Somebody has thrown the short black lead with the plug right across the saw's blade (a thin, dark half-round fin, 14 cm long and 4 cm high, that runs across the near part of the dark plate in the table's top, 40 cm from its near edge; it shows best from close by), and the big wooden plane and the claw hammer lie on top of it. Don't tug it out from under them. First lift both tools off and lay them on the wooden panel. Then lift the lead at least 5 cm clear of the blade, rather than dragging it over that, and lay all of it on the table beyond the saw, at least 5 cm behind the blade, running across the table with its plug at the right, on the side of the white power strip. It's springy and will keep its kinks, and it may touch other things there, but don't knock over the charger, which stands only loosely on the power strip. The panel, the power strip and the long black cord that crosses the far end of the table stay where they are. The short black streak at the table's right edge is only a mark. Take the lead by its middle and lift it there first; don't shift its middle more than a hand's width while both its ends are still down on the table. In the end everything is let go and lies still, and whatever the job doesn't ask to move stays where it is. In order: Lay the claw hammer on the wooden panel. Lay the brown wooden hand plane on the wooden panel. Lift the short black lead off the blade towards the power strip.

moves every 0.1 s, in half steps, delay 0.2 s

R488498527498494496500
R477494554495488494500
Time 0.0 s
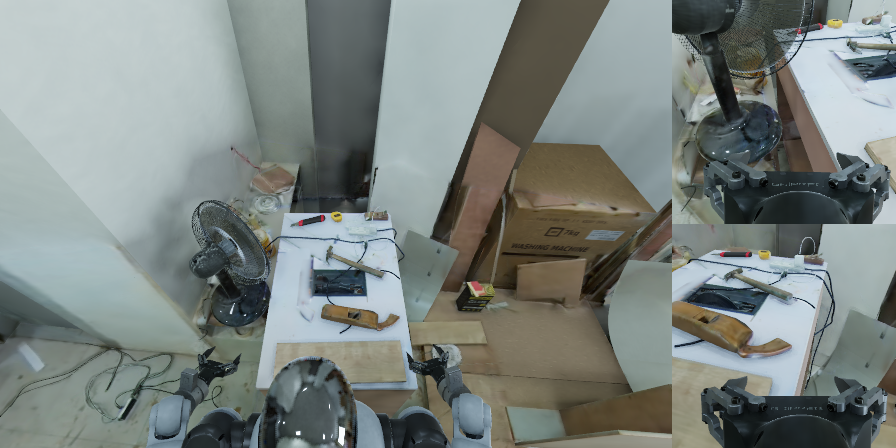C549 R577781347479557579596498527102e573745201 L403784346516558580597503478102e407736197

R470490569497484492500
R472492569497484492500e641472573
R470492569497486492500e678422582
R479504536495488490500
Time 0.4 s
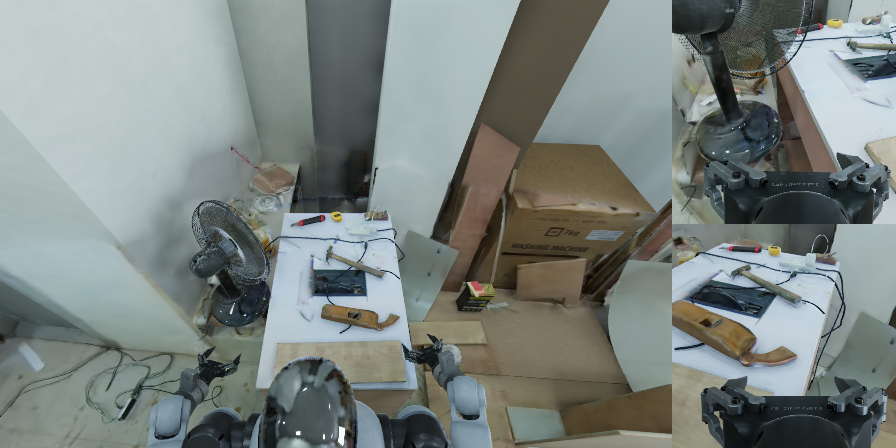C549 R572780358476560576594496533102e585748211 L403784346516558580597503478102e407736197

R479506534495488492500
R475502555495488494500e597448598
R470498567495484490500e605434621
R484502540495488492500
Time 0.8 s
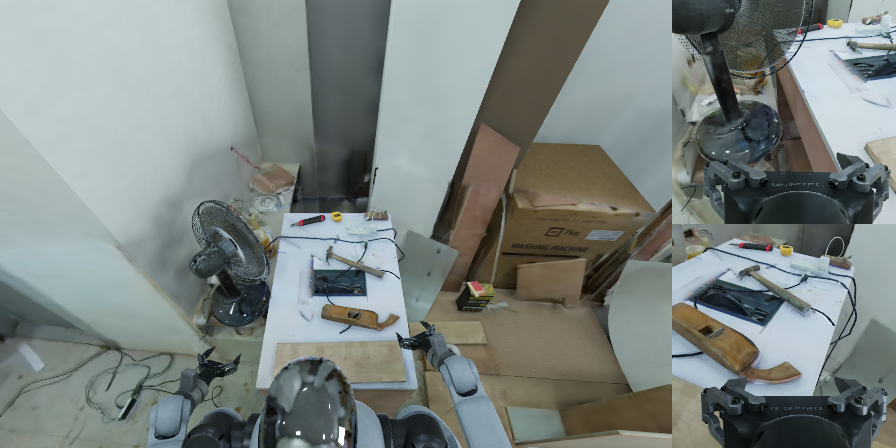C549 R567779368472563573591493541102e609738225 L403784346516558580597503478102e407736197

R484502540497490492494
R475506553495488492494e556442607
R470500567495486492500e558426629
R490502543497490492500
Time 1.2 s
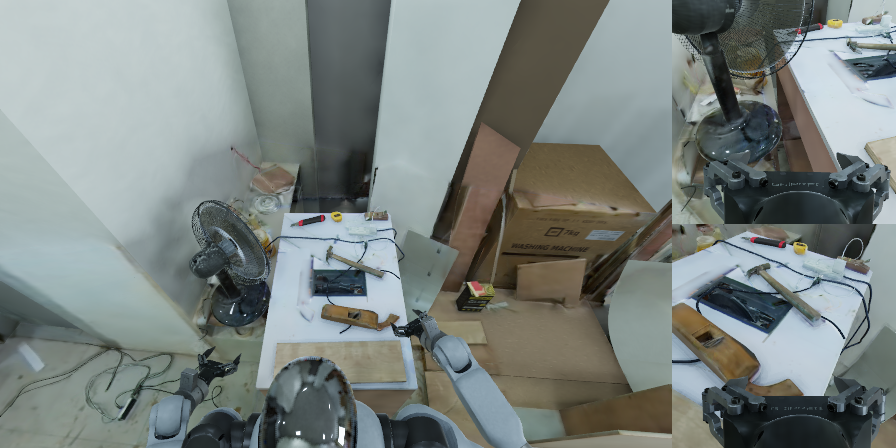C549 R562779378469566568587490548100e623729244 L403784346516558580597503478102e407736197

R488502543497490492500
R473506555495488492500e506496588
R468500571497488494500e508478608
R486500545499492494500
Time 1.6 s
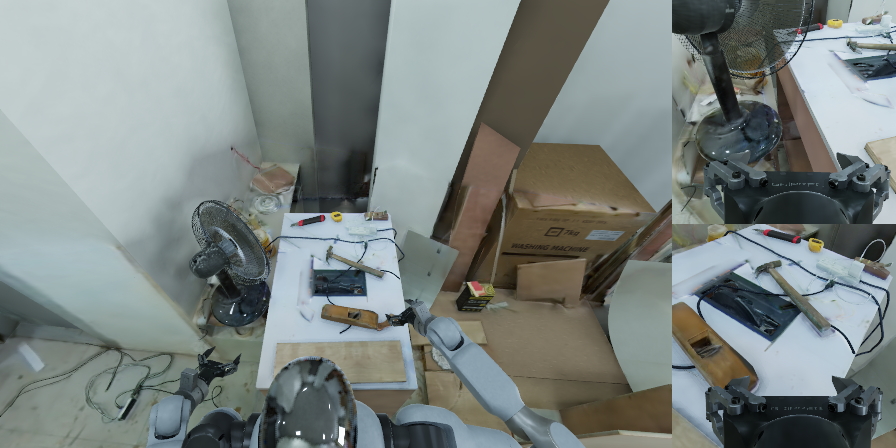C549 R557781388467570563582488556097e630722262 L403784346516558580597503478102e407736197

R488500545499492494490
R473506555495488492490
R468506567497486492493e489468601
R484500546499492494500
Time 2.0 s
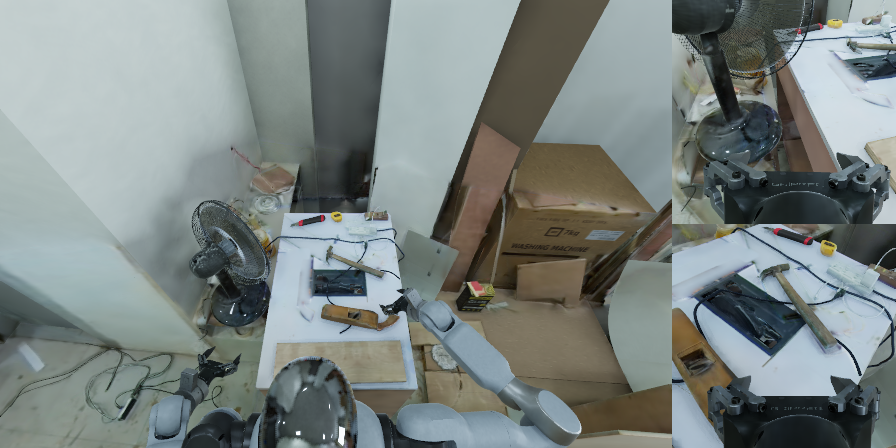C549 R551782398465573559577486562092e630719279 L403784346516558580597503478102e407736197

R484506544497494494493
R473512555495488492493
R464510566497486492495
R484504546499494494500
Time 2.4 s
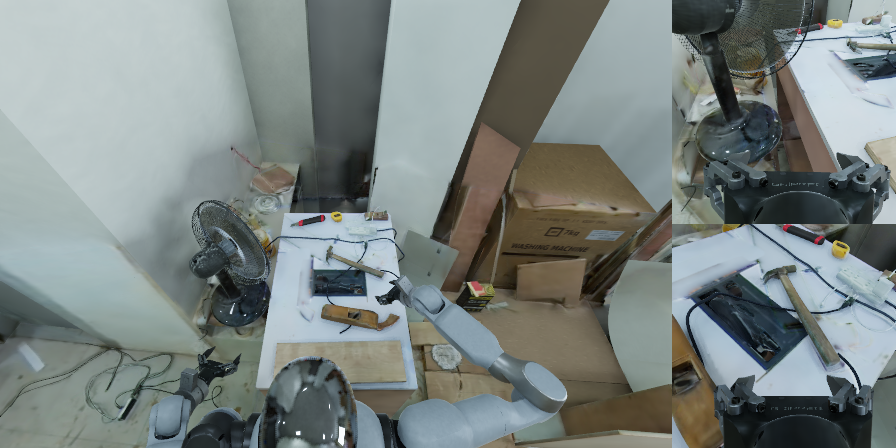C549 R546783408464576555571485568084e627715294 L403784346516558580597503478102e407736197

R482508542497494494492
R473516553495488494492e466484571
R464514566495486492494
R484510544497494494500
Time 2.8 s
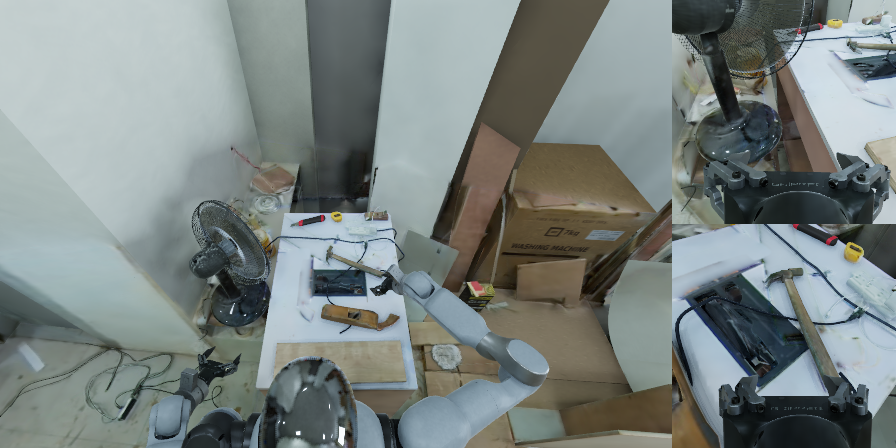C549 R540785418463578550565483574077e622713307 L403784346516558580597503478102e407736197

R480508542498494496491
R474516551495490494492e456476564
R464514566497488492494e439470578
R484508544499492494500
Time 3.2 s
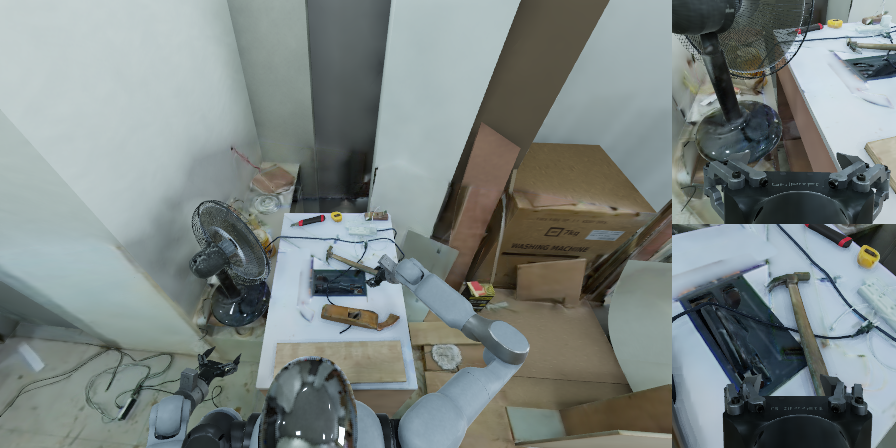C549 R535788427462581545559483579069e615711320 L403784346516558580597503478102e407736197

R484510544497492494491
R478516550495490492492
R469510555497490494494
R480508544497494494500e446478545
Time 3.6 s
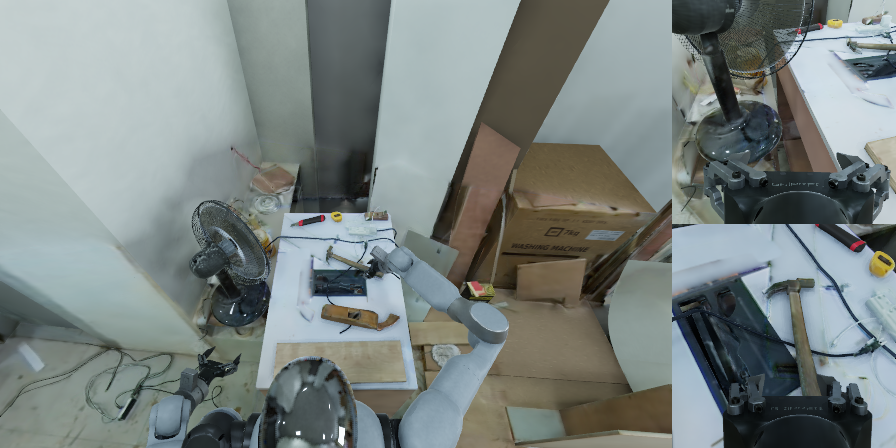C549 R529791437463583540552483584061e605707331 L403784346516558580597503478102e407736197

R489510537497496494494e453476536
R491506529500494496494
R492506523
R496506518500498496500
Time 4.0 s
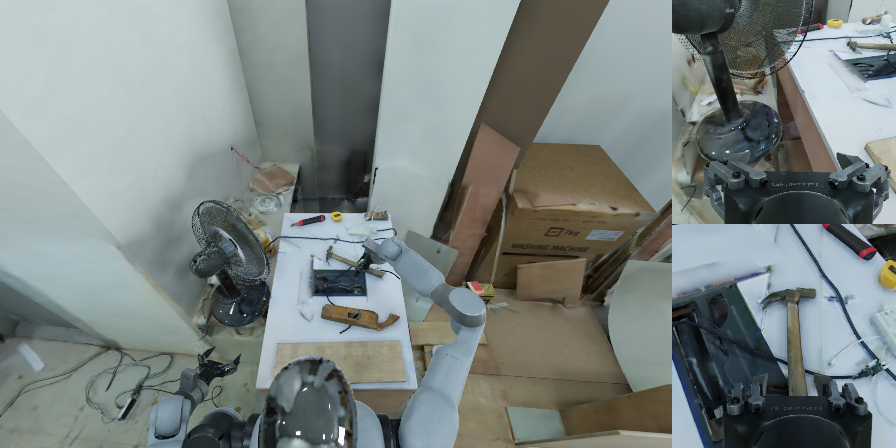C549 R524793445463585537547483587055e594704340 L403784346516558580597503478102e407736197

R493504515
R493502513500498498500
R497502512500498498500e477484514
R495504512498498498500e475484514
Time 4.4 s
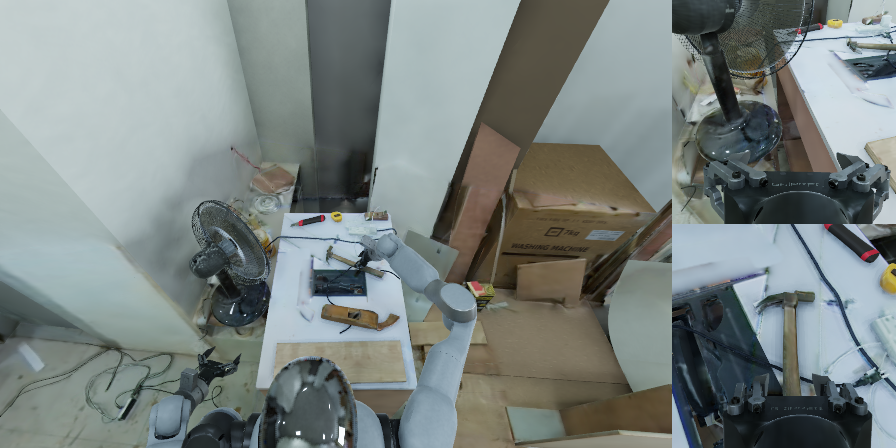C549 R522793448464586536545482588052e589704343 L403784346516558580597503478102e407736197

R497502512
R497502510500498498500
R498502504
hold
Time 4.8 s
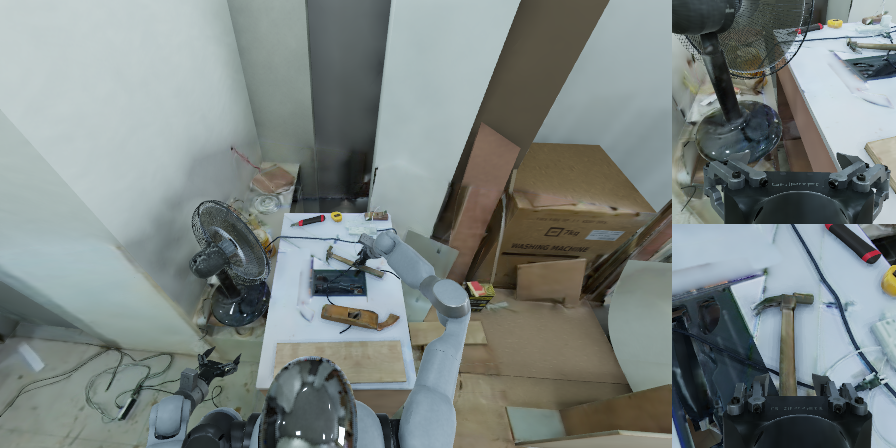C549 R521794450464587535544483588052e585702346 L403784346516558580597503478102e407736197

hold
hold
R494514505
R487530511500502500500
R481544512
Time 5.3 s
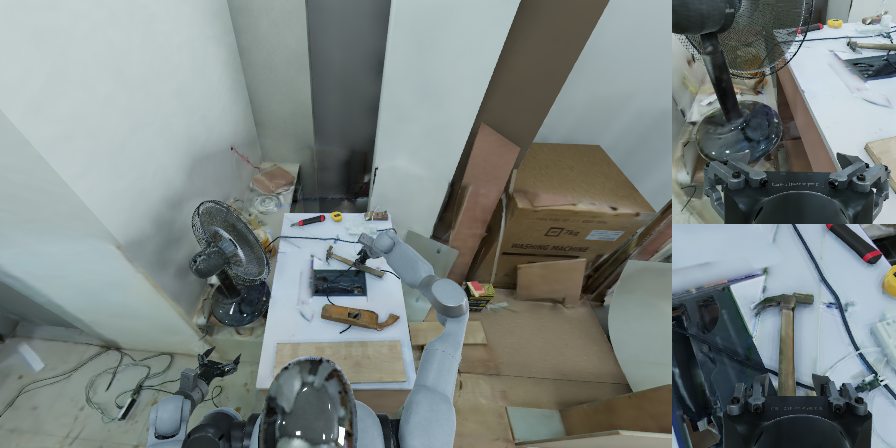C549 R521794451464587535543483589052e583703346 L403784346516558580597503478102e407736197

R481544512500504500500
R483540514
R483538512
R487530511
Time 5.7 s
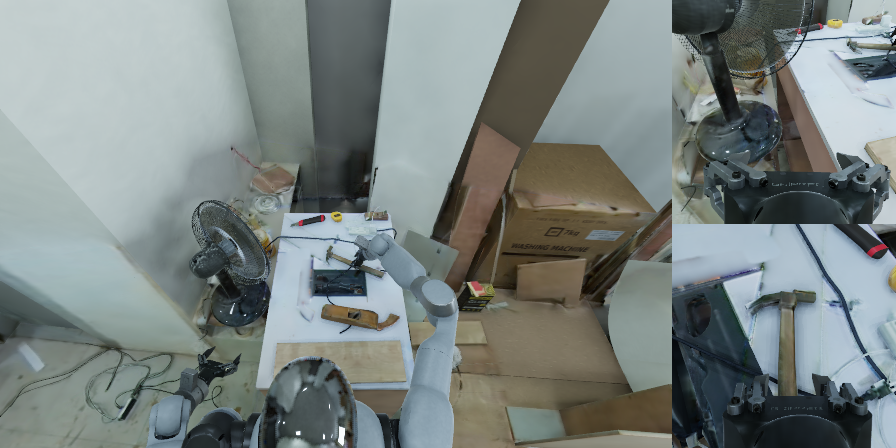C549 R518802454465587535544482588052e578707348 L403784346516558580597503478102e407736197

R493524509
R498512504500502500460
R500506500500502500460
R500502498500500500460
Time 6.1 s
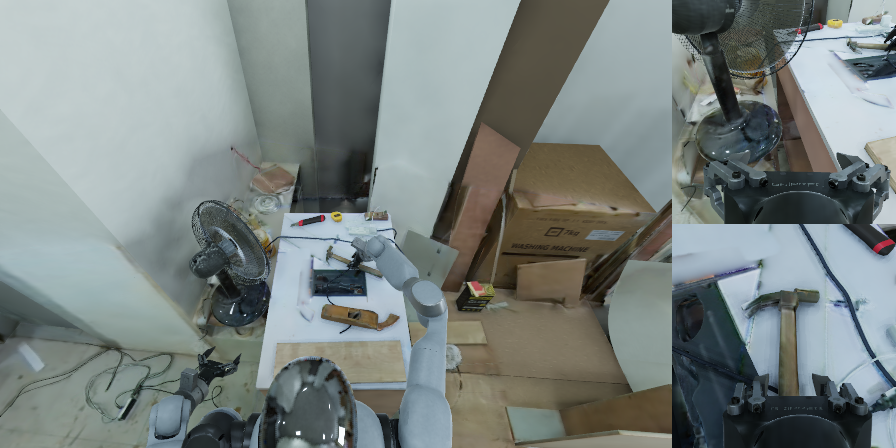C549 R515807456465587536545482587047e572711349 L403784346516558580597503478102e407736197

R500502498498500502473
R500502498498500502473
R502502500500500500473
R500488500
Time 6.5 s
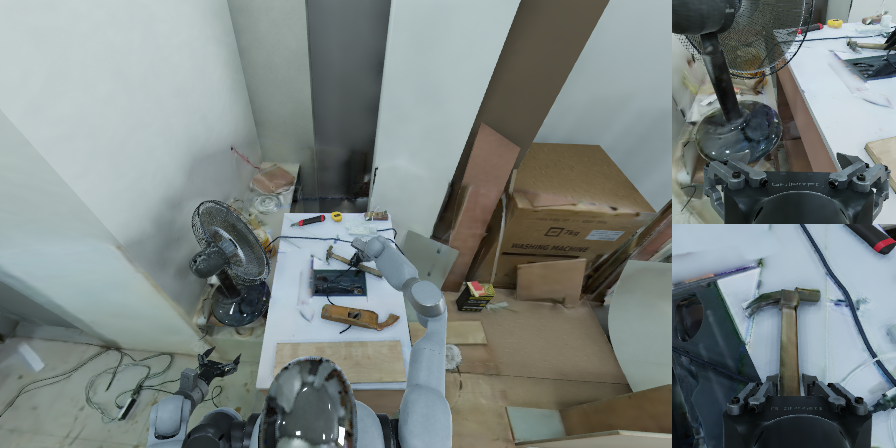C549 R515807456465587536545482587028e572711349 L403784346516558580597503478102e407736197

R500474500
R500450500
R501428506
R499416508
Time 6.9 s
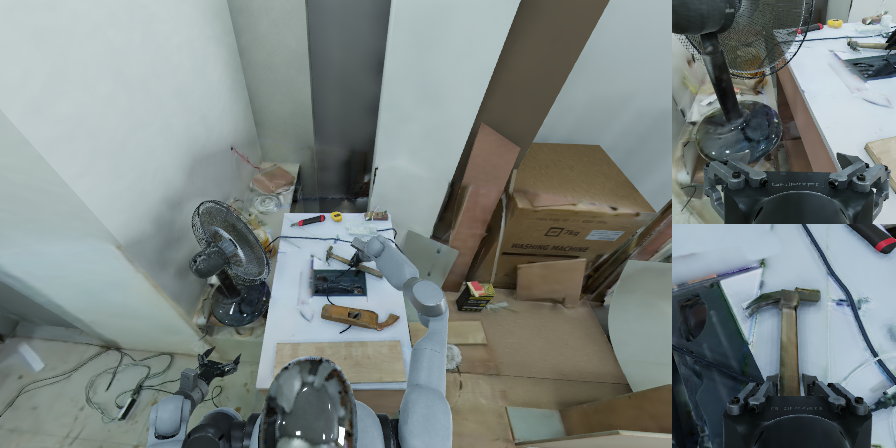C549 R515806455465587535545483588028e573710349 L403784346516558580597503478102e407736197

R497416506
R495430507
R497444506
R496468504
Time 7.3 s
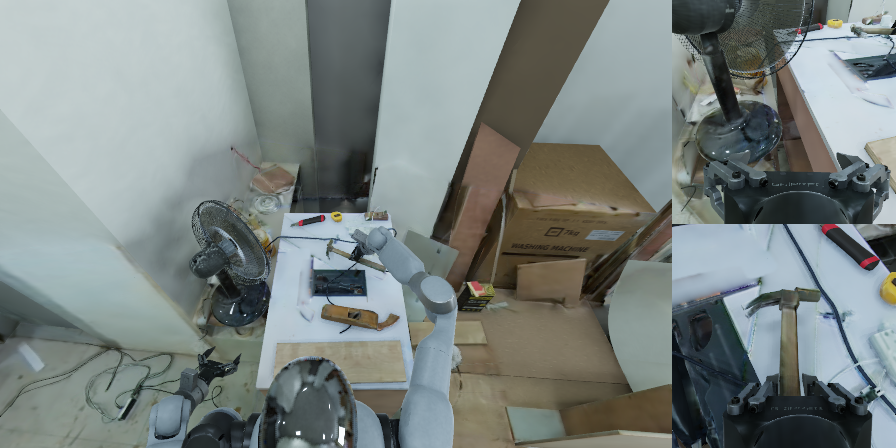C549 R516792455466587535545483588028e577703349 L403784346516558580597503478102e407736197

R498482504
R498490504
R498490504
R498490504
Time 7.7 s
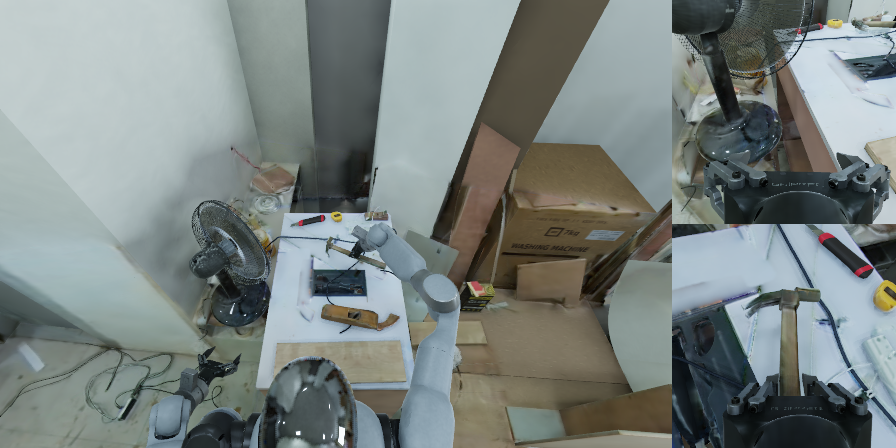C549 R515788455466587535545483588028e578700349 L403784346516558580597503478102e407736197

R498488504
R500490504
R500494502
hold
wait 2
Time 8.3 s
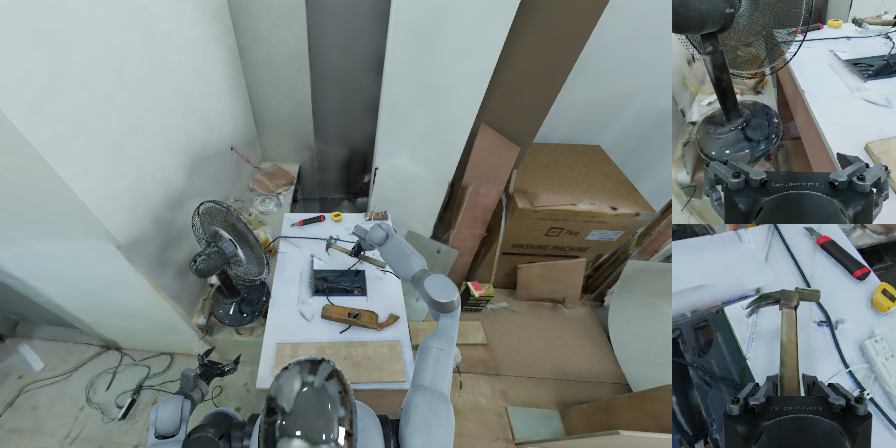C549 R515787455465587535545482588028e579700348 L403784346516558580597503478102e407736197

hold
R492500477500498500490
R484500453500494500490
R474500434498488502490
R469500428500488502490
R471500426500488500490
R482500451498492500490e519480490
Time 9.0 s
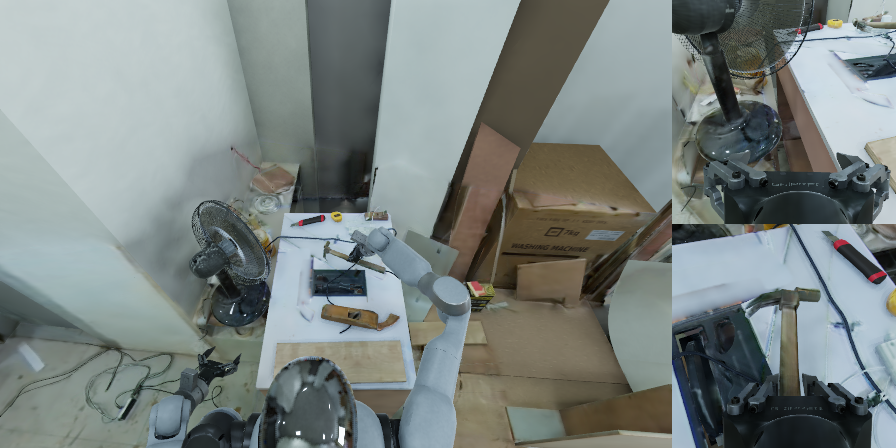C549 R512787446463587534541483589028e585698346 L403784346516558580597503478102e407736197

R482500455500492500490e515476493
R485502445502490498490
R475504426498488500490
R484504451498492500490
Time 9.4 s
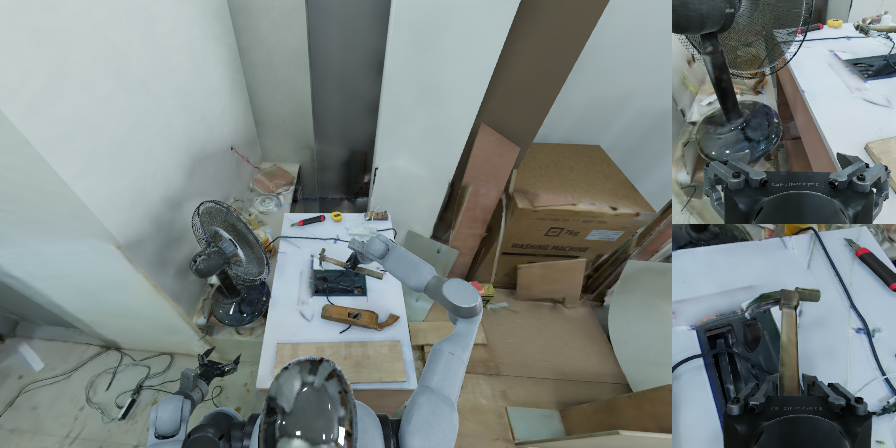C549 R508786436461586532536482592028e591695343 L403784346516558580597503478102e407736197

R484502453500492500490
R483502441502490500490e517476488
R475504426500488500490e517472488
R486504453500492498490
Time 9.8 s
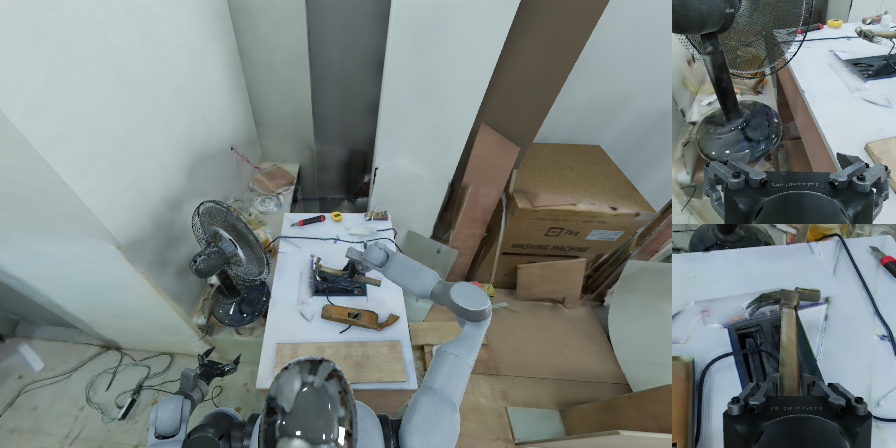C549 R504786424458586529530483594028e595694340 L403784346516558580597503478102e407736197

R486504453500492498490
R485502441500490498490
R477504426498488500490
R486504453500492500490e502474496
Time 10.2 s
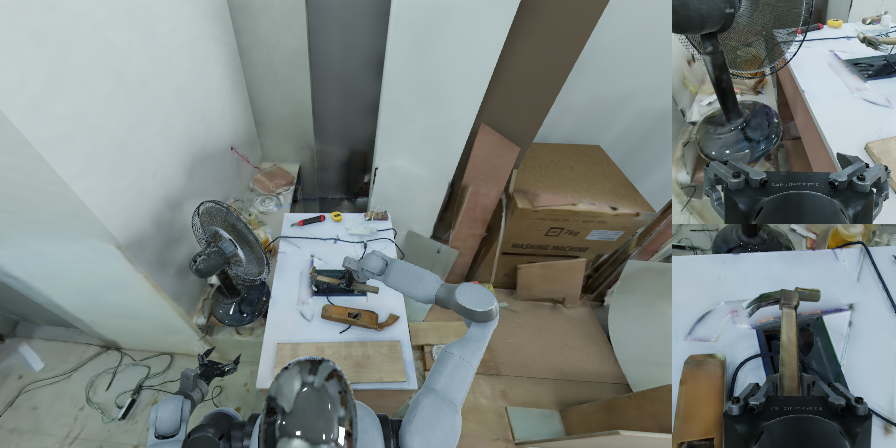C549 R500786413457586527524483595028e598690338 L403784346516558580597503478102e407736197

R488504455500492500490e500468498
R483502443502490498490
R473504424500488500490
R485506449498492500490
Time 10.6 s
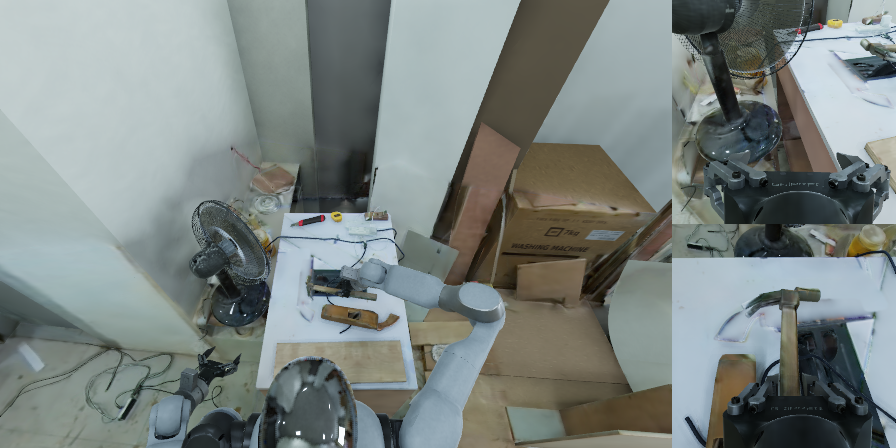C549 R497786403455586524518482597028e599686337 L403784346516558580597503478102e407736197

R488504453500492498490e496478498
R485502445500492498490e496472498
R473502424500488500490
R481504449500492500490
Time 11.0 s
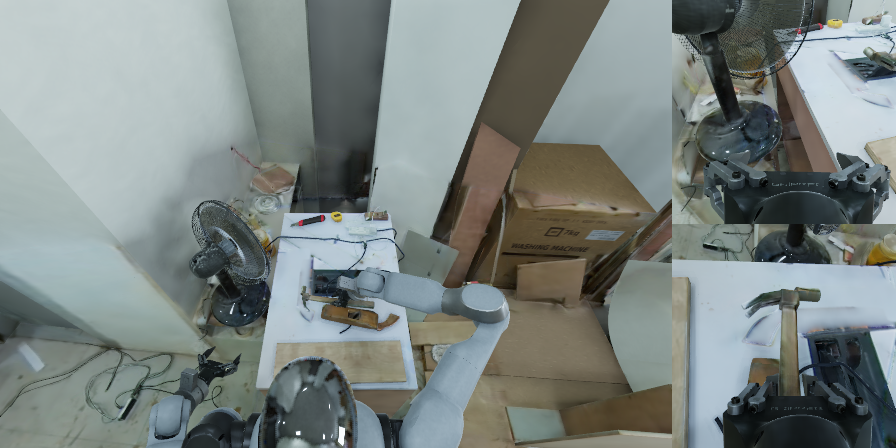C549 R493786392453586521513483598028e601684335 L403784346516558580597503478102e407736197

R485504449498492500490
R485504443500490500490e492476501
R477506426500488500490e488472503
R485504451500492498490
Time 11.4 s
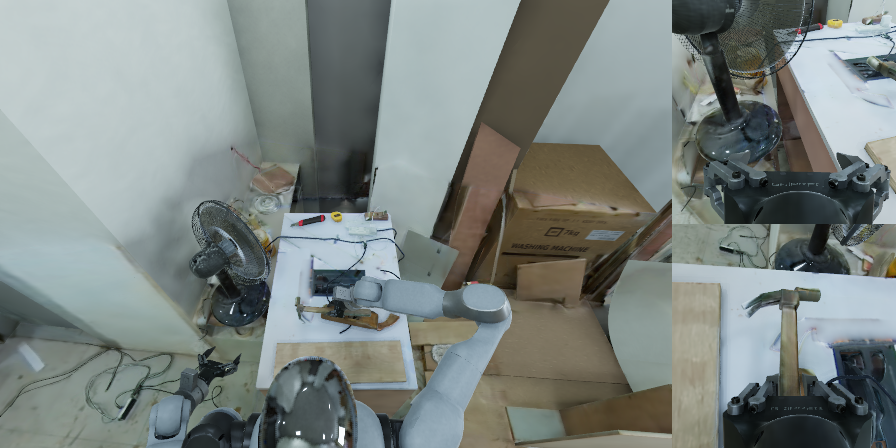C549 R489786381452585518507483598028e601682335 L403784346516558580597503478102e407736197

R485504449500490498490
R483504441500490498490
R475504422498488500490e483480508
R483504449500492500490e479472508
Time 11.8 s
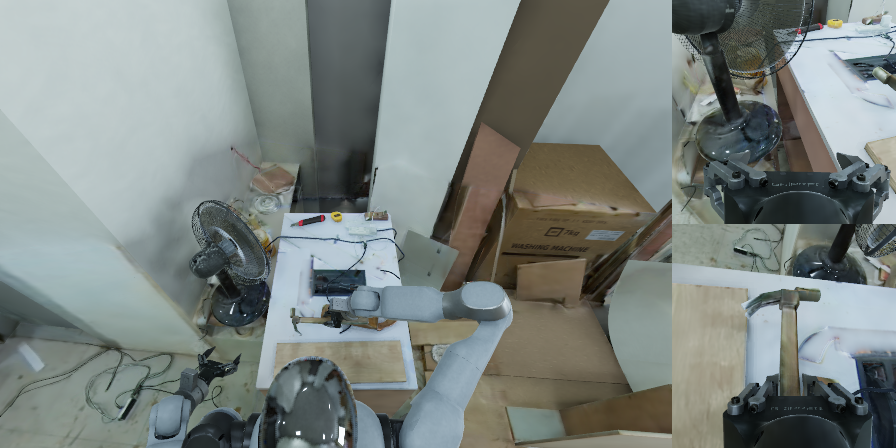C549 R486786370451586516501482598028e599678335 L403784346516558580597503478102e407736197

R487504451500490498490
R483506441500490498490
R483506441500490500490
R483512447498490500490
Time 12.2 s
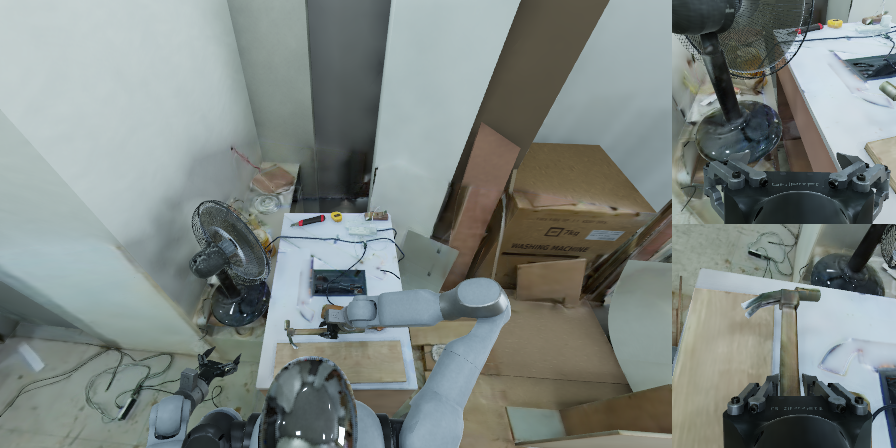C549 R482786359450586513495482598028e597675336 L403784346516558580597503478102e407736197

R484520451500492500490e469488517
R486538457500492500490e462496524
R495548466500494498490
R501538484
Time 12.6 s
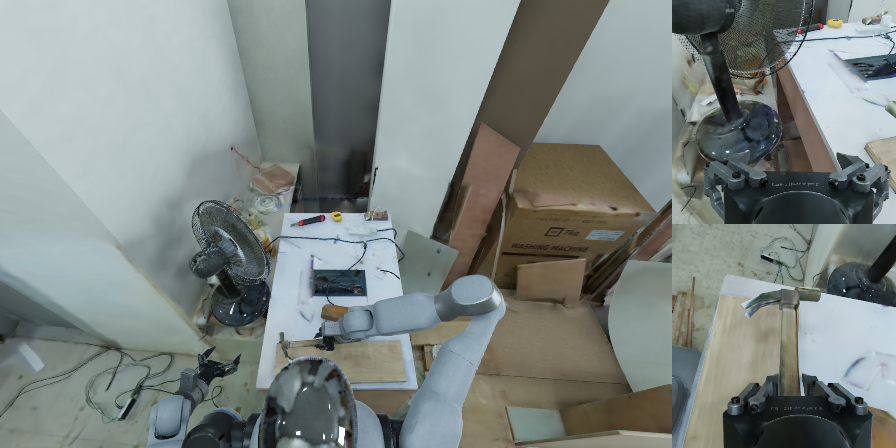C549 R478788349448585510490482598028e593675339 L403784346516558580597503478102e407736197

R499532492
R500532498e479504514
R502532498e477502514
R504526496
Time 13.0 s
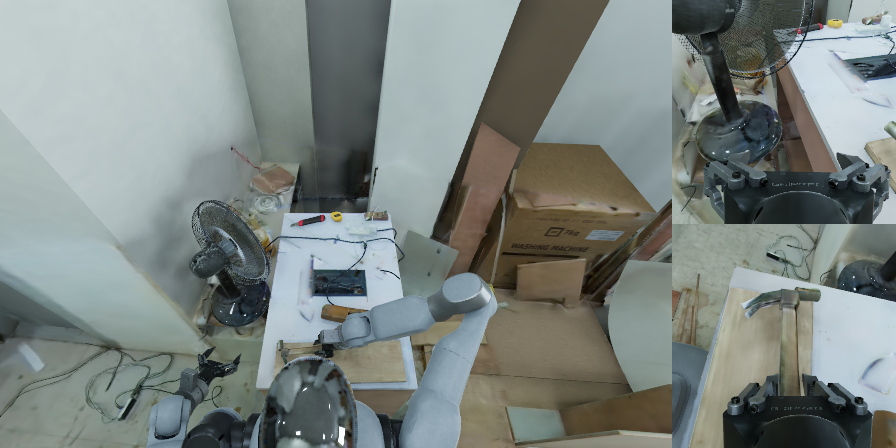C549 R477795347448585510489482598028e590677341 L403784346516558580597503478102e407736197

R502522498
R500520498
R500518498
R502516498
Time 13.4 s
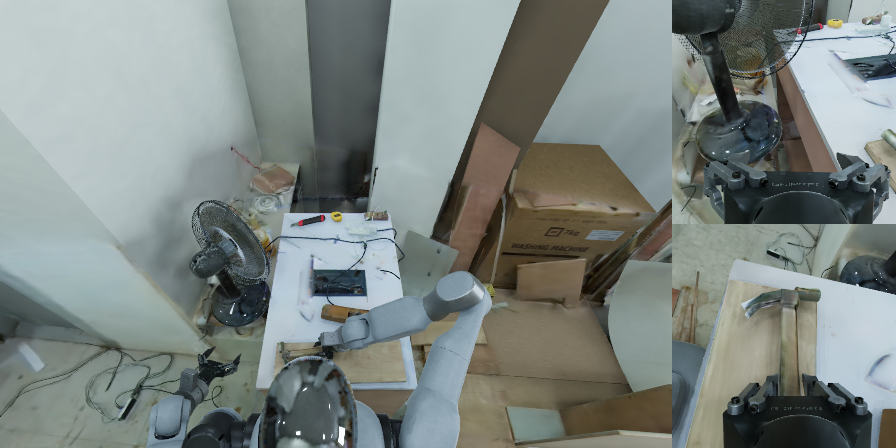C549 R478799346449585509489482598028e587678343 L403784346516558580597503478102e407736197

R502516496e487500507
R500514498e485498507
R502510498500498498517
R502506500500498500517
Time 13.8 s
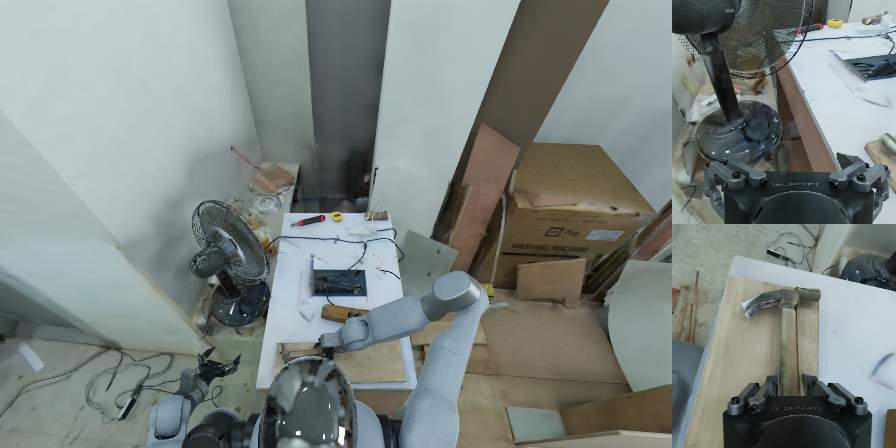C549 R477802346449585509489482598028e586679344 L403784346516558580597503478102e407736197

R502504498500500500515
R504508498500500498505
R506508495
R505508493
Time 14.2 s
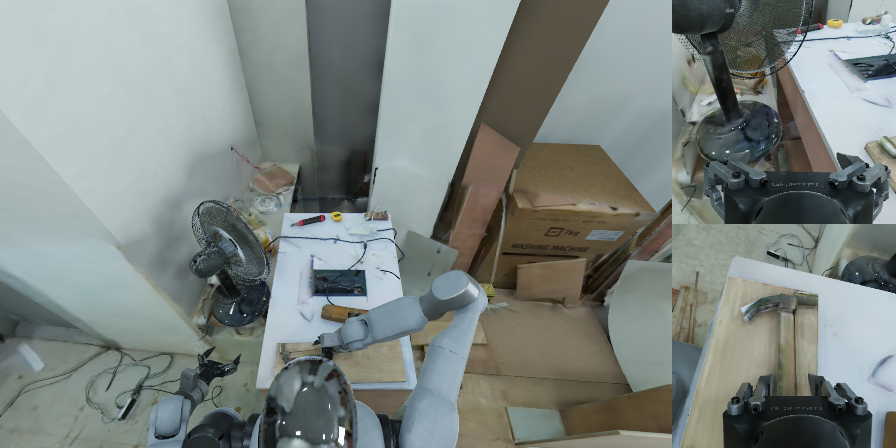C549 R477802347448585510488482598043e585679344 L403784346516558580597503478102e407736197

R504506496
R502504498
hold
hold
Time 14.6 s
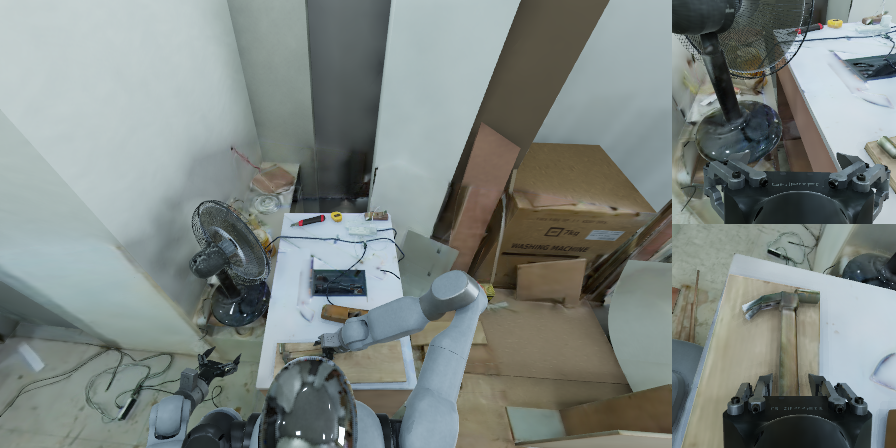C549 R477802346449585509488482598043e585679344 L403784346516558580597503478102e407736197

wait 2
R500472500
R500442500
R499426506
R503430508500502500500
R516446519498504496506
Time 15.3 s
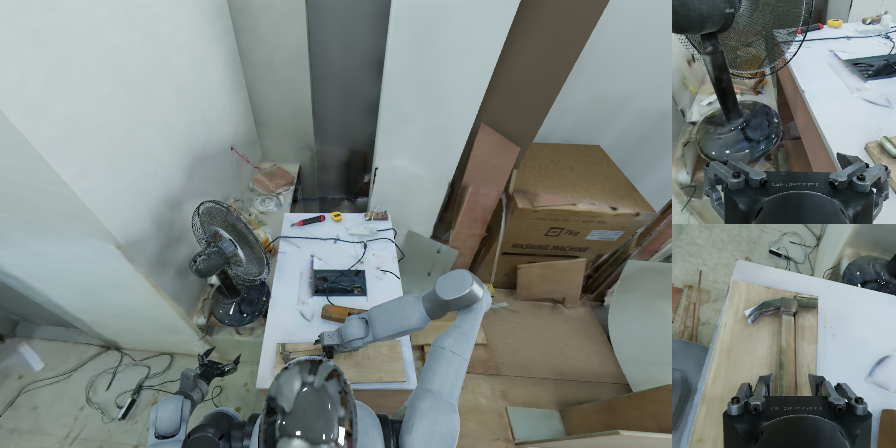C549 R478796346449586509488483598043e587674342 L403784346516558580597503478102e407736197

R525458528497506494506
R538476545497510492511
R545490550495510492508
R551502556495512488516e495466488
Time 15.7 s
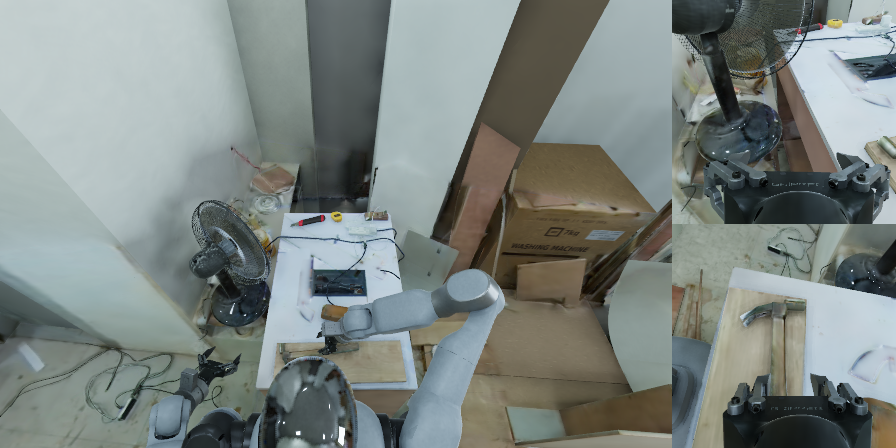C549 R482787349453588508490486598049e590666338 L403784346516558580597503478102e407736197

R553504557495514488513e487464491
R553504557495512488508
R534502537497508492500
R531502535497508492512
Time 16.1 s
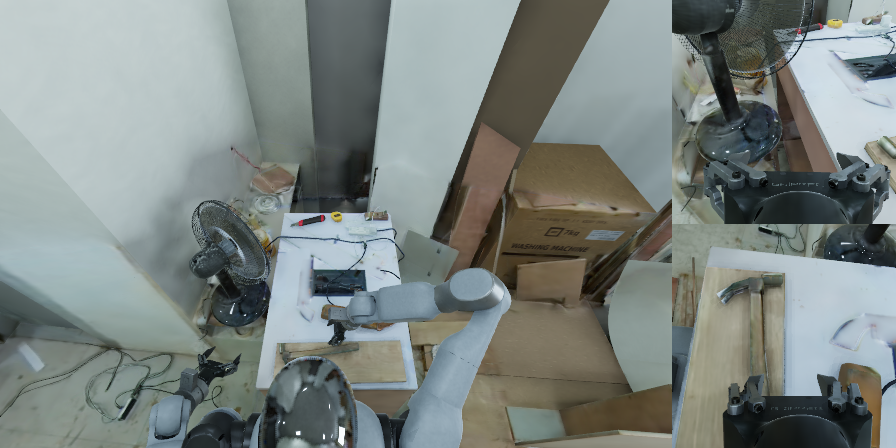C549 R492787359461592507496491600065e589661336 L403784346516558580597503478102e407736197

R544504540495508490512e480476500
R553506557495512488508e476472500
R536502539497508492500
R536502539497508492512
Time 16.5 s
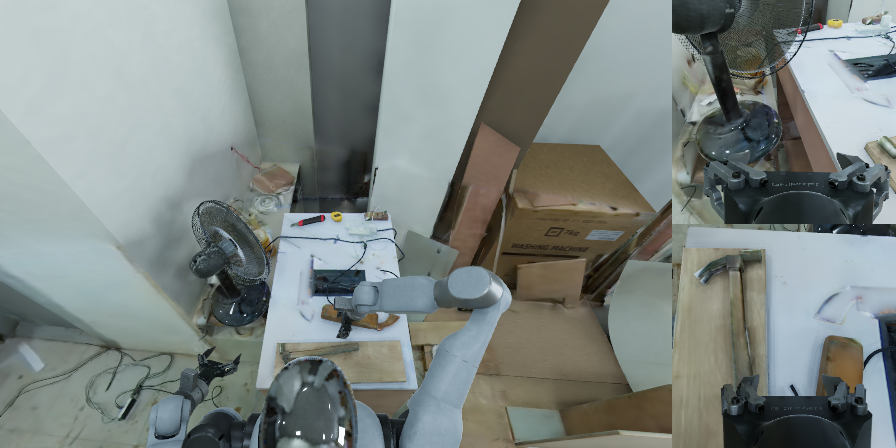C549 R501789367467594506502494600077e587658335 L403784346516558580597503478102e407736197

R544504540495508490512
R545504548497510490509e470482505
R536502541497508490500e466480505
R529500533497506492509
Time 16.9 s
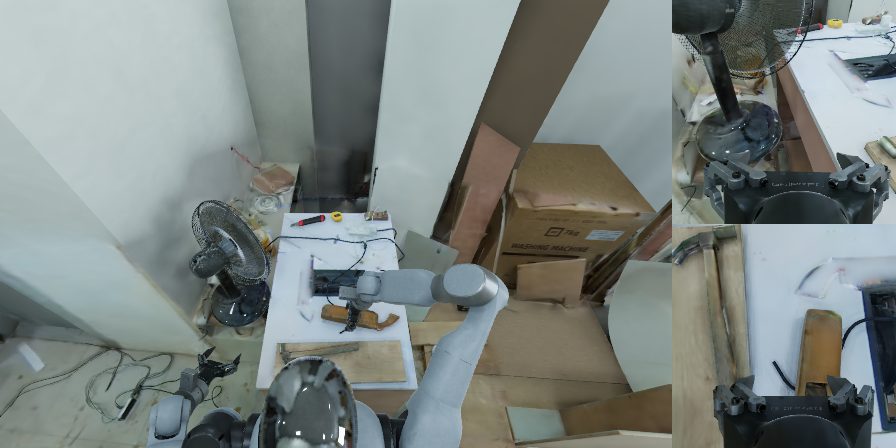C549 R509790375474596504507498600088e584656336 L403784346516558580597503478102e407736197

R523500528497506494509
R520502520498504496506
R513502515500504498500e478488502
R511502511500504498500e476486502
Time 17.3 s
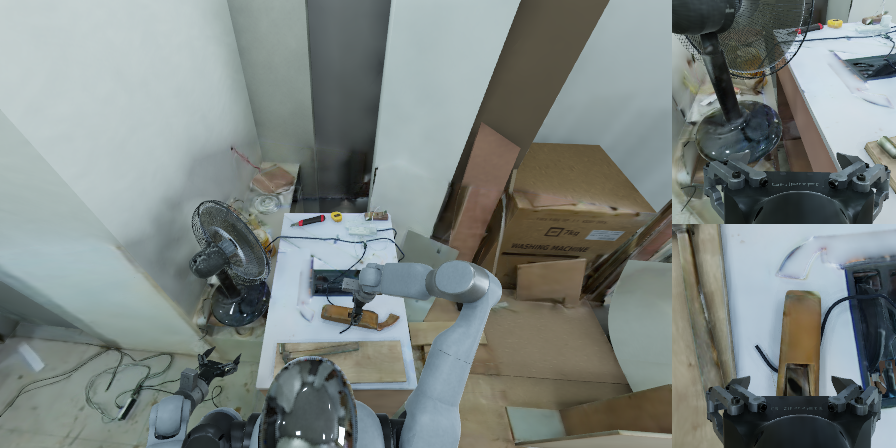C549 R515791381479598503511499599097e580654337 L403784346516558580597503478102e407736197

R511500511
R509498511500502498500
R509500509
R507500509498502498500
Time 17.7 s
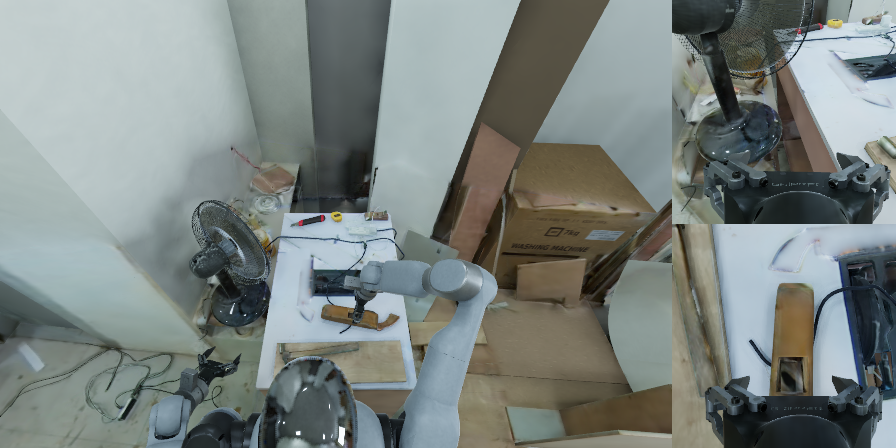C549 R517791383481598503513500599097e577652337 L403784346516558580597503478102e407736197

R507500507e486496503
R503500506
hold
hold
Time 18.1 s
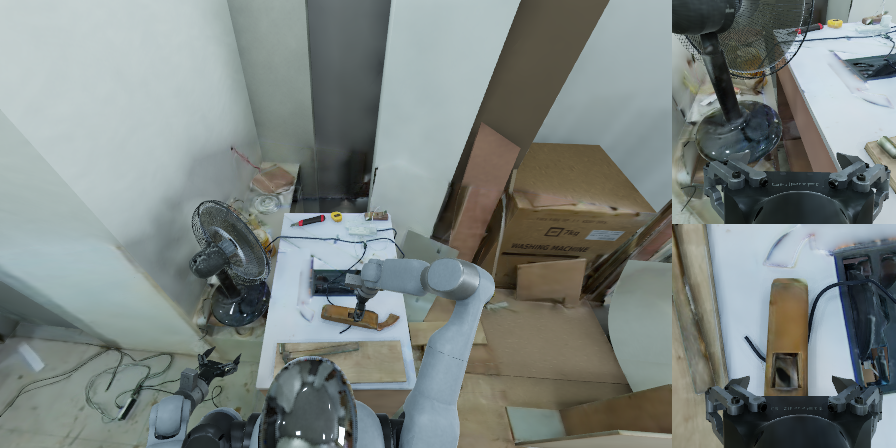C549 R519792384482598502514500599097e576652338 L403784346516558580597503478102e407736197

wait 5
R496516500
R492534501
R490546497
R488546497500502500500
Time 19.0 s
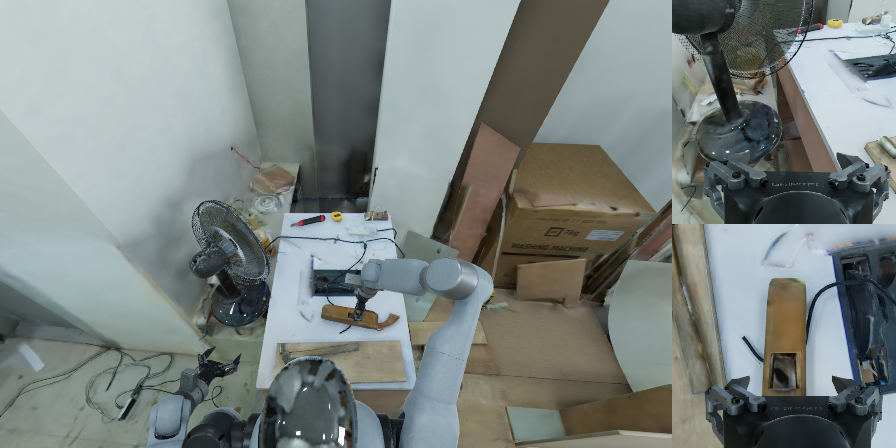C549 R518793385482598502514500599097e575653339 L403784346516558580597503478102e407736197

R488544497
R489544495
R492534497
R494524499e503526510
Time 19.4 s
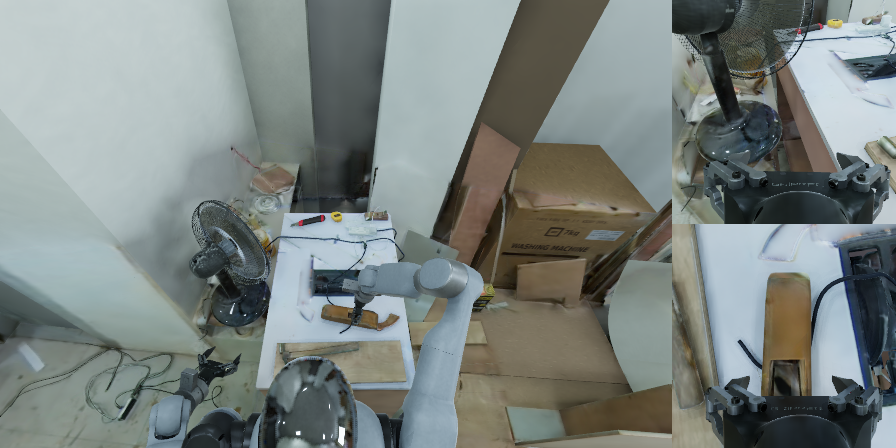C549 R516802385482598503515500599097e573659342 L403784346516558580597503478102e407736197

R494512501500500500460e507518505
R498506500500502500460
R500502502500500500460
R502500502500500500460
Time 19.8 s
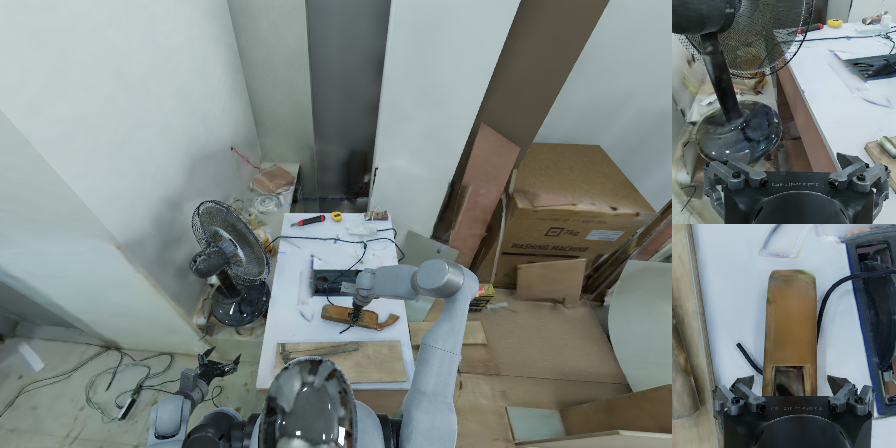C549 R515806384482598502515500599078e573663344 L403784346516558580597503478102e407736197

R502500502500500500460
R502502502500500500460
R502500502500500500460
R502484502
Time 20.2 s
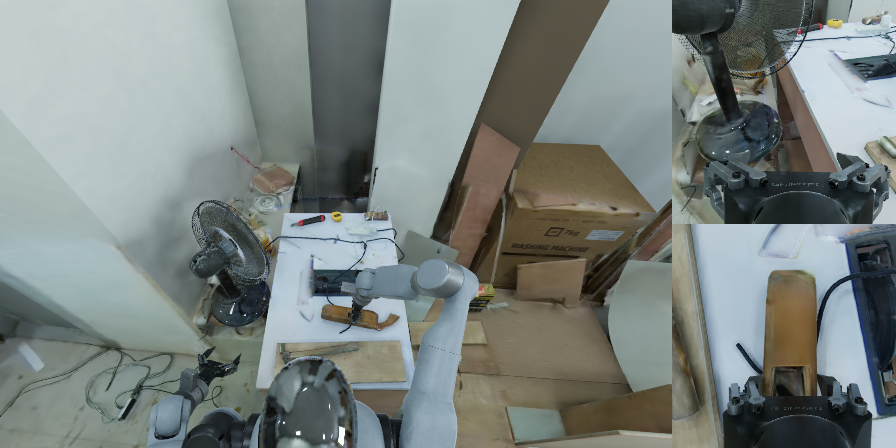C549 R515806384482598502515501599064e573663344 L403784346516558580597503478102e407736197

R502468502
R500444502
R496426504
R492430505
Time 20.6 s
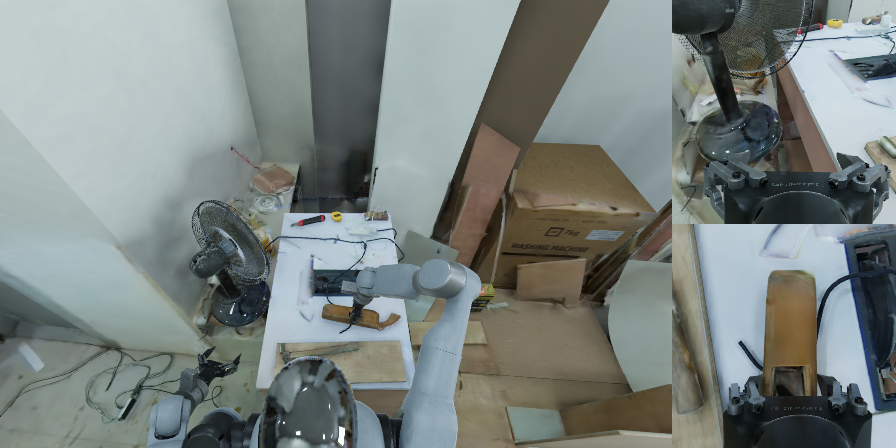C549 R516803384483598502515501599064e574661343 L403784346516558580597503478102e407736197

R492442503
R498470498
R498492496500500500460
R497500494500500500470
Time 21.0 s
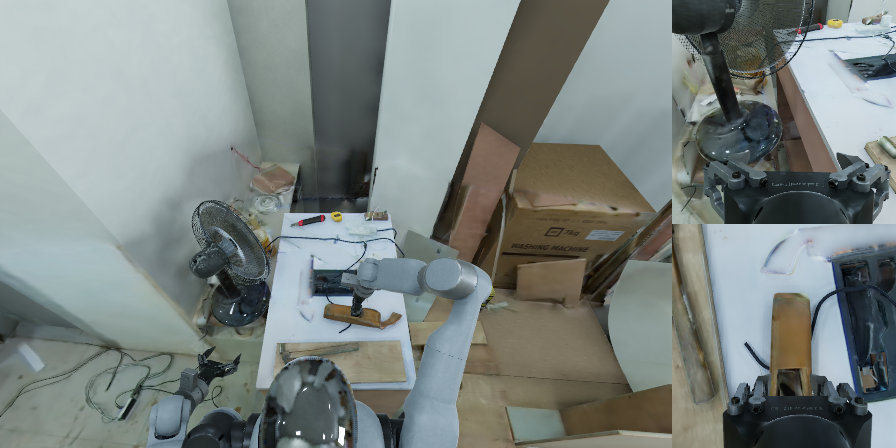C549 R515791385482598503515500599039e575653339 L403784346516558580597503478102e407736197

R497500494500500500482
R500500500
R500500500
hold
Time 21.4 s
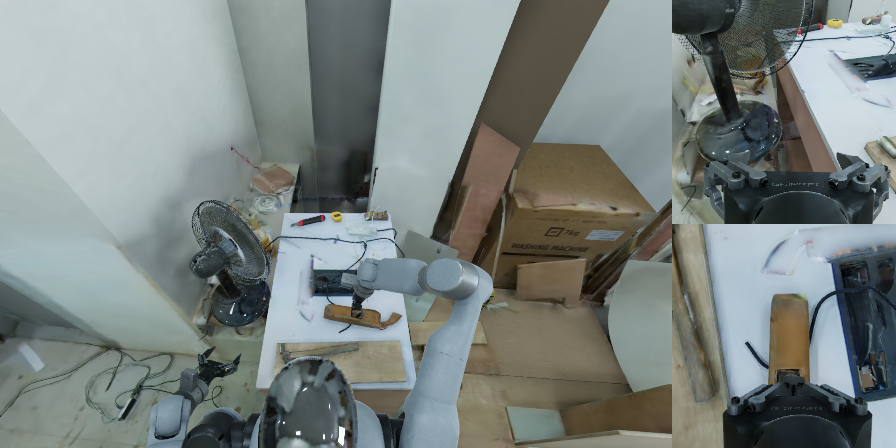C549 R515790385482598503515500599000e575652338 L403784346516558580597503478102e407736197

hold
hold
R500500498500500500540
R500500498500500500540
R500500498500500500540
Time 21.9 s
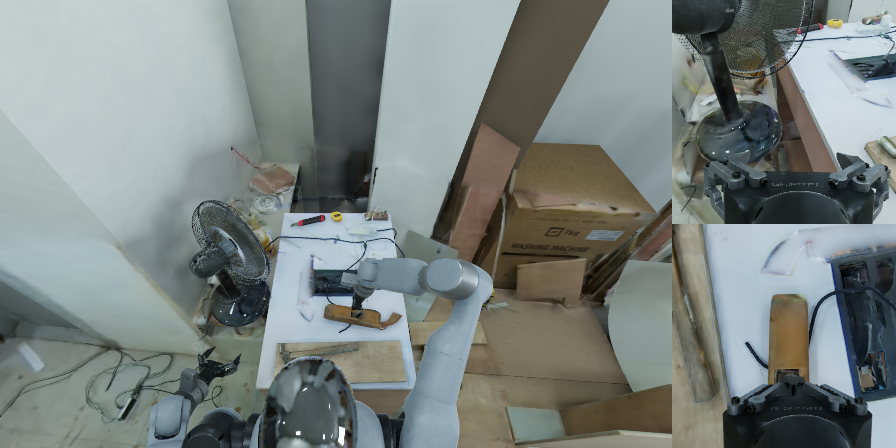C549 R515790385482598503515500599004e575652338 L403784346516558580597503478102e407736197

R500500500500500500540
R500500500500500500540
R500500500500500500540
R500500500500500500530
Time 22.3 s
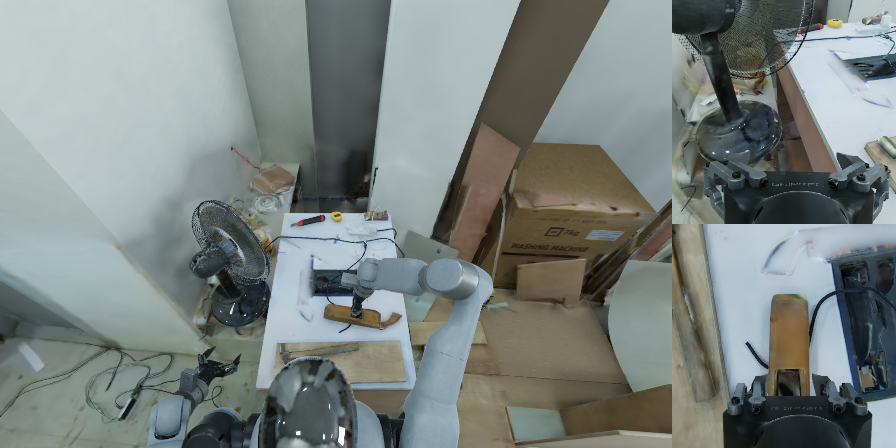C549 R515790385482598503515500599060e575652338 L403784346516558580597503478102e407736197

R500500500500500500517
R500500500500500500507
hold
hold
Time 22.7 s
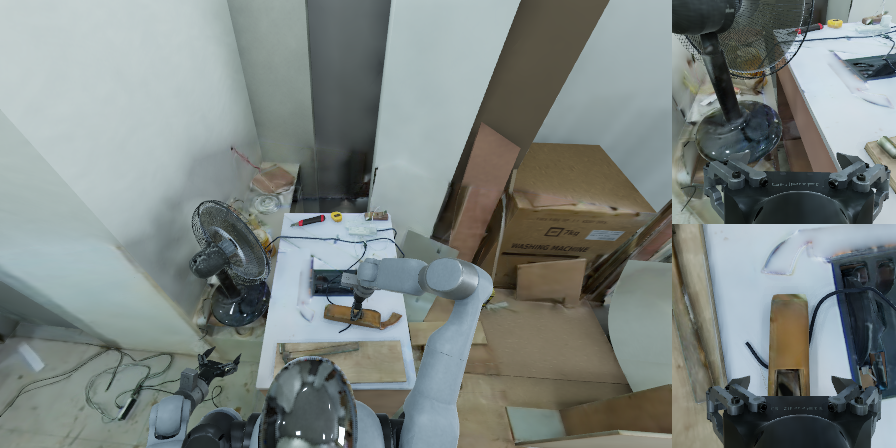C549 R515790385482598503515500599097e575652338 L403784346516558580597503478102e407736197

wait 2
R510518499
R522536498500496500500
R526550498
R520552500
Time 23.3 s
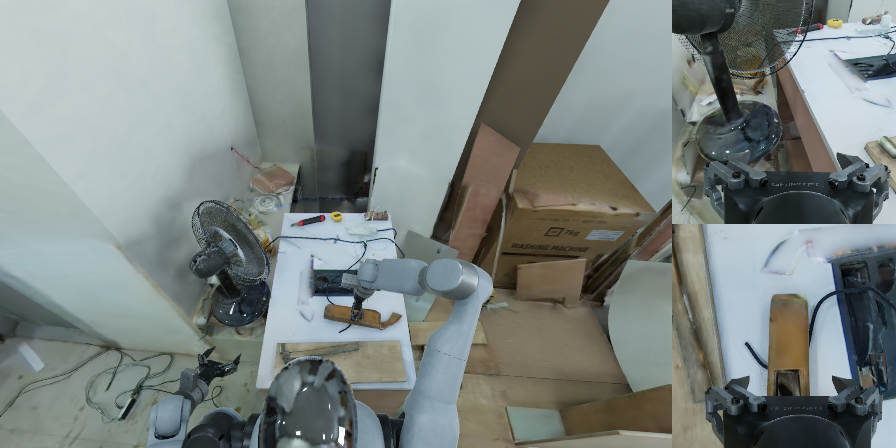C549 R516792385482598503514499599098e575654339 L403784346516558580597503478102e407736197

R508552501
R500552500
R496542500
R494532501
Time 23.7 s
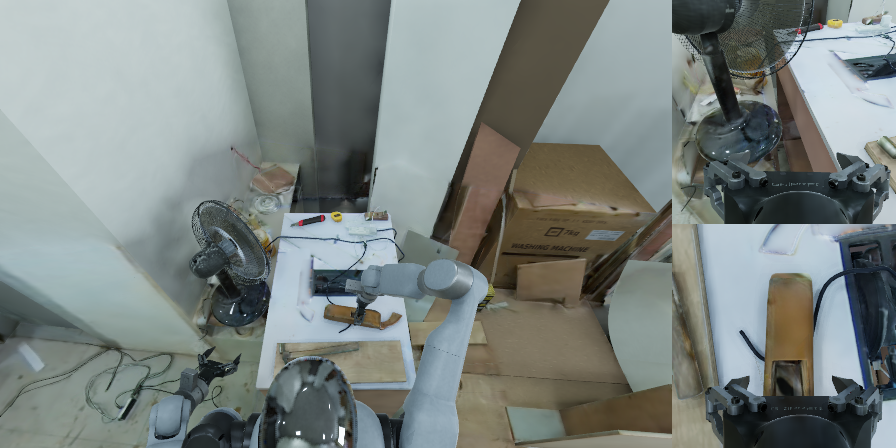C549 R519802385482598503514500599098e576660342 L403784346516558580597503478102e407736197

R498516502500498498460
R498506502500498500460
R500500502500498500460e506506499
R500500500500498500460
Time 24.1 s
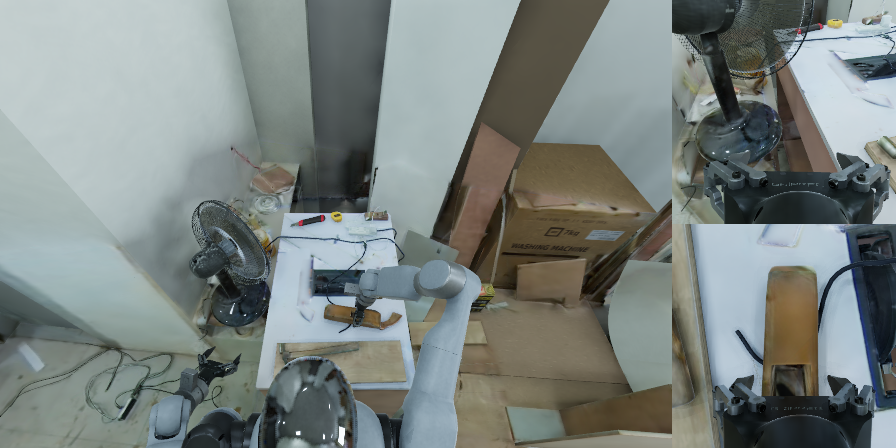C549 R518808385482598502513500599078e574664344 L403784346516558580597503478102e407736197

R500500500500500500460
R502500500500500498460
R502500500500500498460
R500490500
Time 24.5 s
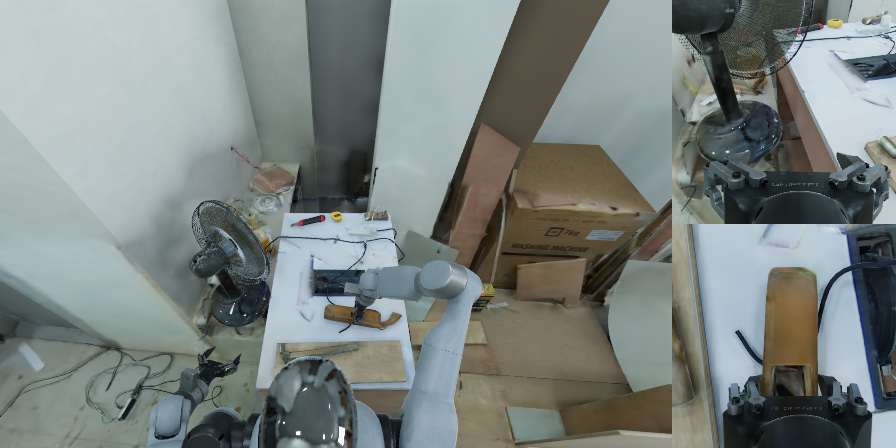C549 R518808385482598502513500599064e575664344 L403784346516558580597503478102e407736197

R500478500
R498460502
R497446506
R495438509
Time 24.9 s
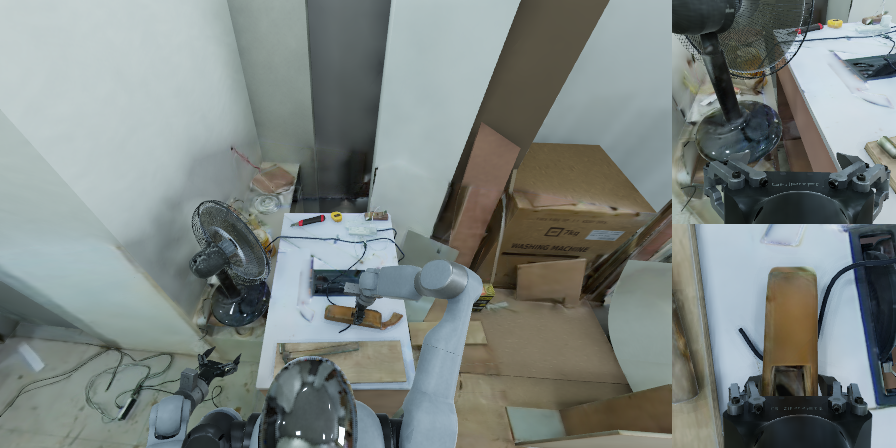C549 R519806384483599501513501599064e575662343 L403784346516558580597503478102e407736197

R493436507
R492446505
R494456505
R494474505
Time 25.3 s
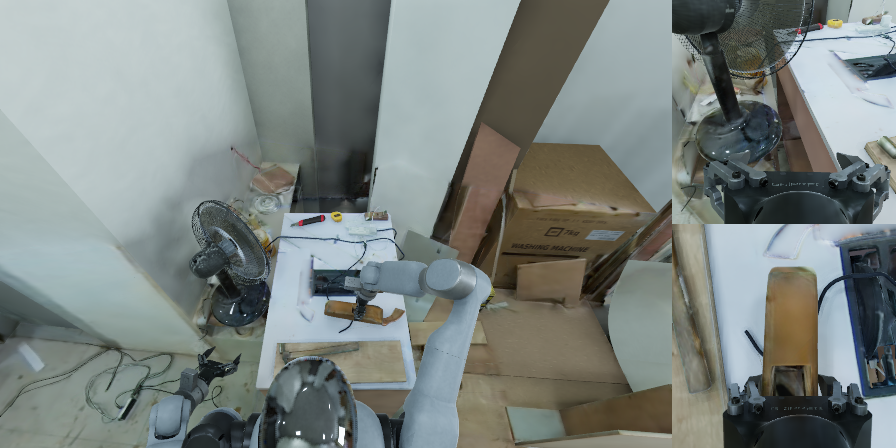C549 R519795384484599502513501599064e576656340 L403784346516558580597503478102e407736197

R492486505
R494492505
R494492505
R494492505
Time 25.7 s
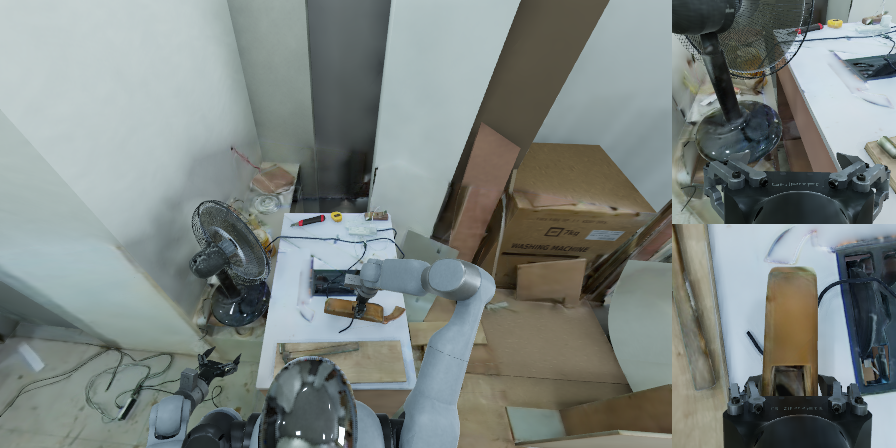C549 R519792384483599502513501599064e577653338 L403784346516558580597503478102e407736197

R494492505
R496494504
hold
hold
hold
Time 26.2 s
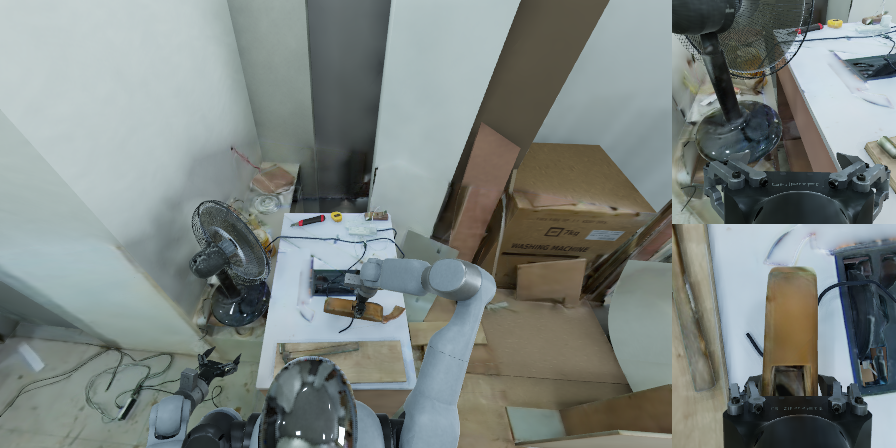C549 R519791385483599502513500599064e577653338 L403784346516558580597503478102e407736197

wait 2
R494500474500498500490
R487500449500496500490
R483502425498494500490
R485502421498492500490
R485502421498492500490
R489502449e483478493
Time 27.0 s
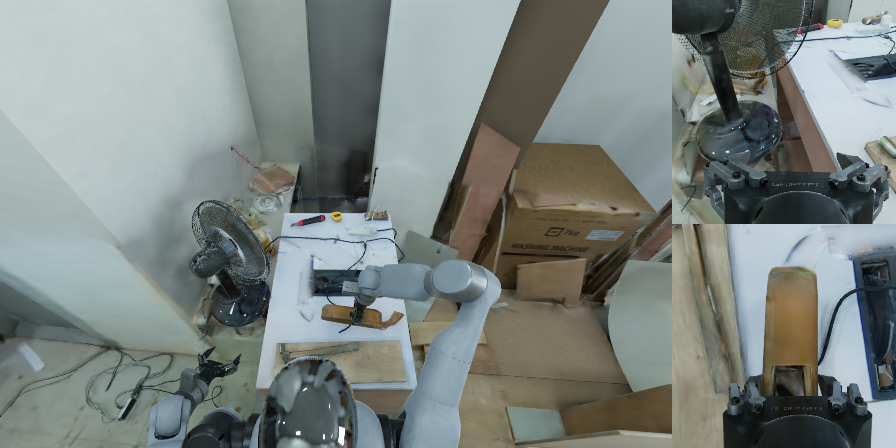C549 R516791375483598502510499599064e578651336 L403784346516558580597503478102e407736197

R489502447500496498490e479476494
R493502440502494496490
R488504415496492498490
R491502443498494500490
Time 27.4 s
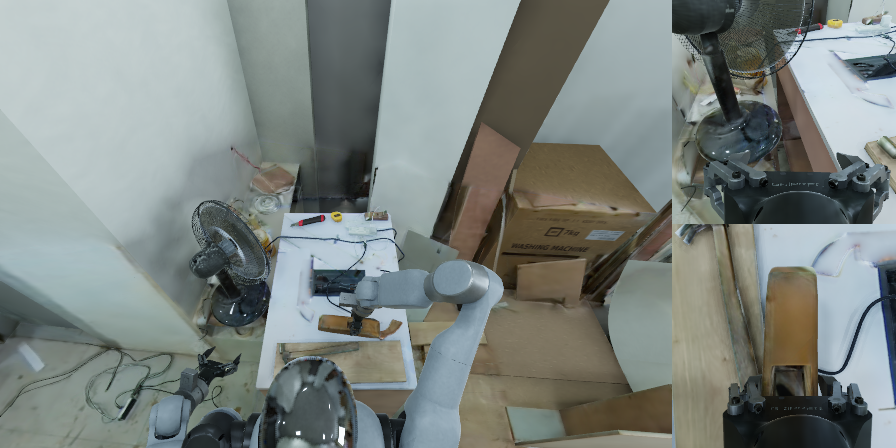C549 R513790365483598503507499600064e577647334 L403784346516558580597503478102e407736197

R491502447500496500490
R488502439500496498490e482484496
R484502417496492498490e476482496
R493504444498492498490
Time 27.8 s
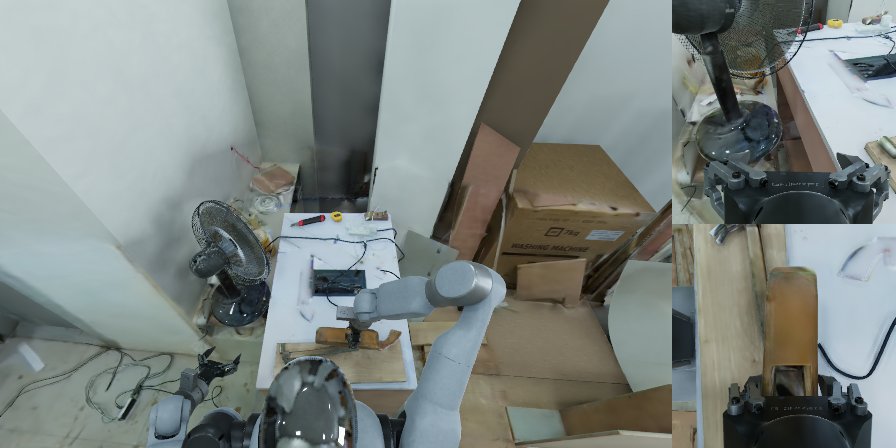C549 R511791354483598502505499600064e577645333 L403784346516558580597503478102e407736197

R493504446500494498490
R488504439500494498490
R487518427496492498490
R493530442498494498490
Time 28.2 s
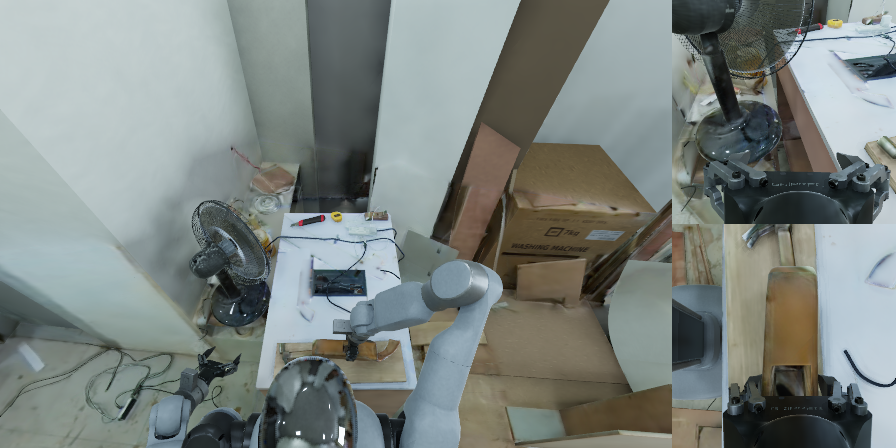C549 R508791343483599502501499600064e574644333 L403784346516558580597503478102e407736197

R497524464
R500524476
R501530486
R503530488
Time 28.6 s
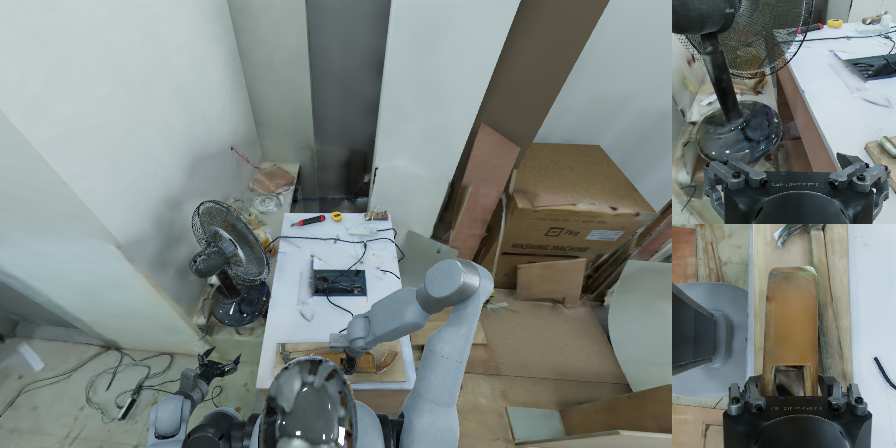C549 R507795334484599500498499600064e572646336 L403784346516558580597503478102e407736197

R503526490
R501520492
R503518492
R503516494
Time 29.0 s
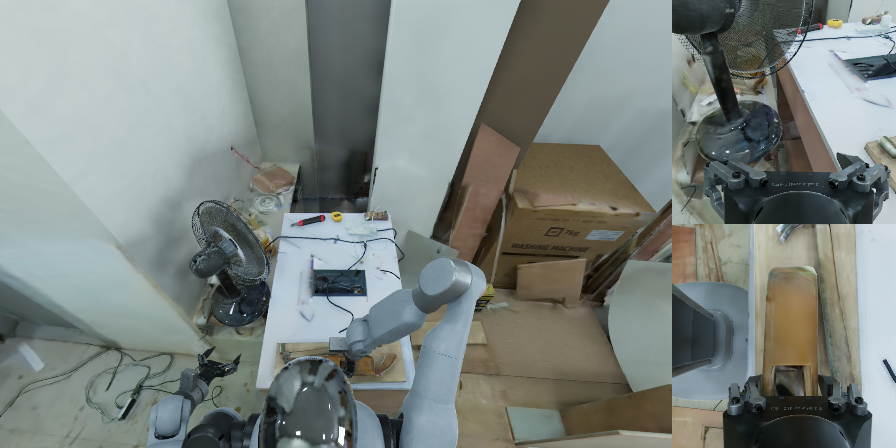C549 R506799333483599500498500600064e570650339 L403784346516558580597503478102e407736197

R504516496
R504516496
R503516494
R503510494500498500520
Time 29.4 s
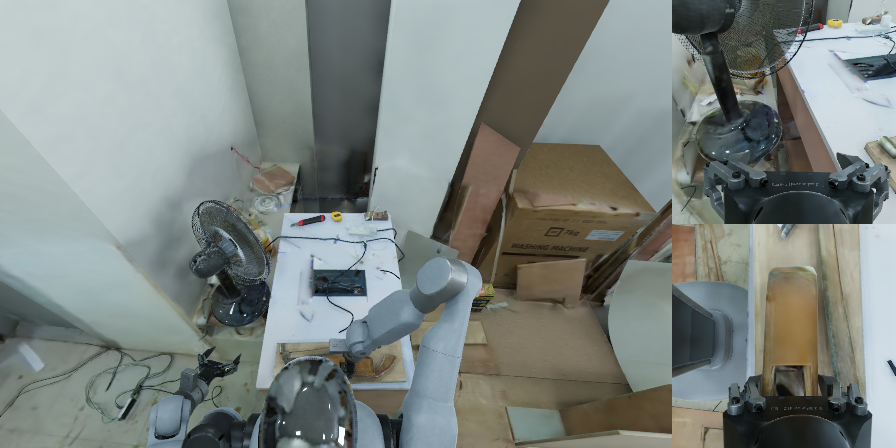C549 R506802333483599500498500600064e569652340 L403784346516558580597503478102e407736197

R503506494500498500520e506508503
R505504493498498498517
R505504491498498498506
R503504494
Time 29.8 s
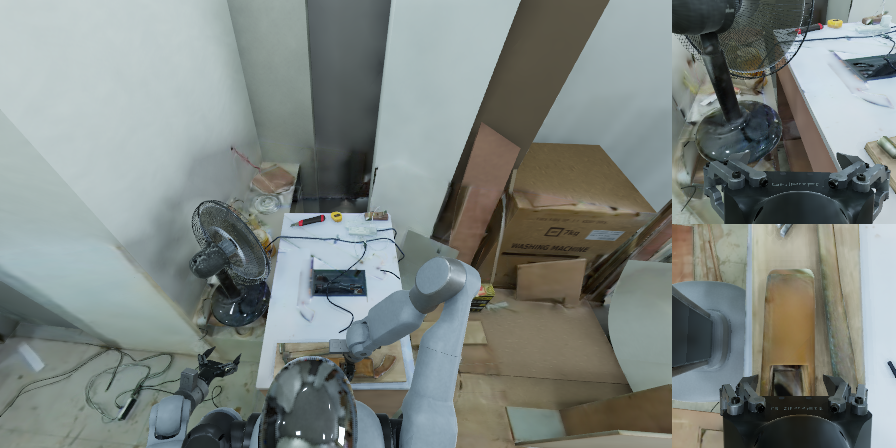C549 R506803333483599500498499600080e570654341 L403784346516558580597503478102e407736197

R505504493
R505504491
R504504496
R502502496
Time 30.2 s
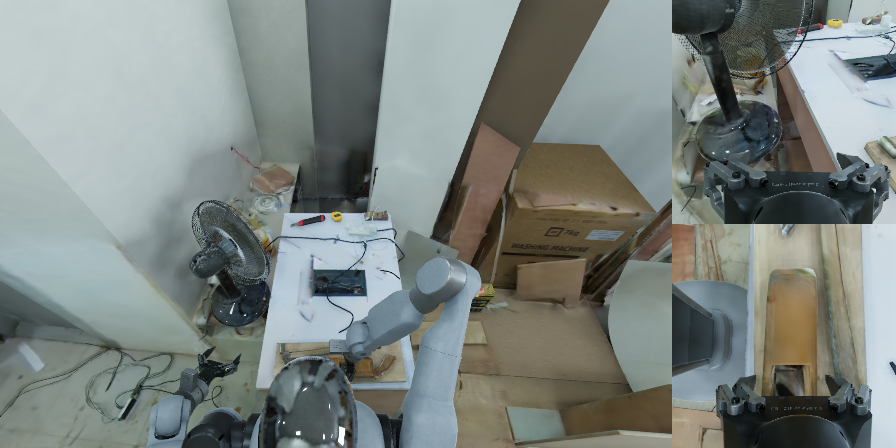C549 R506803333483599500498499600083e570654341 L403784346516558580597503478102e407736197

hold
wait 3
R500472500
R500444500
R497432508
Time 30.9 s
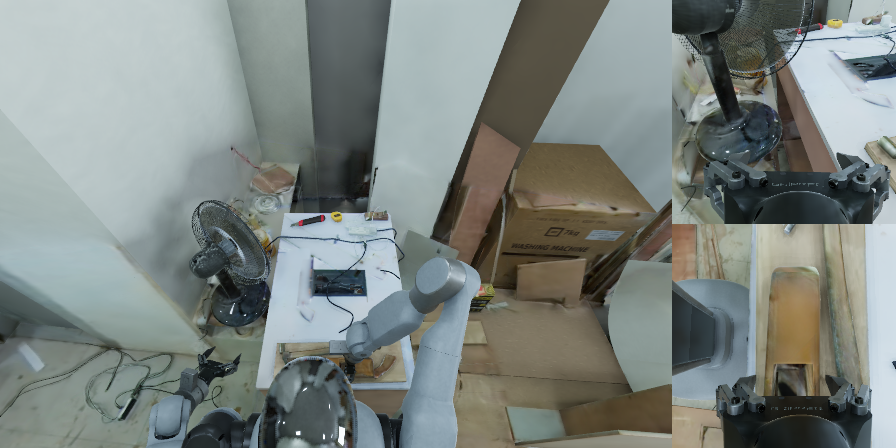C549 R507803332484599499497500600083e570653340 L403784346516558580597503478102e407736197

R497436510
R496448526502496504500
R494458541505492506500
R493478559507492507494e502480482
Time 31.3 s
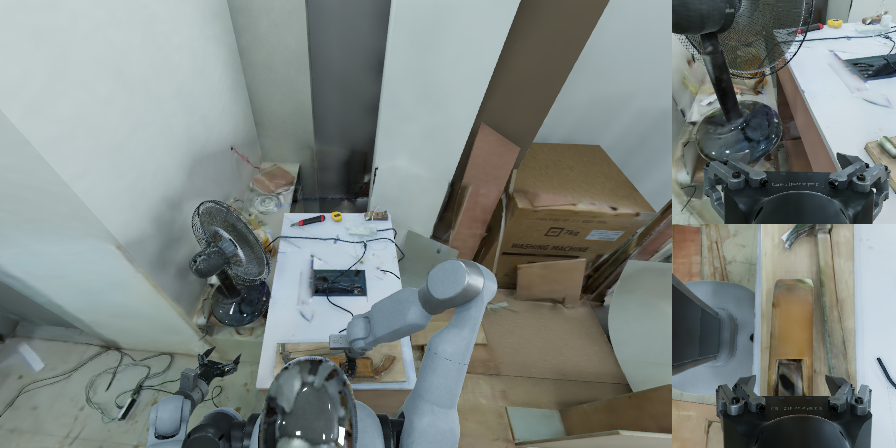C549 R507791332484599499496501600083e573644333 L403784346516558580597503478102e407736197

R496492567505490508494e499494494
R501502574505488506490
R497504581507488507492
R497506575505488508495
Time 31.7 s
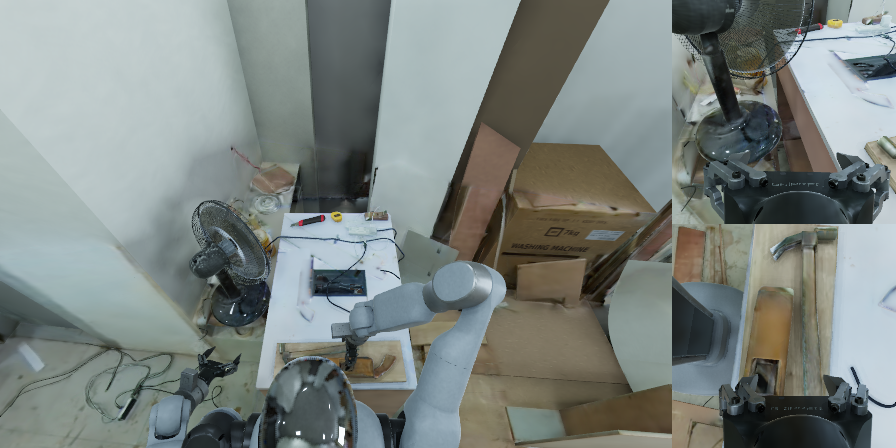C549 R506787342479598500487498599078e574641330 L403784346516558580597503478102e407736197

R497506575505488506492e524534516
R497506579505488508493e528540518
R491504581505488510495
R497502553505494506500
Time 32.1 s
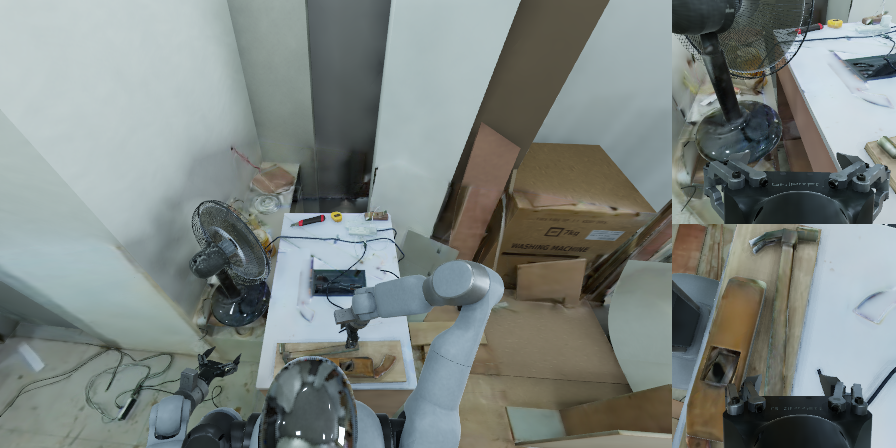C549 R505788356475597500476494597068e576645333 L403784346516558580597503478102e407736197

R499502552504494504493e513524511
R496504563503488506493e514534517
R494504583505488510495
R497502555505494506500
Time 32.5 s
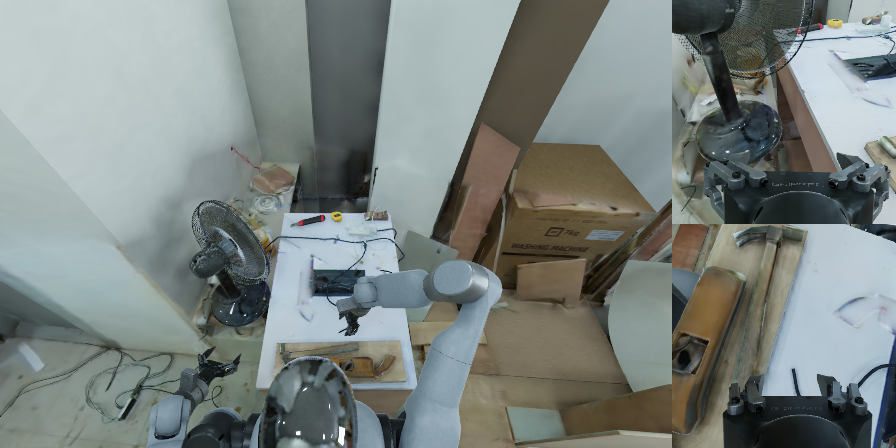C549 R505789367471596500469491594062e578650335 L403784346516558580597503478102e407736197

R499502552505494506493
R496504563505486508493
R497506581505486508495e506546522
R499502552502492504500e509534513
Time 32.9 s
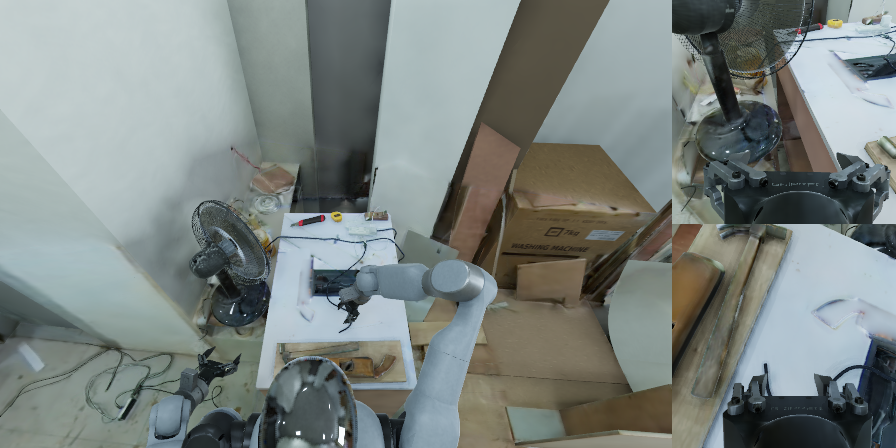C549 R504790378466594500462487591056e578655338 L403784346516558580597503478102e407736197

R497502553505494506493
R494502565505488508493
R497504579505486508495
R497502555504492504500e503536514
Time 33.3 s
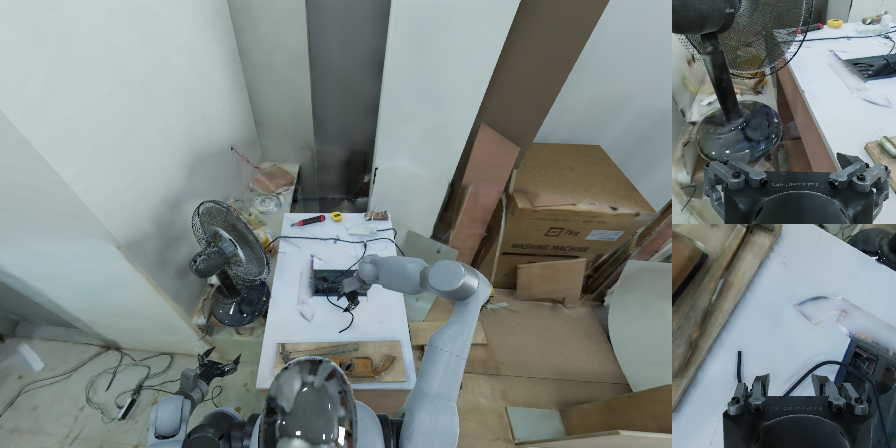C549 R503791389463593498454483587049e578662342 L403784346516558580597503478102e407736197

R499502554504494504493e505542514
R494502565505488508493
R497504583507488507495
R497502553505494506500
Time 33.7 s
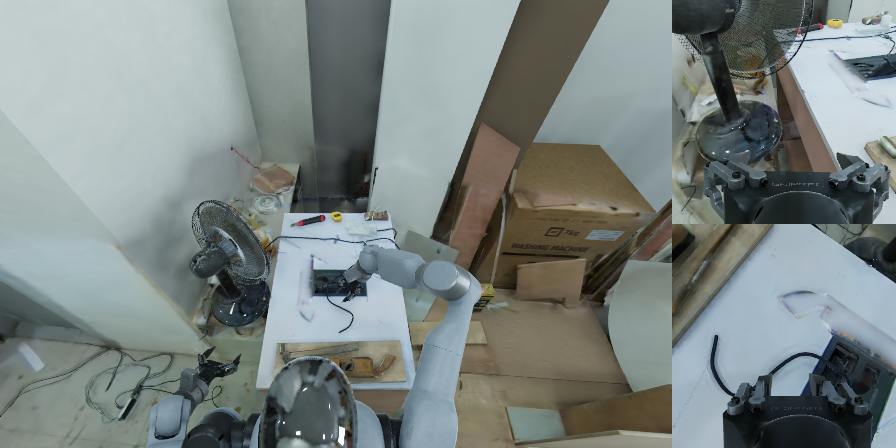C549 R502792400460591497447480582043e577670345 L403784346516558580597503478102e407736197

R499502552505492506493e493546513
R497504560503488506493e488560517
R496504567505492506495
R497502556505494506500
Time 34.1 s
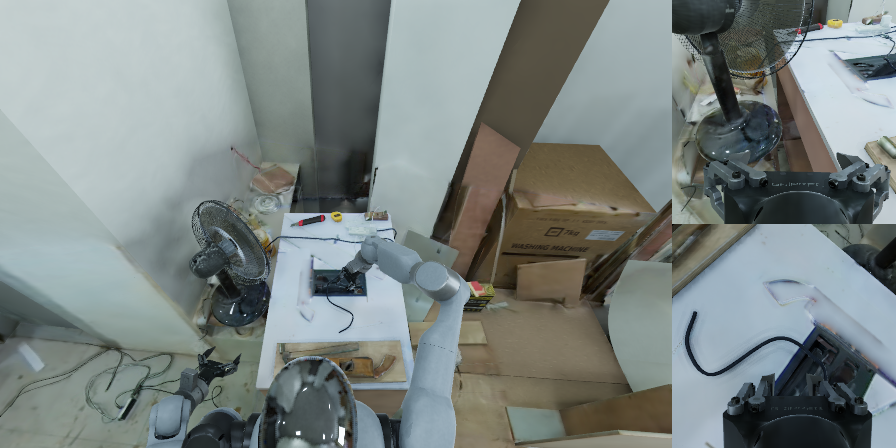C549 R502793411456590495441476577036e574678349 L403784346516558580597503478102e407736197

R498500544504494504494
R499500538502496504495
R497500530502496504500e492544505
R498500526e500544502
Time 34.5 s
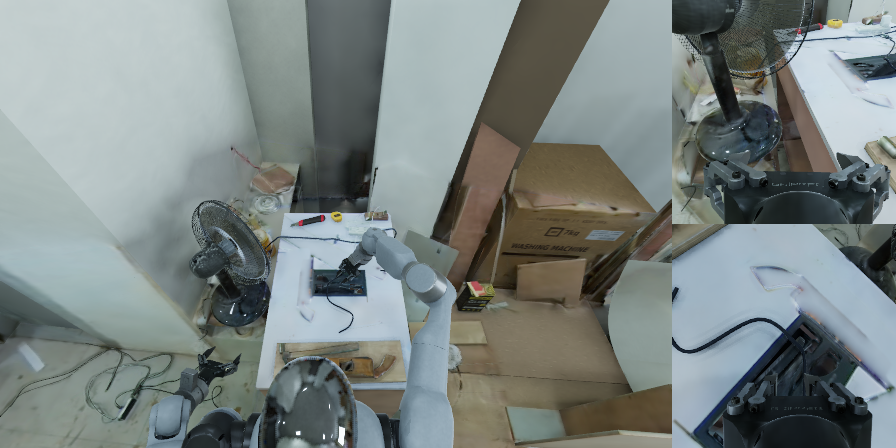C549 R502794420454589494438472573031e569687352 L403784346516558580597503478102e407736197

R496498520501498506500
R502498520
R500498518
R497498514502498502500
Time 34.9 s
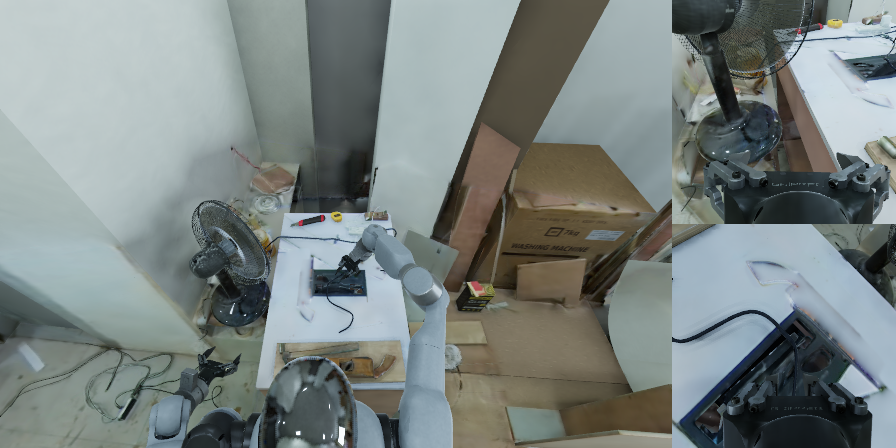C549 R502794424453588494436471571029e567694352 L403784346516558580597503478102e407736197

R497498514e494526501
R501500512e500526500
R495496509
R500498504
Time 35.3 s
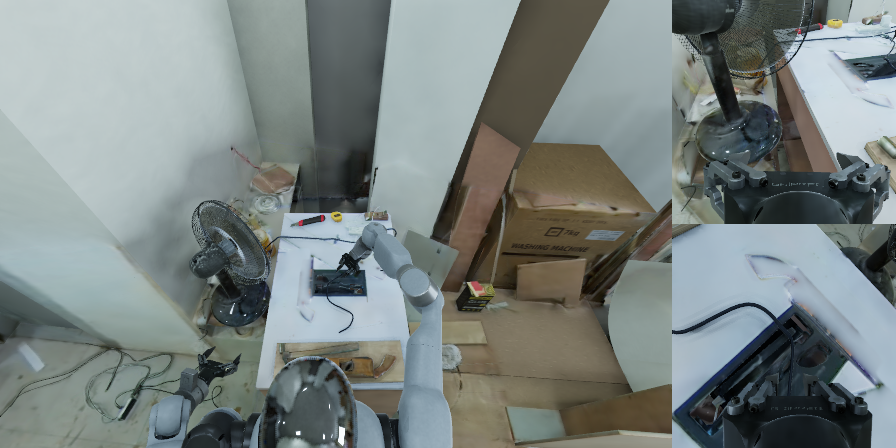C549 R501794427453588494435470570029e565697353 L403784346516558580597503478102e407736197

hold
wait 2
R492516501498502502500
R482534500496506502500
R476546496494508503500
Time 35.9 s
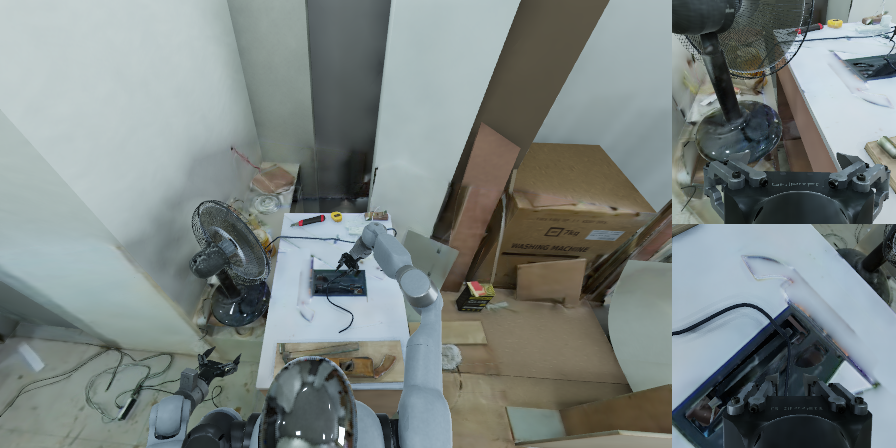C549 R501794428452587494436469570029e564700353 L403784346516558580597503478102e407736197

R474546496496508502500
R480534500498506502500e486540497
R486526497e490534497
R488508501498502502471
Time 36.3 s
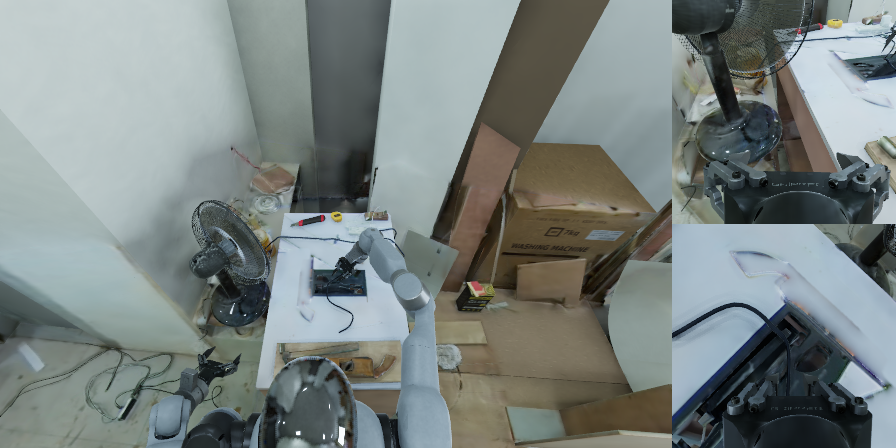C549 R497803427451587494439471574029e561705353 L403784346516558580597503478102e407736197

R496502500500500500471
R498498502500500500482
R500500500500500500495
R498498502500500502495
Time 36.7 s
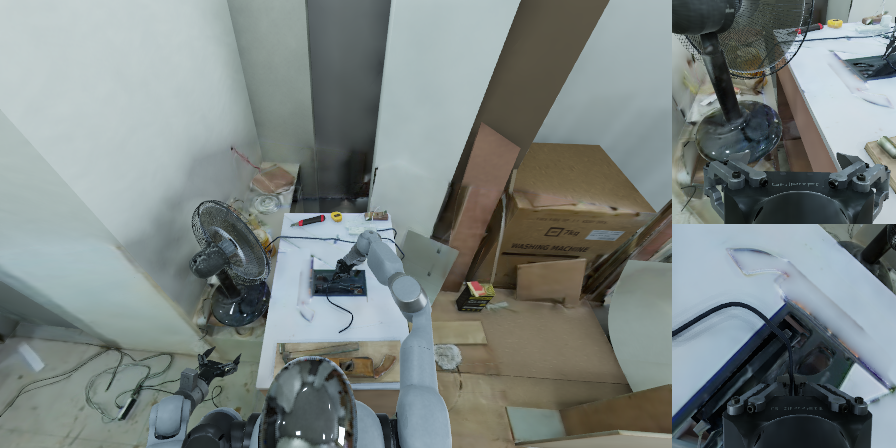C549 R495805427450587494440471574006e559709353 L403784346516558580597503478102e407736197

R498498500500500502495
R500484500
R500468500
R502438502
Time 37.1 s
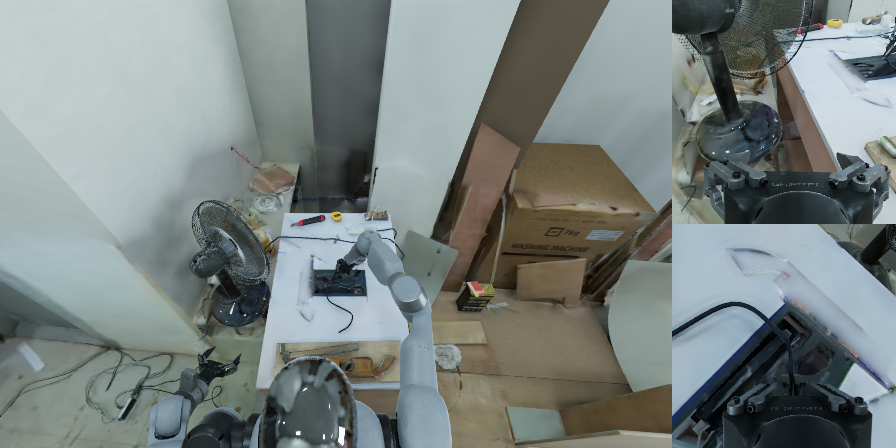C549 R495805427450586494440471574006e560708353 L403784346516558580597503478102e407736197

R502420502
R500402502e536460497
R498394502e534462495
R494390503
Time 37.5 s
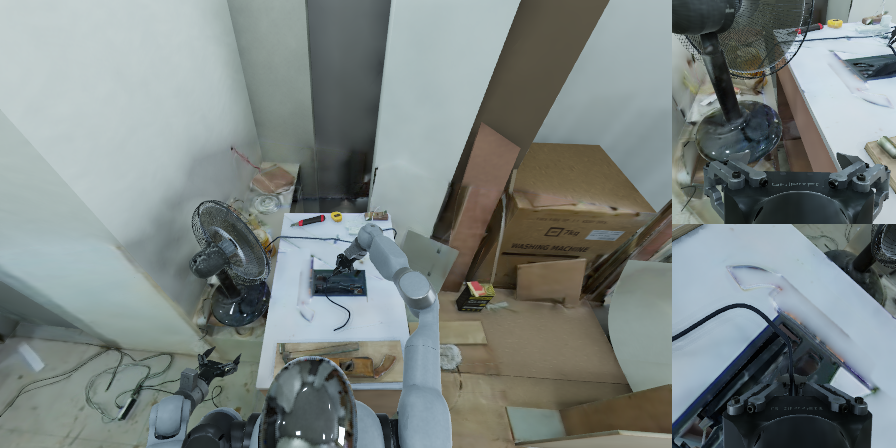C549 R496793427451587494440471575005e564701353 L403784346516558580597503478102e407736197

R496390502
R500392502
R500392502
R502398502
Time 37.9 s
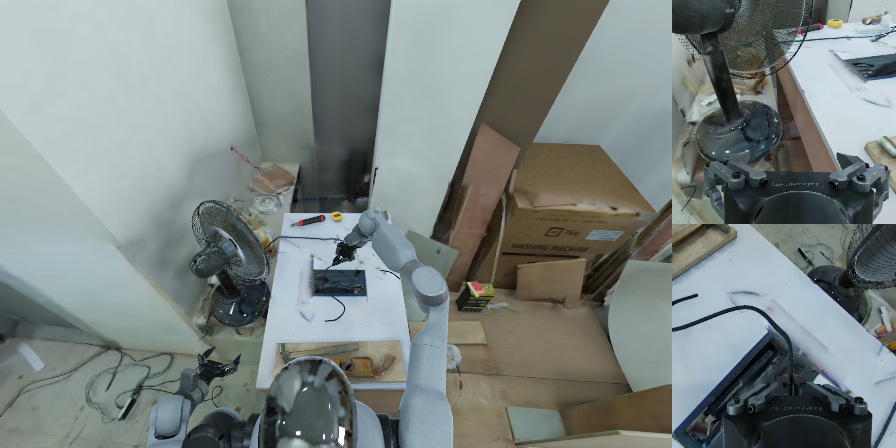C549 R495771427450586493440471575005e569693352 L403784346516558580597503478102e407736197

R500404504
R500426504
R500444504
R498472500
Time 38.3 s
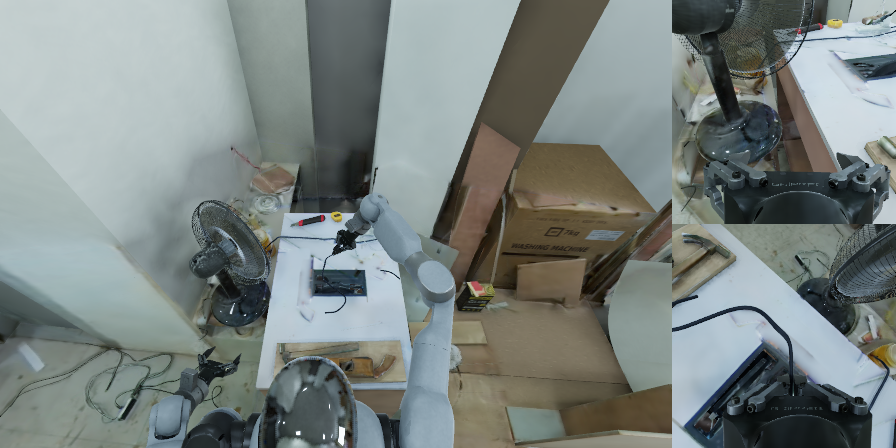C549 R496752427450586493440471574005e570684351 L403784346516558580597503478102e407736197

R498490502
hold
hold
hold
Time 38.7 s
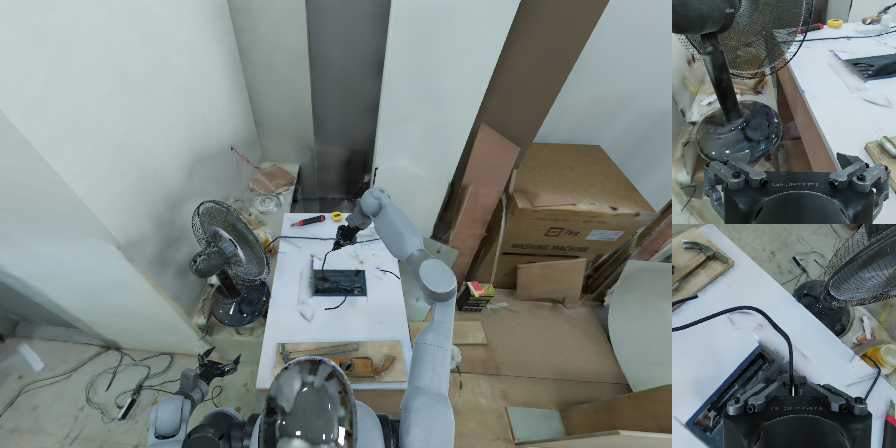C549 R496747427450586494440470574005e570681350 L403784346516558580597503478102e407736197

hold
R501500506500508500495
R503498512500518500495
R510498517500526500495
R516496521502532500495
R516498521502536498495
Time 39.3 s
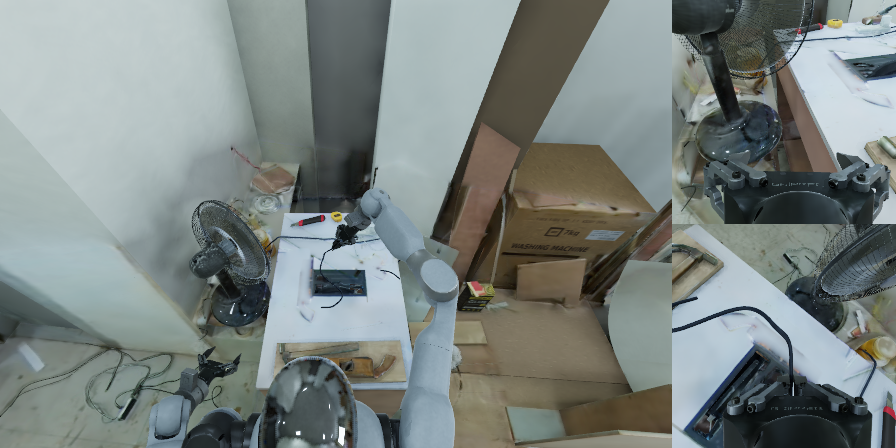C549 R495746429449586498448470580005e572681350 L403784346516558580597503478102e407736197

R514498521502536498495
R512498521502534500495
R512498521500536500495
R512500521500536500495
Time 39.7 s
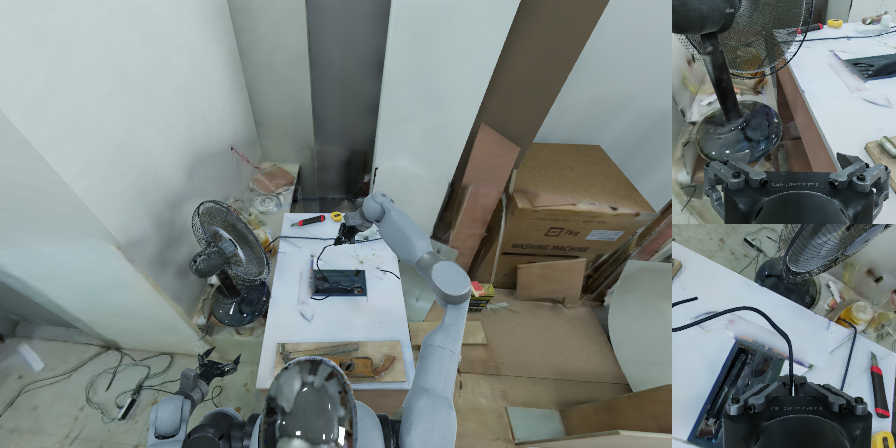C549 R497746435451586513471470591005e578679347 L403784346516558580597503478102e407736197

R510500519502534500495
R510502521502536502495
R510500521502536502495
R508504521502534502495
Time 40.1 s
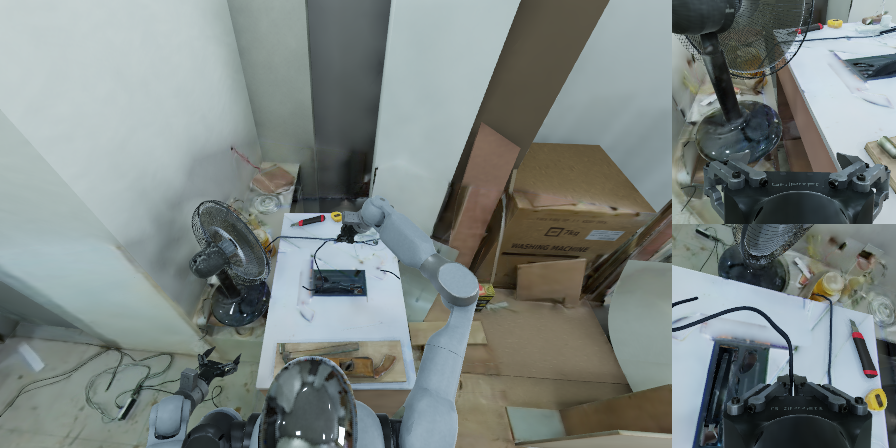C549 R499746440456586527497469595005e582678346 L403784346516558580597503478102e407736197

R506508522500534502495
R506512524500536500495
R506512526502536500495
R498518522502534502495
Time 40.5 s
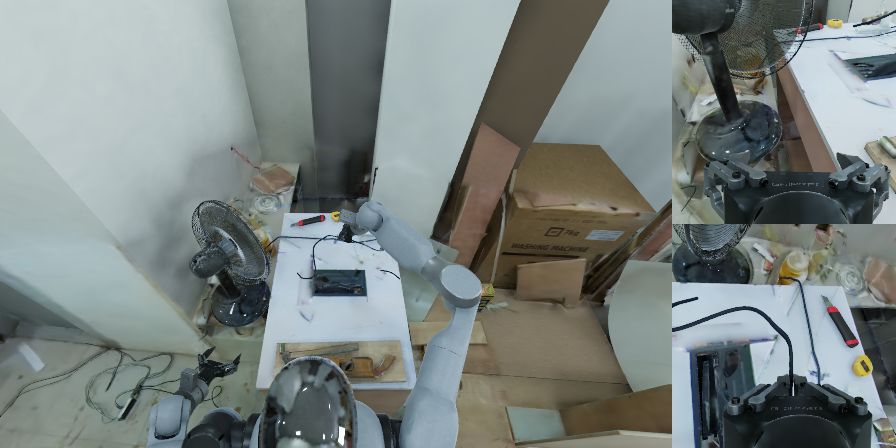C549 R501747446464585539523468592005e583678345 L403784346516558580597503478102e407736197

R507524528504534498495
R513538535505536493495
R512552539506536495495
R505562534506524497495
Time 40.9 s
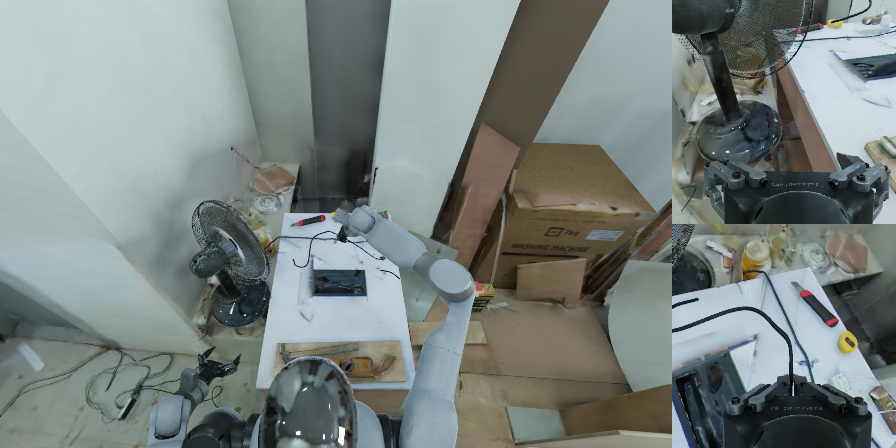C549 R501751453473583548548468582005e576672346 L403784346516558580597503478102e407736197

R498568526506512497495
R494572523504508500495e465530517
R491544513e467504509
R499542514504502498495
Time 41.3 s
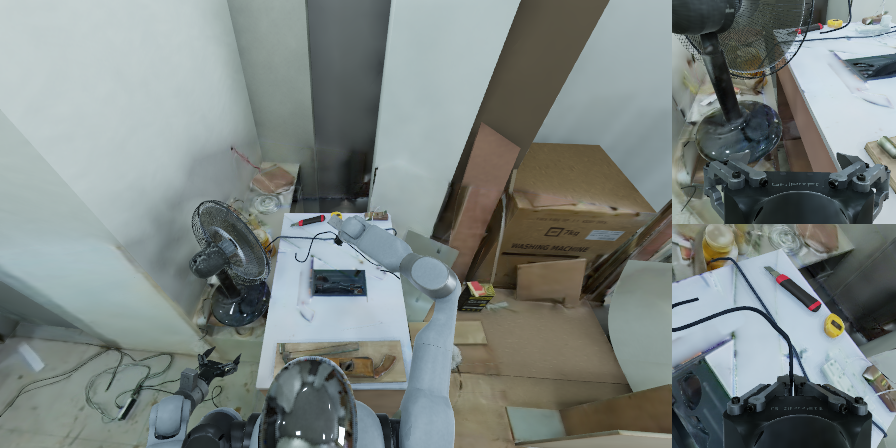C549 R501763459482581555560464572005e568674349 L403784346516558580597503478102e407736197

R498554522506502497495
R491574517504500498495
R495548511
R499544514504500500495
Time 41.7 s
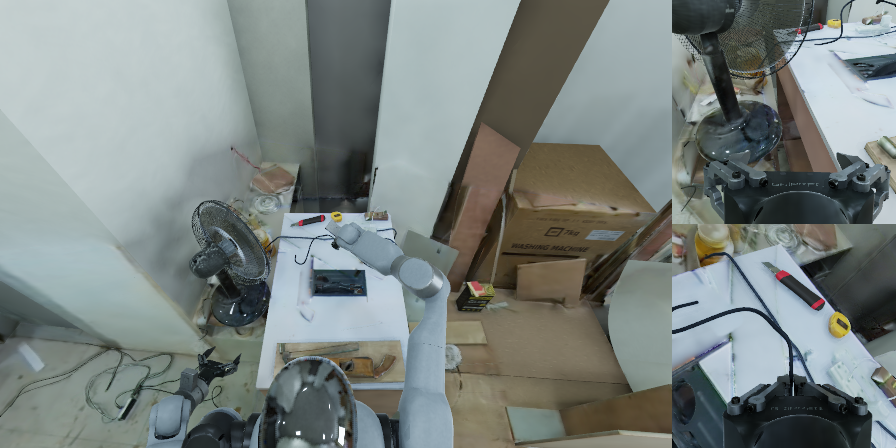C549 R499774462483580558560462570005e562679352 L403784346516558580597503478102e407736197

R496554522506500499495
R491576517504500500495
R495548511
R499544512504502498495
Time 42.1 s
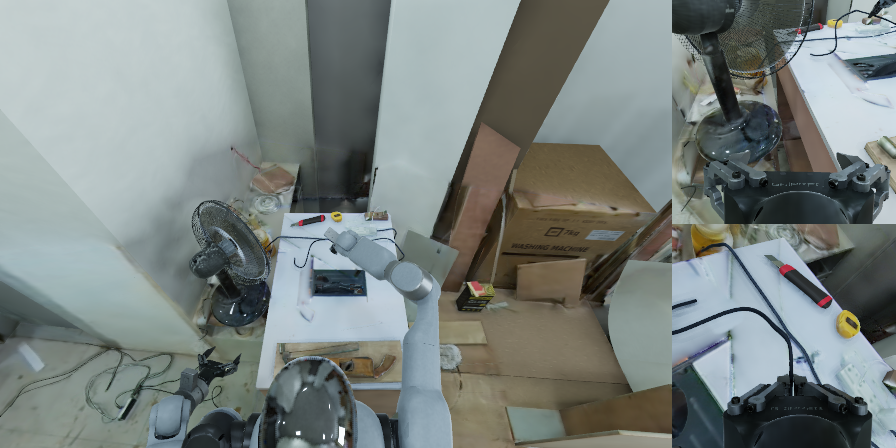C549 R497785466483578560560460569005e558687354 L403784346516558580597503478102e407736197

R496546520506502497495
R491556513
R497542510504500500495
R501530512e494540499
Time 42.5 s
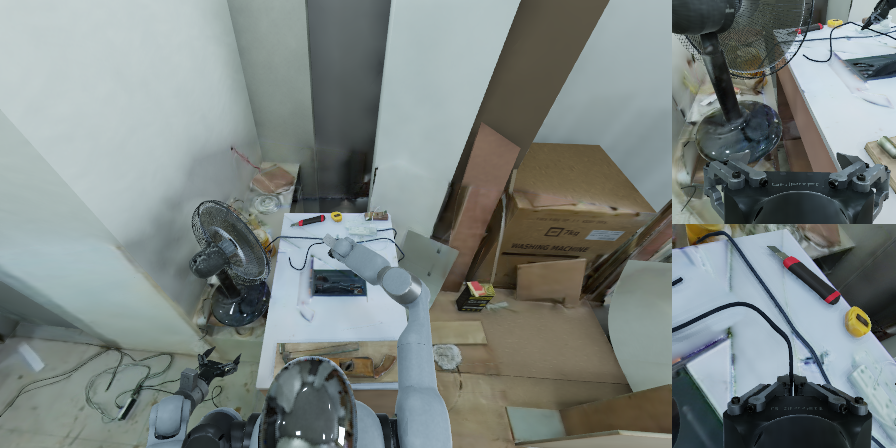C549 R495795468483577562560459568005e554696354 L403784346516558580597503478102e407736197

R501528508e494538499
R499524506
R499516506
R500508504
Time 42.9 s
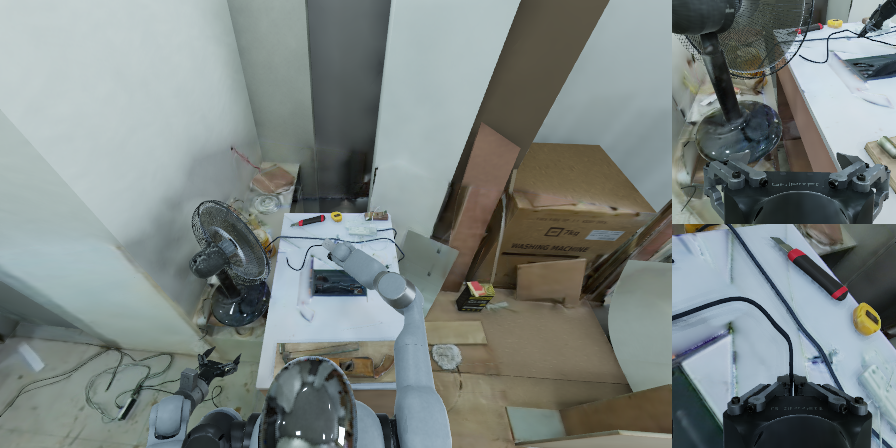C549 R494801470483576563560457567005e551703354 L403784346516558580597503478102e407736197

R500508504
R500510504
R498512504
R498512504
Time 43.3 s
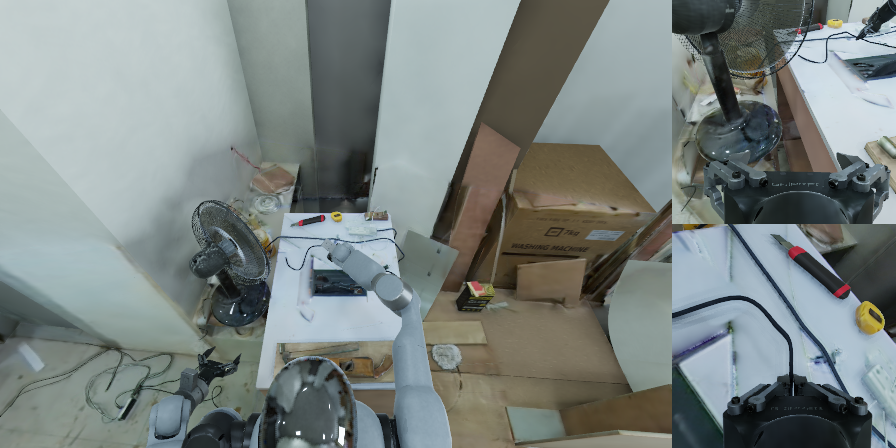C549 R494803471483576563561458567005e549705354 L403784346516558580597503478102e407736197

R500512504e498520496
R502508502e504516498
R502504500
R508500503
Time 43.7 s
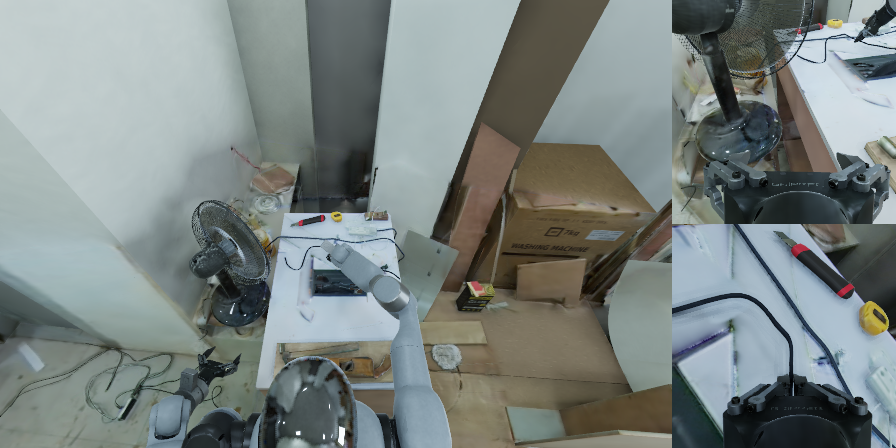C549 R493806471483576563560457567005e548708354 L403784346516558580597503478102e407736197

R508500503
R508500501
R506500501
hold
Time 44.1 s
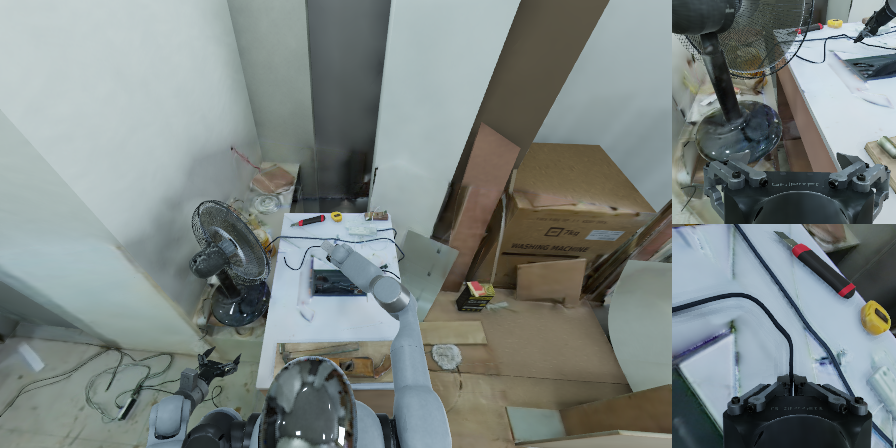C549 R493806471483576563560457567005e548709354 L403784346516558580597503478102e407736197

hold
hold
R500500500500500500522
R500500500500500500522
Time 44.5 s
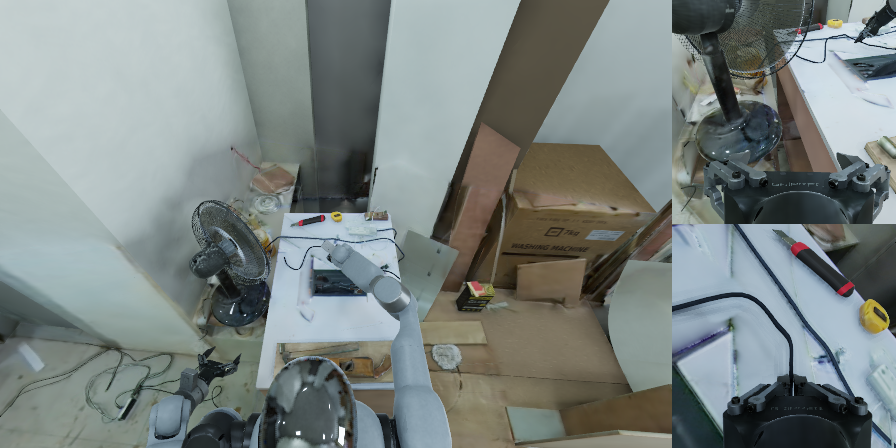C549 R494806471483576563560457567005e548709354 L403784346516558580597503478102e407736197

R500500500500500500518
R500500500500500500506
hold
hold
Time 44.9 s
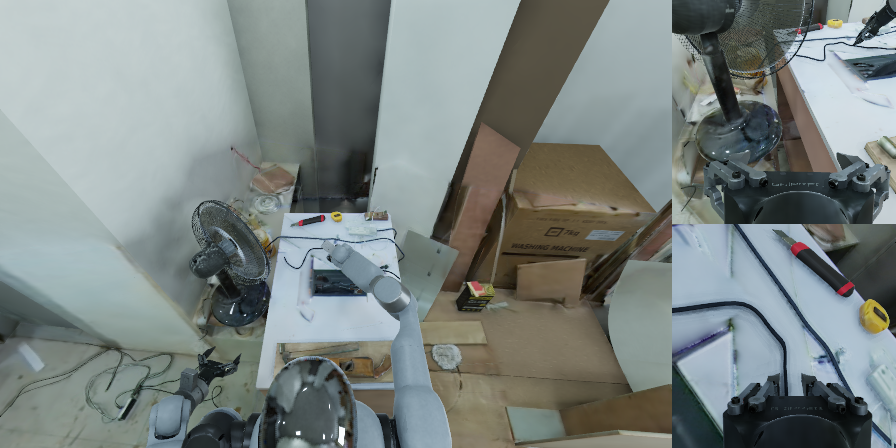C549 R494806471483576563560457567026e549709354 L403784346516558580597503478102e407736197

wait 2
R503482486
R507464469
R509436445
R511422423
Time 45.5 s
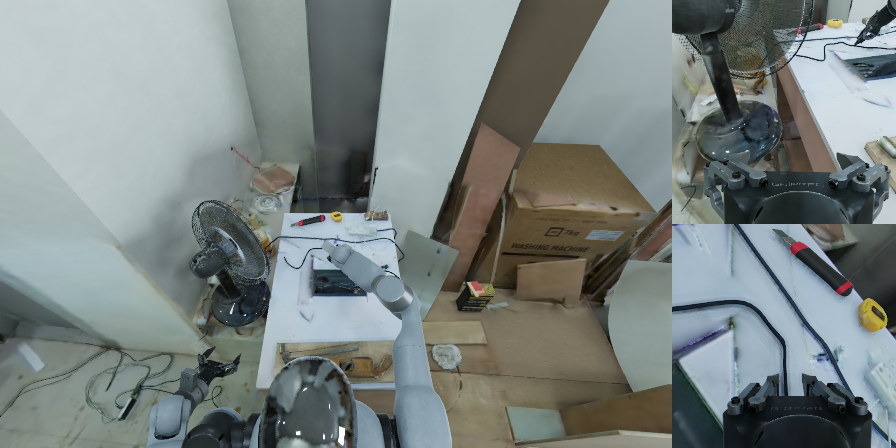C549 R495804470484576563561457567027e552706354 L403784346516558580597503478102e407736197

R508418411
R507422405
R507424403
R509422405
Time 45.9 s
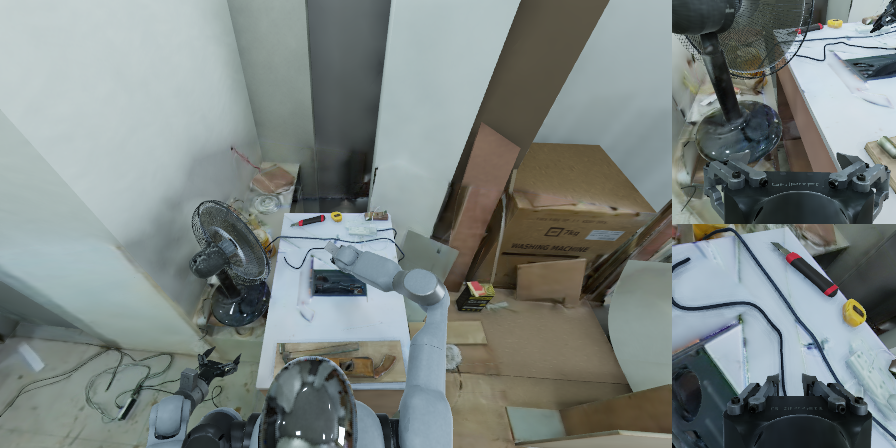C549 R499789456485576564561456566027e570692351 L403784346516558580597503478102e407736197

R507436419
R504448435e532438475
R501474464e509454487
R503490490
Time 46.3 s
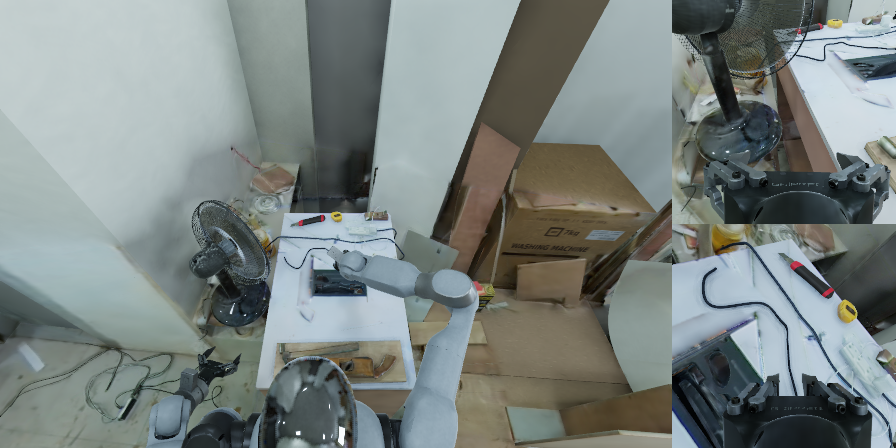C549 R502775439484576563561457567027e584682346 L403784346516558580597503478102e407736197

R504504498
R502502498
hold
hold
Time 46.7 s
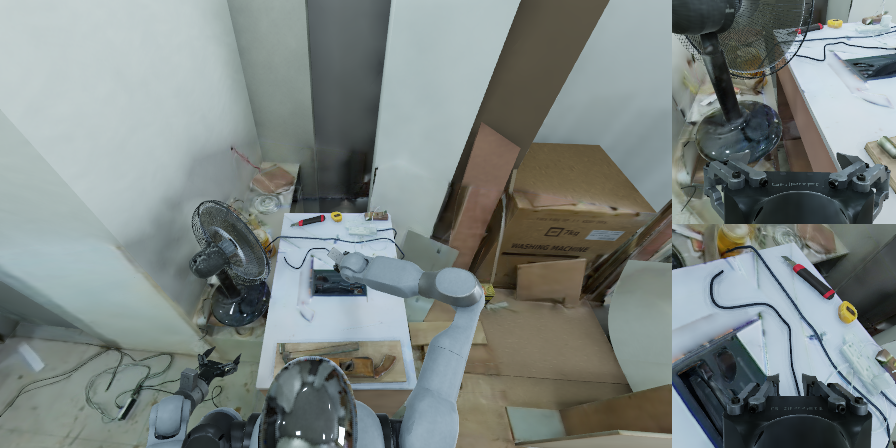C549 R502772437483576563560457567027e585677344 L403784346516558580597503478102e407736197

hold
hold
hold
hold
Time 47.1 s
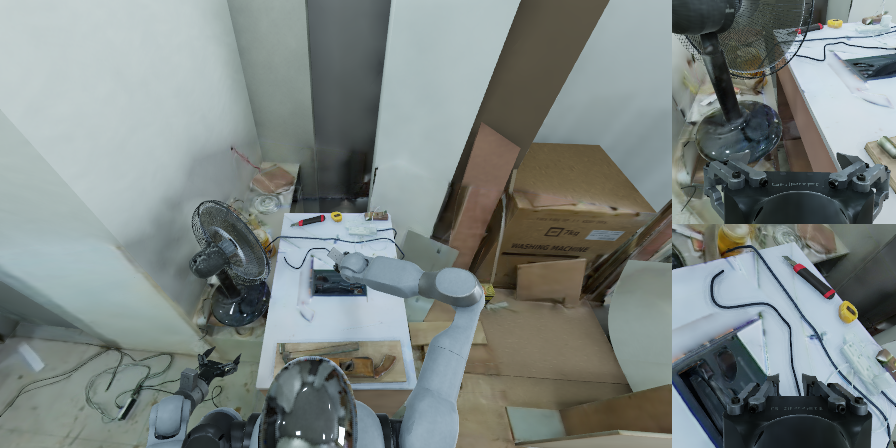C549 R502772436483576563560457567027e585677344 L403784346516558580597503478102e407736197

hold
hold
hold
hold
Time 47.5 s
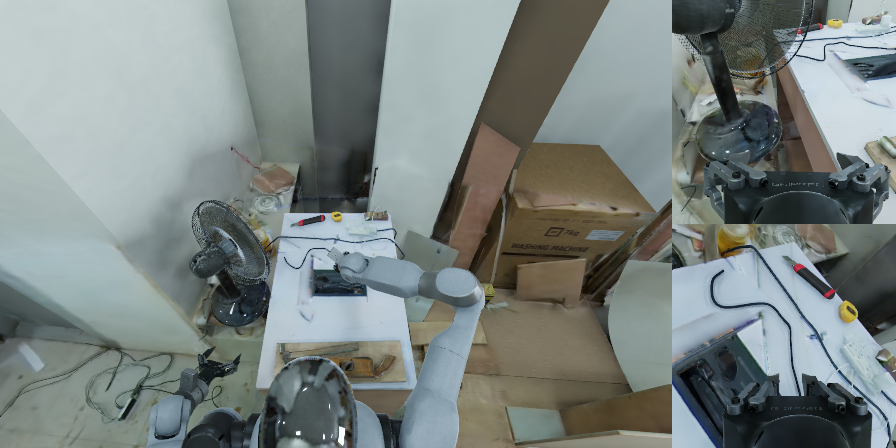C549 R502772436483576563560457567027e585677344 L403784346516558580597503478102e407736197

hold
hold
hold
hold
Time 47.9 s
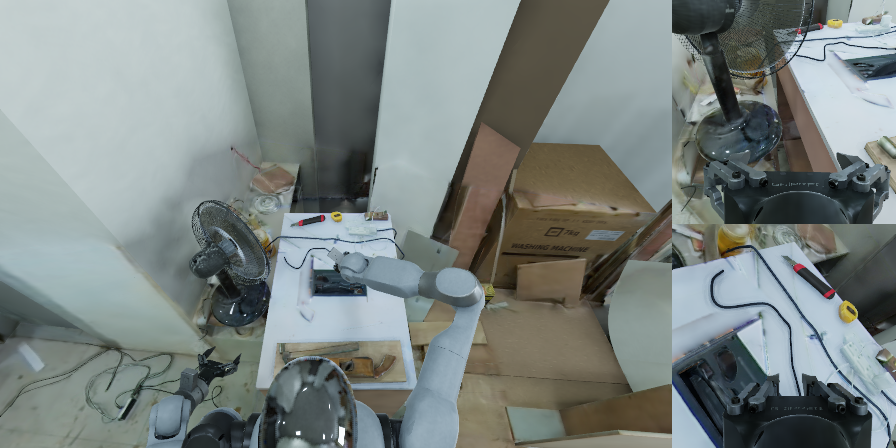C549 R502772436483576563560457567027e585677344 L403784346516558580597503478102e407736197

done
